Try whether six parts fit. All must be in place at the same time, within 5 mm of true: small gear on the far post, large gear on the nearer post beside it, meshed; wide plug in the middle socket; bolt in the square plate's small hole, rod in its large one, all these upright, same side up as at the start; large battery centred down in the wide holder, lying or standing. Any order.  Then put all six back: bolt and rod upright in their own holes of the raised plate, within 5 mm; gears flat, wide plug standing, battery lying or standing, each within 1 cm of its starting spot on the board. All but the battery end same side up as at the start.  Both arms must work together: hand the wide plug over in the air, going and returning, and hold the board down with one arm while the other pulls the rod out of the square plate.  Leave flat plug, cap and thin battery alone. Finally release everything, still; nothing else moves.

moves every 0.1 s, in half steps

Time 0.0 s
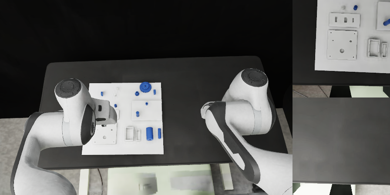C563 R572716339501600498600499505079e577627226 L447714332501600499600499505078e452627218

R494502505500494500460 L498504510497496500462
R490502509501490501460 L496506520496492498462
R476506518503478503478 L490514540490482498478
R464510526503468503500 L485522559485474495500
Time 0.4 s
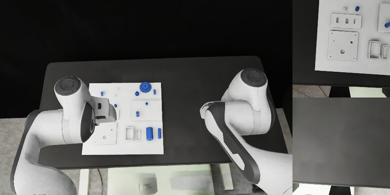C563 R571715340501600500599499510034e577627226 L446715334501600498600499509035e452626222

R453514534502460506510 L481530578479466494509
R448518541501454507500 L479536594475462493500
R460516533498466507500 L485532577479470492500
R458518537499464508500 L486532581476468491500
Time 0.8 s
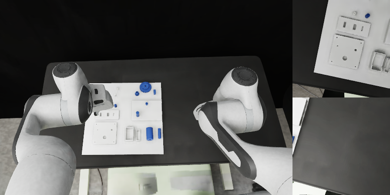C563 R564716344500600503595500530039e579625231 L443718345504600491597499524038e451621239

R456518541499462508500 L486532584475464490500
R463516533499468508500 L490524565479470492500
R460516536499466508500 L487524567479470492500
R454518541499460508500 L487524567476468491500
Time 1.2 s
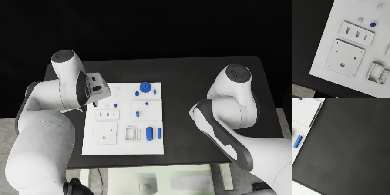C563 R559718348497600505589501546039e580623236 L440722355508598484592498538038e450620254

R446520545501454510500 L489522566476470491500
R442522549501450510500 L489522563479472492500
R440524550499450508500 L493520552483478493500
R442524552499450508500 L495516539486482493500
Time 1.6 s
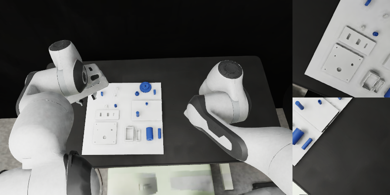C563 R551719354492600506575502566039e580622244 L438724363512597479587500549038e448622266

R442524552499450508500 L499508523489488494500
R443524553501448510500 L502502511490492495500
R443524553502448509500 L504500504493494495500
R443524553502448509500 L504500502495494497500
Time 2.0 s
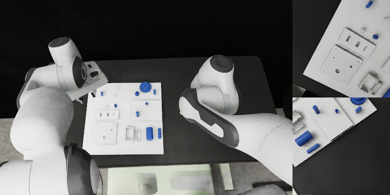C563 R543721360488599506555502583039e579620253 L438725365514596477586500551038e447623270

R442524552501450507500 L504500499495494497500
R442524552501450507500 L504500499495496497500
R441524554501448507500 L503500500495496497500
R444524552502452509500
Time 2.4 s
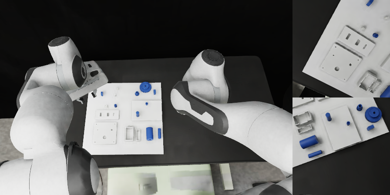C563 R535723366483599504532502595039e576620262 L438725365515596475585500553038e447623271

R458522543501464507500
R464522537501468504500
R468520533501472504500
R470516532501474504500
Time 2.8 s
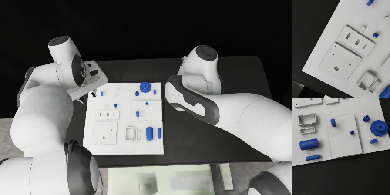C563 R530724370481598502516501599039e573621268 L438725365516595474585500553038e447623272

R474514525501480504500
R477514523500482503500
R479514521498484504500
R479514521498484504500
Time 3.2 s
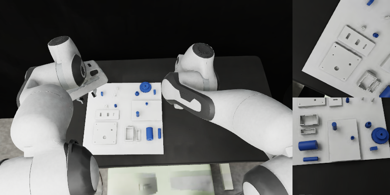C563 R527725373480598502507499600039e571621271 L438725365516595474585500553038e447623272

R482514519498486504500
R482514516498488504500
R484514515498488504500
R487512512497490503500
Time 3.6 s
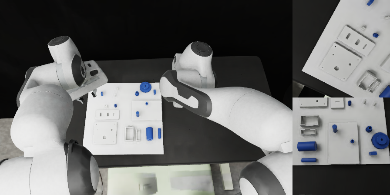C563 R526725374479598502502499600039e570622273 L438725365516595474585500553038e447623272

R490512509497494503500
R491510508
R493510507
R494510505
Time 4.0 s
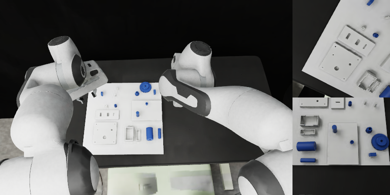C563 R525725375479598501500499600039e570622274 L438725365516595474585500553038e447623272

R494510505
R496508504
R497506503
hold
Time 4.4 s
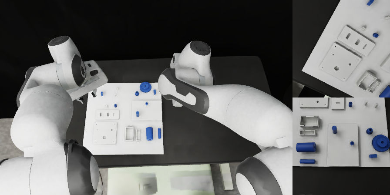C563 R525727376478598500500500600039e569622275 L438725365516595474585500553038e447623272

hold
hold
hold
hold
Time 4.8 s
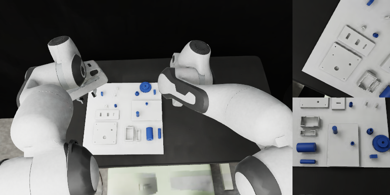C563 R525727376478598500499500600039e569622276 L438725365516595475585500553038e447623271

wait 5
R500512506501500504500 L494504500500496497500
R502528514501498510500 L490504501498492494500
R504554529500498516500 L481508503496484490500
R506578543502498520500 L471510507494478487500
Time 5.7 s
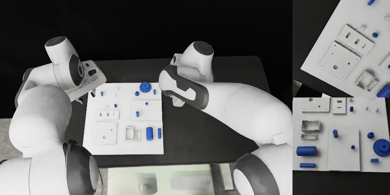C563 R524729376471596498498501600039e568623278 L437725365520595475582498557038e446623272

R505584549502498520500 L470512511491478487500
R506590556502498520500 L465514515490476485500
R506592561502498520500 L465516520490476485500
R504594565503498521500 L463518525490474485500
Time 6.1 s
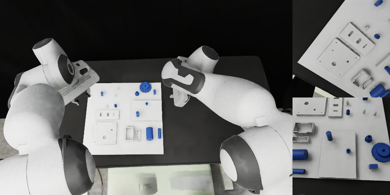C563 R525741382459591497497502600039e564627288 L433726364530592474575495566038e445624274

R504576555503500516500 L470516524492480488500
R502578554502500517500 L470516524491480487500
R499580554502498520500 L470514524490478485500
R498588555500498524500 L466516525488474484500
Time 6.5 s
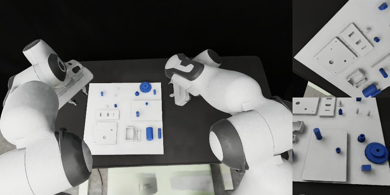C563 R526750387451587498497500600039e561632297 L430727365537589474568493573038e443625277

R499572547500498518500 L469514522492480488500
R501578550499498520500 L466516522491478487500
R498580552499498523500 L465518523490476485500
R498582552498498525500 L463518525488474484500
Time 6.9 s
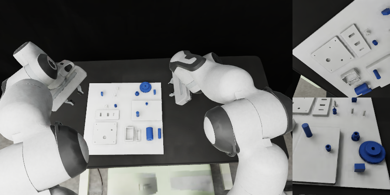C563 R526761394441581497495500600039e561640309 L426727367548585476557491582038e440627281

R499588554498498525500 L453520525487468479500
R501590552498498525500 L447522528486464478500
R499576547499498520500 L440524529486460475500
R498562540499498517500 L436526530485458474500
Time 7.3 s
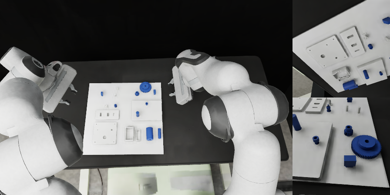C563 R527771399433574496494500600039e562648318 L420728368559578481542491590038e436629285

R495540528499500511500 L436526530483458472500
R493522519499500508500 L439526530483460475500
R495510512 L454524527487472482500
R497506508 L460522524488476484500
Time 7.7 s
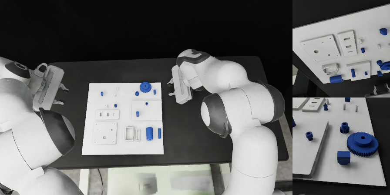C563 R526775402430571495493500600039e563653322 L412730370572569489522493597038e431633289

R498506507 L466520525490478485500
R498508504 L467518523490478485500
R500508503 L469516519491482490500
R501508501 L471518515492484491500
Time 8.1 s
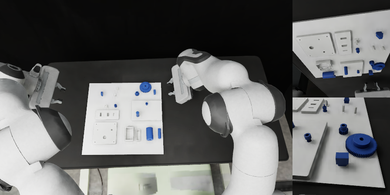C563 R526775402429570495493500600039e564654323 L409731372577563495510496599038e428635292

R501506501 L471516515494486490500
L471516515494486490500
L475516514495488491500
L477518513493490493500
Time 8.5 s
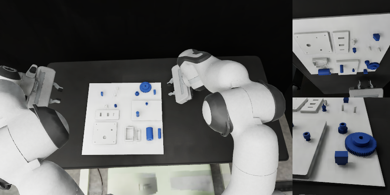C563 R526776403429570495493500600039e565654323 L407732373580560498504497600038e426636293

L478518511495490494500
L481516512496494496500
L484514509496496496500
L487514509
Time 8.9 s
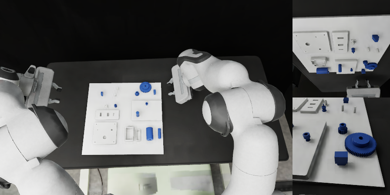C563 R526776403429570495493500600039e565654323 L406732373581559500501499600038e425637294

L487514509
L487514509
L487514509
L488512508
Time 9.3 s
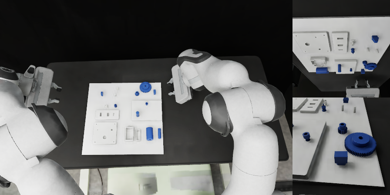C563 R526776403429570495493500600039e565654323 L405733373581559500501499600038e425638294

L493510507
L497504503
hold
hold
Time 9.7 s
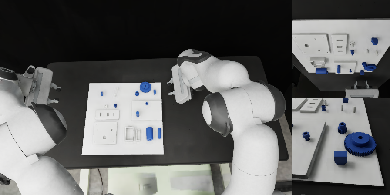C563 R526776403429570495494500600039e564654323 L404734374582558499501500600038e423639296

L503496500
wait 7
R487504498
R473508497
R452518497
R441524496
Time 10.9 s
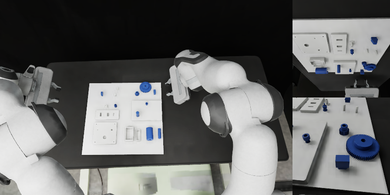C563 R524776402430571495492499600039e563654323 L404734375582558499501500600038e423639296

R439528500
R454524506499506501500
R464522511497508503500
R469522517497508503500
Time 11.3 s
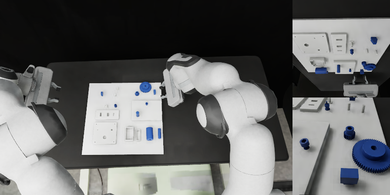C563 R516779400431572494490499599039e560656323 L404734375582558500501500600038e423639296

R471522518498508504500
R471522518498508504500
R472520517498508504500
R478516517498508504500
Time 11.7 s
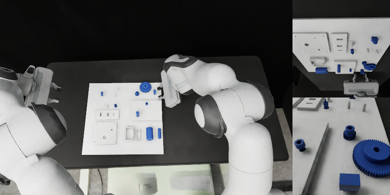C563 R513782399431572493490499599039e559657324 L404734374582558499501500600038e424639296

R479516519497508505500
R479516519497508505500
R478518517497508505500
R481516517498508504500
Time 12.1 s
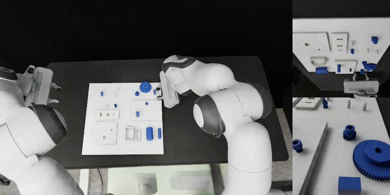C563 R512783400431572493490500599039e559658325 L404734374582558500501500600038e424639295

R483512517498508504500
R486510518498508504500
R488506516498508504500
R489506518498508504500
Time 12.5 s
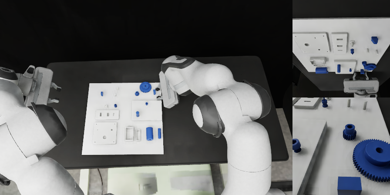C563 R511784400431572493490500600039e558659325 L404734374582558500500500600038e424639295

R488506516498508504500
R491506514498508504500
R492506509498506504500
R497504505
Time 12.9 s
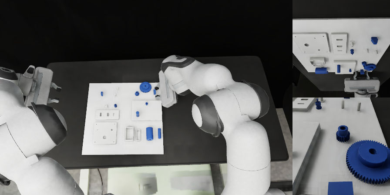C563 R510784401430571495494500600039e558660326 L404734374581558500500500600038e424639295

hold
hold
hold
hold
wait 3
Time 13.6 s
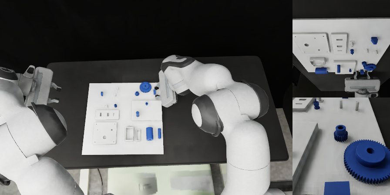C563 R510785402429571496494500600039e558661326 L404734374581558500500500600038e424639295

hold
hold
hold
hold
R500498497500498500461
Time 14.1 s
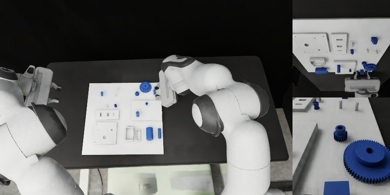C563 R510784402429571496495500600031e558661326 L404734374581558500500500600038e424639295

R500498497500498500461
R500500497500498500478
R500500497500498500482
R500500497500498500482
R500500497500498500482
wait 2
R501484499 L513504499501500501500
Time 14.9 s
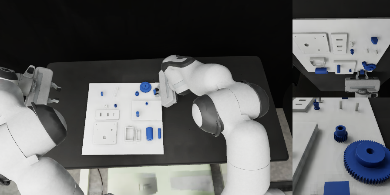C563 R510784402429570496494500600019e558661326 L404734374581558500500500600038e424639295

R501468499 L527508500
R499440496 L552514502501500504500
R498414494 L572516503501500507500
R501420489 L566512503500500506500
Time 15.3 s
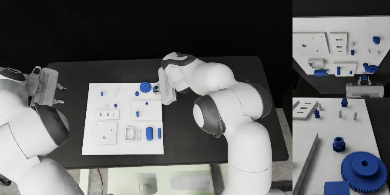C563 R509778403428570496494499600019e559658324 L410737375580560499502500600038e426638295

R482428473 L576510502500498506500
R464440460496502496490 L582512502500496506500
R454452450496504496490 L582512502500494506500
R440470444498504494490 L588514503500494506500
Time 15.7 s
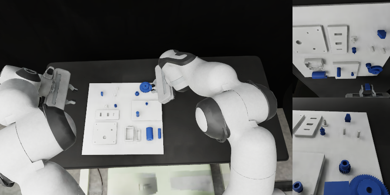C563 R503769399428569495493500600019e558652320 L422740375578563498503499600038e431635294

R433482442499506493490 L591514503500494506500
R428492443500508494490 L589514504500494506500
R426496443499510496490 L591514503500494506500
R427498444499510496490 L589514504498494507500
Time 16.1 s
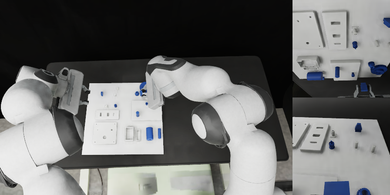C563 R493768392428569495493500600019e555649317 L434743376576565498503499600038e435633292

R430498447499510496490 L588514503498492507500
R432496450500512494490 L583514504500492506500
R438496454500512494490 L576512505500494506500
R447494458502510496490 L565508504498494504500
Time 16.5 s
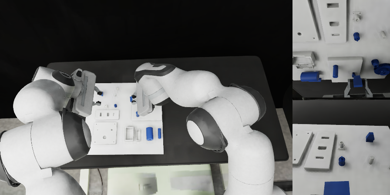C563 R481769384428570497495500600019e550649315 L446746376573569499502499600038e439632291

R464494471500508497490 L546504504500494503500
R475494477500508497490 L539502505499494501500
R480496483500508497490 L534500505500494500500
R483496483500508497490 L529500506500494500500
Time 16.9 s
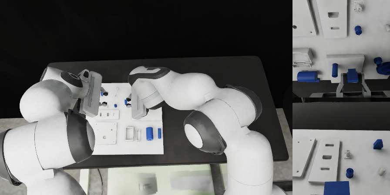C563 R474769380428569497497500600019e548648313 L453748376571570499502499600038e442632291

R483496483502508496490 L528498507500494500500
R484498485502506496490 L527498506500494500500
R489498488502506496490 L522496507
R491498490502506496490 L521496506
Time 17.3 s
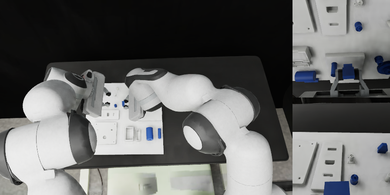C563 R471768378428570498497500600019e547648313 L456749376571571499502499600038e442631291

R491498490502506496490 L521496506
R489498488502506496490 L522498507499494501500
R491498490500506497490 L519496507
R496500493500506497490 L515496508
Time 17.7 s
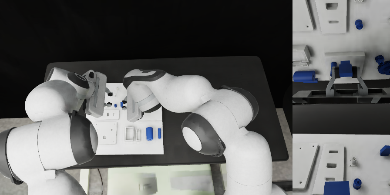C563 R469768377428569498497500600019e546648312 L458749376570572499502499600038e443631291

R500500497502506496490 L511494506
R503500497502506496490 L508494506
R503500497502506496490 L507494505
R503500497502506496490 L507492505
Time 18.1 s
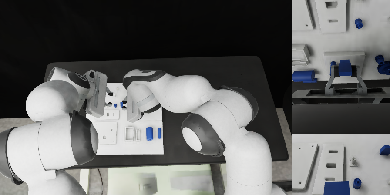C563 R469768377428570499498500600019e546648312 L458749376570572500501499600038e443631291

L507494505
R500498497 L504496504
R501496499
R503496500
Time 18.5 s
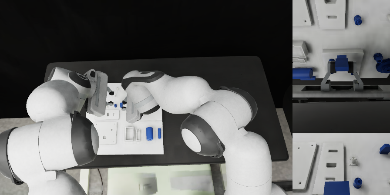C563 R469769376429571500500500600019e545648312 L460749377570571501500500600038e444631291

R503496500
hold
hold
hold
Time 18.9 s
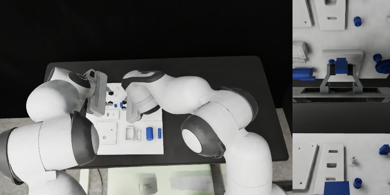C563 R470768376430571501500499600019e546648311 L459749377570571501499500600038e444631291

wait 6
L504514499
L510528499
L518550500
L524564503
L525568504
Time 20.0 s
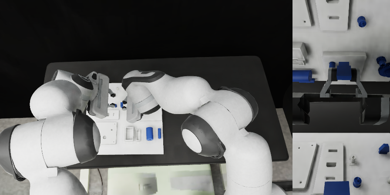C563 R470768376430571501500499600019e546648311 L461753376570571501498501600038e444632293

L518556505
L517546507
L516536510
L518530511
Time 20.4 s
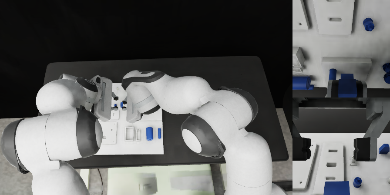C563 R470768376430571501500500600019e546648311 L464759375570571500498502600038e445635297

L518528511
L516528512
L512524511
L511522512
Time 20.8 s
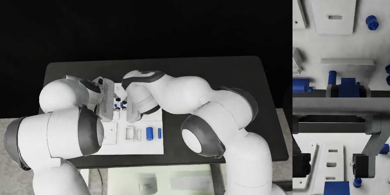C563 R470768376430571501500500600019e546648311 L466762375570571500498502600038e445636298

L513522512
L515522514
L512520513
L509516513
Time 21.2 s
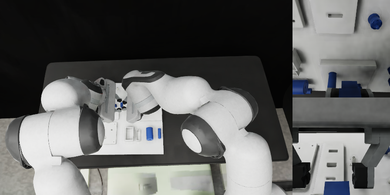C563 R470768376429571500500500600019e546648311 L467763375570571500498502600038e446636299

L505512514
L503510516
L503510516
L503510516504504499500
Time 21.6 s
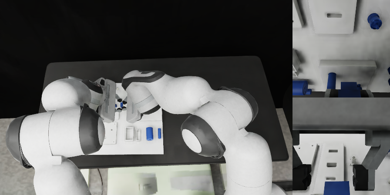C563 R470768376429571500500500600019e546648311 L468764375570571500499501600038e446637299

L503510513
L501508510
L500504506
hold
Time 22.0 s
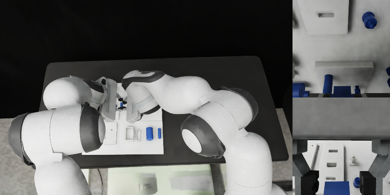C563 R470768376429571500500500600019e546648311 L468765377570571500500500600038e446638301

hold
L497496500
L499498499
hold
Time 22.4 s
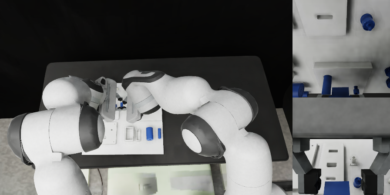C563 R470768376429571500500500600019e546648311 L468765377570571500500500600038e445638301

L502498496
L502498496
L500498497
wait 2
L500498497500500500462
L500498497500500500462
L499498499500500500478
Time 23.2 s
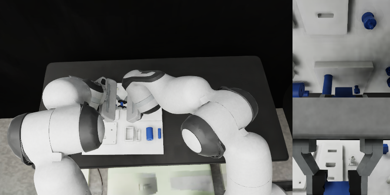C563 R470768377429571501501500600019e546648311 L468765377571571500500500600019e445638301

L499498499500500500482
L499498499500500500482
L499498499500500500482
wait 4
R499502499499498501521
R499502499499498501521
R499502499500500500520
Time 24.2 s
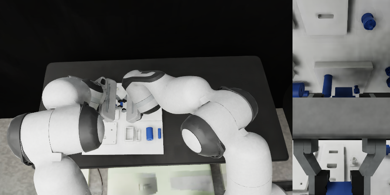C563 R469768376429570500500500600038e546648311 L468765377571571500500500600019e445638301

hold
R503502503
R504502504
R504502504
R504502504
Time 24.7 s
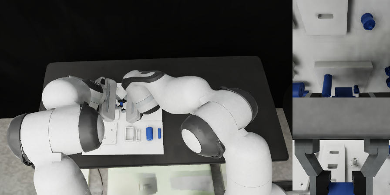C563 R469768376429570500500500600039e545648311 L468765377571571500500500600019e445638301

R504502504
R515490502
R525478502
R551454500
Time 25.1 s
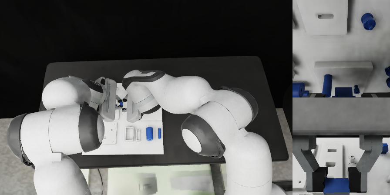C563 R471768377429571501501500600039e546647311 L468765377571571500500500600019e445638301

R572434497
R583422491
R585420484
R571432477
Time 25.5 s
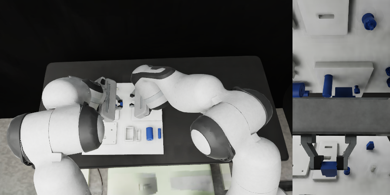C563 R480760380430571503502498600039e551642308 L468765377571571500500500600019e445638301

R555448475496496501500
R536466474494496500500
R521478476494496500500
R513486478494496500500
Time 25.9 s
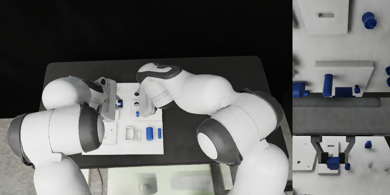C563 R485756379430571503502498600039e554638304 L468765377571571500500500600019e445638301

R510488481496496501500
R508488482
R509488486
R506488492
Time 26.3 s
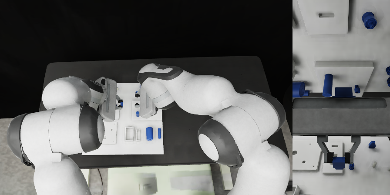C563 R485756377430571500500500600039e554637303 L468765377571571500500500600019e445638301

R504492496
R501496499
hold
hold
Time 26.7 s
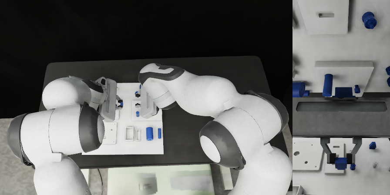C563 R486754376429571500500500600039e555636302 L468765377571571500500500600019e445638301

R499504501
R499504501
R497504503
R497504503
R497504503
R497504503
R497504503
R497504503e498504504
R498504504497502500500e498504504
R498504507495504497500e497504505
R498504510490504495500e495506507
R498504513489506494500e494508508
R496504517486508493500e492508509
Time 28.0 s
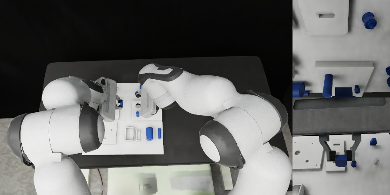C563 R487755376431572498502504600039e555636302 L468765377571571500500500600019e445638301

R497506518484510490500e491510511
R497508521479512489500e489512512
R496510522478514487500e488514513
R496510525478516484500e486514515
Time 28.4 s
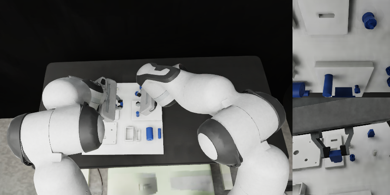C563 R487756378435576495508513599039e554637303 L468765377571571500500500600019e445638301

R497512527477518483500e485516516
R498512528477520480500e484516515
R500512530476522479500e484518515
R501512531476524476500e482518516
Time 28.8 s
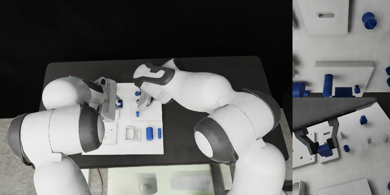C563 R489758381444582491521525595039e553639305 L468765377571571500500500600019e445638301

R502512533478526475500e482518516
R504514534479528473500e482520516
R506514534481530472500e482520516
R508514536482532471500e481520514
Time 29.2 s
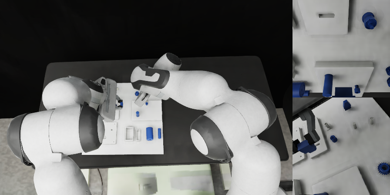C563 R491760385455589488538531587039e551641307 L468765377571571500500500600019e445638301

R509514537486534469500e481520514
R509512540488534468500e479520513
R509510540491534468500e479520513
R509510540492534470500e479522513
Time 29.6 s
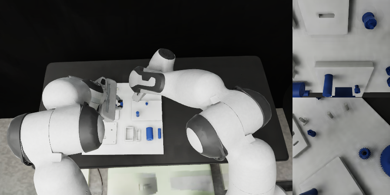C563 R494762390469594489557528577039e549644309 L468765377571571500500500600019e445638301

R509508540496536471500e479520513
R509508540497534473500e481520512
R510506539500534473500e481520512
R510504539502532475500e482520510
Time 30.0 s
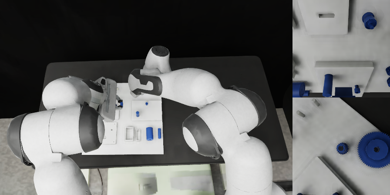C563 R498763394482598492573519566039e547646310 L468765377571571500500500600019e445638301

R509502537504532475500e481518509
R508502536504530478500e481518509
R505500533506526479500e483516507
R504500531505524482500e485516508
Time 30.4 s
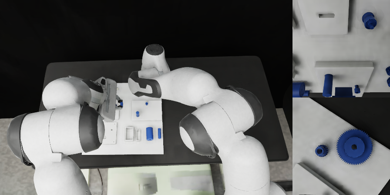C563 R501764398493600496584508554039e546647311 L468765377571571500500500600019e445638301

R501498528505520485500e485514508
R498498525505518488500e487512506
R497496521505514490500e488510505
R493496517505510493500e490508504
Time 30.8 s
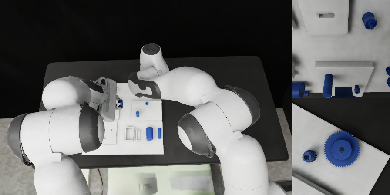C563 R502764401498600499588502548039e545648312 L468765377571571500500500600019e445638301

R492496512502504496500e491506502
R491496511
R490496509
R490496509
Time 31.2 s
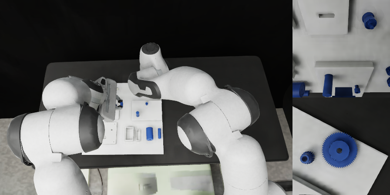C563 R502764401500600499589501546039e544649312 L468765377571571500500500600019e445638301

R491496508
R493496507
R496498504
hold
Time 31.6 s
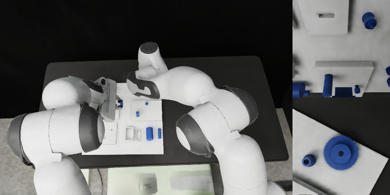C563 R501764402500600499589500546039e544649312 L468765377571571500500500600019e445638301

hold
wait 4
L486502496
L472504493
L444508485
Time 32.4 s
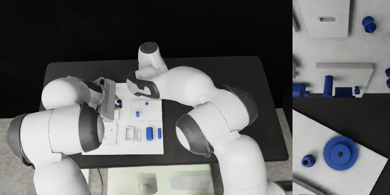C563 R501764402500600499589500546039e544649312 L467765377570571500500500600019e445638301

L423512480
L433512482
L435520480501502501490
L444528482
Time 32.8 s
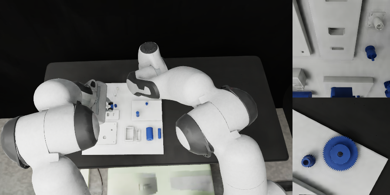C563 R501764402500600499589500546039e544649312 L455766374570572500498501600019e442638301

L450534483500502503490
L464530489
L475536493497504503490
L483540496497504505490
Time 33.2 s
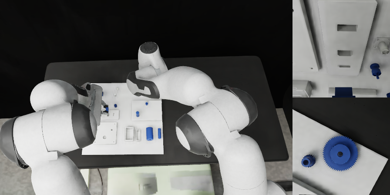C563 R501764402500600499589500546039e544649312 L450769371568573499498503600019e440639301

L487540501497504505490
L488540505497502505490
L488540511498502507490
L489534515498502507490
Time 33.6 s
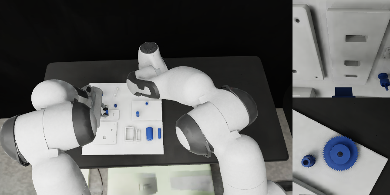C563 R501764402500600499589500546039e544649312 L450772370568574497499505600019e440640303

L490534516499502508490
L492534518498500510490
L493536517498500510490
L496532517498500507490
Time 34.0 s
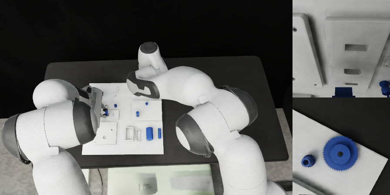C563 R501764402500600499589500546039e544649312 L449774370566575496500506600019e440641304

L496526517498500507490
L496522517
L495518515
L495518515
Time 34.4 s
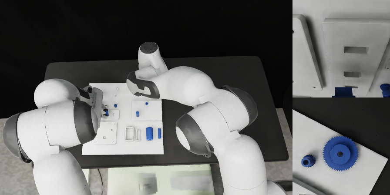C563 R501764402500600499589500546039e544649312 L449775370566575495500506600019e440642305

L495518515
L496516514
L499512508
L500508506
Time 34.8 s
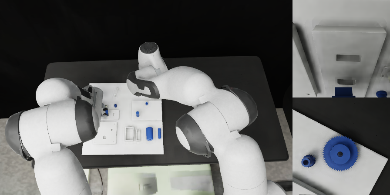C563 R501764402500600499589500546039e544649312 L449778372564577495500506600019e440643307

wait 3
L500496497
L500496497
L500496497
L500496497
L500496497
L500496497
L500496497
L503502497
L503506497
L503510497
L503512497
L504514499
L506514500
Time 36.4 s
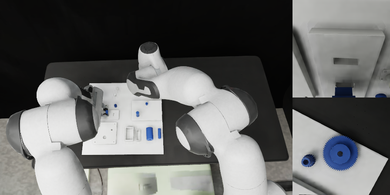C563 R501764402500600499589500546039e544649312 L448778372564577495500507600019e440644307

L506514500
L507512502
L507512502
L507512505
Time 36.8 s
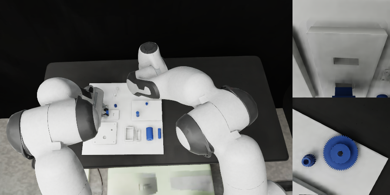C563 R501764402500600499589500546039e544649312 L449779372564577495500507600019e440644307

L507510505
L507510505
L507512505
L507512507
L505512506
L503512503
L501516504
L501518504
L500518503503498495490
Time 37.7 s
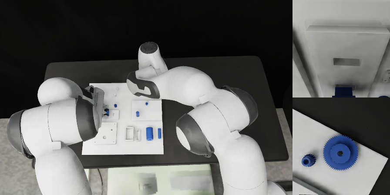C563 R501764402500600499589500546039e544649312 L450779372563577495500507600019e440644308

L501516504506498492490
L500514506509498486490
L498514504514498482490
L500514503514498482490
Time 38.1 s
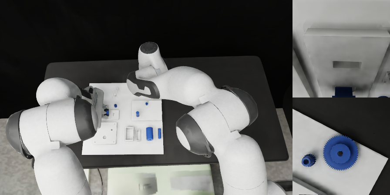C563 R501764402500600499589500546039e544649312 L449780372565576496500505600019e439645308

L500514503513500481490
L501514501511500485490
L501514501508500488490
L503514503506498492490
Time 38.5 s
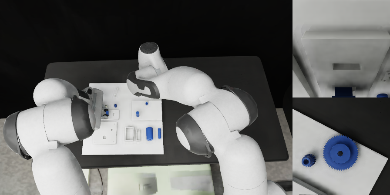C563 R501764402500600499589500546039e544649312 L449780372568573498500502600019e438645308

L503514503506498492490
L503514503506498492490
L503514503505500493490
L503514503
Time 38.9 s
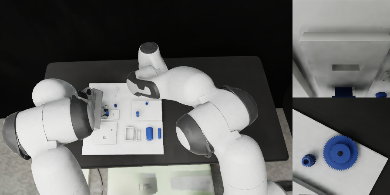C563 R501764402500600499589500546039e544649312 L449780372570571500499500600019e437645308

L503514503
L503514503
L503514503
L503514503
L503514503
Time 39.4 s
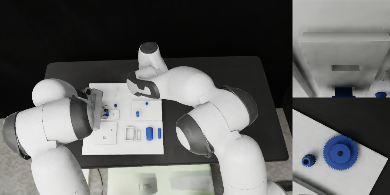C563 R501764402500600499589500546039e544649312 L449780372570571501500500600019e437645308

L503514503
L501510501
hold
hold
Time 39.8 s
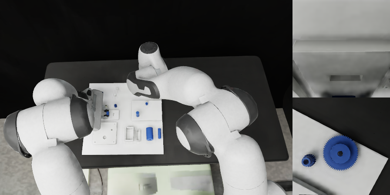C563 R501764402500600499589500546039e544649312 L449782372571570500500500600019e436647310

hold
R494514508501500501512 L501492501501500501521
R490528516501500501512 L500488500501500501521
R484554530500500500509 L490476501501500501520
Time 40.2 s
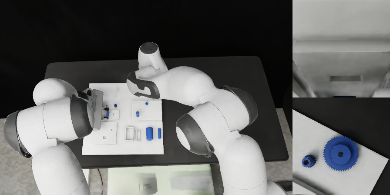C563 R501764402500600499589500546050e543650313 L449782372571570500500500600040e436647310

R477578544 L480462502
R476578548 L479458503
R474582547 L460436500500500500500
R476580542 L446418497
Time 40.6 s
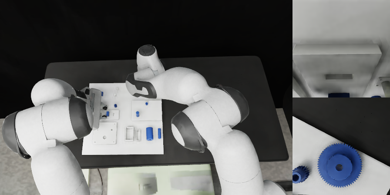C563 R499773406501600499589500546050e541657317 L447780373571570502499498600038e436646308

R479568537 L444414494497502497500
R482554531 L437406492496500496500
R486542526 L434404492495500494500
R487534522 L431402491493502493500
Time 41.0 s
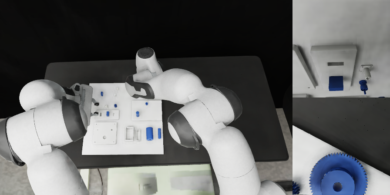C563 R498780408501600499589500546050e540662320 L437770374573568503499496600038e433643304

R487526519 L430402490493502493500
R489520518 L428402491492502494500
R489516515 L430402490492502494500
R489514515 L430402490491502492500
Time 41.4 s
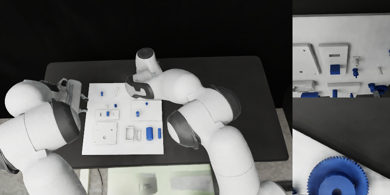C563 R498781408501600499589500546050e539664321 L428761375576565504499496600038e430641301

R491514514 L428404488491502492500
R491514511 L428404488490502495500
R494510508 L428408488490502495500
R496506504 L436412487490502495500
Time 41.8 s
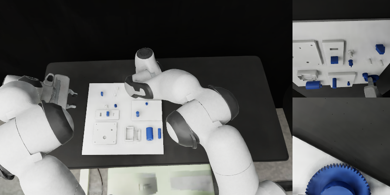C563 R497783410501600499589499547050e539666322 L416749375579561504499495600038e427640298

L443420487490502495500
L458434486490502498500
R499496499 L466442485489502499500
R500496497 L473448484489502499500
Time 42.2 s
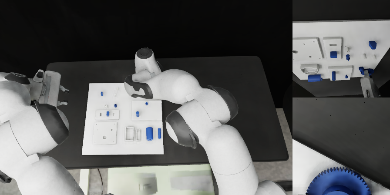C563 R497783411500600500589500546050e539667322 L410742376581559504498495600038e424640297

R502498496 L475452484489504499500
R502498496 L474456483489504499500
R502498496 L477460483490502501500
R502498496 L480466483489502502500
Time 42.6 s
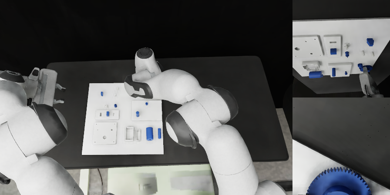C563 R497783411500600500589500546050e539667322 L407739376582558504498495600038e423640296

R502498496 L481468482489502502500
R502498496 L481468482487502501500
R502498496 L480466483487502501500
R502498496 L483470483489502502500
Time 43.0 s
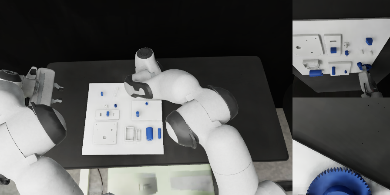C563 R497783411500600500589500546050e539667322 L405737376582557504498495600038e423640296

R502498496 L485474484489504502500
R502498496 L490478482489504502500
R502498496 L493480483489504502500
R502498496 L493482483489502502500
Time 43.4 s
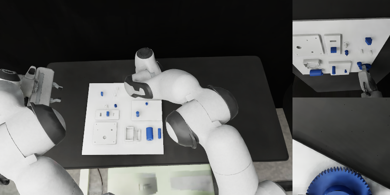C563 R497784410500600499589500546050e539667322 L405736376582557504499496600038e423640296

R502498496 L493482483489502502500
R501496499 L492482485491502502500
R501496499 L496484490
R500496500 L500488494
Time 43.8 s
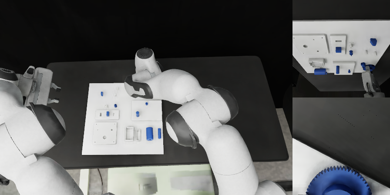C563 R497783410500600499589500546050e539666322 L404735375582558500500500600038e423640296

L504492496
L504496496
L504498496
L504500496
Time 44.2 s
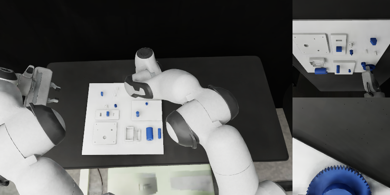C563 R497783410500600499589500546050e539666322 L403734374581558500500500600038e423639295

L504502496
L504502496
L504502496
L504502499
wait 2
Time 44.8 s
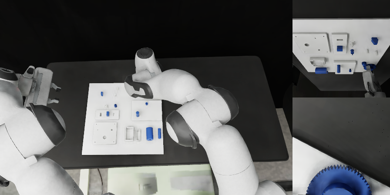C563 R497783410500600499589500546050e539666322 L404734374582558500500500600038e423639295

hold
hold
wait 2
R500500500501500499460
R500500500501500499460
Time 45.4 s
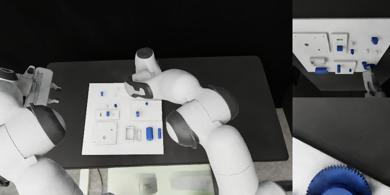C563 R497783410500600499589500546034e539666322 L404734374582558500500500600038e423639295

R500500500501500499465
R501498499500500500468
R500500497500500500468
R501498499500500500468
R501498499
R501498499
R501484499
R501470499
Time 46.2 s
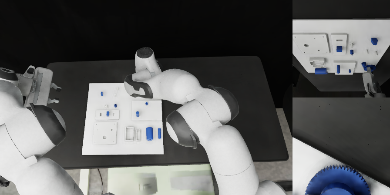C563 R497782410500600499589500546033e539666322 L404734374581558500500500600038e423639295

R503438497
R502412496
R494390490
R485380484501498499490
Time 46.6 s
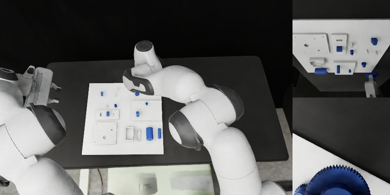C563 R496772411499600499589501546033e540661319 L404734374581558500500500600038e423639295

R462406472501492499490
R443438460500488497490
R442472461502488496490
R433496460502488496490
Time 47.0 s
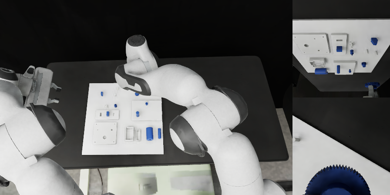C563 R486758406498600499586502551033e539654313 L404734374581558500500500600038e423639295

R430506463502488496490
R430508466503488495490
R430508472503488495490
R432508477503488495490
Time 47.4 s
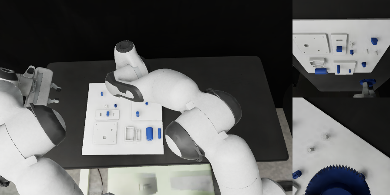C563 R475758398498600498581503558033e536654311 L404734374581558500500500600038e423639295

R440506486503490495490
R455508497506494495490
R461510505506496495490
R467512508506498495490
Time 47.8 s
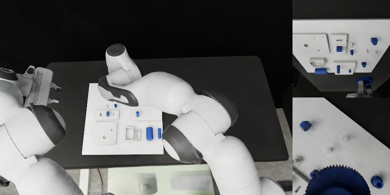C563 R468758394498600498578503562033e533654309 L404734374581558500500500600038e423639295

R470514508503498495490
R471514510503500495490
R475514511503500495490
R479512513506500495490
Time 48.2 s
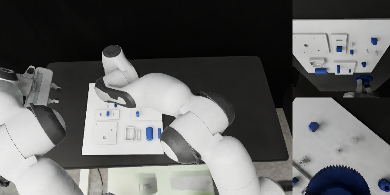C563 R465758393498600498577503564033e532655309 L404734374581558500500500600038e423639295

R479512513506500495490
R478512511506500495490
R477512513504500496490
R482512513504502496490
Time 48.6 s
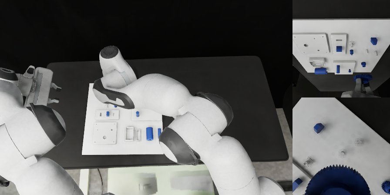C563 R463758392498600498576503565033e531655309 L404734374581558500500500600038e423639295

R486512515504502496490
R490512516504504496490
R492512518504504496490
R492512518504504496490
R493512517504504496490
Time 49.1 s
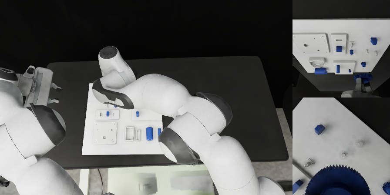C563 R462758392498600498576502565033e531656309 L404734374581558500500500600038e423639295

R493512514503502495490
R495508510
R495504507
R498500504
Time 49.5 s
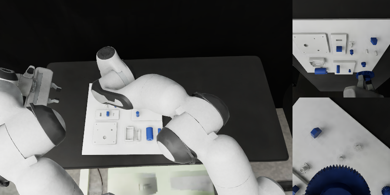C563 R461760394501600500577500564033e530658310 L404734374581558500500500600038e423639295

hold
R501496499
R503496497
R503498497
R503498497
R503498497
R503498497
R503498497
R503498497
R498512504
R494524508
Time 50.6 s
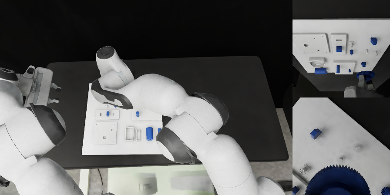C563 R461760394501600500577499564033e530659311 L404734374581558500500500600038e423639295

R485550519
R477568528
R474566531
R474566531
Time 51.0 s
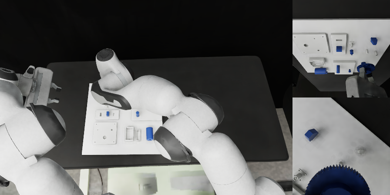C563 R460767395502600499577499564033e528664313 L404734374581558500500500600038e423639295

R477560528
R478552527
R482536522
R485532519
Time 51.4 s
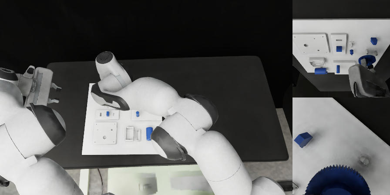C563 R458773397502600498577499564033e526670315 L404734374581558500500500600038e423639295

R485528516
R488524513
R488522513
R489520512504500504490
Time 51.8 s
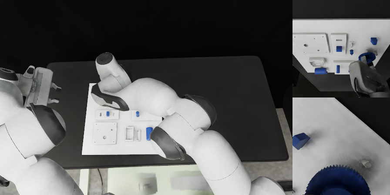C563 R458776397503600498577499564033e526672316 L404734374581558500500500600038e423639295

R489518512504500504490
R491516511504500504490
R491514508504500504490
R491512508504500504490
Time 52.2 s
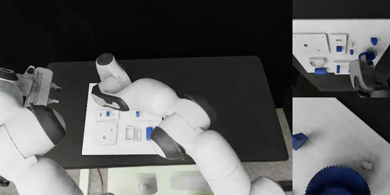C563 R458777398502600498577499564033e525673316 L404734374581558500500500600038e423639295

R493512507504500504490
R494512505
R496512504
R497512503
R497512503
R497512503
R496514504
R494514505
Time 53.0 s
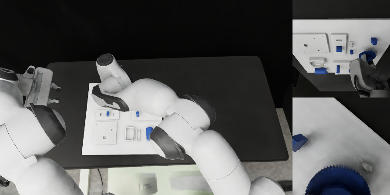C563 R458778398502600499577499564033e525673316 L404734374581558500500500600038e423639295

R494514502
R494510502
R496506504
R496506504
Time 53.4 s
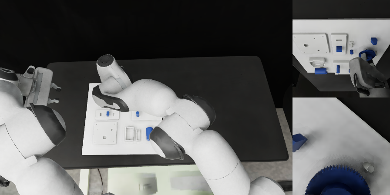C563 R458778398502600499577499564033e525673316 L404734374581558500500500600038e423639295

R496504504
R497506503
R499504501
hold
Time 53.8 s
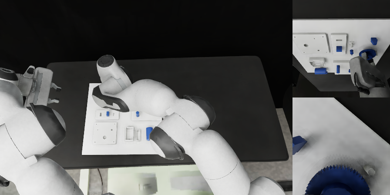C563 R458779398501600500577499564033e525674316 L404734374581558500500500600038e423639295

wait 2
R499492499
R500484500
R502478496
R505472493
R506480492
R506488489
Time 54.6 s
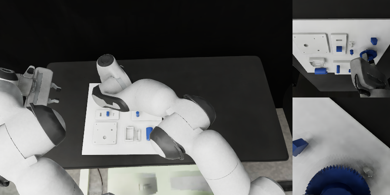C563 R457778399500600501577499564033e525673316 L404734374581558500500500600038e423639295

R508496488
R509502489
R506500492
R505500493
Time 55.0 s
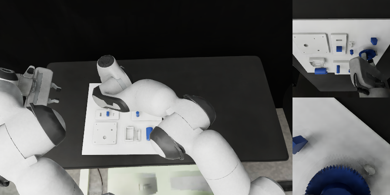C563 R457779398500600500577500564033e525673316 L404734374581558500500500600038e423639295

R504498496
R503498497
hold
R501498499
R500498500
hold
R499500501
hold
R497500503
R497500503
R496500504
R496500504
R495500507
R495500507
R496500504
R497502503
R499502501
R500504500
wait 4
R500494500
R500486500
R499480501
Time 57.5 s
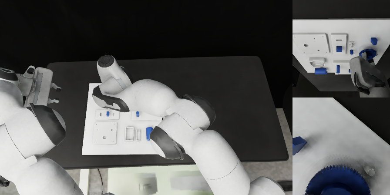C563 R457779398500600501577500564033e525674316 L404734374581558500500500600038e423639295

R496474504
R496480504
R496488504
R499498501
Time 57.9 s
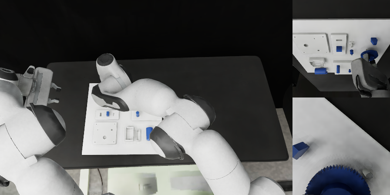C563 R456777399500600501577500564033e525674316 L404734374581558500500500600038e423639295

R500504500
R501508499
R501508499
R501504499
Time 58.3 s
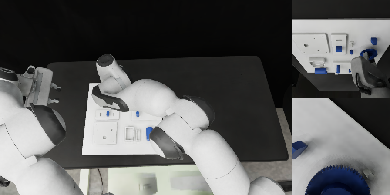C563 R457779399500600501577500564033e525675316 L404734374581558500500500600038e423639295

R501498499
R502500496
R503500495
R503500495
R505500493
R505500493
R506500492
R508500491
R508500491
R509500489
R509500489
R511502488
R509502486
R511502488
R509504489
R508504491
R506506492
R506506492
R506506492
R506506492
R506506492
R506506492
R506506492
R506506492
R506506492
R506506492
R506506492
R506506492
R506506492
R506506492
R505500493
R503492495
R503484497
R501476499
R504470496
R505462493
R505462493
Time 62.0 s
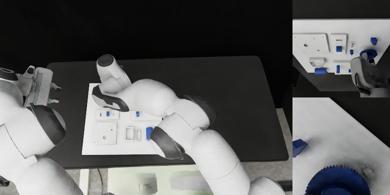C563 R457778399500600501577500564033e525674316 L404734374581558500500500600038e423639295

R504462496
R503466497
R503468497
R501470499
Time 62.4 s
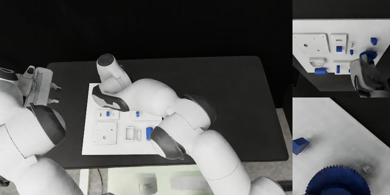C563 R457777398500600500577500564033e526672316 L404734374581558500500500600038e423639295

R501474499
R501482499
R501492499
hold
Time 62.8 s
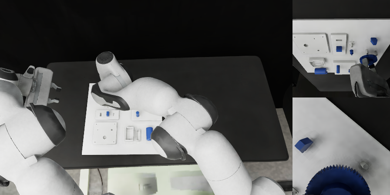C563 R458773398500600500577500564033e526670315 L404734374581558500500500600038e423639295

R500504500
R499506501
R497504503
R497502503
R497502503
R497502503
R497502503
R497502503
R497502503
R501512499
R506520495
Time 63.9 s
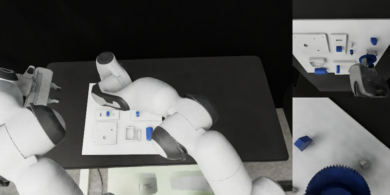C563 R458774398501600500577500564033e526670315 L404734374581558500500500600038e423639295

R506526495
R506528498
R503524500
R500518503
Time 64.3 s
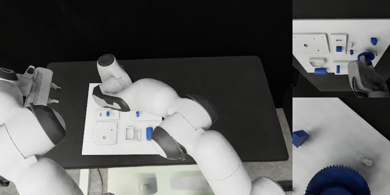C563 R459777397501600499577500564033e526671315 L404734374581558500500500600038e423639295

R498512504
R497508505
R497506508
R495506510
R495506510
R494506511
R492506512
R492506512
R491508514
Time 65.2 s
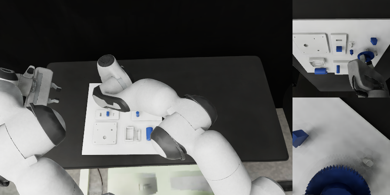C563 R459777397501600499577500564033e526672316 L404734374581558500500500600038e423639295

R491508514
R491508514
R491506514
R491506514
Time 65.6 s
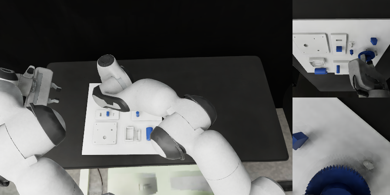C563 R458778397501600499577500564033e526672316 L404734374581558500500500600038e423639295

R492506512
R492506512
R492506512
R492506512
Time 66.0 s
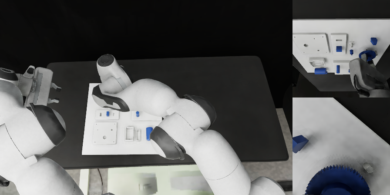C563 R458778398501600500577500564033e525673316 L404734374581558500500500600038e423639295

R494506511
R497506508
R498504507
R500504503
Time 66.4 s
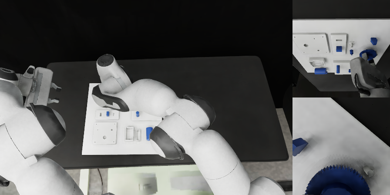C563 R457778398500600500577500564033e525674316 L404734374581558500500500600038e423639295

R501504501
R503504500
R504506499
R503504500
R503504500
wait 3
R501494499
R500486500
R496480501
R493474504
R493480504
R494488502
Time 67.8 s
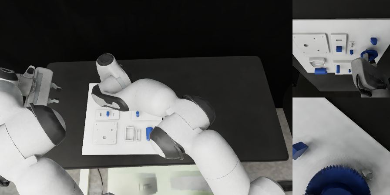C563 R457778399500600501577500564033e525674316 L404734374581558500500500600038e423639295

R496498498
R497504497
R499506496
R499506496
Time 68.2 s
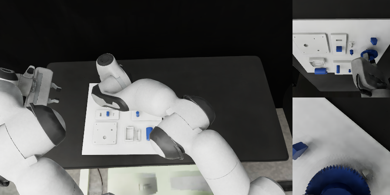C563 R457778399500600501577500564033e525674316 L404734374581558500500500600038e423639295

R499504496
R499502496
R500500494
R500500494
R502500493
R502500493
R503500492
R503500492
R505500490
R505500490
R506500489
R505500488
R507500486
R507500486
R507502486
R506502489
R505504490
R503506492
R503506492
R503506492
R503506492
R503506492
R503506492
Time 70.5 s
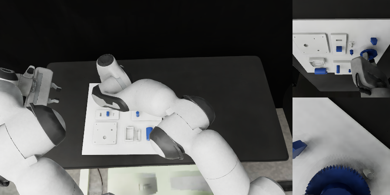C563 R457779399500600500577500564033e525675316 L404734374581558500500500600038e423639295

R503506492
R503506492
R502506493
R502506493
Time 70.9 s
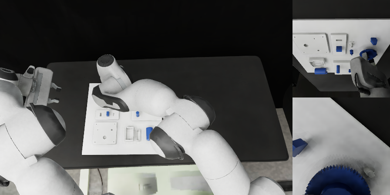C563 R457779399500600500577500564033e525674316 L404734374581558500500500600038e423639295

R502506496
hold
R497496497
R497496497
R497496497
R497496497
R496496498
R497496497
R497496497
R499496499
R499496499
R499502499
R499508499
R499512499
R499518499
R499524499
R500524500
R500524500
R499524499
R499524499
R499522499
R499522499
R499522499
R499522499
R499522499
R499522499
R499522499
R499522499
R499522499
R499522499
R499514499
R499506499
R499498499
R499492499
R499498499
R499504499
R499508499
R499514499
R499520499
R499522499
R499522499
R499522499
R499522499
R499522499
R500522500
R499522499
R499522499
R499522499
R499522499
R500522500
R499522499
R499522499
R500522500
R500516500
R500508500
R500502500
R500494500
R500488500
R500482500
R500474500
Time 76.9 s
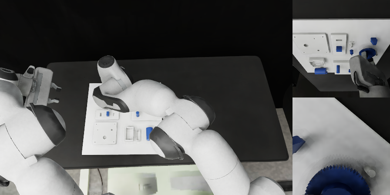C563 R458780398500600500577499564033e525674316 L404734374581558500500500600038e423639295

R501466499
R500462500
R500458500
R500466506
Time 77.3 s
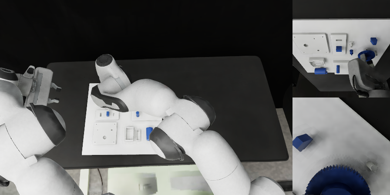C563 R457777397502600499576500565033e525673316 L404734374581558500500500600038e423639295

R504476510
R508484515
R510488515
R509488516
R509488516
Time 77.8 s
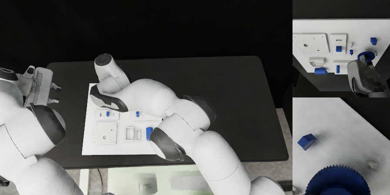C563 R456775396502600498576500565033e525672315 L404734374581558500500500600038e423639295

R509488516
R506490513
R505496509
hold
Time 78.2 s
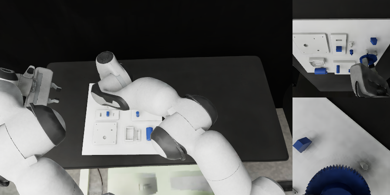C563 R458774398501600499577500564033e526671315 L404734374581558500500500600038e423639295

hold
R497504500
hold
hold
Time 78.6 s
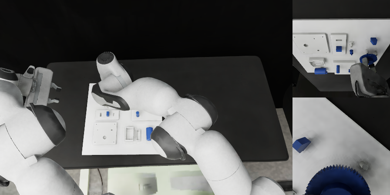C563 R458774398500600500577500564033e526671315 L404734374581558500500500600038e423639295

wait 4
R499510493
R504518486
R505524488
R505524490
R502518496
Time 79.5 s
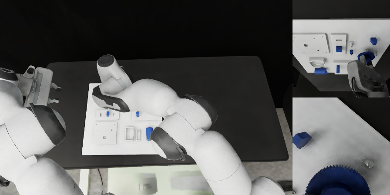C563 R458776397500600500576500564033e526671315 L404734374581558500500500600038e423639295

R500516500
R497512503
R497512505
R497512505
R495512507
R494512508
R494512508
R492512509
R491512511
R491512511
R489510512
R489510512
R488510513
R488512513
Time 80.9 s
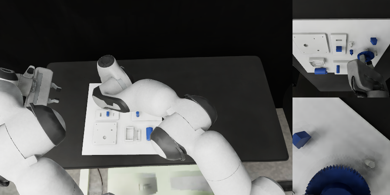C563 R458777397500600500576500564033e526671315 L404734374581558500500500600038e423639295

R489512515
R489512515
R491512514
R491512514
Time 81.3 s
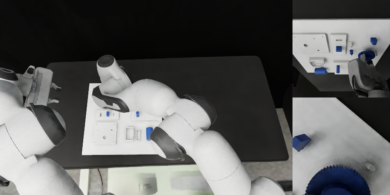C563 R457777397500600500576500564033e525672315 L404734374581558500500500600038e423639295

R491510514
R491510511
R492510509
R495512507
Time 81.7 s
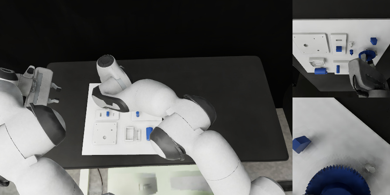C563 R457777397500600501576500564033e525672316 L404734374581558500500500600038e423639295

R497512505
R498512504
R499510501
R500508503
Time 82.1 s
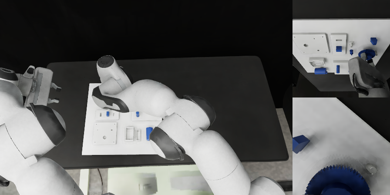C563 R457779397500600500576500564033e525673316 L404734374581558500500500600038e423639295

R498506504
R498506504
R498506504
R498506504
R498506504
R500506503
R500506503
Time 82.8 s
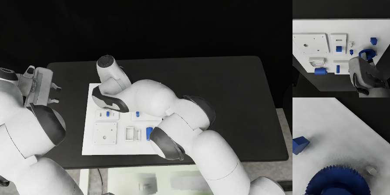C563 R457779398500600500576500564033e525673316 L404734374581558500500500600038e423639295

R500506500
R500506500
R500506500
R500506500
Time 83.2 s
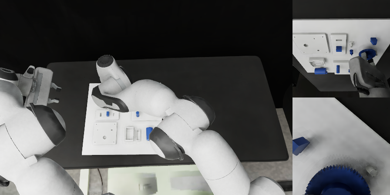C563 R457779398500600500576500564033e525674316 L404734374581558500500500600038e423639295

R501506499
R501498499
R501492499
R501484499
R500476500
R503468500
R505462503
R505462503
R506464500
R506468498
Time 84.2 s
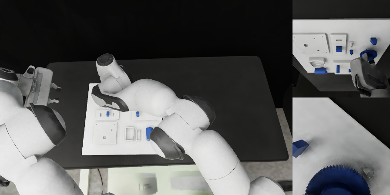C563 R457778399500600500577500564033e525674316 L404734374581558500500500600038e423639295

R504470496
R504470496
R504470496
R504472496
R506478495
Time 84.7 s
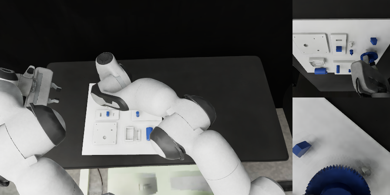C563 R457775399500600500577500564033e525673316 L404734374581558500500500600038e423639295

R506488495
R507498493
R507504493
R504504496
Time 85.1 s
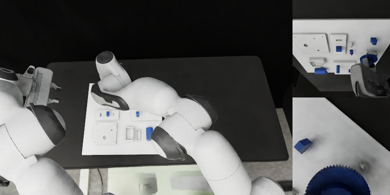C563 R457774398501600500577500564033e526671315 L404734374581558500500500600038e423639295

hold
hold
hold
R497500503
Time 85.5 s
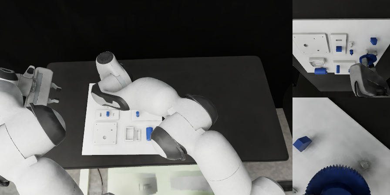C563 R458774398501600499577500564033e526671315 L404734374581558500500500600038e423639295

hold
hold
hold
hold
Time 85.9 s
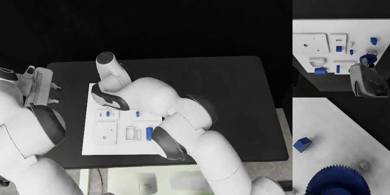C563 R458774398501600500577500564033e526671315 L404734374581558500500500600038e423639295

R495512507
R494520511
R494520511
R494524511
R492526512
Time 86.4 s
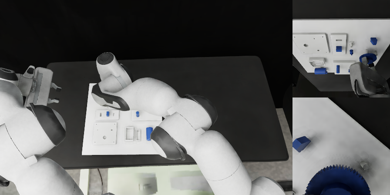C563 R458775398501600500577500564033e526671315 L404734374581558500500500600038e423639295

R492526512
R492524512
R494520511
R492516509
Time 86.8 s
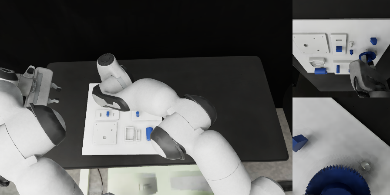C563 R458777398501600500577500564033e526672316 L404734374581558500500500600038e423639295

R492512509
R494512508
R495512507
R495512507
R497512505
R498512504
R498512504
R500512503
R499512501
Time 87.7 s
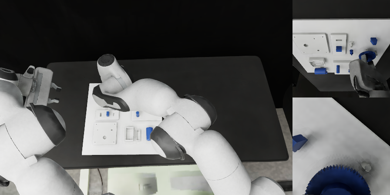C563 R458777398501600500577500564033e526672316 L404734374581558500500500600038e423639295

R499510501
R500510500
R500508500
R499508501
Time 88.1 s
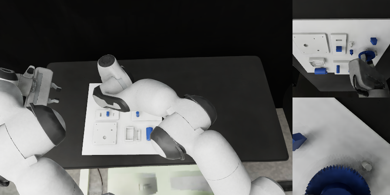C563 R458778398501600500577500564033e526672316 L404734374581558500500500600038e423639295

R497508505
R495508507
R494510508
R494510508
R494510508
R494510508
R494510508
R494508508
R494508508
R495504507
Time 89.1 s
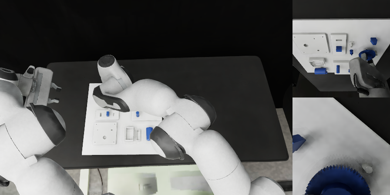C563 R458779398500600500577500564033e525673316 L404734374581558500500500600038e423639295

R498504504
hold
hold
hold
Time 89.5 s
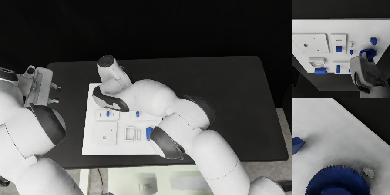C563 R458780398500600500577500564033e525674316 L404734374581558500500500600038e423639295

hold
R503496500
R501496499
R501496499
R501496499
R500496500
hold
R500504500
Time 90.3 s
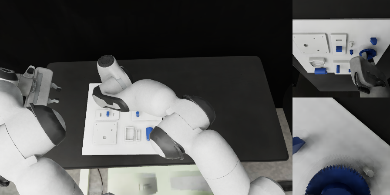C563 R458779398500600500577500564033e525674316 L404734374581558500500500600038e423639295

R499510499
R499512499
R497512497
R499510499
R499510499
R499508499
R499508499
R499508499
R499508499
R499506499
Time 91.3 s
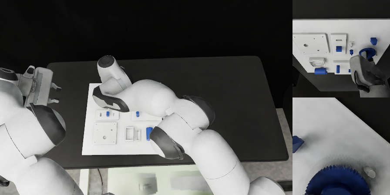C563 R458780398501600500577500564033e525675317 L404734374581558500500500600038e423639295

R499504499
hold
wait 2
R499504499
R499508499
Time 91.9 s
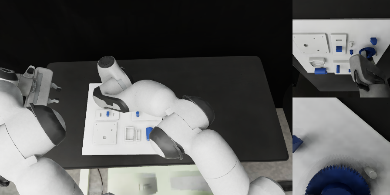C563 R458781398501600500577500564033e525675317 L404734374581558500500500600038e423639295

R499510499
R499510499
R499508499
R499504499
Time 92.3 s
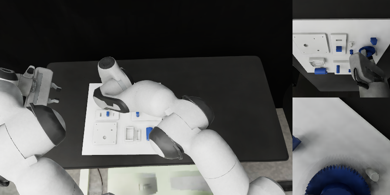C563 R458782398500600500577500564033e525676317 L404734374581558500500500600038e423639295

hold
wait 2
R499494499500500500519
R499490499500500500519
R499470499500500500519
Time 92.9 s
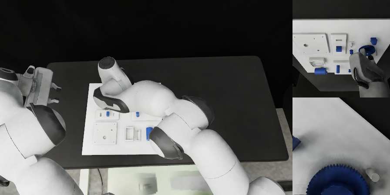C563 R458783398500600500577500564050e525676317 L404734374581558500500500600038e423639295

R499450499
R509414498
R520384493499502499500
R552392486497506497500
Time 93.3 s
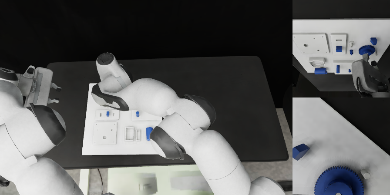C563 R457774400499600502577500564052e526672316 L404734374581558500500500600038e423639295

R583414480497510497500
R601442475496512496500
R614464472495512497500
R611476471497512500500
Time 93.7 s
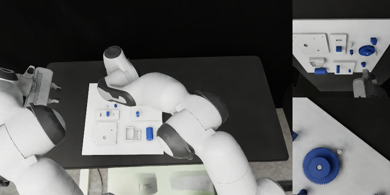C563 R468766400501600501580499560052e531662314 L404734374581558500500500600038e423639295

R601480469499512501500
R580482470499510501500
R567480470499508501500
R556480472500506503500
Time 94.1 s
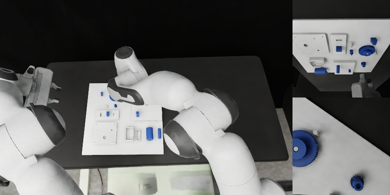C563 R478766399502600500582499557052e535656313 L404734374581558500500500600038e423639295

R551480473500506503500
R547482477500506503500
R542482479498506504500
R537482481498504504500
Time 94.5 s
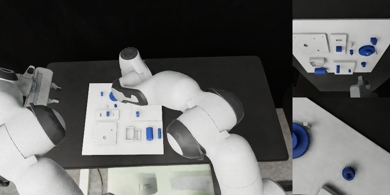C563 R483765398502600501583498555052e537653312 L404734374581558500500500600038e423639295

R534482481498504504500
R532484482
R532484482498504504500
R529484482
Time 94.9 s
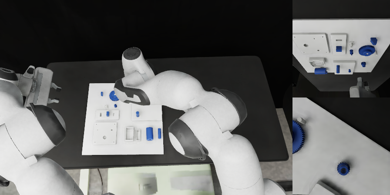C563 R486765397502600501584498554052e538652311 L404734374581558500500500600038e423639295

R524484484
R518484484
R515486484
R514486485
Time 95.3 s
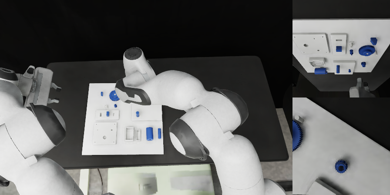C563 R487765397502600501584498554052e539651311 L404734374581558500500500600038e423639295

R514486485
R512488487
R509490489
R505494493
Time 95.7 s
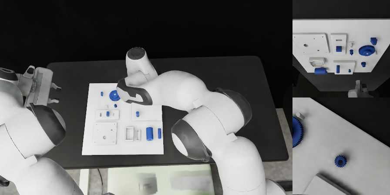C563 R489763396500600500585500553052e540649310 L404734374581558500500500600038e423639295

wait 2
R497504503
R497504503
R497504503
R497504503
R498504504
R498504504
R498504504
R498504504
R494518508500500500481
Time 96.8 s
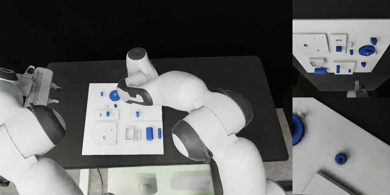C563 R489763395500600500585500553045e540649309 L404734374581558500500500600038e423639295

R491534514500500500481
R486556523
R483568529500500500508
R480570531
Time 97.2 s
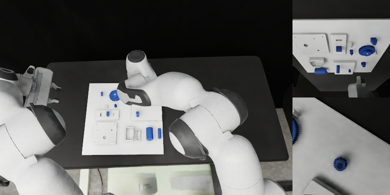C563 R489768396500600500585500553032e539652311 L404734374581558500500500600038e423639295

R481552527
R484544525
R486534520
R487530519
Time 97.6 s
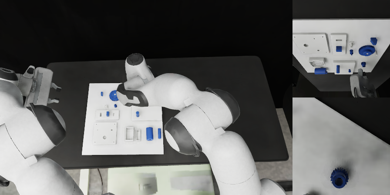C563 R487777398501600500585500553032e536658315 L404734374581558500500500600038e423639295

R489528518
R489524515
R491520514
R492518512
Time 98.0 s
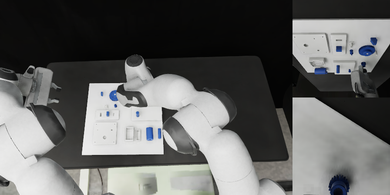C563 R487780399501600500585499553032e535661316 L404734374581558500500500600038e423639295

R492518512
R492518509
R492516509
R492510509
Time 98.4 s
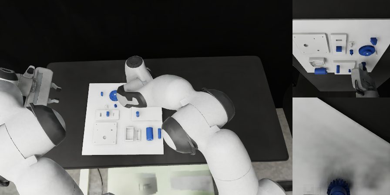C563 R486783399501600500585499553032e535663317 L404734374581558500500500600038e423639295

R492506509
R494502508
R494500508
R494500508
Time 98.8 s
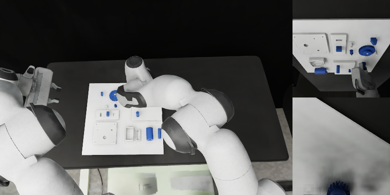C563 R486783400501600500585499553032e535663317 L404734374581558500500500600038e423639295

R495500507
R496502504
hold
hold
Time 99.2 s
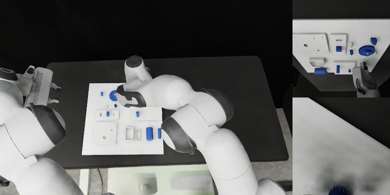C563 R485783401500600501585499553032e534664318 L404734374581558500500500600038e423639295

hold
hold
hold
hold
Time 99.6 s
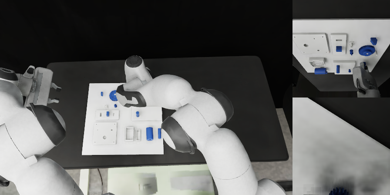C563 R485783401500600501585500553032e535664318 L404734374581558500500500600038e423639295

hold
hold
hold
hold
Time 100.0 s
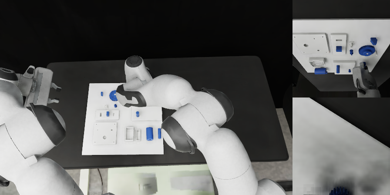C563 R485784401500600500585500553032e535664318 L404734374581558500500500600038e423639295

R501498499499500499469
R503498500500500500469
R503498500501500499484
R503498500501500499486
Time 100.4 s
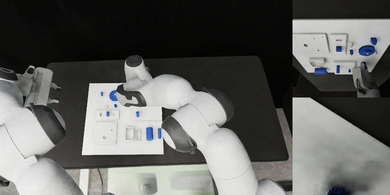C563 R485783401500600500585500553015e535664318 L404734374581558500500500600038e423639295

R501498499501500499486
R501498499501500499486
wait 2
R501482499
R501464499
R501428499
R503398497
R489382488499510499490
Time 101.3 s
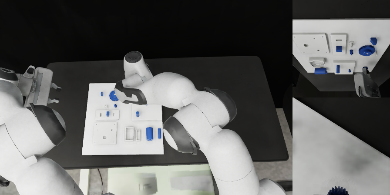C563 R484777402499600500585500553015e536661317 L404734374581558500500500600038e423639295

R476378481500518497490
R451414469499532496490
R433452463499540496490
R447486470499534496490
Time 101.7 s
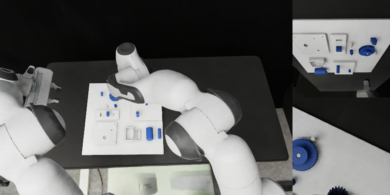C563 R477760399499600500591501542015e536654311 L404734374581558500500500600038e423639295

R447504480500534497490
R454508487500534497490
R455508494499532499490
R462510499499526499490
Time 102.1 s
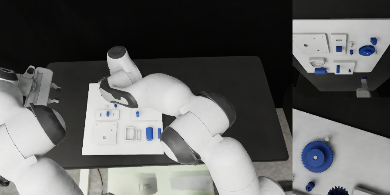C563 R470760395500600500596500529015e532654309 L404734374581558500500500600038e423639295

R466510501499522499490
R470510502499520499490
R473510503499520499490
R473510503500518497490
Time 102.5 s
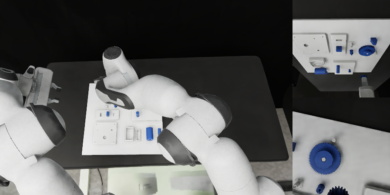C563 R466760394500600500598500521015e530656308 L404734374581558500500500600038e423639295

R476510503501516499490
R474510501501516499490
R474508501500516500490
R479508503499512499490
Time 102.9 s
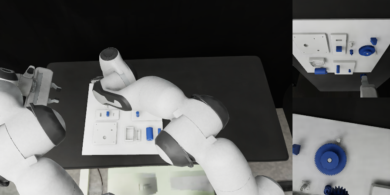C563 R463760393500600500599500516015e529657308 L404734374581558500500500600038e423639295

R486508505499510499490
R493508507499508499490
R495510507500506497490
R495510507
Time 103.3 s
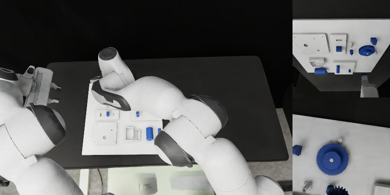C563 R462760393500600500599500515015e528657308 L404734374581558500500500600038e423639295

R494508505
R493508504
R494506502
R497502503
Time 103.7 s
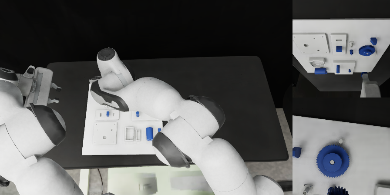C563 R461761394501600500599499513015e527659308 L404734374581558500500500600038e423639295

hold
hold
hold
hold
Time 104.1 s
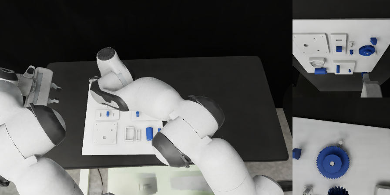C563 R461761394501600500599499512015e526660309 L404734374581558500500500600038e423639295

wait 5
R501506507
R499514517
R496530538499502501490
R492546560
R492542555
R489544557501502501490
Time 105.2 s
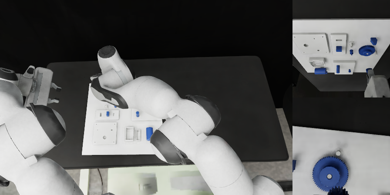C563 R461766400502600500599498510015e526666312 L404734374581558500500500600038e423639295

R487542554
R484538551
R486530544
R489530536
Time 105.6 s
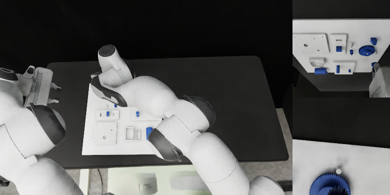C563 R460770404502600500600498509015e524673315 L404734374581558500500500600038e423639295

R492528531
R493526525
R494524524
R494520521
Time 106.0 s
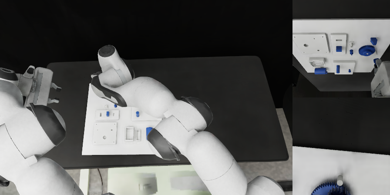C563 R460774407502600500600498509015e524678317 L404734374581558500500500600038e423639295

R497520518
R498522515
R498518513
R498514513
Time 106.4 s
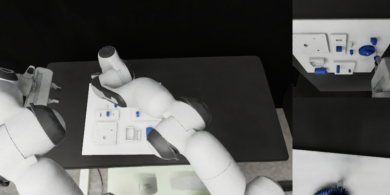C563 R459777408502600500600498509015e523680317 L404734374581558500500500600038e423639295

R499508511
R499504511
R499502511
R499502511
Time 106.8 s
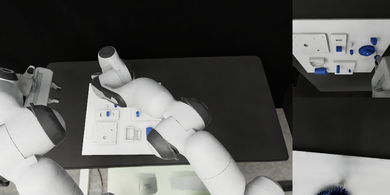C563 R459777408502600500600498509015e523681318 L404734374581558500500500600038e423639295

R499502508
R500504506
hold
hold
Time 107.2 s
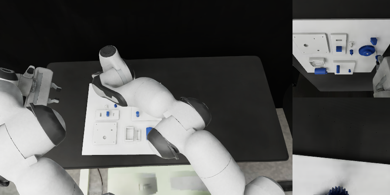C563 R459777409501600500599499510015e524682318 L404734374581558500500500600038e423639295

hold
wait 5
R501502499
R501506499
R500510497
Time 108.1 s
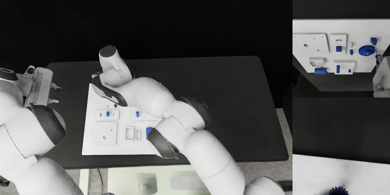C563 R459778409501600500599499510015e524683319 L404734374581558500500500600038e423639295

R500512497
R502510496
R503508497
R503504497
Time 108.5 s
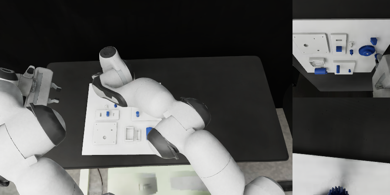C563 R459779409501600500599499510015e524683319 L404734374581558500500500600038e423639295

R503504497
R504504496
R504504496
R505504493
R505504493
R505506493
R506506495
R504508496
R504510496
R504510496
R504510496
R504510496
R504510496
R504510496
R504510496
R504510496
R504510496
R504510496
R504510496
R504510496
R504510496
R504510496
R506508495
R506506495
R507504493
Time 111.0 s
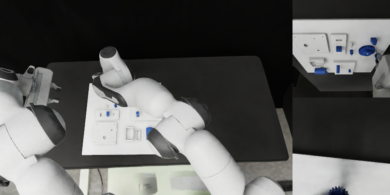C563 R459779409501600500599499510015e524683319 L404734374581558500500500600038e423639295

R506504492
R508504491
R508504491
R509504489
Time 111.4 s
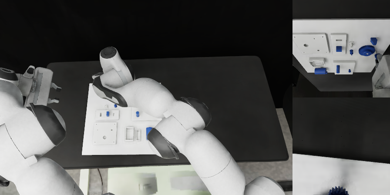C563 R459779409500600501599500510015e524682318 L404734374581558500500500600038e423639295

R509504489
R509504489
R509504489
R509504489
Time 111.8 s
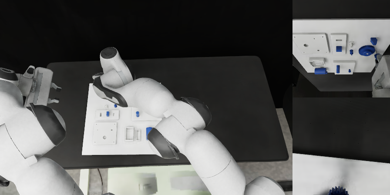C563 R460779409500600501599500510015e524682318 L404734374581558500500500600038e423639295

R508504491
R503498495
R503492495
R503492495
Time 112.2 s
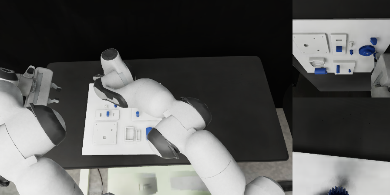C563 R460781408500600501599500510015e524682318 L404734374581558500500500600038e423639295

R503492495
R503492495
R503492495
R503492495
R503492495
R503492495
R503492495
R503498497
R503504497
R503504497
R501510499
R500516500
R500516500
R500520500
R499526501
R499524501
R499524501
R499524501
R499524501
R499524501
R499524501
R499524501
R499524501
R499522501
R499522501
R499522501
R499522501
R499522501
R499520501499498499490
R499518501499494499490
R499516501497492497490
R499514501497490497490
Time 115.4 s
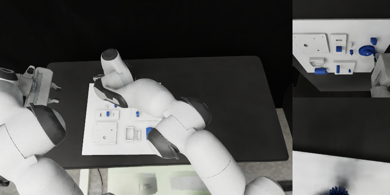C563 R460781408500600501599500512015e524682318 L404734374581558500500500600038e423639295

R499512501497490497490
R499510501497490497490
R499508501497488497490
R499506501497488497490
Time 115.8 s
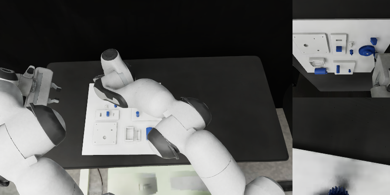C563 R460781408500600501598500517015e524682318 L404734374581558500500500600038e423639295

R499504501497490497490
R499504501497494497490
R499504501499500499490
R499504501499504499490
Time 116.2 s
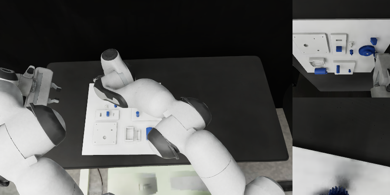C563 R460781408500600501598500521015e524682318 L404734374581558500500500600038e423639295

R499504501499508499490
R499504501499510499490
R499504501499514499490
R499504501499516499490
R499504501499516499490
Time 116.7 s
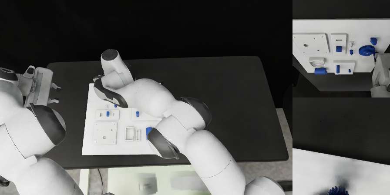C563 R460781408500600501599500516015e524682318 L404734374581558500500500600038e423639295

R499504501499516499490
R499504501499516499490
R499504501499516499490
R499504501499516499490
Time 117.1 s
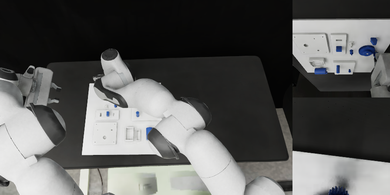C563 R460781408500600501599500511015e524682318 L404734374581558500500500600038e423639295

R499504501499516499490
R499504501497516497490
R499504501497518497490
R499504501497518497490
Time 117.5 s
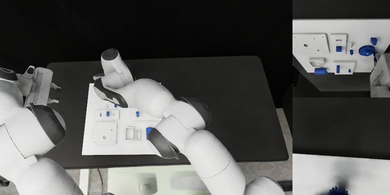C563 R460781408499600501600501506015e524682318 L404734374581558500500500600038e423639295

R499504501497516497490
R499504501497514497490
R499504501499514496490
R499506501499508496490
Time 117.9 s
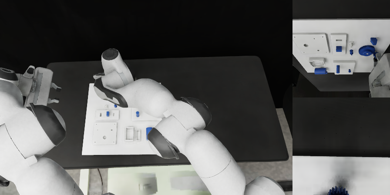C563 R460781408499600500600501501015e524682318 L404734374581558500500500600038e423639295

R499508501499502496490
R499510501499498496490
R499512501499496496490
R499514501499492496490
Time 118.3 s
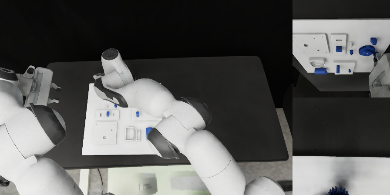C563 R460781408499600500600501502015e524682318 L404734374581558500500500600038e423639295

R499516501499490496490
R499516501499490496490
R499518501499490496490
R499520501499490496490
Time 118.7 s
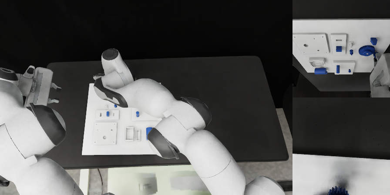C563 R460781408499600500600501506015e524682318 L404734374581558500500500600038e423639295

R499522501499490496490
R499522501499494496490
R499522501
R499520501
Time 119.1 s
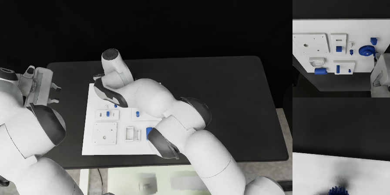C563 R460781408499600500600501509015e524682318 L404734374581558500500500600038e423639295

R499520501
R499520501
R499520501
R499520501
R499520501
R499520501
R499520501
R499520501
R499520501
R499520501
R499518501499494496490
R499516501499492496490
R499514501499490496490
R499512501499488496490
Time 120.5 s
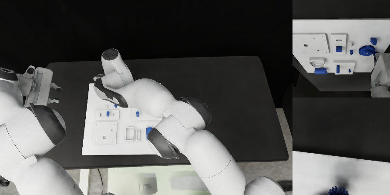C563 R460781408499600500599501512015e524682318 L404734374581558500500500600038e423639295

R499512501499488496490
R499510501499488496490
R499508501499488496490
R499506501499488496490
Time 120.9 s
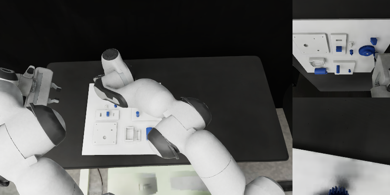C563 R460781408499600500599501517015e524682318 L404734374581558500500500600038e423639295

R499504501499490496490
R499504501499492496490
R499504501499498496490
R499504501499504496490
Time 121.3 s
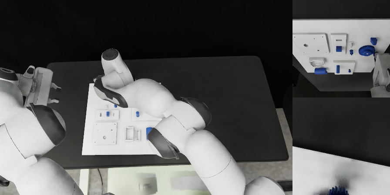C563 R460781408499600500598501520015e524682318 L404734374581558500500500600038e423639295

R499504501499506496490
R499504501499510496490
R499504501499512496490
R499504501499514496490
R499504501499516496490
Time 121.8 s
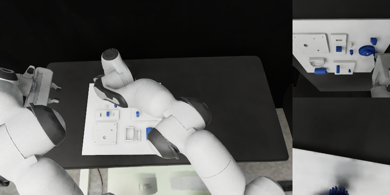C563 R460781408499600500599501517015e524682318 L404734374581558500500500600038e423639295

R499504501499516496490
R499504501499516496490
R499504501499516496490
R499504501499516496490
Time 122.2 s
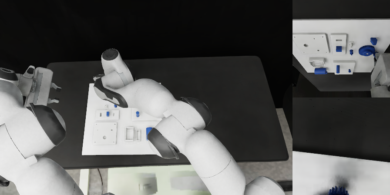C563 R460781408499600500599501511015e524682318 L404734374581558500500500600038e423639295

R499504501499516496490
R499504501499516496490
R499504501499516496490
R499504501499516496490
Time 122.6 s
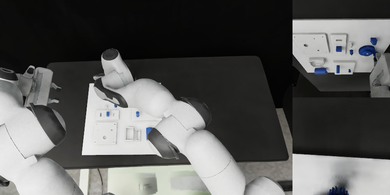C563 R460781408499600500600501505015e524682318 L404734374581558500500500600038e423639295

R499504501499516496490
R499504501499514496490
R499504501499512496490
R499506501499506496490
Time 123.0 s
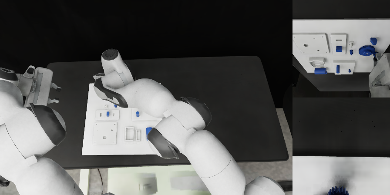C563 R460781408499600500600501501015e524682318 L404734374581558500500500600038e423639295

R499508501499502496490
R499510501499498496490
R499510501499496496490
R499512501499492496490
R499514501500492497490
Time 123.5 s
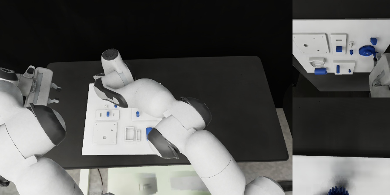C563 R460781408499600500600501503015e524682318 L404734374581558500500500600038e423639295

R499516501500490497490
R499516501500490497490
R499518501500490497490
R499520501500490497490
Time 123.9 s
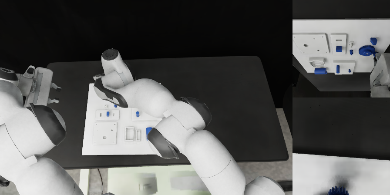C563 R460781408499600500600501507015e524682318 L404734374581558500500500600038e423639295

R499520501500494497490
R499520501
R499520501
R499518501
R499518501
R499518501
R499518501
R499518501
R499518501
R499518501
R499516501
R499516501
R499516501
R499516501
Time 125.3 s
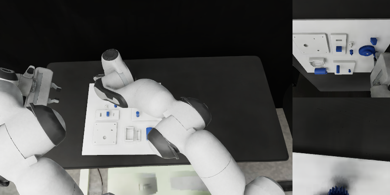C563 R460782408499600500600501509015e524682318 L404734374581558500500500600038e423639295

R499516501
R499516501
R499516501
R499516501
R499516501
R499514501
R498514504
R497514505
R495514507
R494514508
R495514507
R495512507
R495510507
R495510507
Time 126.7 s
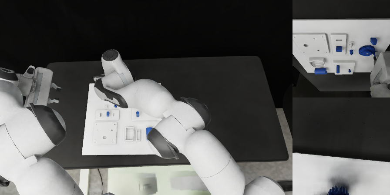C563 R460782408499600500600501509015e524683319 L404734374581558500500500600038e423639295

R495510507
R495508507
R495504507
R495500507
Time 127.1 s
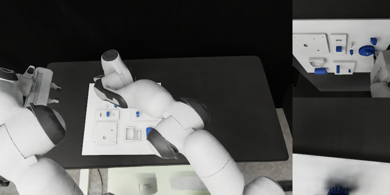C563 R460784408500600499600500510015e524684319 L404734374581558500500500600038e423639295

R495500507
R495500507
R495500507
R495500507
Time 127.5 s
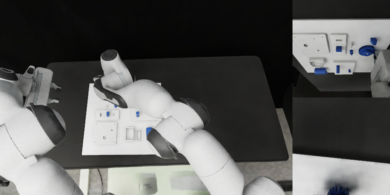C563 R460784408501600499599499510015e523685319 L404734374581558500500500600038e423639295

R495500507
R497500505
R497500505
R497500505
R497500505
R497500505
R497500505
R497500505
R498494504501500501519
R500490503501500501519
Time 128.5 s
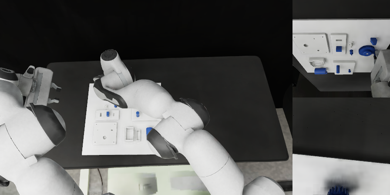C563 R460784408501600499599499510024e523685319 L404734374581558500500500600038e423639295

R500472503501502501518
R500454503
R503418500501500501500
R509386495
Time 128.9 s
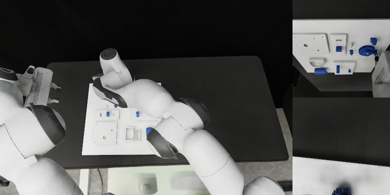C563 R459782409500600500599500510033e523685319 L404734374581558500500500600038e423639295

R536386474499492499500
R562398453497486497500
R576424441495482497500
R589450429496478498500
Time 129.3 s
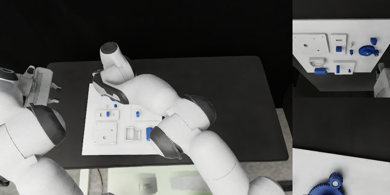C563 R462769408500600501599499516033e526673316 L404734374581558500500500600038e423639295

R598466421497476500500
R605474413497474500500
R584474423497480500500
R583472419496480501500
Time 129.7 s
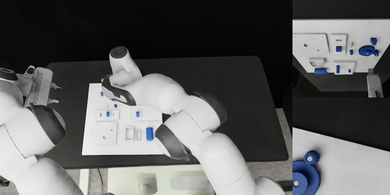C563 R473769402502600501597498525033e530662313 L404734374581558500500500600038e423639295

R585470415497478503500
R593470409497474503500
R579470420497478503500
R582470417497478503500
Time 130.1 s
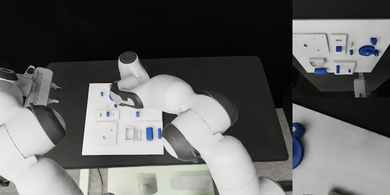C563 R482769396502600501594498534033e534655311 L404734374581558500500500600038e423639295

R580470419497478503500
R582472417497478503500
R570472425498482504500
R562472432500484503500
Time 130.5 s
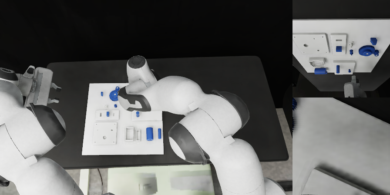C563 R491769389502600500591498542033e538648308 L404734374581558500500500600038e423639295

R555472435500484503500
R551474439500486503500
R545476442500488503500
R542476447499490501500
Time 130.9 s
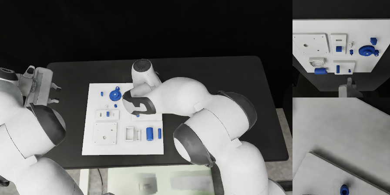C563 R495768386501600501589498547033e541645306 L404734374581558500500500600038e423639295

R536478453497490503500
R533478455498490504500
R534478457500492503500
R535480455500492503500
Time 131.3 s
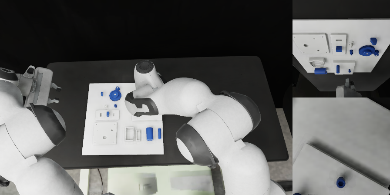C563 R498768384501600500587499549033e542643305 L404734374581558500500500600038e423639295

R531480457500492503500
R528478459500494503500
R524478463
R521478466
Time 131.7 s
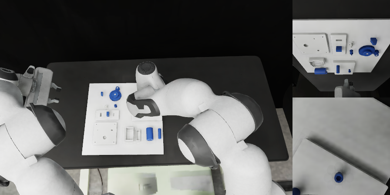C563 R499768383501600501586499550033e543642304 L404734374581558500500500600038e423639295

R519480467
R519480467
R519484467
R517488471
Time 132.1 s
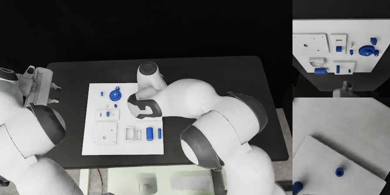C563 R500766381500600501586499552033e545640302 L404734374581558500500500600038e423639295

R514496477
R508502485
R503506495
R500508500
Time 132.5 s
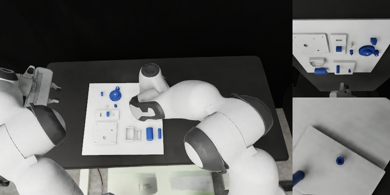C563 R502765378500600501585500552033e546638300 L404734374581558500500500600038e423639295

R498506504
R497504505
R497504505
R497504505
R497504505
R497504505
R497504505
R497504505
R497504505
R498504504
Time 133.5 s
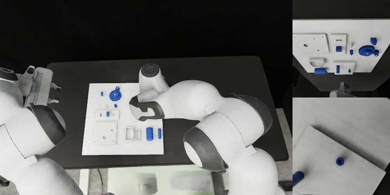C563 R502765378500600500585500552033e546639301 L404734374581558500500500600038e423639295

hold
hold
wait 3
R497510505
R494522511
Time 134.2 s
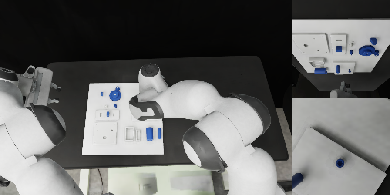C563 R501766379500600500585500552033e546639301 L404734374581558500500500600038e423639295

R489540521
R486554526
R484556527
R486544520
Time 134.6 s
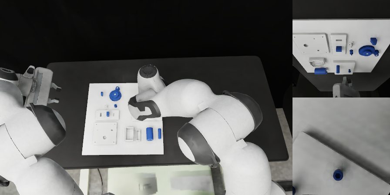C563 R500771381501600501585499552033e543643305 L404734374581558500500500600038e423639295

R488538516
R489530512
R490526509
R493522507
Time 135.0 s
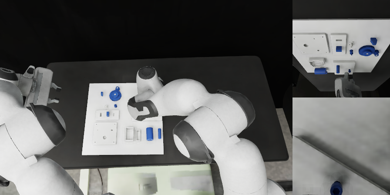C563 R499777383501600501585499552033e541647308 L404734374581558500500500600038e423639295

R493522507
R493516504
R494516502
R494516502
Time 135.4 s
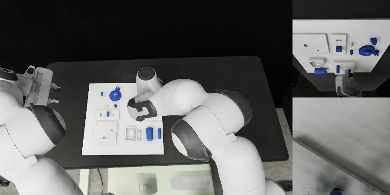C563 R499780384501600501585499552033e540649310 L404734374581558500500500600038e423639295

R494516502
R496512501
R496506501
R494502500
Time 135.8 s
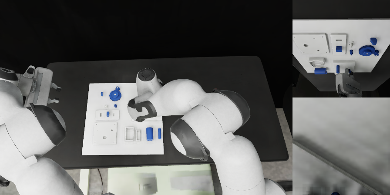C563 R499782384501600501585498552033e540650310 L404734374581558500500500600038e423639295

R494500500
R494500500
R494500500
hold
hold
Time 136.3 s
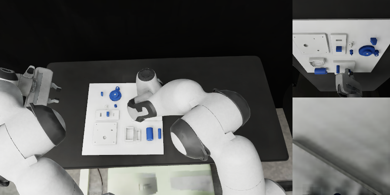C563 R499782384501600501585499552033e540650311 L404734374581558500500500600038e423639295

hold
hold
R500500500499500501467
R500500500499498501467
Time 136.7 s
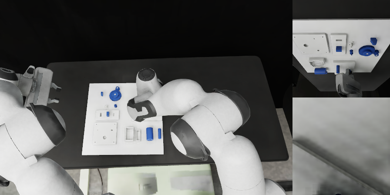C563 R498782384500600500586500552014e540650311 L404734374581558500500500600038e423639295

R500500500500498500484
R500500500499498499489
R500500500499500499489
R500500500499500499489
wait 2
R501490499
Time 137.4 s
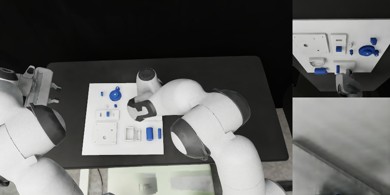C563 R498782384500600500585500552011e540651311 L404734374581558500500500600038e423639295

R502480496
R502470496
R503460497
R503440497
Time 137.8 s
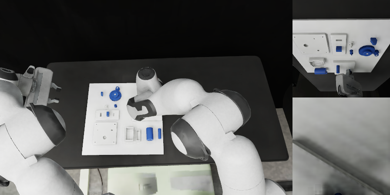C563 R498781384500600499585500552011e540650310 L404734374581558500500500600038e423639295

R501422499
R485408484501496499490
R471402467500492497490
R455426443499486496490
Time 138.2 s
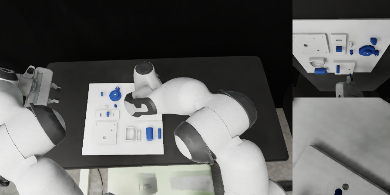C563 R495770384500600499584501554011e541645306 L404734374581558500500500600038e423639295

R446450427498482494490
R458474431498484494490
R459488429498484491490
R461492428498484491490
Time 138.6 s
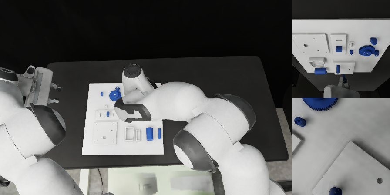C563 R484767375500600497579502561011e539643302 L404734374581558500500500600038e423639295

R458490428498484491490
R452488425498484491490
R449488425501484492490
R448486429501484492490
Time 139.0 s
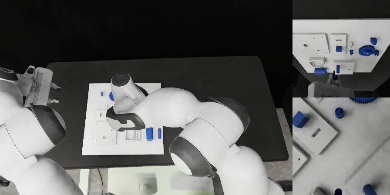C563 R474767364502600495573502569011e536643299 L404734374581558500500500600038e423639295

R449486433501484492490
R456486441501486492490
R462486451501488492490
R475488466501492492490
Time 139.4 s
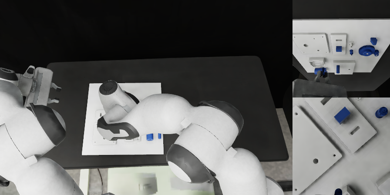C563 R466767356503600493567503574011e534643297 L404734374581558500500500600038e423639295

R482490473503494492490
R486492478503496492490
R487494479503496492490
R488496481502496493490
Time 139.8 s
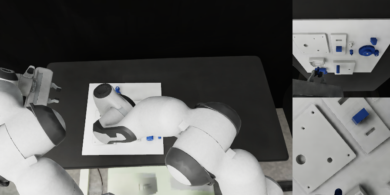C563 R462766352505600492564503577011e533643296 L404734374581558500500500600038e423639295

R490496485503498495490
R494498490503498495490
R495500491505498493490
R494500490505498493490
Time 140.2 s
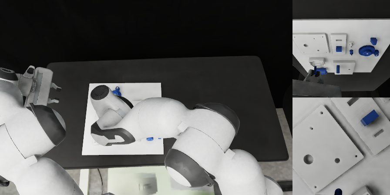C563 R460766350505600492562503578011e532643295 L404734374581558500500500600038e423639295

R492500488505498493490
R495498491503500495490
R500498494503500495490
R504498499505502493490
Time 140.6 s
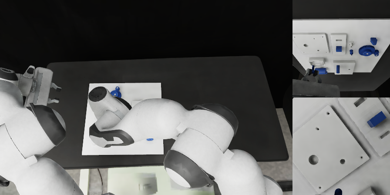C563 R459766348505600492561503579011e531644295 L404734374581558500500500600038e423639295

R506498500505502493490
R506500500505502493490
R506500500505502493490
R504500499503502495490
hold
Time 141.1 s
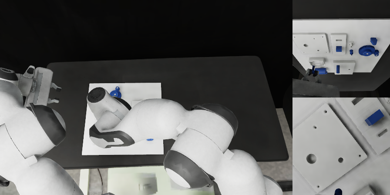C563 R459766348508599494562500579011e531644295 L404734374581558500500500600038e423639295

hold
hold
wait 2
R497514505
R491530511
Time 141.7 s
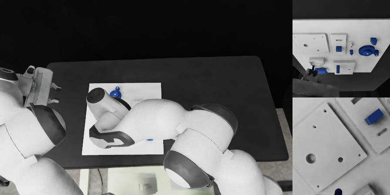C563 R459766348508599494562500579011e531644295 L404734374581558500500500600038e423639295

R487542512
R487548512
R485546510
R485538510
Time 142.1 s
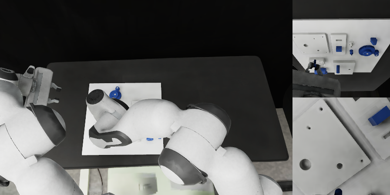C563 R458772349510599493562500579011e528648297 L404734374581558500500500600038e423639295

R485530510
R488522511
R490520509
R491520508
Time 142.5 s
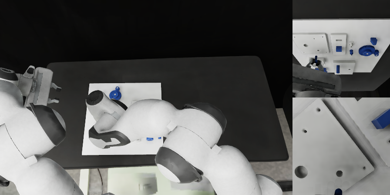C563 R458775350510599493562500579011e526650298 L404734374581558500500500600038e423639295

R493522507
R494518505
R494514505
R494508505
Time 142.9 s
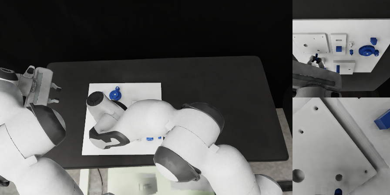C563 R457778350510599492562500579011e526651299 L404734374581558500500500600038e423639295

R494504505
R494502505
R494502505
R496502504
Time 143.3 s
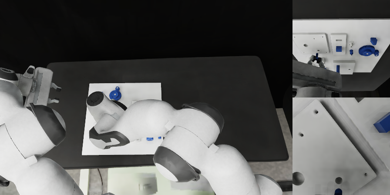C563 R457778350509599493562500579011e526652299 L404734374581558500500500600038e423639295

hold
hold
hold
R501506499
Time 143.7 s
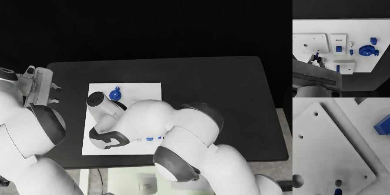C563 R456778351508599494562500579012e525652299 L404734374581558500500500600038e423639295

R500510497
R500512497
R500512500
R499508501
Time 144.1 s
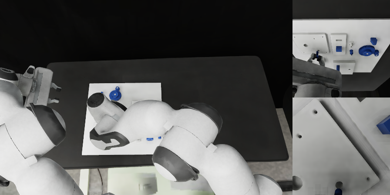C563 R457780350508599494562500579012e525653300 L404734374581558500500500600038e423639295

R497506503
R496502504
R494502505
R494502505
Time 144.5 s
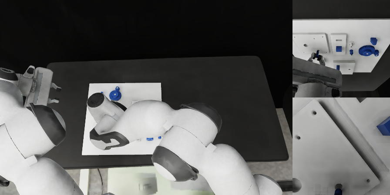C563 R456780351508599494562500579012e525653300 L404734374581558500500500600038e423639295

R494502505
R494502505
R493502504
R494502502
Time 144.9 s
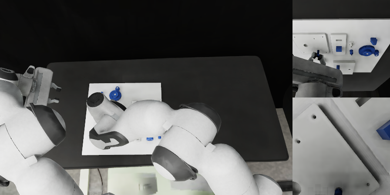C563 R456780351508600494562500579012e524654300 L404734374581558500500500600038e423639295

R494502502
R497502503
hold
R499502501
R500504500
R500506500501500501490
R501508499503500503490
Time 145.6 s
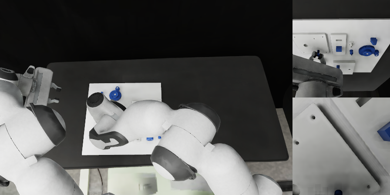C563 R455781351508600494562500579012e524654300 L404734374581558500500500600038e423639295

R501506499505500509490
R501504499508500512490
R501500499509500513490
R501496499509500513490
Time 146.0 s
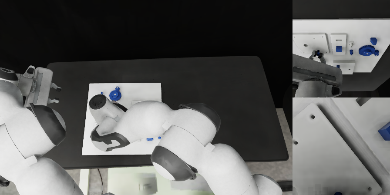C563 R456782351504600497562500579012e524654300 L404734374581558500500500600038e423639295

R501496499508500512490
R501496499507500507490
R501496499504500504490
R500496497
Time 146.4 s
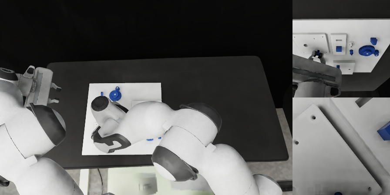C563 R456782351502600499562500579012e525653300 L404734374581558500500500600038e423639295

R501496499
R501496499
R501496499
R500496497
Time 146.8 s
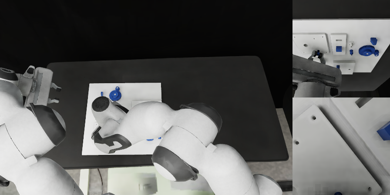C563 R456782351501600500562500579012e525653300 L404734374581558500500500600038e423639295

R501496499
R501496499
R501496499
R501496499
R501496499
R501492499500500500520
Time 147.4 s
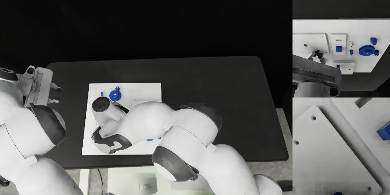C563 R456782351500600500562500579012e525653300 L404734374581558500500500600038e423639295

R501486499500500500520
R501470499500500500518
R503456497
R513430497
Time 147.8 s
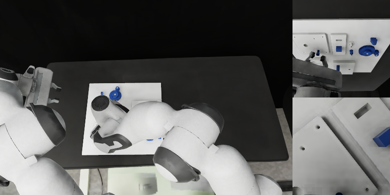C563 R454778352499600502562499579030e526651298 L404734374581558500500500600038e423639295

R526410496497502497500
R555416502496508496500
R582430508493512495500
R587454508493512495500
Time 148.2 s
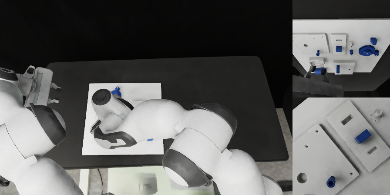C563 R459766355499600503564498577030e532644295 L404734374581558500500500600038e423639295

R597474510493514495500
R600486510492516497500
R600490510493516498500
R598490512492518499500
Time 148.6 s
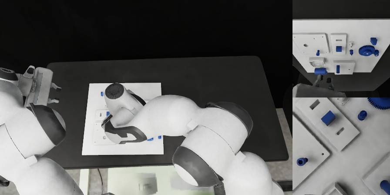C563 R472764358501600503570497571030e538639294 L404734374581558500500500600038e423639295

R591488513493516501500
R580488509494514502500
R559490504494510502500
R550492499494506502500
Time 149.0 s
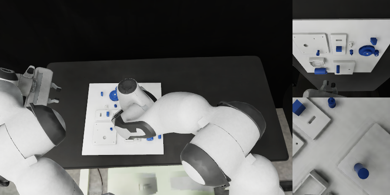C563 R482762361502600502575497566030e542636294 L404734374581558500500500600038e423639295

R540496497494504502500
R536496498496504504500
R534498499496504504500
R531498499494502502500
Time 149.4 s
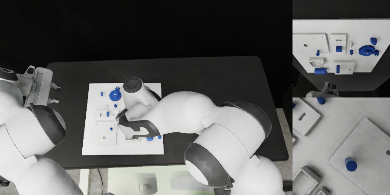C563 R487761362501600503577497563030e544635293 L404734374581558500500500600038e423639295

R526498499494502502500
R524498497494502502500
R524498497494500502500
R526498499494500502500
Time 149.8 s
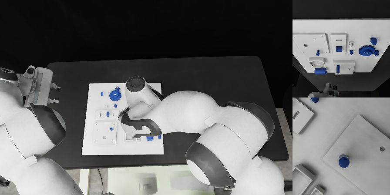C563 R490761363502600502579497562030e545634293 L404734374581558500500500600038e423639295

R521500497494500502500
R516500497494500502500
R510500494494498502500
R507500493494498502500
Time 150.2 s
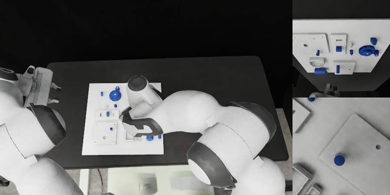C563 R491761363502600502579497561030e546634293 L404734374581558500500500600038e423639295

R507500493494498502500
R507500493494498502500
R507500493
R504500496
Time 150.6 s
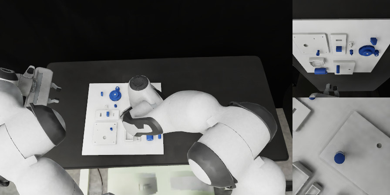C563 R492761363501600501579499562030e546634293 L404734374581558500500500600038e423639295

R503500497
hold
hold
hold
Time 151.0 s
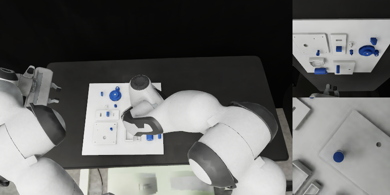C563 R493761363501600500578499562030e546634293 L404734374581558500500500600038e423639295

hold
hold
hold
hold
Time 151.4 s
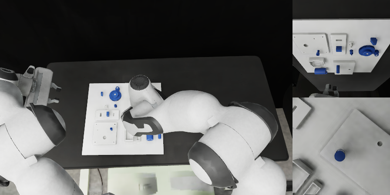C563 R493761362501600500578500562030e546634293 L404734374581558500500500600038e423639295

hold
R494510508
R488518513
R477540528
R468556539
R469558538
R471566536
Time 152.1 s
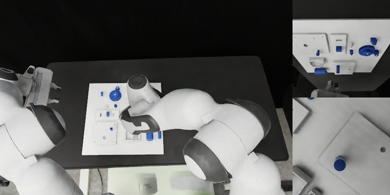C563 R491765365501600499578500562030e544637296 L404734374581558500500500600038e423639295

R474564534
R475562530
R480550526
R483546523
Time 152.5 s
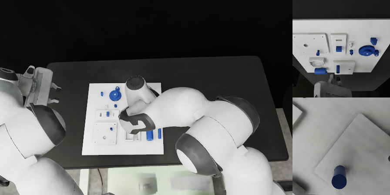C563 R489771367502600498578500562030e541641300 L404734374581558500500500600038e423639295

R485540519
R486538518
R488538516
R489532515
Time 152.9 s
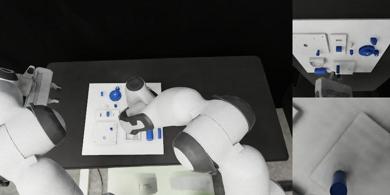C563 R489774367502600498579500562030e539643302 L404734374581558500500500600038e423639295

R489532515
R489532515
R489532515
R488528513
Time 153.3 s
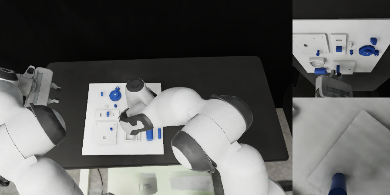C563 R489776367502600498579500562030e538644302 L404734374581558500500500600038e423639295

R488524513
R488520513
R489518515
R489516515
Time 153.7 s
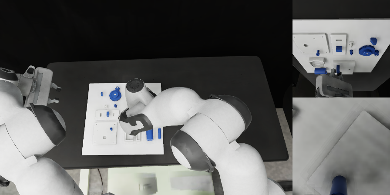C563 R488777368501600499579500562030e538645303 L404734374581558500500500600038e423639295

R492516512
R494512508
R497508505
hold
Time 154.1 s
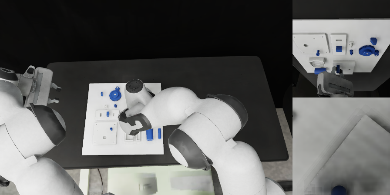C563 R487780369501600500579500562030e537647304 L404734374581558500500500600038e423639295

hold
R501496499
R503496497
R503496497
R503496497
R503496497
R503496497
R503496497
R503496497
R503496497500500500471
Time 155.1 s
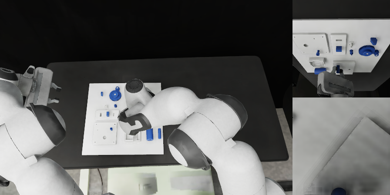C563 R487780369501600500579500562030e537647305 L404734374581558500500500600038e423639295

R503496497500500500471
R503496497500500500486
R502496496500500500486
R502498496500500500486
R502498496
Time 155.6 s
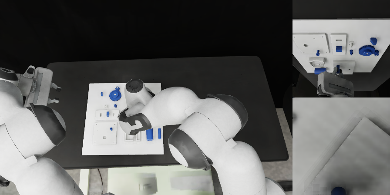C563 R487779369500600500579500562015e537647304 L404734374581558500500500600038e423639295

hold
R502490496
R503482495
R503472495
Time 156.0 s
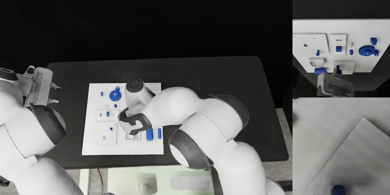C563 R487778369500600500579500562015e538646304 L404734374581558500500500600038e423639295

R503464495
R502446496
R502430496
R480424480497494497490
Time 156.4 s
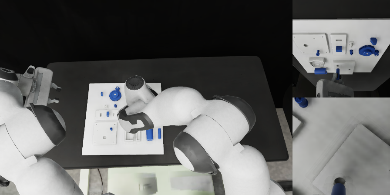C563 R487772369500600501579500562015e540642301 L404734374581558500500500600038e423639295

R460424463496490496490
R441446445495484494490
R429470435495482494490
R433490439496482493490
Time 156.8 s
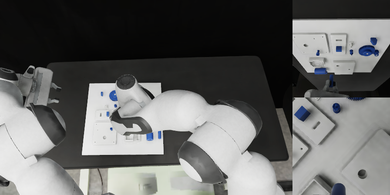C563 R478762362500600498573501568015e541638295 L404734374581558500500500600038e423639295

R434502443496482493490
R434504449496484490490
R428504452496482490490
R444504472499488490490
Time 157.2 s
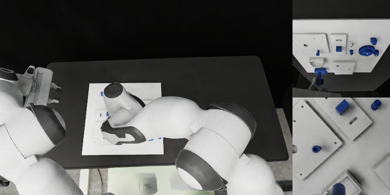C563 R470762352501600496567502574015e538638292 L404734374581558500500500600038e423639295

R439506474501488492490
R441512475499488490490
R436514473499488490490
R446514481501490492490
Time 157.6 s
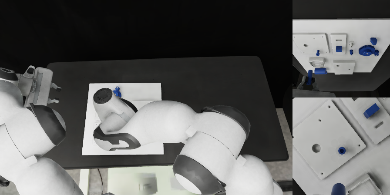C563 R463761345503600494561503579015e536638291 L404734374581558500500500600038e423639295

R451514487502492490490
R458514492502494490490
R461514495502496490490
R465514496502498493490
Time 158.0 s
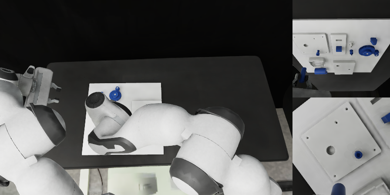C563 R458761341505600494557503582015e534639290 L404734374581558500500500600038e423639295

R467512499502498493490
R473512503503498492490
R474512504503498492490
R473512503503498492490
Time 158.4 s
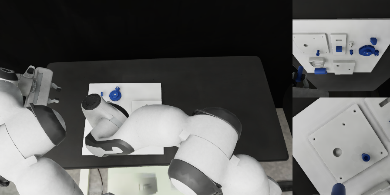C563 R455761339505600493555503583015e532640290 L404734374581558500500500600038e423639295

R472512501502500493490
R476512503502500493490
R480512507502502493490
R484512509503502492490
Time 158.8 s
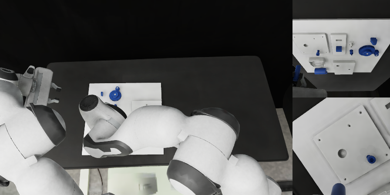C563 R453761338506600493554503584015e532640290 L404734374581558500500500600038e423639295

R485512510505502493490
R485512510505502493490
R487512512505502493490
R487512509503502495490
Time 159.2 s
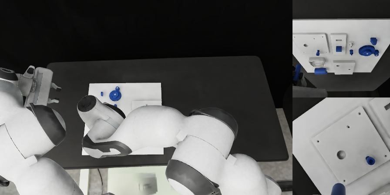C563 R452761339508600494554501584015e531641291 L404734374581558500500500600038e423639295

R491510508
R494506505
hold
hold
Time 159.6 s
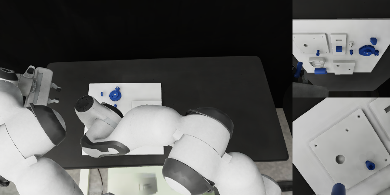C563 R451763340509599495555500583015e529643292 L404734374581558500500500600038e423639295

R501496499
R503496497
R503496497
R503496497
R503496497
R503496497
R503496497
R504496499
R500506500
R497518503
R491534505
R487548509
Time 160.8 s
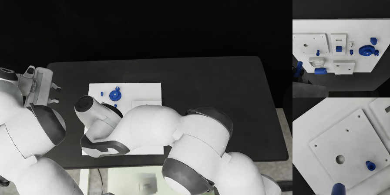C563 R451764339509599494555500584015e529644292 L404734374581558500500500600038e423639295

R484554512
R481546514
R479544516
R481538514
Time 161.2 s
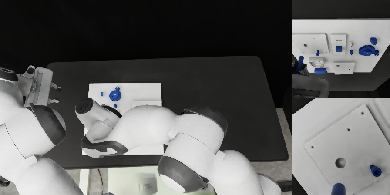C563 R451769339510599494555500584015e527646293 L404734374581558500500500600038e423639295

R481536514
R484536515
R484534515
R485534513
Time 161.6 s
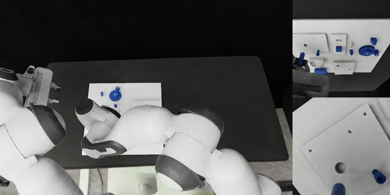C563 R450772340510599493555500584015e525648295 L404734374581558500500500600038e423639295

R487534512
R487530512
R487524512
R487518512
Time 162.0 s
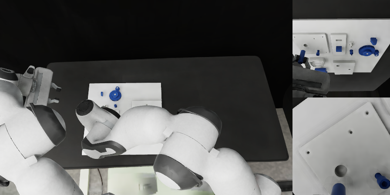C563 R450774340510599493555500584015e524650295 L404734374581558500500500600038e423639295

R488516513
R489514512
R491514511
R494512508
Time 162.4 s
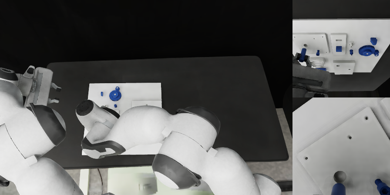C563 R449775341509599494555500584015e524651296 L404734374581558500500500600038e423639295

R497506505
hold
hold
hold
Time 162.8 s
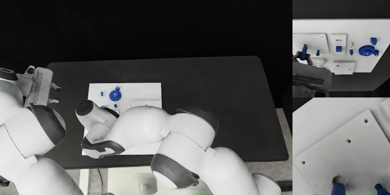C563 R448776342509599495555500584015e523652296 L404734374581558500500500600038e423639295

R501496499
R503498497
R503498497
R503498497
R503498497
R503498497
R503498497
R503502497
R503508497
R503510497
R501514499
R500514500
R499512501
R496510504
R494510505
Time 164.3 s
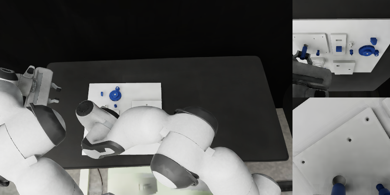C563 R448777341509599495555500584015e523652296 L404734374581558500500500600038e423639295

R491508505
R491510505
R490510506
R488510508
R487510509
R487510509
R488510508
R491510505
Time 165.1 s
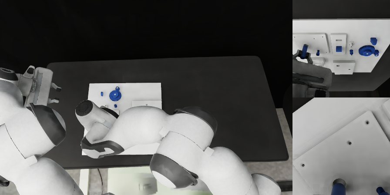C563 R447777342509599495555500584015e522653296 L404734374581558500500500600038e423639295

R493512504
R496514504
R497514503500500503490
R497514503502500506490
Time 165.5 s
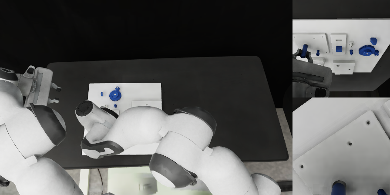C563 R447778342508600495555500584015e522653297 L404734374581558500500500600038e423639295

R499512501505500509490
R501510499508500512490
R503508497509500513490
R503502497509500513490
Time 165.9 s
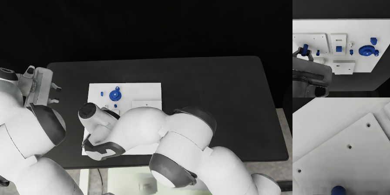C563 R447780342504600498555499584015e522653297 L404734374581558500500500600038e423639295

R503498497506500510490
R503498497504500507490
R503498497
R503498497
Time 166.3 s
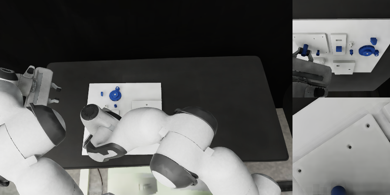C563 R447780342501600500555500584015e522652296 L404734374581558500500500600038e423639295

R503498497
R503498497
hold
hold
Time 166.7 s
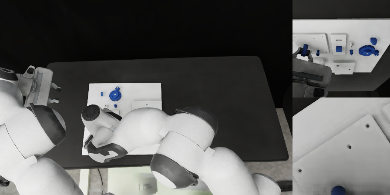C563 R447780342500600500555500584015e523652296 L404734374581558500500500600038e423639295

hold
hold
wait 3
R501492499499500499520
R501488499499500499520
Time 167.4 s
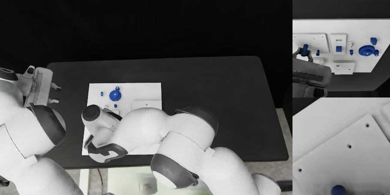C563 R447779342500600501555500584025e523652296 L404734374581558500500500600038e423639295

R501472499499500499519
R501458499
R506430498
R509408495497504497500
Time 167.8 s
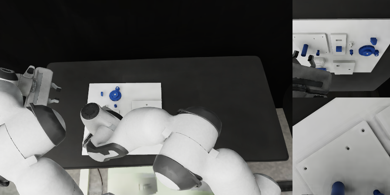C563 R447774343499600501555499584035e525649294 L404734374581558500500500600038e423639295

R535412491496516498500
R556424485496526498500
R582454481496538498500
R598478481494544500500
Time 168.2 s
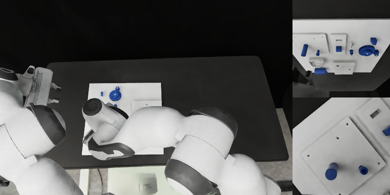C563 R454763342500600502565498576035e531641290 L404734374581558500500500600038e423639295

R605492480494548500500
R603498481497550503500
R603498481497552503500
R600496481498552504500
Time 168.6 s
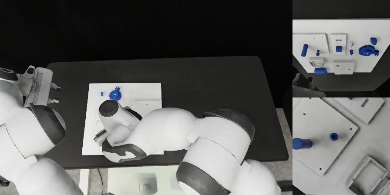C563 R467764340501600501580499560035e537636287 L404734374581558500500500600038e423639295

R600494481498552504500
R599494482500552503500
R599492482500552503500
R592492483500548503500
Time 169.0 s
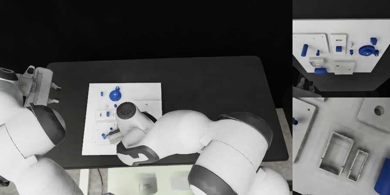C563 R484764337502600501594498535035e544631283 L404734374581558500500500600038e423639295

R567492486498536504500
R556492488498532504500
R547492490498530504500
R544494493500528503500
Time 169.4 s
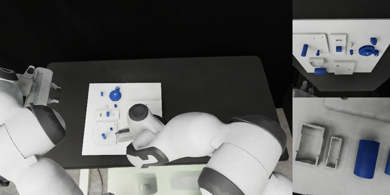C563 R492764335501600500598499521035e548628281 L404734374581558500500500600038e423639295

R534496496500522503500
R528496499500518503500
R523496499500516503500
R521496500500514503500
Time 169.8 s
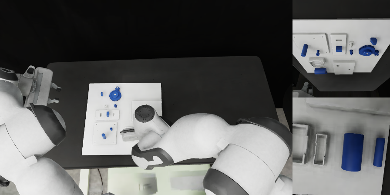C563 R498764334501600500599499511035e551627280 L404734374581558500500500600038e423639295

R520496501500514503500
R515496502500512503500
R517496504500512503500
R517496504500512503500
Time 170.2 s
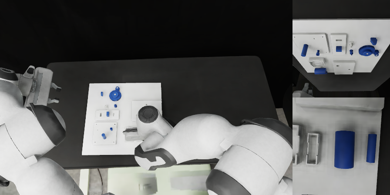C563 R501764334501600501600499506035e552626279 L404734374581558500500500600038e423639295

R511496504500508503500
R507496505500506503500
R501496504
R500496506
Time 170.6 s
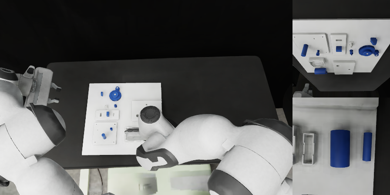C563 R502764334501600501600499504035e553626279 L404734374581558500500500600038e423639295

R498498507
R498498507
R500498506
R500498506
R498498504
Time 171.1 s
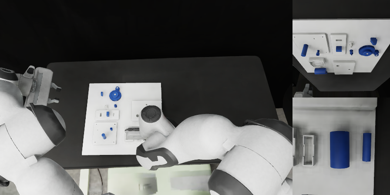C563 R502763334500600501600500502035e553626278 L404734374581558500500500600038e423639295

hold
hold
hold
R498510510499498499517
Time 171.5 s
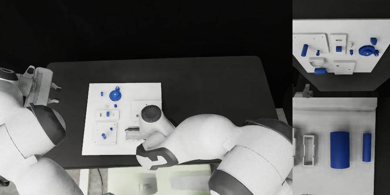C563 R502763334500600501600500502038e553626279 L404734374581558500500500600038e423639295

R499518520499498499517
R498538537499498499510
R497558551
R496556544
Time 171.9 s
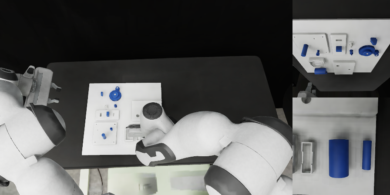C563 R502765337499600501600501503052e552627280 L404734374581558500500500600038e423639295

R493564541
R491564535
R488560529
R489552523
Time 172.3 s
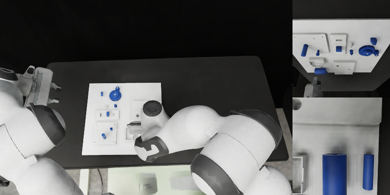C563 R503772343500600501600500503052e546631287 L404734374581558500500500600038e423639295

R486548515
R487544509
R488540505
R488538505
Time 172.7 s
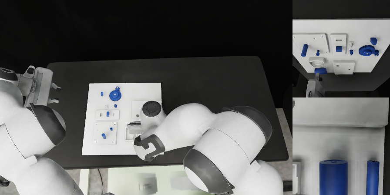C563 R503776344500600501600500503052e543634290 L404734374581558500500500600038e423639295

R490534504
R489532502
R489534502
R489530502
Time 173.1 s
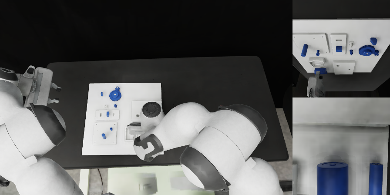C563 R503779344501600501600499503052e542635292 L404734374581558500500500600038e423639295

R490526501
R490522501
R490518501
R490516501
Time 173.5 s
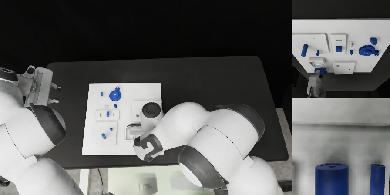C563 R503780345501600501600499503052e541636293 L404734374581558500500500600038e423639295

R490516501
R490514501
R493510501
R496506501
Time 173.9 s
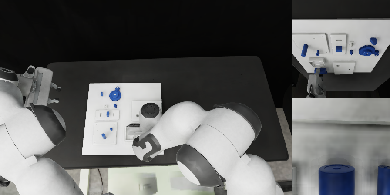C563 R502782345500600500600500503052e540637294 L404734374581558500500500600038e423639295

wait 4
R501496499
R501496499
R501496499
R501496499
R501496499
R501496499
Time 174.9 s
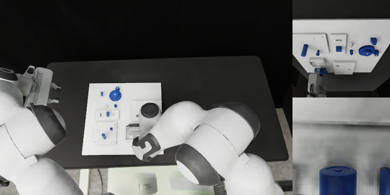C563 R501782345500600500600500503052e539638294 L404734374581558500500500600038e423639295

R501496499500500500460
R501496499500500500460
R501496499500500500466
R501498499500500500469
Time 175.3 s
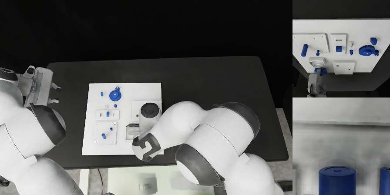C563 R501782345500600500600500503032e539638294 L404734374581558500500500600038e423639295

R503498497500500500469
R503498497500500500469
R503498497
R503500497
R503484497
R503468497
R500434497
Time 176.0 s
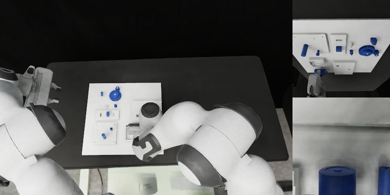C563 R501780345500600500600500503032e541636293 L404734374581558500500500600038e423639295

R499406496
R470396484
R444398470500502497490
R425432460
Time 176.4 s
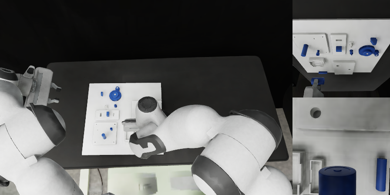C563 R496766343498600500600502503032e547630285 L404734374581558500500500600038e423639295

R422464460
R431490470500504494490
R449504484499504493490
R457510493499504493490
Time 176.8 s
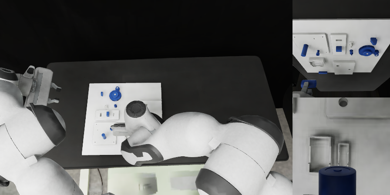C563 R487762337497600500600503502032e547629281 L404734374581558500500500600038e423639295

R460512498499504493490
R460514498500502494490
R462514499500502494490
R465514499500502494490
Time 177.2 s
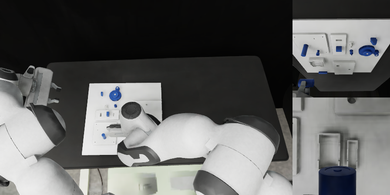C563 R483762336497600500600503501032e545629281 L404734374581558500500500600038e423639295

R470514500502502493490
R472514501501502492490
R472514501501502492490
R472514501500502494490
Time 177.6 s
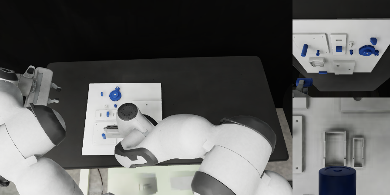C563 R480762335497600500600503501032e544630281 L404734374581558500500500600038e423639295

R476514503500502494490
R480514504500502494490
R484514506500502494490
R486512505500502494490
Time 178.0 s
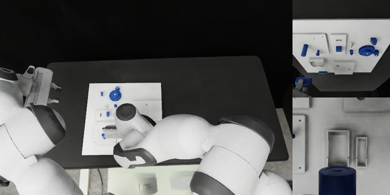C563 R479762335497600500600503501032e543630281 L404734374581558500500500600038e423639295

R486512505500502494490
R487512503500502494490
R488512505500500494490
R493510504
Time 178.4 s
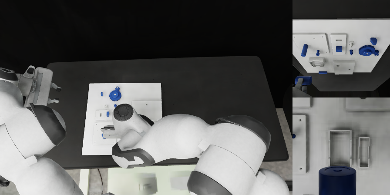C563 R477763335499600500600501500032e542631282 L404734374581558500500500600038e423639295

R497506505
R501502504
R503498503
R504496502
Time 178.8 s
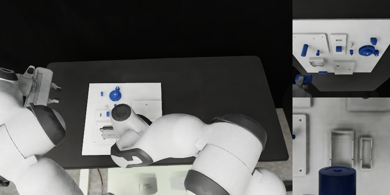C563 R477764335500600500600500500032e541632282 L404734374581558500500500600038e423639295

R504496502
R503496500
R504496499
R503496497
R503496497
R502496496
R502496496
R502506511
R503518524
R503534543
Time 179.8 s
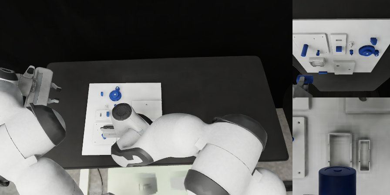C563 R477764336500600500600500500032e540632283 L404734374581558500500500600038e423639295

R499548554
R496554556
R493560546
R488560535
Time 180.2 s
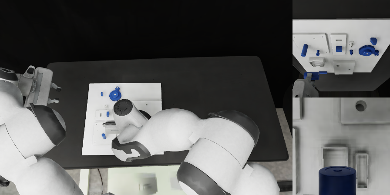C563 R479769342502600500600498500032e537635287 L404734374581558500500500600038e423639295

R487556525
R486544518
R488536513
R488532511
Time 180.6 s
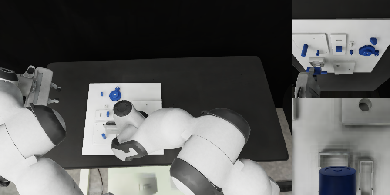C563 R478774343503600500600497500032e534638289 L404734374581558500500500600038e423639295

R489528512
R489528512
R489524512
R489522512
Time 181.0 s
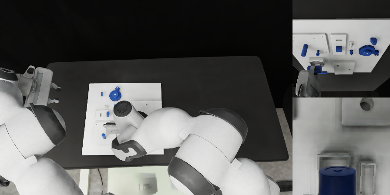C563 R478775344503600500600497500032e533639290 L404734374581558500500500600038e423639295

R491520514
R489518515500500506490
R489518515500500506490
R491516514500500506490
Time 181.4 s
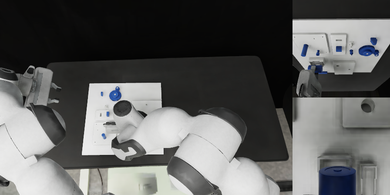C563 R478775344503600500600497500032e533640290 L404734374581558500500500600038e423639295

R492518512
R492518512
R492520509
R493522507
R493520504
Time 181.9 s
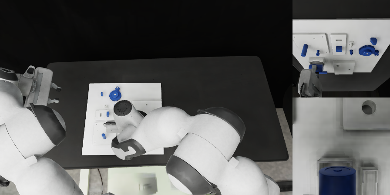C563 R478777345502600501600498500032e533640291 L404734374581558500500500600038e423639295

R491516502
R490512504
R490510504
R491508502
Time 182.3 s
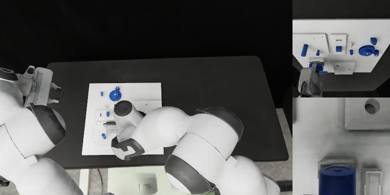C563 R478777345501600501600499500032e532641291 L404734374581558500500500600038e423639295

R496506501
hold
hold
hold
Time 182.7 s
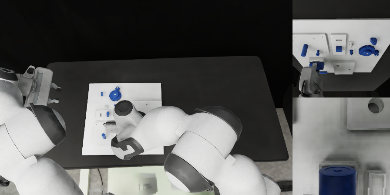C563 R477778346500600500600500500032e532642292 L404734374581558500500500600038e423639295

R500504500
R500510500
R501514499
R500518500
R500520500
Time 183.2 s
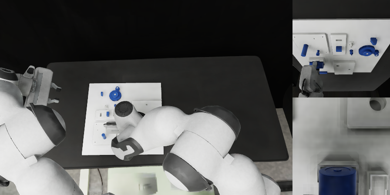C563 R477780346500600500600500500032e531643293 L404734374581558500500500600038e423639295

R501516501
R501510501
R500504503
hold
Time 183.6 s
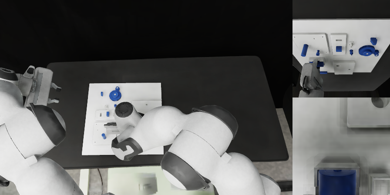C563 R477782346500600500600500500032e530644294 L404734374581558500500500600038e423639295

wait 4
R500494500500500500520
R500490500500500500520
R500474500500500500520
R501458499
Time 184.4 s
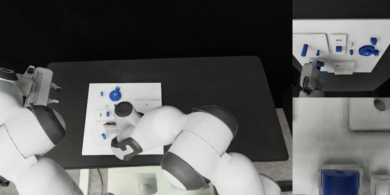C563 R476781346500600501600500500053e531643293 L404734374581558500500500600038e423639295

R503426495499498499500
R503398492499496499500
R497398487497482497500
R491410481499470496500
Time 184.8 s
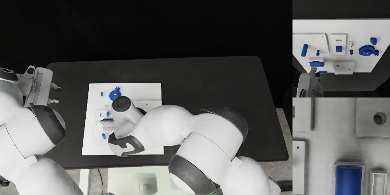C563 R474772347498600500600502502052e534639291 L404734374581558500500500600038e423639295

R486438475499460496500
R481464472500454494500
R476480473500450494500
R475486477502448493500
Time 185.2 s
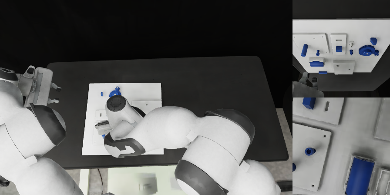C563 R469765344497600500596503527052e537636288 L404734374581558500500500600038e423639295

R474486480502448493500
R473488484502448493500
R472490487500448494500
R471492488500450494500
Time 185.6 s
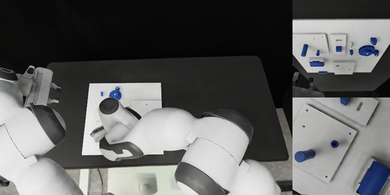C563 R464763341497600500586503551052e536636287 L404734374581558500500500600038e423639295

R472494490502450493500
R474496491502452493500
R482498495502462493500
R485498495502468493500
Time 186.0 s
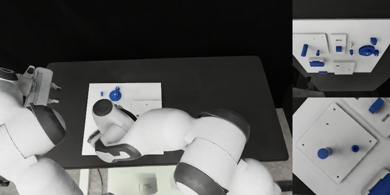C563 R459762339497600500574502567052e535637288 L404734374581558500500500600038e423639295

R487498498502472493500
R489498496502472493500
R493500498502478493500
R494500500502480493500
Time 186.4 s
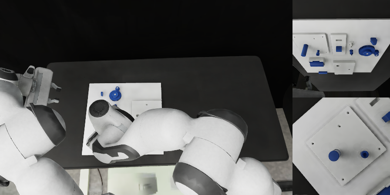C563 R456761338497600500564502577052e535637288 L404734374581558500500500600038e423639295

R493500498502478493500
R496500498502482493500
R497500500502484493500
R500500500502486493500
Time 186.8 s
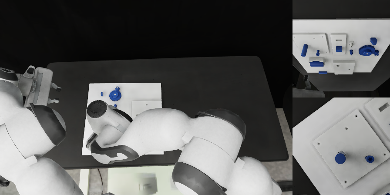C563 R454761337497600500558502581052e534638288 L404734374581558500500500600038e423639295

R501500501502490493500
R504500502502494493500
R507500502502496493500
R508502503502496493500
R508502503502496493500
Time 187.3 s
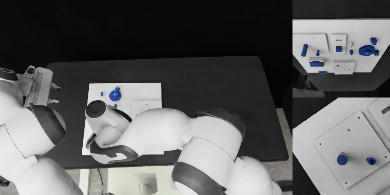C563 R454761337497600500556502583052e534638288 L404734374581558500500500600038e423639295

R508502503502498493500
R506500500
hold
hold
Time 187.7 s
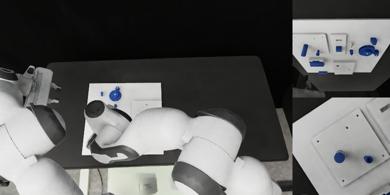C563 R455761337500600500554500584052e534638289 L404734374581558500500500600038e423639295

hold
hold
hold
hold
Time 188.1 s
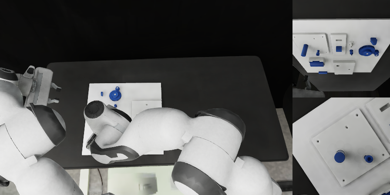C563 R455761337500600500555500583052e534638289 L404734374581558500500500600038e423639295

R494510505500500500482 L505510503500500500462
R487520509500500500482 L514522507500500503462
R473538518 L529546517500500506479
R463554525500500500507 L542566527499500508500
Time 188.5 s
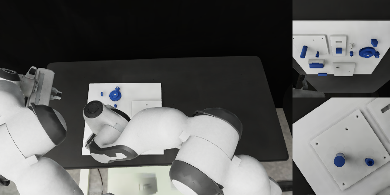C563 R453763338501600500555500583033e532640290 L406737375580559500499500600000e424639296

R466548522 L537558526501500507500
R469550519 L539566529501500507500
R475550517 L538570531501500507500
R478546514 L538572531501498507500
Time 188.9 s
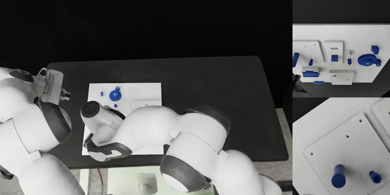C563 R450769340502600499555500583033e528645293 L411745378578562500500501600000e425641299

R481544512 L543578534501498507500
R485540510 L547582536502500509500
R488536508 L545580535502500509500
R491528508 L546582537502500509500
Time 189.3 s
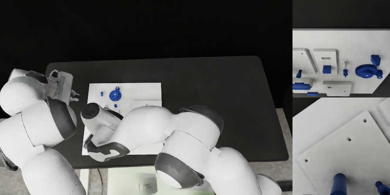C563 R449776341502600498556500583033e525649296 L419757382575566500500501600000e427645304

R493524507 L546582537502500509500
R493518507 L542578535502500509500
R493512507 L536578532502500506500
R494506508 L529574530502500506500
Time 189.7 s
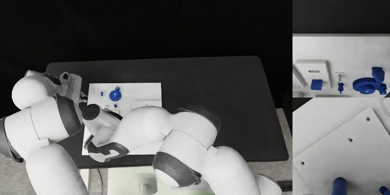C563 R448779341502600498556500583033e524651297 L426768385572569499500501600000e429649309

R495504507 L522568528
R495502507 L514552528
R497502505 L508544527
L503538527
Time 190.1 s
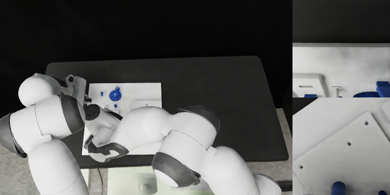C563 R448779342500600500555500583033e524651297 L428775386571570499500501600000e429652312

L501536526
L501534523
L503532524
L501526523
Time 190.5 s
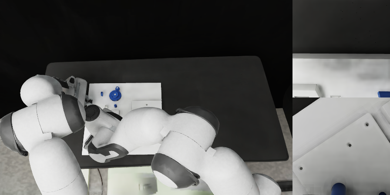C563 R448779342500600501555499583033e523652296 L428779386571570499500501600000e429655314

L501526523
L501526523
L501526523
L500522521
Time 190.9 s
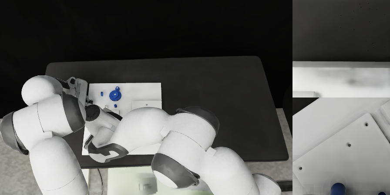C563 R448779342500600501555499583033e523652296 L428781386571570499500501600000e428656315

L500518521
L500514521
L500510521
L500510521
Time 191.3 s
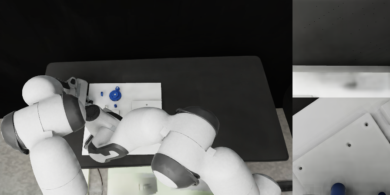C563 R448779342500600501555499583033e523652296 L428782387571570500500501600000e428657315

L500510518
L501508513
L500506506
hold
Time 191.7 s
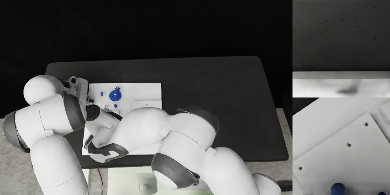C563 R448779342500600501555499583033e523652296 L429783389571570500500500600000e428659316

hold
L499496499
L499496499
L500496497
L500496497
L500496497
L500496497
L500496497
L500496497
R501498499499500501468 L500502497
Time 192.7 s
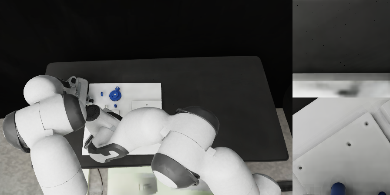C563 R448779342500600501555499583025e523652296 L428783389571570500500500600000e428659316

R501498499499500501468 L501506499
R500498500499500501483 L501510499
R500498500499500501486 L501512499
R500498500499500501486 L501514499
R500498500499500501486 L501516499
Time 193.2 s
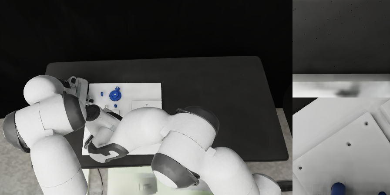C563 R448779342500600500556500583015e523652296 L428784389571570500500500600000e428659316

L500518500
L500518500
L501522501
L501524501
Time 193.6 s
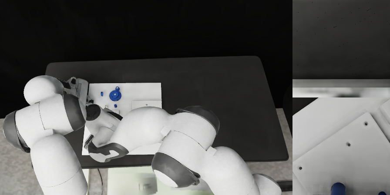C563 R448779342500600500556500583015e524651296 L428784389571570500500500600000e428660317

R501490499 L501522501
R503480497 L501522501
R503466497 L501522501
R503456497 L501522501
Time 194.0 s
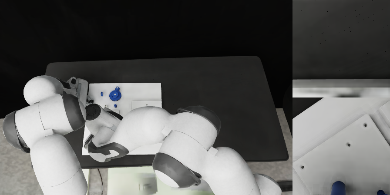C563 R448777342499600500555500583015e525650296 L428784389571570500500500600000e427660317

R510436502 L501522501
R519422507499502496490 L503522503
R548430519496508493490 L501522501
R570446528496514493490 L501522501
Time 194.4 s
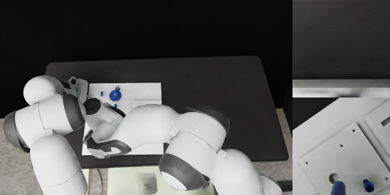C563 R449769344499600501556500583015e528646294 L428784389571570500500500600000e427660317

R567468524495512494490 L501522501
R576484529495514494490 L501522501
R579490532495514491490 L501522501
R579492532495516491490 L503522503
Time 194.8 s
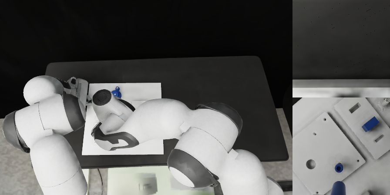C563 R460765350500600498563501577015e534642295 L428784389571570500500500600000e427660317

R583490536495516491490 L501522501
R587486538495518491490 L501522501
R587486538495518491490 L501522501
R584484538495516491490 L501522501
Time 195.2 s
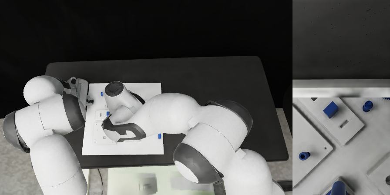C563 R473765357503600496570501571015e538640296 L428784389571570500500500600000e427660317

R577486533495516494490 L501522501
R568486528495514494490 L501522501
R551488519495510494490 L503522503
R542490514496508493490 L501522501
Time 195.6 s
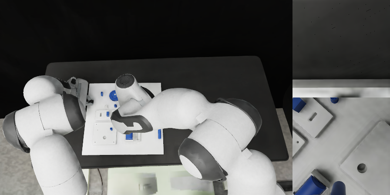C563 R482764362504600494575501566015e542638297 L428784389571570500500500600000e427660317

R533490511498506494490 L501522501
R529492509498506494490 L501522501
R528492507496506496490 L503522503
R527492506496506496490 L501522501
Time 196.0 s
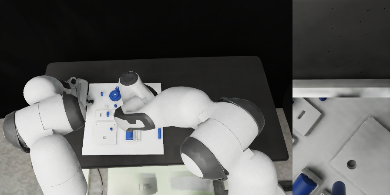C563 R486764364504600494577501564015e543638297 L428784389571570500500500600000e427660317

R521492506496504496490 L501522501
R521492506498504494490 L501522501
R521492506498504494490 L501522501
R521492506499504496490 L501522501
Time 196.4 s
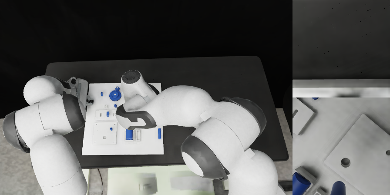C563 R488763365505600493578501563015e543638297 L428784389571570500500500600000e427660317

R517492504 L501522501
R514492501 L501522501
R510492499 L501522501
R507494499 L501522501
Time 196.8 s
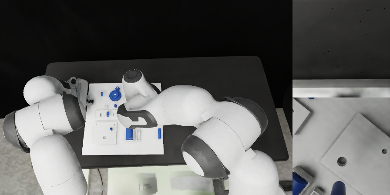C563 R489763366505600493578501562015e544638297 L428784389571570500500500600000e427660317

R507494499 L501522501
R507494499 L501522501
R506494498 L501522501
R503494497 L501522501
R500496497 L501522501
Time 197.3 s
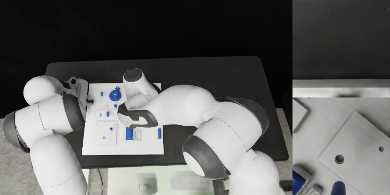C563 R490762366506600493579500562015e544637297 L428784389571570500500500600000e427660317

L503522503
L501522501
L501522501
L501522501
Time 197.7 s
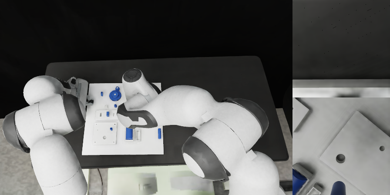C563 R490762365506600493578500562015e544637297 L428784389571570500500500600000e427660317

L501522501
L501522501
L501522501
L501522501
R494516505 L503522503
R489530512 L501522501
R486544515 L501522501
R485550519 L503522503
R482550522 L501522501
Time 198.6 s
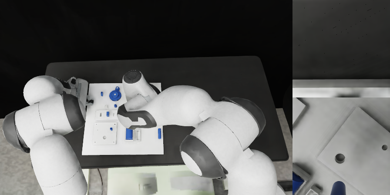C563 R490766365507599492578500562015e543639298 L428784389571570500500500600000e427660317

R480546523 L501522501
R480540523 L501522501
R480532523 L501522501
R482530522 L501522501
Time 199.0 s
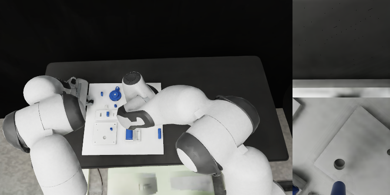C563 R490770366507599491578500562015e541641300 L428784389571570500500500600000e427660317

R483530520 L501522501
R485532519 L503522503
R485528516 L501522501
R485524516 L501522501
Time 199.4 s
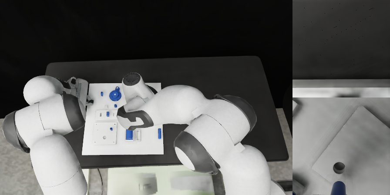C563 R490772366507599491578500562015e540642301 L428784389571570500500500600000e427660317

R485518516 L501522501
R485514516 L501522501
R485514516 L501522501
R486514515 L503522503
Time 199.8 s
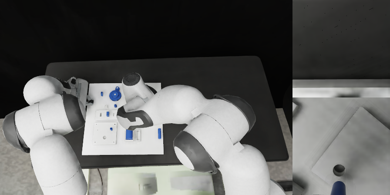C563 R489772367507599492578500562015e539643302 L428784389571570500500500600000e427660317

R488514513 L503522503
R491510508 L501522501
R494506505 L501522501
L503522503
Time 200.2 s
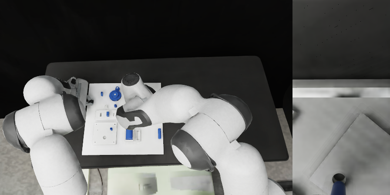C563 R488774369506600493579500562015e538645303 L428784389571570500500500600000e427660317

L501522501
R500496497 L501522501
R502496496 L501522501
R502496496 L501522501
R502496496 L501522501
R502496496 L501522501
R502496496 L501522501
R502496496 L503522503
R502496496 L503522503
R502502496 L501522501
R502506496 L501522501
R503510497 L503522503
R501512499 L501522501
R500512500 L501522501
R500512503 L501522501
R498512504 L501522501
R497512505 L503522503
R495514507 L501522501
R495514507 L501522501
R494514508 L501522501
R494512511 L501522501
R492512512 L501522501
R491512514 L501522501
R492514512 L501522501
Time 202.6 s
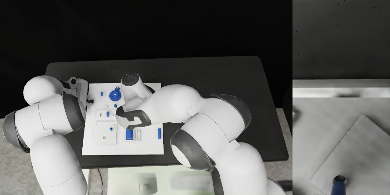C563 R487775369506600493579500562015e538645304 L428784389571570500500500600000e427660317

R494516511 L501522501
R495518507 L501522501
R495518507 L501522501
R495516507 L501522501
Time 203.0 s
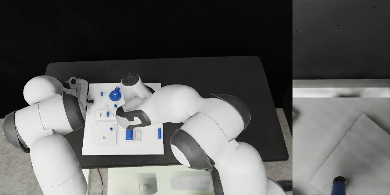C563 R487775369506600492579500562015e538645304 L428784389571570500500500600000e427660317

R495514507 L501522501
R495512507 L501522501
R495512507 L501522501
R495512507 L501522501
R495512507 L501522501
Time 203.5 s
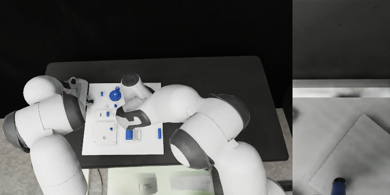C563 R487776369506600493579500562015e538646304 L428784389571570500500500600000e427660317

R495510507 L501522501
R497508505 L503522503
R500508503 L501522501
R500508500 L501522501
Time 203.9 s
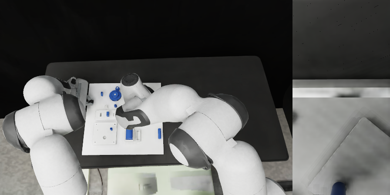C563 R487777370506600493579500562015e537647305 L428784389571570500500500600000e427660317

L501522501
L501522501
R500494500 L501522501
R500494500 L501522501
R500494500 L501522501
R500494500 L501522501
R500494500 L501522501
R500494500 L501522501
R500494500 L501522501
R500496500 L501522501
R500498500504500504490 L501522501
R501500499505500506490 L501522501
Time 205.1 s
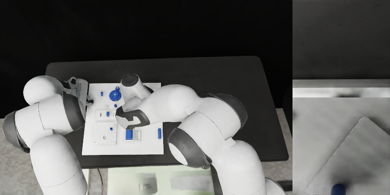C563 R487778370506600493579500562015e537647305 L428784389571570500500500600000e427660317

R501502499508500506490 L501522501
R501504499509500508490 L503522503
R502506496511500509490 L501522501
R502508496511500509490 L501522501
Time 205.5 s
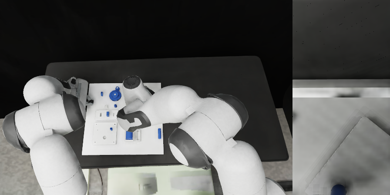C563 R487778369504600495579500562015e537647305 L428784389571570500500500600000e427660317

R502508496511500509490 L503522503
R501504499508500506490 L501522501
R501502499504500504490 L501522501
L501522501
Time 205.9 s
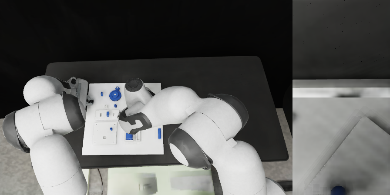C563 R487779369501600499579500562015e537647305 L428784389571570500500500600000e427660317

L501522501
L501522501
L501522501
L501522501
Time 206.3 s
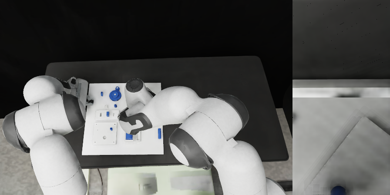C563 R487779369501600499579500561015e538646305 L428784389571570500500500600000e427660317

L501522501
L501522501
L501522501
L501522501
L501522501
L501522501
R501494499500498500520 L501514501
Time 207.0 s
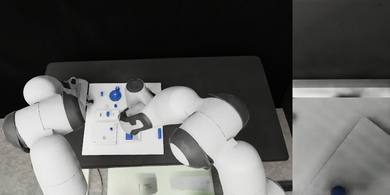C563 R487779369500600500579500561015e538646305 L428784389571570500500500600000e427660317

R501488499500498500520 L501506501
R501468499500498500519 L501498501
R504452496 L501490501
R507426486497504497500 L501468501
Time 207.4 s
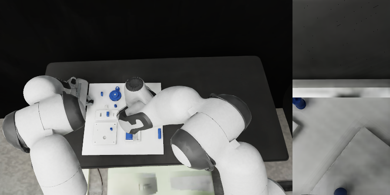C563 R486776370498600502579500562036e538645304 L428784389571570500500500600000e427660317

R509404474496508496500 L501444501
R506420455496518496500 L490418495
R501444438496528496500 L483400483497500497500
R500472428495530494500 L479396470495500497500
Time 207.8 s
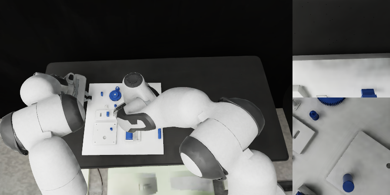C563 R484763367497600502583501556035e542638297 L427776391572569503499496600000e428655314

R499494423493534493500 L466398455492500494500
R500504425493536493500 L460402445491502492500
R500506428496538493500 L456404441491502492500
R506504449498530494500 L468428448490502495500
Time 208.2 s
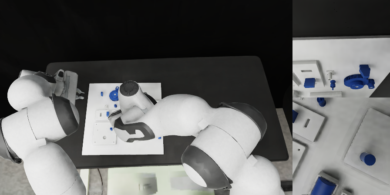C563 R481763358498600500590502544035e542636293 L421764388575566504498496600000e426649309

R504502451499530496500 L469430450490502495500
R503500449499532496500 L471426449489504494500
R502502442500536494500 L464418447489504494500
R503502452500528494500 L472432453489504496500
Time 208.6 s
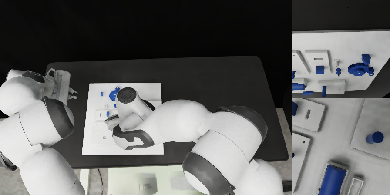C563 R479763350498600500596502529035e542634289 L415754384577563504498495600000e424645303

R502502451502530496500 L466428453489502496500
R503502452500532497500 L469430453489502496500
R503502452500532497500 L469430453490504495500
R505502461499526496500 L476440457489504496500
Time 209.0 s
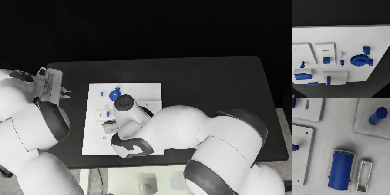C563 R478763344498600500598502518035e542633286 L410746381579561505498495600000e424642300

R505502466500522494500 L478448460489504496500
R507502472502520496500 L481454466487504498500
R507502475502518496500 L483460469489504499500
R509502476502516496500 L485464474489504499500
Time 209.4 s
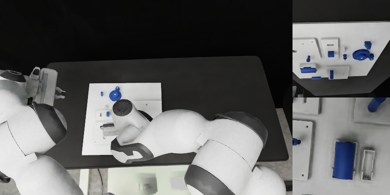C563 R476763339498600500600502509035e541632284 L407740378581559505498495600000e423640297

R510502481499514496500 L486466475489504499500
R511502485499512496500 L489470475489504499500
R509502486499512496500 L489472475490504501500
R509502486502512496500 L487472477489504502500
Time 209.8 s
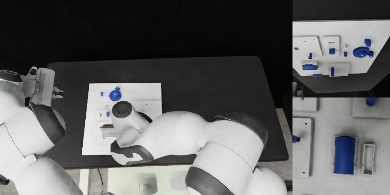C563 R476763337498600500600502505035e541632283 L405738377582558505497495600000e422640296

R508502482502512496500 L487470477489504502500
R508502485502510496500 L490472477487504501500
R509502489500508494500 L493478480489504502500
R512502495500506494500 L496482480489504502500
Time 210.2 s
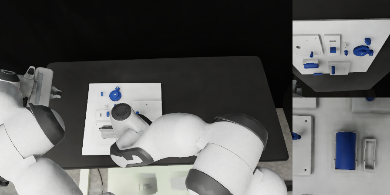C563 R475763335498600500600502502035e541632283 L404736376582557505497495600000e422639295

R513502497500504494500 L497486481489504502500
R513502497500504494500 L497486481489504502500
R513502497500504494500 L497486481489504502500
R510502496 L495486486491504502500
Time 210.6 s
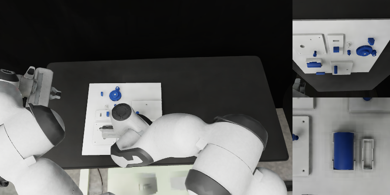C563 R476763335499600500600501500035e541632282 L404735375582558502499498600000e422639295

R507502496 L498490491494502502500
R506500498 L499494496
R504498499
L503502500
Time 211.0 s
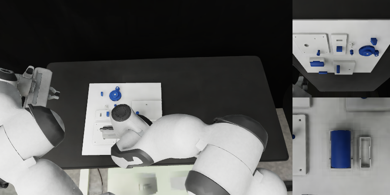C563 R477763335500600500600500500035e541632282 L404734374581558501499500600000e423638294

L503504500
L503504500
L503504500
L501504501
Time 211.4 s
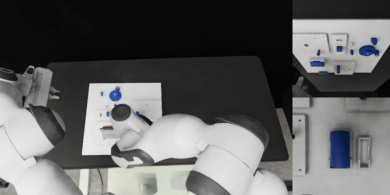C563 R477763335501600500600499500035e541631282 L404734374581558500499500600000e423638294

hold
hold
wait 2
R501510510499500501517
R500520518499500501517
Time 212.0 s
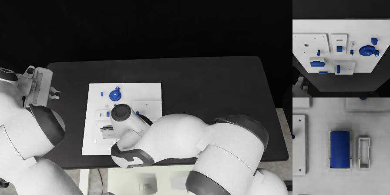C563 R477763335501600500600499500047e541632282 L404734374581559500499500600000e423638294

R501538537500500500510
R498556552
R493554549
R488560550
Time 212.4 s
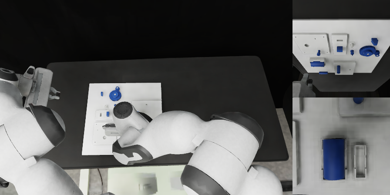C563 R479767339502600500600498498051e539634285 L404734374581558500499500600000e423639294

R484560546
R483558541
R484550536
R483546529500498506500
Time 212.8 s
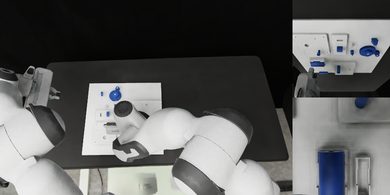C563 R479773343503600500600497499051e535637289 L404734374581558500499500600000e423639294

R483542523500498506500
R485540519500498506500
R482538516500498506500
R484534515500498506500
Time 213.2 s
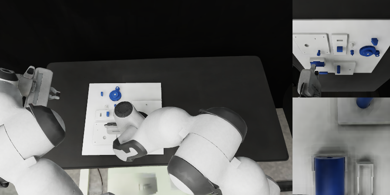C563 R479777344503600500600497499051e533640291 L404734374581558500499500600000e423639294

R482534513500498506500
R482534513498498507500
R484532512498498507500
R484526512498498507500
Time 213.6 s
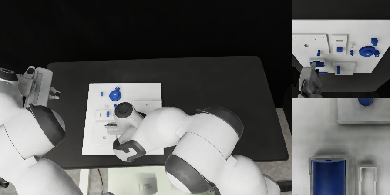C563 R480779344503600500600497499051e532641292 L404734374581559500499500600000e423639294

R482522510498498507500
R482518510499498508500
R482516510499498508500
R482516510498500507500
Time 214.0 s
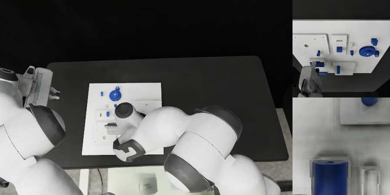C563 R479780344502600500600498499051e532642292 L404734374581559500499500600000e423639294

R487516509
R490512506
R493506504
hold
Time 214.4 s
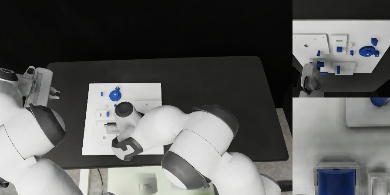C563 R477782345500600499600500499051e530644294 L404734374581559500499500600000e423639294

hold
R501496499
R503496497
R503496497
R503496497
R503496497
R503496497
R503496497
R503496497
R503496497500500500460
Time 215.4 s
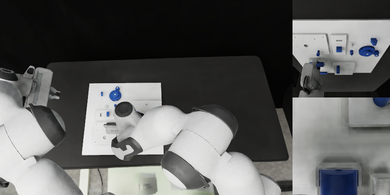C563 R477782346500600500600500499043e530644294 L404734374581559501499500600000e423639294

R503496497500500500460
R503496497500500500466
R501496499500500500469
R501496499500500500469
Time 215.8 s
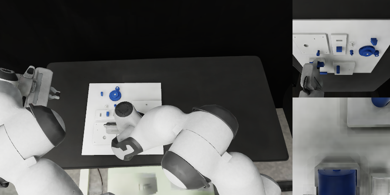C563 R477782346500600500600500499032e530644294 L404734374581559501499500600000e423639294

R503498497500500500469
hold
hold
R503492497
R504482496
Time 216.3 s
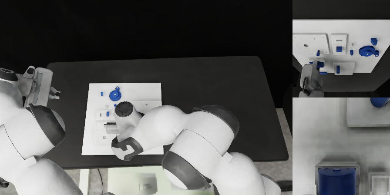C563 R477781345500600500600500499032e531643294 L404734374581559501499500600000e423639294

R503474497
R503466497
R503460497
R504456499
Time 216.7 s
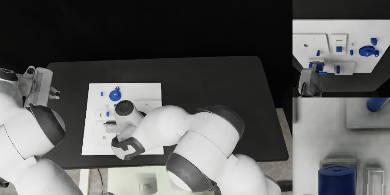C563 R477777345499600500600501499032e533640292 L404734374581559501499500600000e423639294

R510440499
R518426500
R548436500500498497490
R577450499
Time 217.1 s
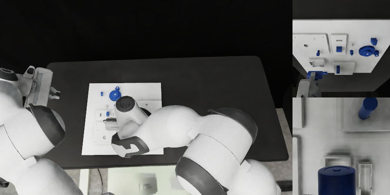C563 R478769345498600500600502499032e538636289 L404734374581559501499500600000e423639294

R578472498502496496490
R588488497500496494490
R591498497500494497490
R582502499501494499490
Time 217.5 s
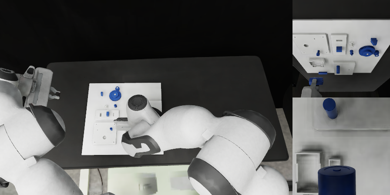C563 R492766344500600498600500500032e545631286 L404734374581559501499500600000e423639294

R572524503504494499490
R559540504
R545546503
R527552506
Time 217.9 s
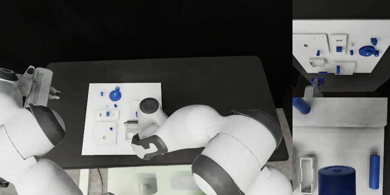C563 R501770343500600499600500502032e546631287 L404734374581559501499500600000e423639294

R511554509
R501552513
R495550512
R492538512
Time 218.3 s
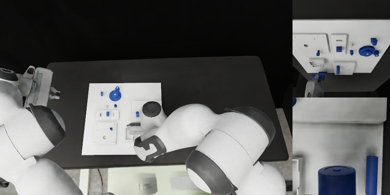C563 R503775343500600500600500502032e544633289 L404734374581559501499500600000e423639294

R491534514
R489532515
R488532516
R488530516
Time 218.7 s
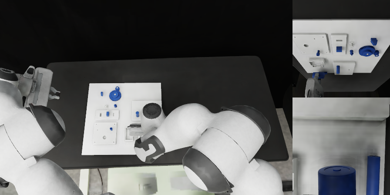C563 R503777342500600500600500502032e543634291 L404734374581559501499500600000e423639294

R488530516
R488532516
R486528515
R486524515
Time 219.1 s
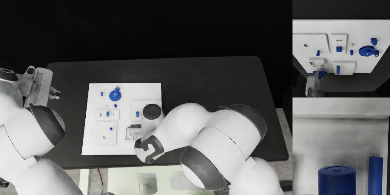C563 R503780342501600500600499502032e542636292 L404734374581559501499500600000e423639294

R486520515
R486516518
R488516516
R489514515
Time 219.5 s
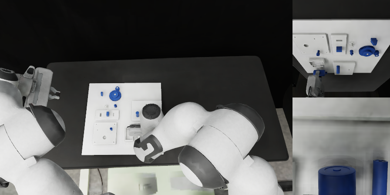C563 R502781344500600500600500502032e541637293 L404734374581559501499500600000e423639294

R492512509
R496508504
hold
hold
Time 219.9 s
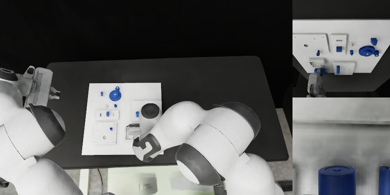C563 R502782345500600500600500502032e540638294 L404734374581559501499500600000e423639294

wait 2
R501494499500500500520
R501488499500500500520
R501470499500500500519
R501450499
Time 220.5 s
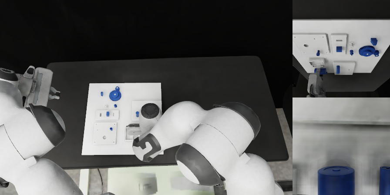C563 R501782345500600500600500503053e540638294 L404734374581559501499500600000e423639294

R496418498499498499500
R493390498497494500500
R472396501499482499500
R452412503500468497500
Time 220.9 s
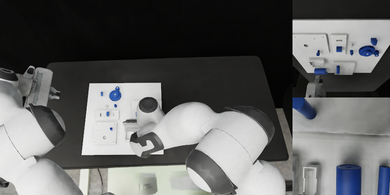C563 R497771346498600500600502507050e544633289 L404734374581559501499500600000e423639294

R435444504499458496500
R422472508499452493500
R442488506499464493500
R438498512499462493500
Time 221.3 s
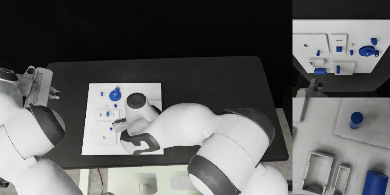C563 R486765347497600500596503527050e544632288 L404734374581559501499500600000e423639294

R432504517499458493500
R447504515499466493500
R436504519501464492500
R429504520502460493500
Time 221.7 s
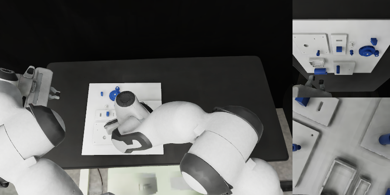C563 R476765349497600500590503544050e540636290 L404734374581558501499500600000e423639294

R444502518502466493500
R436502519502464493500
R429500520501458492500
R442500519501466492500
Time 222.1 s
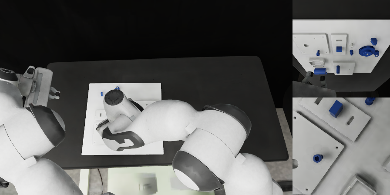C563 R466765350497600499580503560050e536639293 L404734374581558501499500600000e423639294

R438500520502466493500
R436500522502462493500
R438514520502462493500
R441526520502464493500
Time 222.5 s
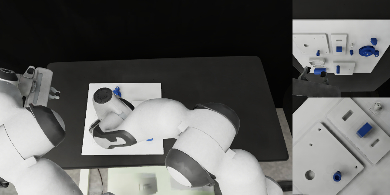C563 R456766352496600499568503573050e532644296 L404734374581558501499500600000e423639294

R465546515503474492500
R487556509503484492500
R499548508503490492500
R505540506503494495500
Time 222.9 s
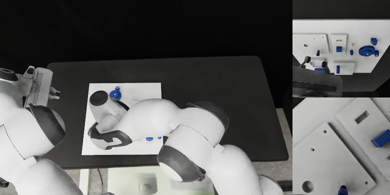C563 R453774352498600498563503578050e528649299 L404734374581558501499500600000e423639294

R507530505504496496500
R507518505504496496500
R507514505504496496500
R508512503506496495500
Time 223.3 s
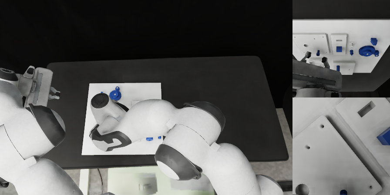C563 R454778351499600497562503578050e526652300 L404734374581558501499500600000e423639294

R510512505507498496500
R510508505507498496500
R511510504507498496500
R513510502506498495500
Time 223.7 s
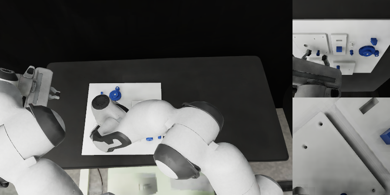C563 R454780351498600497562503578050e526653301 L404734374581558501499500600000e423639294

R514510501506498495500
R514506501506498495500
R513500502507498496500
R511496504507498496500
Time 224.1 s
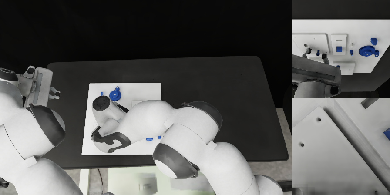C563 R454782351498600497562503578050e525653301 L404734374581558501499500600000e423639294

R511494504507498496500
R511494504506498495500
R511494504506498495500
R511494504504500496500
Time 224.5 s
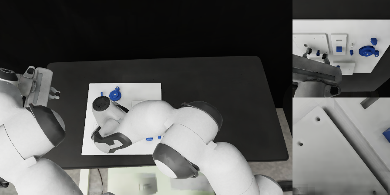C563 R455783351499600498561502579050e525653301 L404734374581558501499500600000e423639294

R510494502
R506492500
R503492497
R502492496
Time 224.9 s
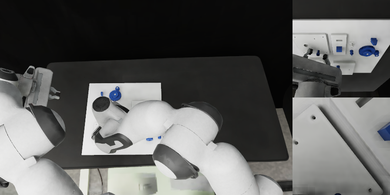C563 R455782351500600500562500579050e525653301 L404734374581558501499500600000e423639294

R500494497
R501496499
hold
hold
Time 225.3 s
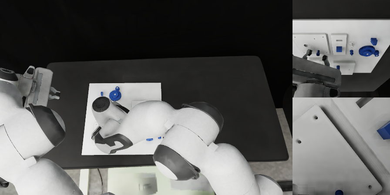C563 R456781351500600500562500579050e526652300 L404734374581558501499500600000e423639294

hold
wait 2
R500502500500500500460
R500502500500500500460
R500502500500500500466
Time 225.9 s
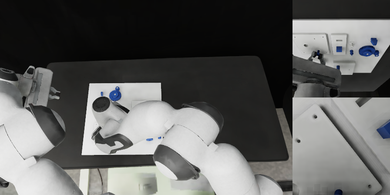C563 R456782351500600500562500579013e526652300 L404734374581558501499500600000e423639294

R499502501500500500488
R499500501500500500490
R499500501500500500490
R499500501500500500490
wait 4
R500490500
R501480499
R501464499
R501450499
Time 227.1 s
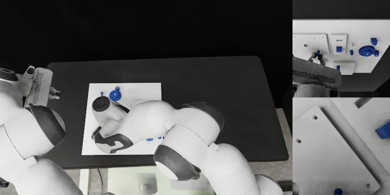C563 R456780351500600500562500579012e526651300 L404734374581558501499500600000e423639294

R508422503
R515400508499504499490
R544414520496508498490
R570436531495514497490
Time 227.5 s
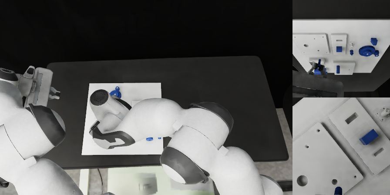C563 R457768354500600501563499578011e530646297 L404734374581558501499500600000e423639294

R576466529492516497490
R583486531492516497490
R583496531490518498490
R584498532490518498490
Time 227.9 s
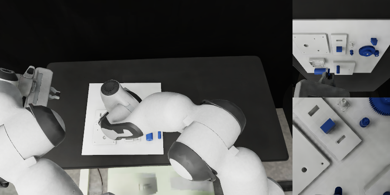C563 R467766361502600501569498572012e535643298 L404734374581558501499500600000e423639294

R561496521492512499490
R562494522492512499490
R564494524489512499490
R575492530489516499490
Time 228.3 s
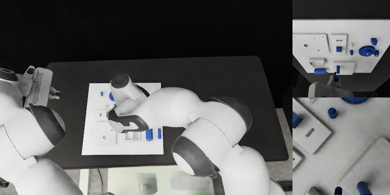C563 R477766367504600499575498566012e538642300 L404734374581558501499500600000e423639294

R561492524490512501490
R564492527492512499490
R561494524492512499490
R561494524490512501490
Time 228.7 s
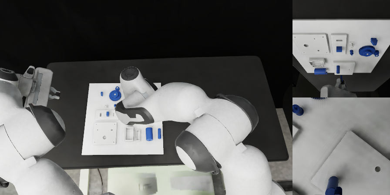C563 R487766373506600497580497560012e541642301 L404734374581558501499500600000e423639294

R550494517491510502490
R543494513491508502490
R535494509491506502490
R529494506491504502490
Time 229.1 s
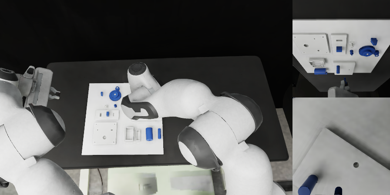C563 R495766377507600495583497555012e543642303 L404734374581558501499500600000e423639294

R525494504493504504490
R521494503493502504490
R517494501493502504490
R516494500493502504490
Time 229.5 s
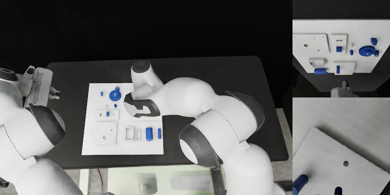C563 R498766379507600495585497553012e544642304 L404734374581558501499500600000e423639294

R514492501493502504490
R515492502493502504490
R514492501493500504490
R510494499494500502490
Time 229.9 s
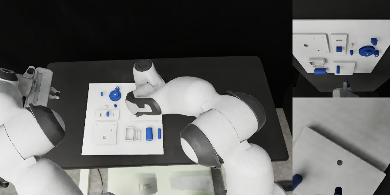C563 R500766380507600494586497552012e545642304 L404734374581558501499500600000e423639294

R503494497494498502490
R500494494493498504490
R499494493493498504490
R499494496493498504490
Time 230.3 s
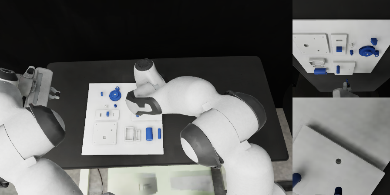C563 R501766380507600493586498552012e545642304 L404734374581558501499500600000e423639294

R497494497
R499496499
R499498501
hold
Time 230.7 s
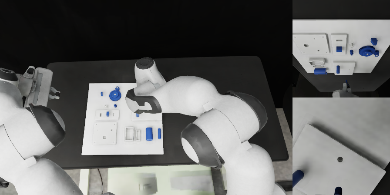C563 R501765380506599491585500552012e545641304 L404734374581558501499500600000e423639294

hold
hold
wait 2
R494516505
R492530512
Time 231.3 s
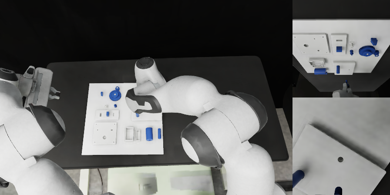C563 R501765380505599491585500552012e545642304 L404734374581558501499500600000e423639294

R490540516
R489548518
R489548518
R489544518
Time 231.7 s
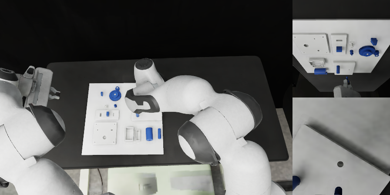C563 R500770380506599489585500552012e544644306 L404734374581558501499500600000e423639294

R489538518
R490530516
R492528515
R492528512
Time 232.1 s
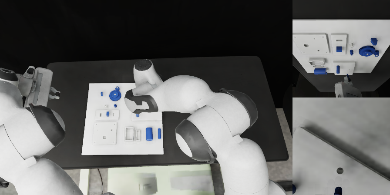C563 R500773381506599489585500552012e542646308 L404734374581558501499500600000e423639294

R494530511
R495526510
R495520510
R495516510
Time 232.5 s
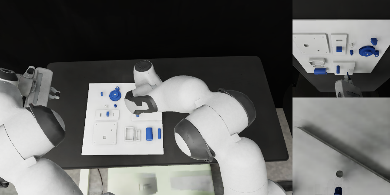C563 R500775381506599489585500552012e542648309 L404734374581558501499500600000e423639294

R494512511505500503490
R494512511505500503490
R495512510
R497512505
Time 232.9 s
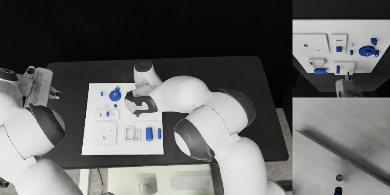C563 R499775382505599490585500552012e542648309 L404734374581558501499500600000e423639294

R498508504
R499504501
hold
hold
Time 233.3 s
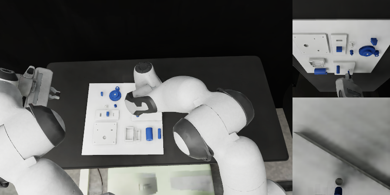C563 R499777383505599491585500552012e541649310 L404734374581558501499500600000e423639294

R500502500
R500508500
R500510500
R500512500
R499510501
R498508504
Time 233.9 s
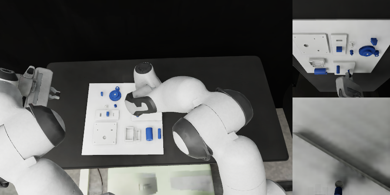C563 R499778383505600491585500552012e541649310 L404734374581558501499500600000e423639294

R497504505
R497504505
R497504505
R498504504
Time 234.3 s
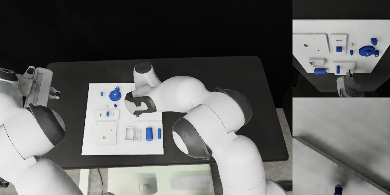C563 R498778384505600492585500552012e541650311 L404734374581558501499500600000e423639294

R497504503
R497504503
R497502503
R497502503
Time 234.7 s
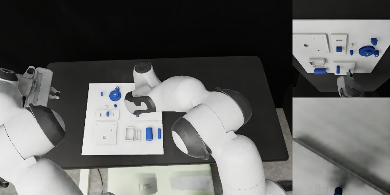C563 R498778384505600492585500552012e541650311 L404734374581558501499500600000e423639294

R497502503
R497502503
R499504501
R500504500
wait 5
R499502499503500500490
R499504499504500502490
R499508499508500503490
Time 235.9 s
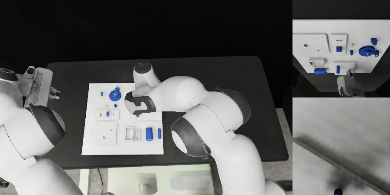C563 R498779384505600492585500552012e540651312 L404734374581558501499500600000e423639294

R499508499510500505490
R500510497511500506490
R500508497512500508490
R500508497512500508490
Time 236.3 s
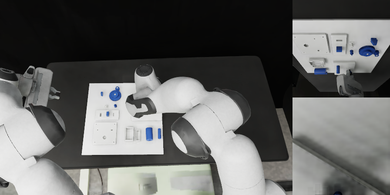C563 R498781384503600495585500552012e540651312 L404734374581558501499500600000e423639294

R500506497512500508490
R499502499510500505490
R499500499508500503490
R499500499505500503490
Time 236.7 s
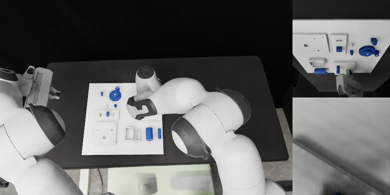C563 R498781384501600498585500552011e540651311 L404734374581558501499500600000e423639294

hold
hold
R499494499505500503520
R499490499505500503520
R500470497505500503518
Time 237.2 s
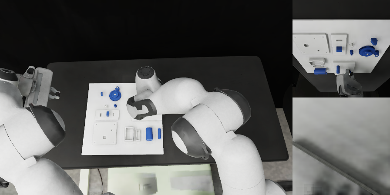C563 R498781384501600499585500552031e540651311 L404734374581558501499500600000e423639294

R503452495
R495420497501504501500
R487394498500508500500
R464404505499518499500
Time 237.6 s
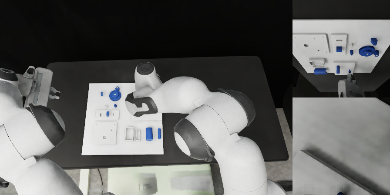C563 R496773387499600500586501551030e542648309 L404734374581558501499500600000e423639294

R442424513499526499500
R441454512499526496500
R434478519499530496500
R430494527498532494500
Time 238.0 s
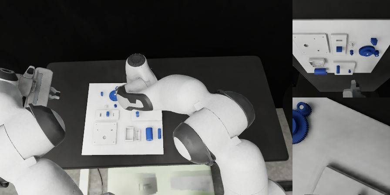C563 R486764389498600500591502541030e540647307 L404734374581558501499500600000e423639294

R424502538498536494500
R444506533499528493500
R440506537500528494500
R440504537500530494500
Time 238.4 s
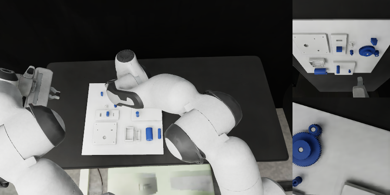C563 R477764393498600500596502530030e536652309 L404734374581558501499500600000e423639294

R438500539500530494500
R448500532500524494500
R456500528500522494500
R464500526500520494500
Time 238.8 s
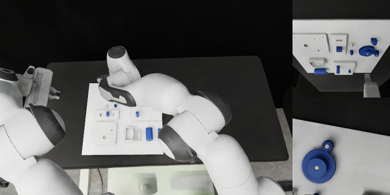C563 R468764397497600499598503519030e531658311 L404734374581558501499500600000e423639294

R469500525500518494500
R473498521502516493500
R478498517502514493500
R482498513502512493500
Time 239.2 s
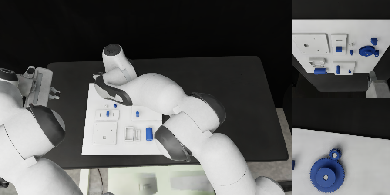C563 R464764400498600499599503513030e529663313 L404734374581558501499500600000e423639294

R484498512502512493500
R487496512502512493500
R487496512500512494500
R488496511500510494500
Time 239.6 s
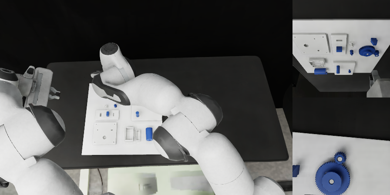C563 R461764401498600499600502509030e527666314 L404734374581558501499500600000e423639294

R494496508503508495500
R497496505503508495500
R500496503502506493500
R501496501502506493500
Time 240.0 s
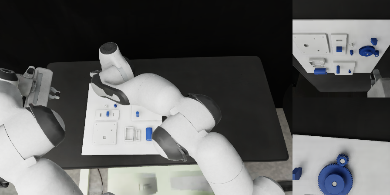C563 R460764402498600499600502508030e527667314 L404734374581558501499500600000e423639294

R501496501502506493500
R504496502502506493500
R503496500502504496500
hold
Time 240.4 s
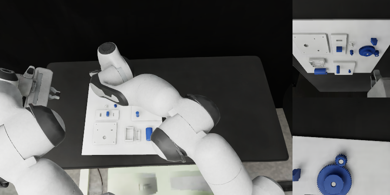C563 R460764402500600500600500506030e526667313 L404734374581558501499500600000e423639294

hold
hold
hold
hold
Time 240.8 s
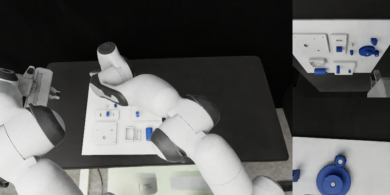C563 R460764402500600500600500505030e526667313 L404734374581558501499500600000e423639294

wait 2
R500514506
R499528511
R499552520
R498566528
R497570532
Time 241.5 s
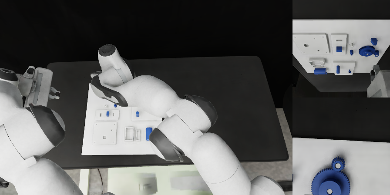C563 R461770403502600499600498505030e525671315 L404734374581558501499500600000e423639294

R494552529
R493542525
R490534522
R490530519
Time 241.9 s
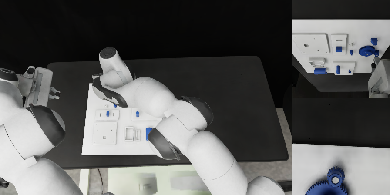C563 R461777405502600499600498505030e524678317 L404734374581558501499500600000e423639294

R492528518
R495526518
R495520515
R495520515
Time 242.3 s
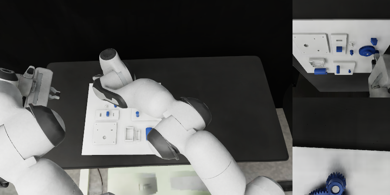C563 R460780406503600499600498505030e524681318 L404734374581558501499500600000e423639294

R493520514
R495522512502498506500
R495518512502498506500
R495512512502498506500
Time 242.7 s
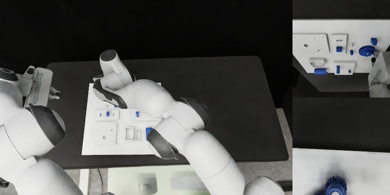C563 R460782406503600499600497505030e523683318 L404734374581558501499500600000e423639294

R495506512502498506500
R495502512502498506500
R496502511502498506500
R496502511
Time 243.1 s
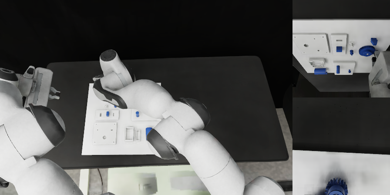C563 R460782407502600499600498505030e523683318 L404734374581558501499500600000e423639294

R497504508
R497504505
R496504501
hold
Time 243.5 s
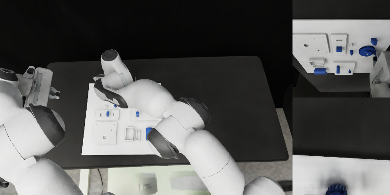C563 R460783408500600500600500505030e524684319 L404734374581558501499500600000e423639294

hold
hold
hold
hold
hold
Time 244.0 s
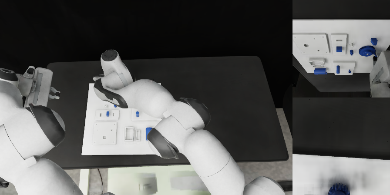C563 R460783408500600500600500506030e524684319 L404734374581558501499500600000e423639294

R501498499500500500470
R501498499500500500470
R501498499500500500486
R501498499500500500486
R501498499500500500486
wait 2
R503494495
R508488491
R508478491
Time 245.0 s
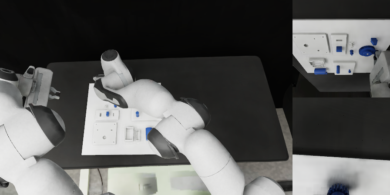C563 R460783408500600500600500506015e524684319 L404734374581558501499500600000e423639294

R508470491
R508460491
R508452491
R511440485
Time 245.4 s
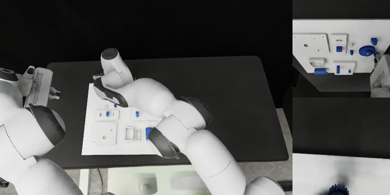C563 R460779408499600500600501506015e524681318 L404734374581558501499500600000e423639294

R515430481
R518432478
R520442474
R520464474496500496490
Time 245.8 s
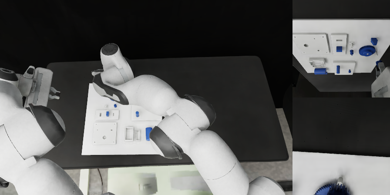C563 R460771408498600502600502506015e525675317 L404734374581558501499500600000e423639294

R517482474496500493490
R516492475496500493490
R514496480496500493490
R514494482498500494490
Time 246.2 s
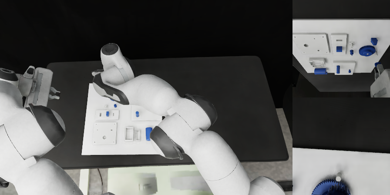C563 R460770407498600501600502506015e526673316 L404734374581558501499500600000e423639294

R514492485498500494490
R512492487
R509492492
R507494496
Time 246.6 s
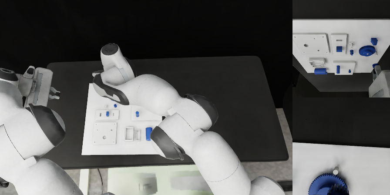C563 R462769405499600499600501506015e526671316 L404734374581558501499500600000e423639294

R504498499
hold
R500504503
R500504503
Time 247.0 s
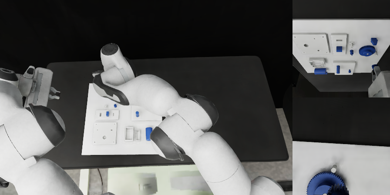C563 R462769405500600500600500506015e526670315 L404734374581558501499500600000e423639294

R498502504
R498502504
R498502504
R497502503
R497502503
R497502503
R506502500500496500490
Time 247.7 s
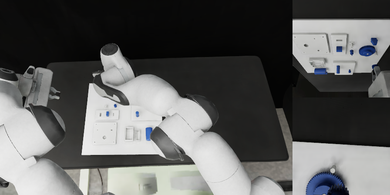C563 R462769405501600500600499506015e526670315 L404734374581558501499500600000e423639294

R516502500500490500490
R536502495500478500490
R553500491500466503490
R573496486500458503490
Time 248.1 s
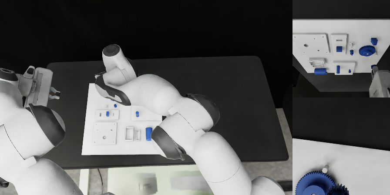C563 R466770405502600500599498516015e527669315 L404734374581558501499500600000e423639294

R583490480498450504490
R585488473498448504490
R581486468497448505490
R572504466498452507490
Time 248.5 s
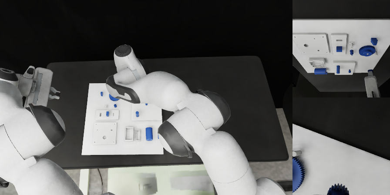C563 R478770405503600500593497535015e532663315 L404734374581558501499500600000e423639294

R562518467498456507490
R541520471498468507490
R523528477500478506490
R507530483500486506490
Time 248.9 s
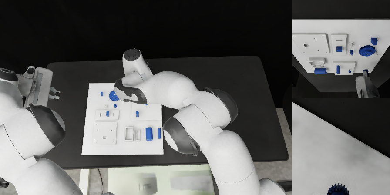C563 R486774402503600500587498550015e536660316 L404734374581558501499500600000e423639294

R499532487500490506490
R496532493500494506490
R496526498501494504490
R496526501502494506490
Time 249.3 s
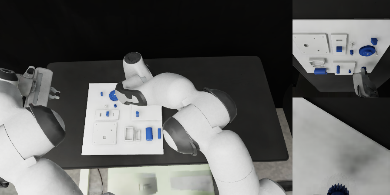C563 R486778400503600499586498551015e535661316 L404734374581558501499500600000e423639294

R496524501502496506490
R496526501501496507490
R496522501500496506490
R496524501500496506490
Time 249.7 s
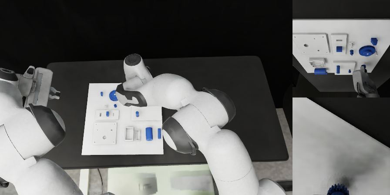C563 R487780400503600500586498551015e535662317 L404734374581558501499500600000e423639294

R494524502500496506490
R493520504501496507490
R493514504501496507490
R491510505501496507490
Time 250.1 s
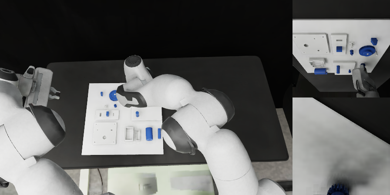C563 R487782400503600500586498552015e535663317 L404734374581558501499500600000e423639294

R491508505500496506490
R493506504500496506490
R493506504500496506490
R494506505500496506490
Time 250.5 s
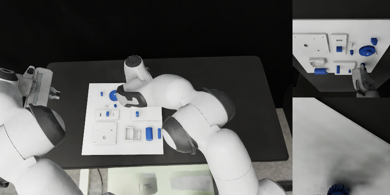C563 R486782400502600500585499552015e535663317 L404734374581558501499500600000e423639294

R497506505
R497504505
R497502503
R496500501
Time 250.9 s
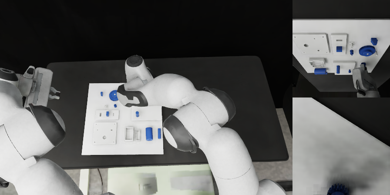C563 R486783400500600500585500553015e536663318 L404734374581558501499500600000e423639294

hold
hold
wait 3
R500496500500500500519
R500490500500500500519
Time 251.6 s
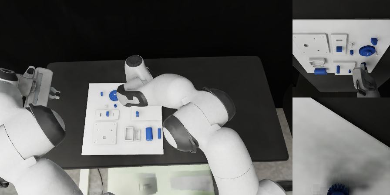C563 R486783400500600500585500553024e536663318 L404734374581558501499500600000e423639294

R500474500500500500518
R501460499
R499430496
R499402490
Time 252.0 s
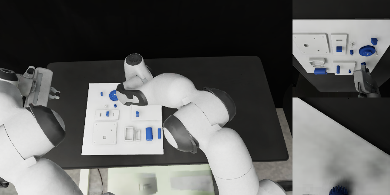C563 R485779402499600501585500553033e536662317 L404734374581558501499500600000e423639294

R473394476497496497500
R449398460497490497500
R432426450497486497500
R431454449497486497500
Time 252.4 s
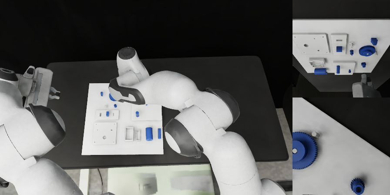C563 R478767400498600501582501557033e536657314 L404734374581558501499500600000e423639294

R445476458498488494500
R468488472498492494500
R478490482499494493500
R481492487500496494500
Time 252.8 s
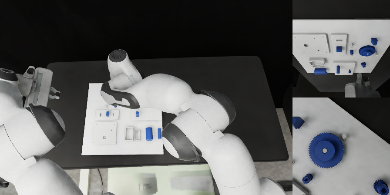C563 R469765394497600500579502561033e533656311 L404734374581558501499500600000e423639294

R482492489500496494500
R482494489500496494500
R485496489499496493500
R491496492499498493500
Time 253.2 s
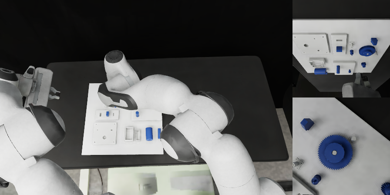C563 R465764392497600500578502563033e532657311 L404734374581558501499500600000e423639294

R492496494502498493500
R490496495502498493500
R489496494502498493500
R492496494500498494500
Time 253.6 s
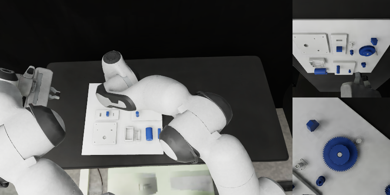C563 R463764392497600500577502564033e532657311 L404734374581558501499500600000e423639294

R497498497499500493500
R503498497499500493500
R504498499502500493500
R504496499502500493500
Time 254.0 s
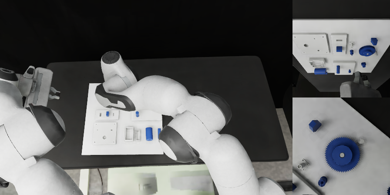C563 R463764391498600500576502565033e531657311 L404734374581558501499500600000e423639294

R504496499502500493500
R504496499
R501496499
hold
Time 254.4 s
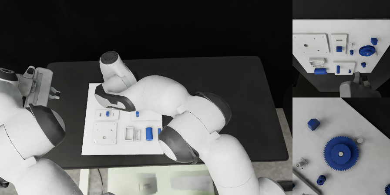C563 R463764391500600500576500565033e531657311 L404734374581558501499500600000e423639294

hold
hold
hold
hold
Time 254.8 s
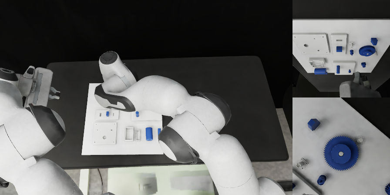C563 R463764391500600500576500564033e531658311 L404734374581558501499500600000e423639294

R498514507500500500519
R491528514500500500519
R480550526500500500511
R472566532
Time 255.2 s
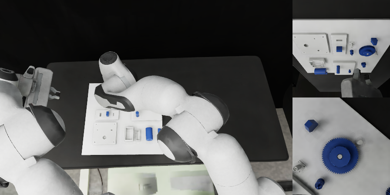C563 R462767393501600500577500564053e530660312 L404734374581558501499500600000e423639294

R469570535
R475554530
R479546524
R483538520
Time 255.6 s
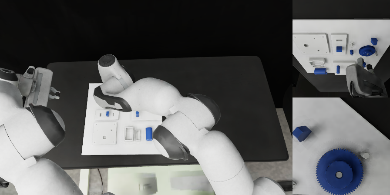C563 R459775396501600500576499564052e527668315 L404734374581558501499500600000e423639294

R486532518
R488530516
R489526515
R491522514
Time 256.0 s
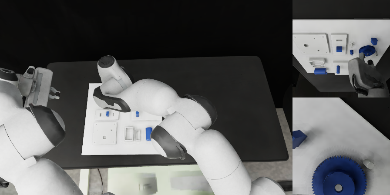C563 R458779397501600500576499564052e526672316 L404734374581558501499500600000e423639294

R492520509
R494520508
R495522507
R495518507
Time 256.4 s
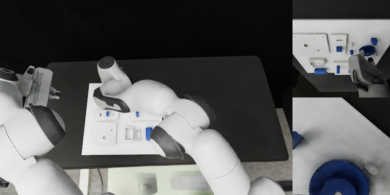C563 R458781397501600500576499564052e525675317 L404734374581558501499500600000e423639294

R495514507
R495508507
R495504507
R495504507
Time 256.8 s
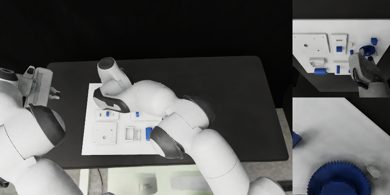C563 R458782398501600500576499564052e525676317 L404734374581558501499500600000e423639294

R497504505
R497504505
R498504504
hold
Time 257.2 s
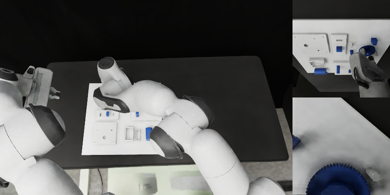C563 R458783398501600500576499564052e525676317 L404734374581558501499500600000e423639294

hold
hold
hold
hold
R500500500499500501460
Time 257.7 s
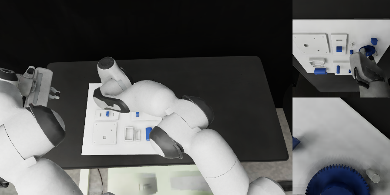C563 R457783398501600500576499564044e525677317 L404734374581558501499500600000e423639294

R500500500499500501460
R500500500499500501465
R501496499499500501468
R501494499499500501468
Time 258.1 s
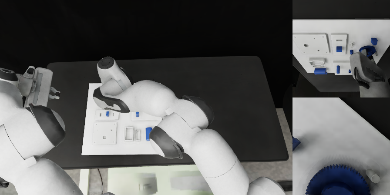C563 R457783398501600500576499564033e525677317 L404734374581558501499500600000e423639294

R501494499499500501468
R501496499
R501496499
R503490495
R508484491
R508474491
R508464491
R508454491
R508446491
R512432487
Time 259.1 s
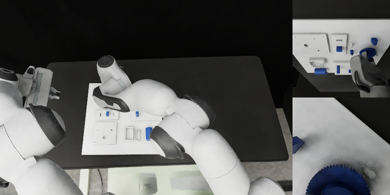C563 R457780399501600500576499564033e525675317 L404734374581558501499500600000e423639294

R515422481
R517426480
R522438473
R523462472
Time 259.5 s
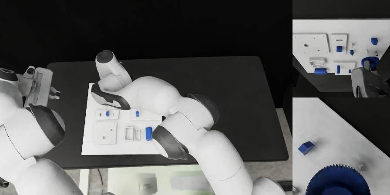C563 R457771399499600502576499564033e527669315 L404734374581558501499500600000e423639294

R522480473
R521492476
R518496478
R517494480
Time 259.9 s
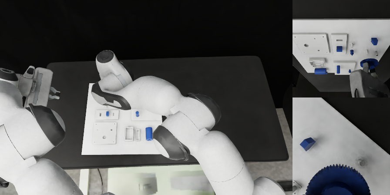C563 R458769398500600502576499564033e527667315 L404734374581558501499500600000e423639294

R515492481
R512490484
R508490488
R503492492
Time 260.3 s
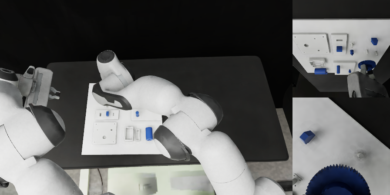C563 R460768396501600500577499564033e528665314 L404734374581558501499500600000e423639294

R502498496
hold
R497504500
R496504501
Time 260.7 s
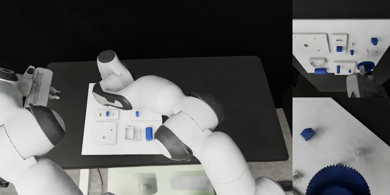C563 R460768396501600500577500564033e529664313 L404734374581558501499500600000e423639294

R494502502
R496502504
R496502504
R497502505
R496502504
R496502504
R511502509501502501490
R526502514503506500490
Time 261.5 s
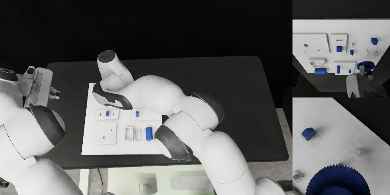C563 R460768396500600499577500564033e529664314 L404734374581558501499500600000e423639294

R554502525503510500490
R575502530503514500490
R572500524503512500490
R579496523503514500490
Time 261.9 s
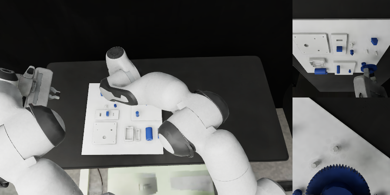C563 R469769401500600499580501559033e532664316 L404734374581558501499500600000e423639294

R584492522503514500490
R591490521503514500490
R596490522503514500490
R599492522504516499490
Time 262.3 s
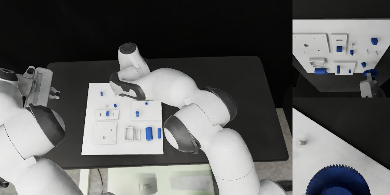C563 R481769406500600498585501553033e537661317 L404734374581558501499500600000e423639294

R588492518504514499490
R580508515503512497490
R570520513501512499490
R559526509503510500490
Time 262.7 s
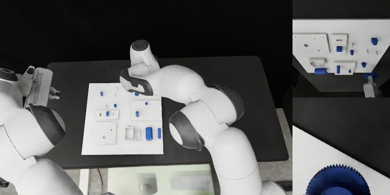C563 R492770409500600498588501548033e540660319 L404734374581558501499500600000e423639294

R539536505504506499490
R523540501
R507544499
R503542500
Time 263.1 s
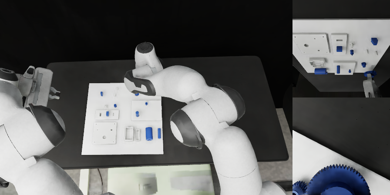C563 R497775410500600498589501546033e541661320 L404734374581558501499500600000e423639294

R501530501
R500526503
R500522503
R498522504
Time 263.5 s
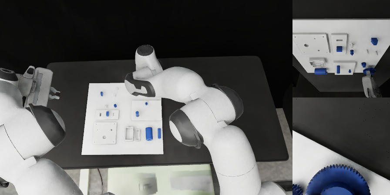C563 R497779409500600498589501546033e541663321 L404734374581558501499500600000e423639294

R498520504
R498522504
R497524505
R497518505
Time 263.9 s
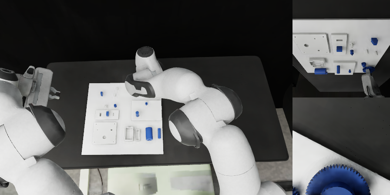C563 R497780409500600498589501546033e541664321 L404734374581558501499500600000e423639294

R498514507
R497510508
R497508508
R497506508
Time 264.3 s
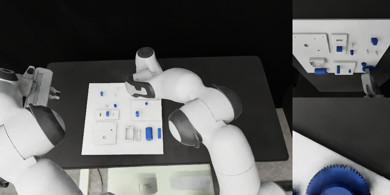C563 R497781409500600498589501546033e540664322 L404734374581558501499500600000e423639294

R497506508
R497506505
R498506504
R500504503
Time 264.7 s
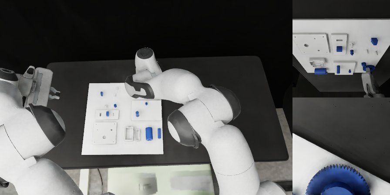C563 R497782409500600500589500546033e540665322 L404734374581558501499500600000e423639294

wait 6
R500500500
R500502500
R500504500
R499506501
R499504501
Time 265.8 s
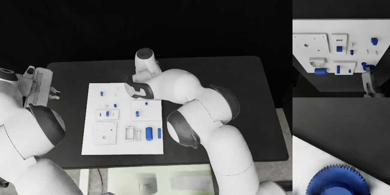C563 R497783410501600500589499546033e539665322 L404734374581558501499500600000e423639294

R499504501
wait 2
R499496501499500501519 L510510499500500500539
R500492500499500501519 L521518497500500503539
R500474500499500501519 L544536498501500504530
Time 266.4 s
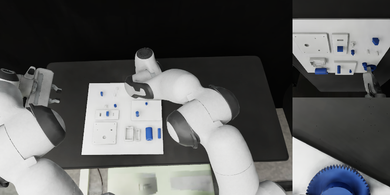C563 R497783410500600500589500546048e539666322 L405735374581558500499500600031e423638294

R501456499 L561552500501500507508
R503458497 L554544501501500507500
R505436490 L561548500504498507500
R507420486499498501500 L562550501505498509500
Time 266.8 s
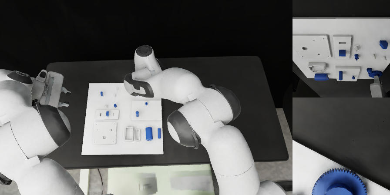C563 R496778412499600502589500546052e540664321 L413743373579562498501503600037e426638296

R507410483499496501500 L564552500505496509500
R506420471500488506500 L572554500507496507500
R507436457502480509500 L576558502507496507500
R506454447503476513500 L572556503508496506500
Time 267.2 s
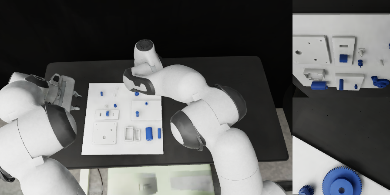C563 R494768412497600504587501550052e542658318 L424751372575566497501503600037e430637296

R502468439506470519500 L574558502508496506500
R503476436509466522500 L571558502507496507500
R506480444507470517500 L555546502508496506500
R507480441510468520500 L549544504507496505500
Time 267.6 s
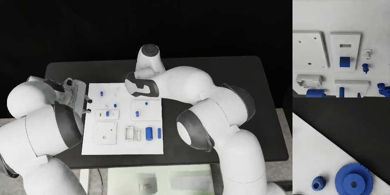C563 R493766407486599508578506562052e546653316 L434759371572569497501503600037e433637298

R503478436513464523500 L545542506507496505500
R499476429515458526500 L538538507507496505500
R499474426515456526500 L531534508507496502500
R500472425517454525500 L519526510506498500500
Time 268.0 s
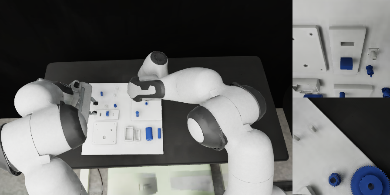C563 R491766402473596510567511574052e551650316 L439763371571571498500503600037e435637298

R499472426517454525500 L509520510507498499500
R499472426520454525500 L503516513507496499500
R499474426520454525500 L503514513507496499500
R497476428520454525500 L503514513506496498500
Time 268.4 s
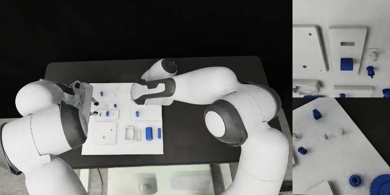C563 R489764394457590511548513587052e562647317 L440764371570571498500502600037e435638299

R497480430520454525500 L503512513506498498500
R493484432521454527500 L504512510
R490488437521456527500 L501510507
R490492450516466521500 L501506507
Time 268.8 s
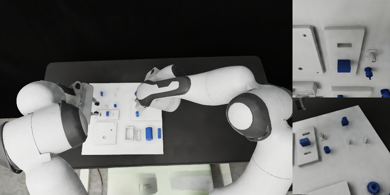C563 R488761386443582507525510596052e576649320 L440765371571571500500500600037e435638300

R490494455514470519500 L500500506
R487492458515472516500 L498498507
R486492457513472515500 L498496507
R488492462513476512500 L498498504
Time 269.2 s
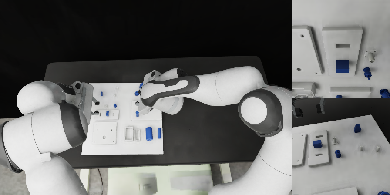C563 R487761383436576504515507599052e584653322 L440765372571571501500500600037e435638300

R489490464512478511500
R489490464513478512500
R491490463512478511500
R492490464512480511500
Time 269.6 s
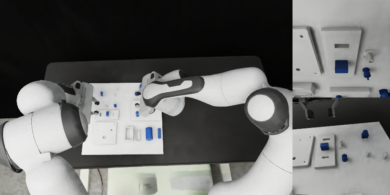C563 R486761381432573502508505600052e588655324 L440765372571571501500500600037e435639300

R492490467511482509500
R493490471511484506500
R493490474508488503500
R494490476507490502500
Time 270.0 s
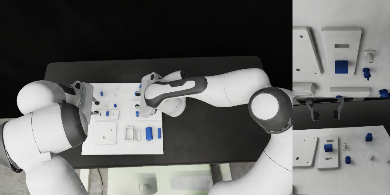C563 R486761379430571500504503600052e591658324 L440765372571571501500500600037e435639300

R496490477507490502500
R496490477507490502500
R497490479507490502500
R498492480506494500500
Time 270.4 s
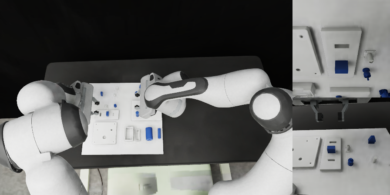C563 R485760378429571500501502600052e592658324 L440765372571571501500500600037e435639300

R501494486
R501498492
hold
hold
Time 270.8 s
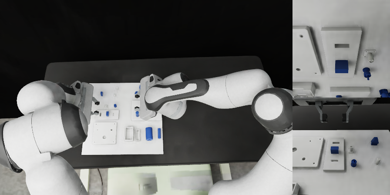C563 R485759376429571500500500600052e593657324 L440765372571570500500500600037e435639300

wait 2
R501500501500500500487 L504514499
R501500501500500500487 L508528501
L516548500
R501500501500500500505 L523560501
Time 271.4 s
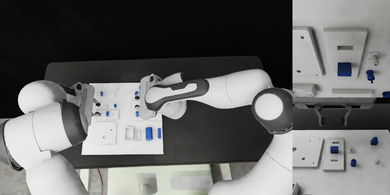C563 R485759376429571500500500600037e593657324 L441767371571570499500501600037e435640301

L524564506
L518552508
L516542510505498503500
L516534510505498503500
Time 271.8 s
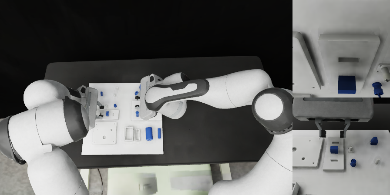C563 R485759376429571500500500600037e593657324 L445775371572569498500503600037e434644306

L515530508505498503500
L515528508507500505500
L514526507507500505500
L509522508507500505500
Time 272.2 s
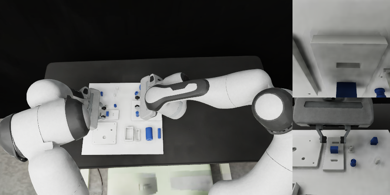C563 R485759376429571500500500600037e593657324 L447778371572569499500502600037e435645307

L511520506505500503500
L511520506504498504500
L511522506504498504500
L508518506505498506500
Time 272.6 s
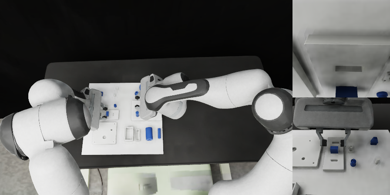C563 R485759376429571500500500600037e593657324 L448780371572569499499503600037e435646308

L507514507507500505500
L504512507507500505500
L502510506505500503500
L501510504505500503500
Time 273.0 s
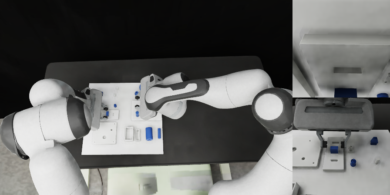C563 R485759376429571500500500600037e593657324 L449780372572569499500502600037e435646309

L501510504505498503500
L501508504
L501506501
L501502499
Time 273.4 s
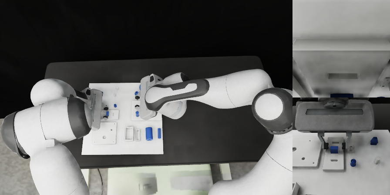C563 R485759376429571500500500600037e593657324 L449781372571570501499500600037e435647309

hold
hold
hold
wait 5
L500498497500500500463
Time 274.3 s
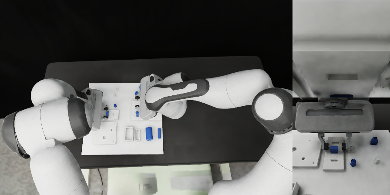C563 R485759376429571500500500600037e593657324 L449781372571570501499500600029e435647309

L500498497500500500463
L499496499500500500479
L499496499500500500482
L499496499500500500482
L499496499500500500482
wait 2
L500488497
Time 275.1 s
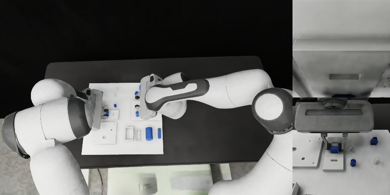C563 R485759376429571500500500600037e593657324 L449781372571570501499500600019e435647309

L499478496
L500464497
L500454497
L508432501
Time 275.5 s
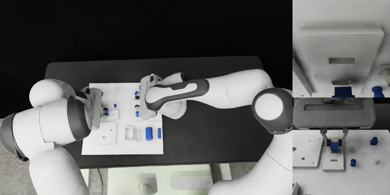C563 R485759376429571500500500600037e593657324 L449778372571571502499498600019e436645307

L517412501
L542422505494502500490
L559442507493502501490
L569464506491504502490
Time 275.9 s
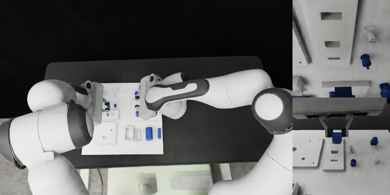C563 R485759376429571500500500600037e593657324 L452767375571570504498496600019e438639301

L555484502491502502490
L544496504493502501490
L534500505493500501490
L531502508494498502490
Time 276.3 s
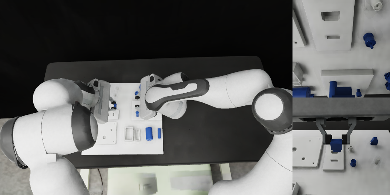C563 R485759376429571500500500600037e593657324 L461765375571570501501498600019e441638300

L529502509494496502490
L528502510
L522502510
L522502510
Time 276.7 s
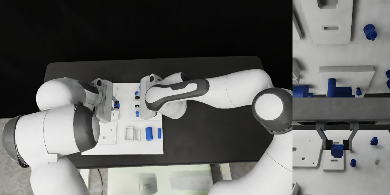C563 R485759376429571500500500600037e593657324 L464765375571570501501499600019e442638300

L522500510
L523500511
L521502511
L515502511
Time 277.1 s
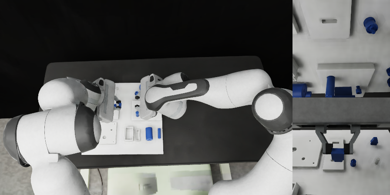C563 R485759376429571500500500600037e593657324 L466765376571570500501499600019e443638301

L509502510
L505502509
L505502509
L505502509
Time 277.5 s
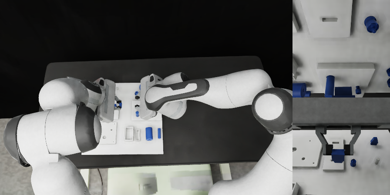C563 R485759376429571500500500600037e593657324 L466765376571571501500500600019e443638301

L505502509
L504502507
L501502507
L500502506
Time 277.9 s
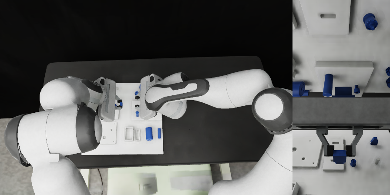C563 R485759376429571500500500600037e593657324 L467765377571571501499500600019e444638301

L500504503
L499504501
L500506500
hold
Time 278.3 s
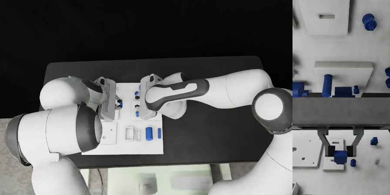C563 R485759376429571500500500600037e593657324 L467765377571571501499501600019e444638301

hold
hold
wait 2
R487506501
R474510501
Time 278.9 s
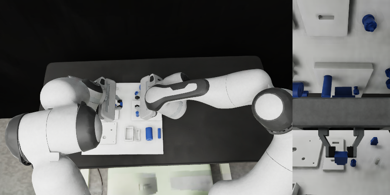C563 R485759376429571500500500600037e593658324 L467765377571571500499501600019e444638301

R453520501
R439526503
R442524503
R447526507
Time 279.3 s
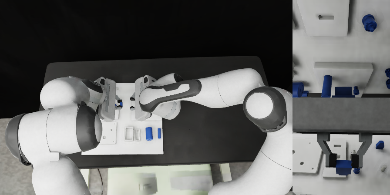C563 R479762376430571498497500600037e588659326 L467765377571571500499501600019e444638301

R457526509500506500500
R464524511500506500500
R474518510500508500500
R475516508500508500500
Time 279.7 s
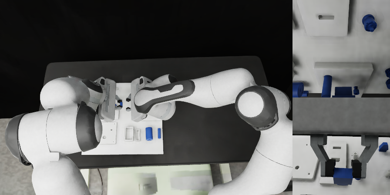C563 R475765376430571498497500600037e584662328 L467765377571571500499501600019e444638301

R477514507501508501500
R477514507501506501500
R477514507499506501500
R477514507500506500500
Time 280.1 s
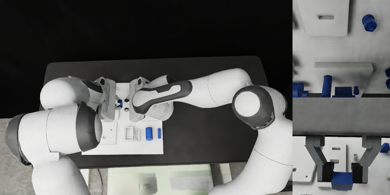C563 R473766376430571498497500600037e582663329 L467765377571571500499501600019e444638301

R474512507500506500500
R478508506500506500500
R483506505501506501500
R488504505501506501500
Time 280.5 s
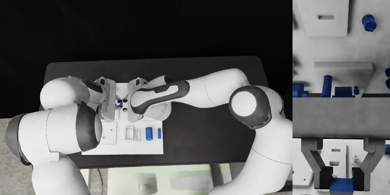C563 R470767376430571497497501600037e581665330 L467765377571571500499500600019e444638301

R493504507501508501500
R493502507500506500500
R491502505500506500500
R493502504
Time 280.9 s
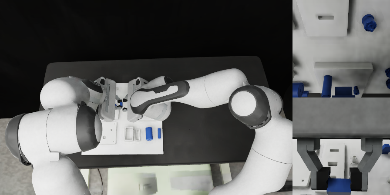C563 R470767376429571499499501600037e580665331 L467765377571571500499500600019e444638301

R494502502
R496502501
hold
hold
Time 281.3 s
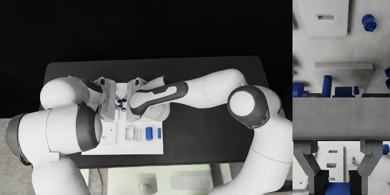C563 R469768377429571499500501600037e580666331 L467765377571571500499500600019e444638301

hold
R503500500500500500463
R501500499500500500463
R501500499500500500479
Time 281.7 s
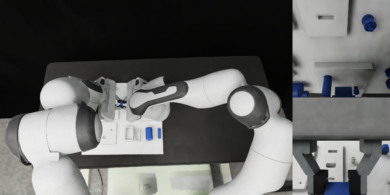C563 R469768377429571500500500600019e580666331 L467765377571571500499500600019e444638301

R501500499500500500482
R501500499500500500482
R501500499500500500482
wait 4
L499498499501500499521
L499498499501500499521
L499498499500500500520
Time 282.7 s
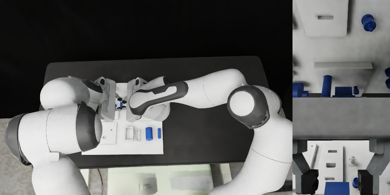C563 R469768377429571500500500600019e580666331 L467765377571571501499500600040e444638301

hold
hold
hold
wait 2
L489488499
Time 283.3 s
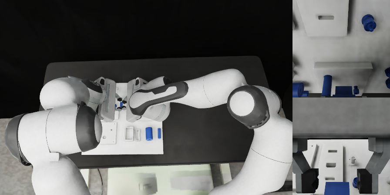C563 R469768377429571500500500600019e580666331 L467765377571571501499500600038e444638301

L479478500
L456462499
L435452496499502499500
L441458493
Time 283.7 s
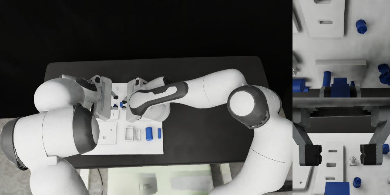C563 R469768377430571500500500600019e580666331 L462760378572569502498499600038e442636298

L431462491496502498500
L427466490496504498500
L423468491496504498500
L414466496497504497500
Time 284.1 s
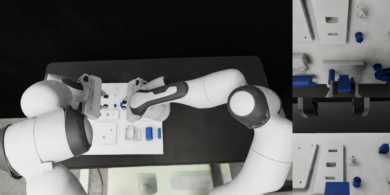C563 R470768377430571500500501600019e580666331 L453755376574568503498499600038e439634295

L409464500497504497500
L411466502497504497500
R508498506 L409466503497506497500
R516498512 L408468501499506496500
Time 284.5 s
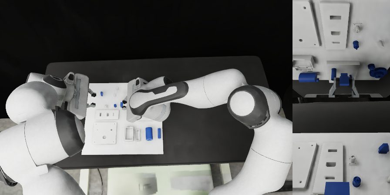C563 R470768377430571500500500600019e580666331 L438748375576565503496499600038e435633292

R523498514 L411470502499506496500
R537498524500496500490 L409470503497506497500
R549498529500494500490 L406472503497506497500
R555498532500492500490 L408474504497508497500
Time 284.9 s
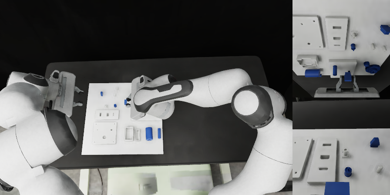C563 R476768381430571501501500600019e584666330 L425741374579561504496498600038e431633291

R567498540500492500490 L410480504497508497500
R572496546500490500490 L415484506495508497500
R572494548500490500490 L419490508495508497500
R575494551500490500490 L427496508494508500500
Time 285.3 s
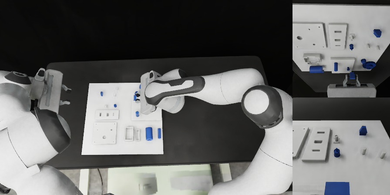C563 R485768386430571500500500600019e590666329 L415735373581559504496498600038e428634291

R575494551500490500490 L433500509494508500500
R572496551500490500490 L440502508494508500500
R573498553500490500490 L451506508496508501500
R575502554500490500490 L458510507496508501500
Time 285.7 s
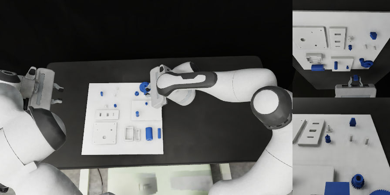C563 R499768394430571498497500600019e598666327 L407732373582557505496498600038e424636292

R564504548500490500490 L466512506494508502500
R554524543500492500490 L476516506494508502500
R542540535500492500490 L480518504496508504500
R528548529500492503490 L483518505496506504500
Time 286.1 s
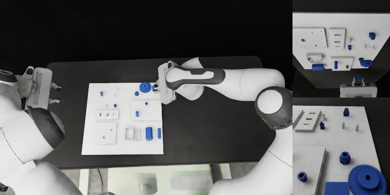C563 R509770400431572497496500600019e601667327 L406732373583556504496498600038e423637292

R513552521500492503490 L484518503494506505500
R503550516500494503490 L486518505494506505500
R495546512500494503490 L486518505494506505500
R492540512 L487516506494506502500
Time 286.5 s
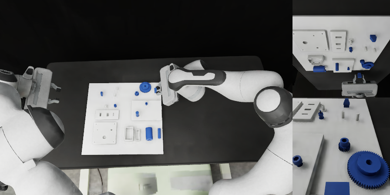C563 R511777400430571496495500600019e603672329 L405733373582557503498498600038e423637293

R491528514 L491512505
R492524515 L496506504
R493522514
R493522514
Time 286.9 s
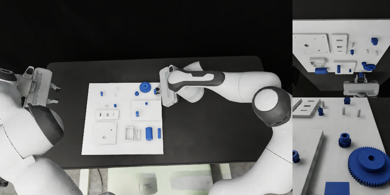C563 R510780400429571496494501600019e603675330 L403734374582557500500500600038e422639295

R493520514 L503496500
R493520514 L503496500
R495522515 L503498497
R496518514
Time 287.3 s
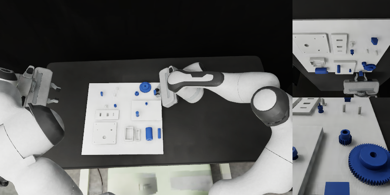C563 R510782400429571495494501600019e602676330 L403734374582558500500500600038e422639295

R496514514
R496510514
R495508515
R493508514
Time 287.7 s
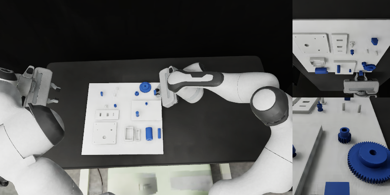C563 R510783401429571495494501600019e602677331 L403734374582558500500501600038e422639295

R494506511
R495504507
R498502504
hold
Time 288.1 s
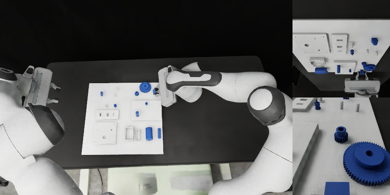C563 R509784402430571496493499600019e601678331 L403734374582558500500501600038e422639295

hold
hold
R502498496
R502498496
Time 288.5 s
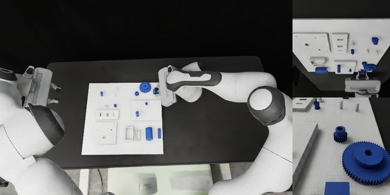C563 R509784402430571496493499600019e601678332 L404734374582558500500501600038e422639295

R502498496
hold
hold
hold
R501494499499500501521
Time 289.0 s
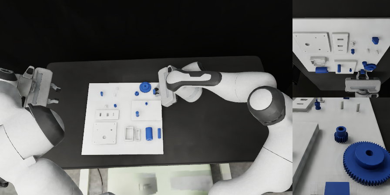C563 R509784402430571495493500600019e601678331 L404734374582557500500501600038e422639295

R501488499500500500521
R507470499500500500520
R514454501
R522422491500502494500
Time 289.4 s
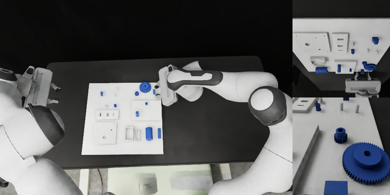C563 R510782403429571495492499600040e601676331 L404734374582557500500501600038e422639295

R528398483499502487500
R527386461499504474500
R524382439498506462500
R521382421499506450500
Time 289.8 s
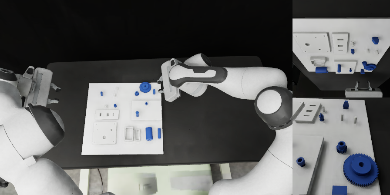C563 R513770402434575496493499600039e601666326 L404734374582557500500501600038e422639295

R521382409499508442500
R524382407501508438500
R530384407503510434500
R538392413504510435500
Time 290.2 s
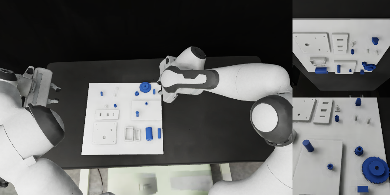C563 R513751391456589495494502600039e587641311 L404734374582558500500501600038e422639295

R542396418505512437500
R541412429508512445500
R539426439509510452500
R533448452507510462500
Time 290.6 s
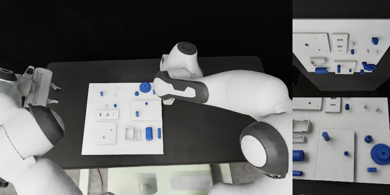C563 R516738382478597497496502600039e575629294 L404734374582558500500501600038e422639295

R529464464505508472500
R523482475504508480500
R519494483502506487500
R515502487503506492500
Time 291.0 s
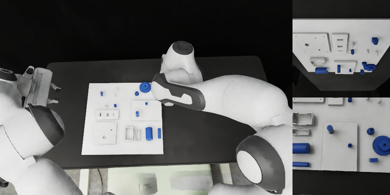C563 R517734379485599499497501600039e572626287 L404734374582558500500501600038e422639295

R512504489502506493500
R508504491503506495500
R508502491503504495500
R505502493503504495500
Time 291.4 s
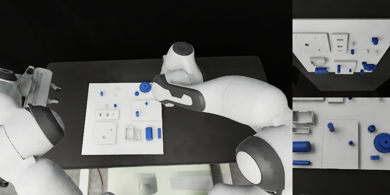C563 R519735378487599498499501600039e571626287 L404734374582558500500501600038e422639295

R503500495
hold
hold
hold
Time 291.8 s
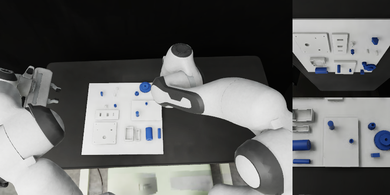C563 R519734378489599500500500600039e570625285 L404734374582558500500501600038e422639295

hold
hold
hold
hold
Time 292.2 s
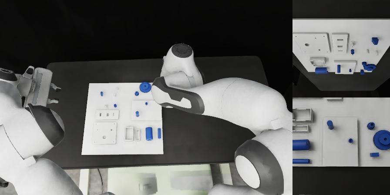C563 R519734378489599500500500600039e570625285 L404734374582558500500501600038e422639295

hold
hold
hold
hold
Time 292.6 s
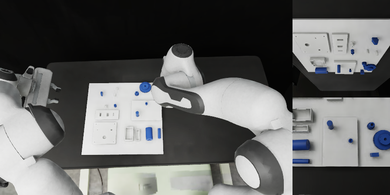C563 R519734378489599500500500600039e570625285 L404734374582558500500501600038e422639295

hold
hold
hold
hold
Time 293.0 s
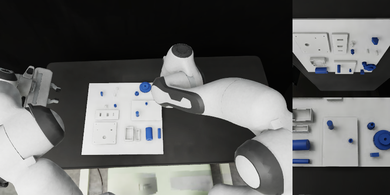C563 R519734378489599500500500600039e570625285 L404734374582558500500501600038e422639295

hold
hold
hold
hold
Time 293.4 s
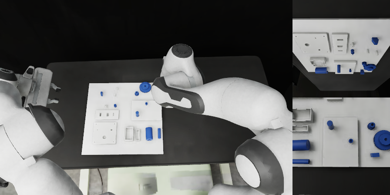C563 R519735378488599500500500600039e570625285 L404734374582558500500501600038e422639295

done
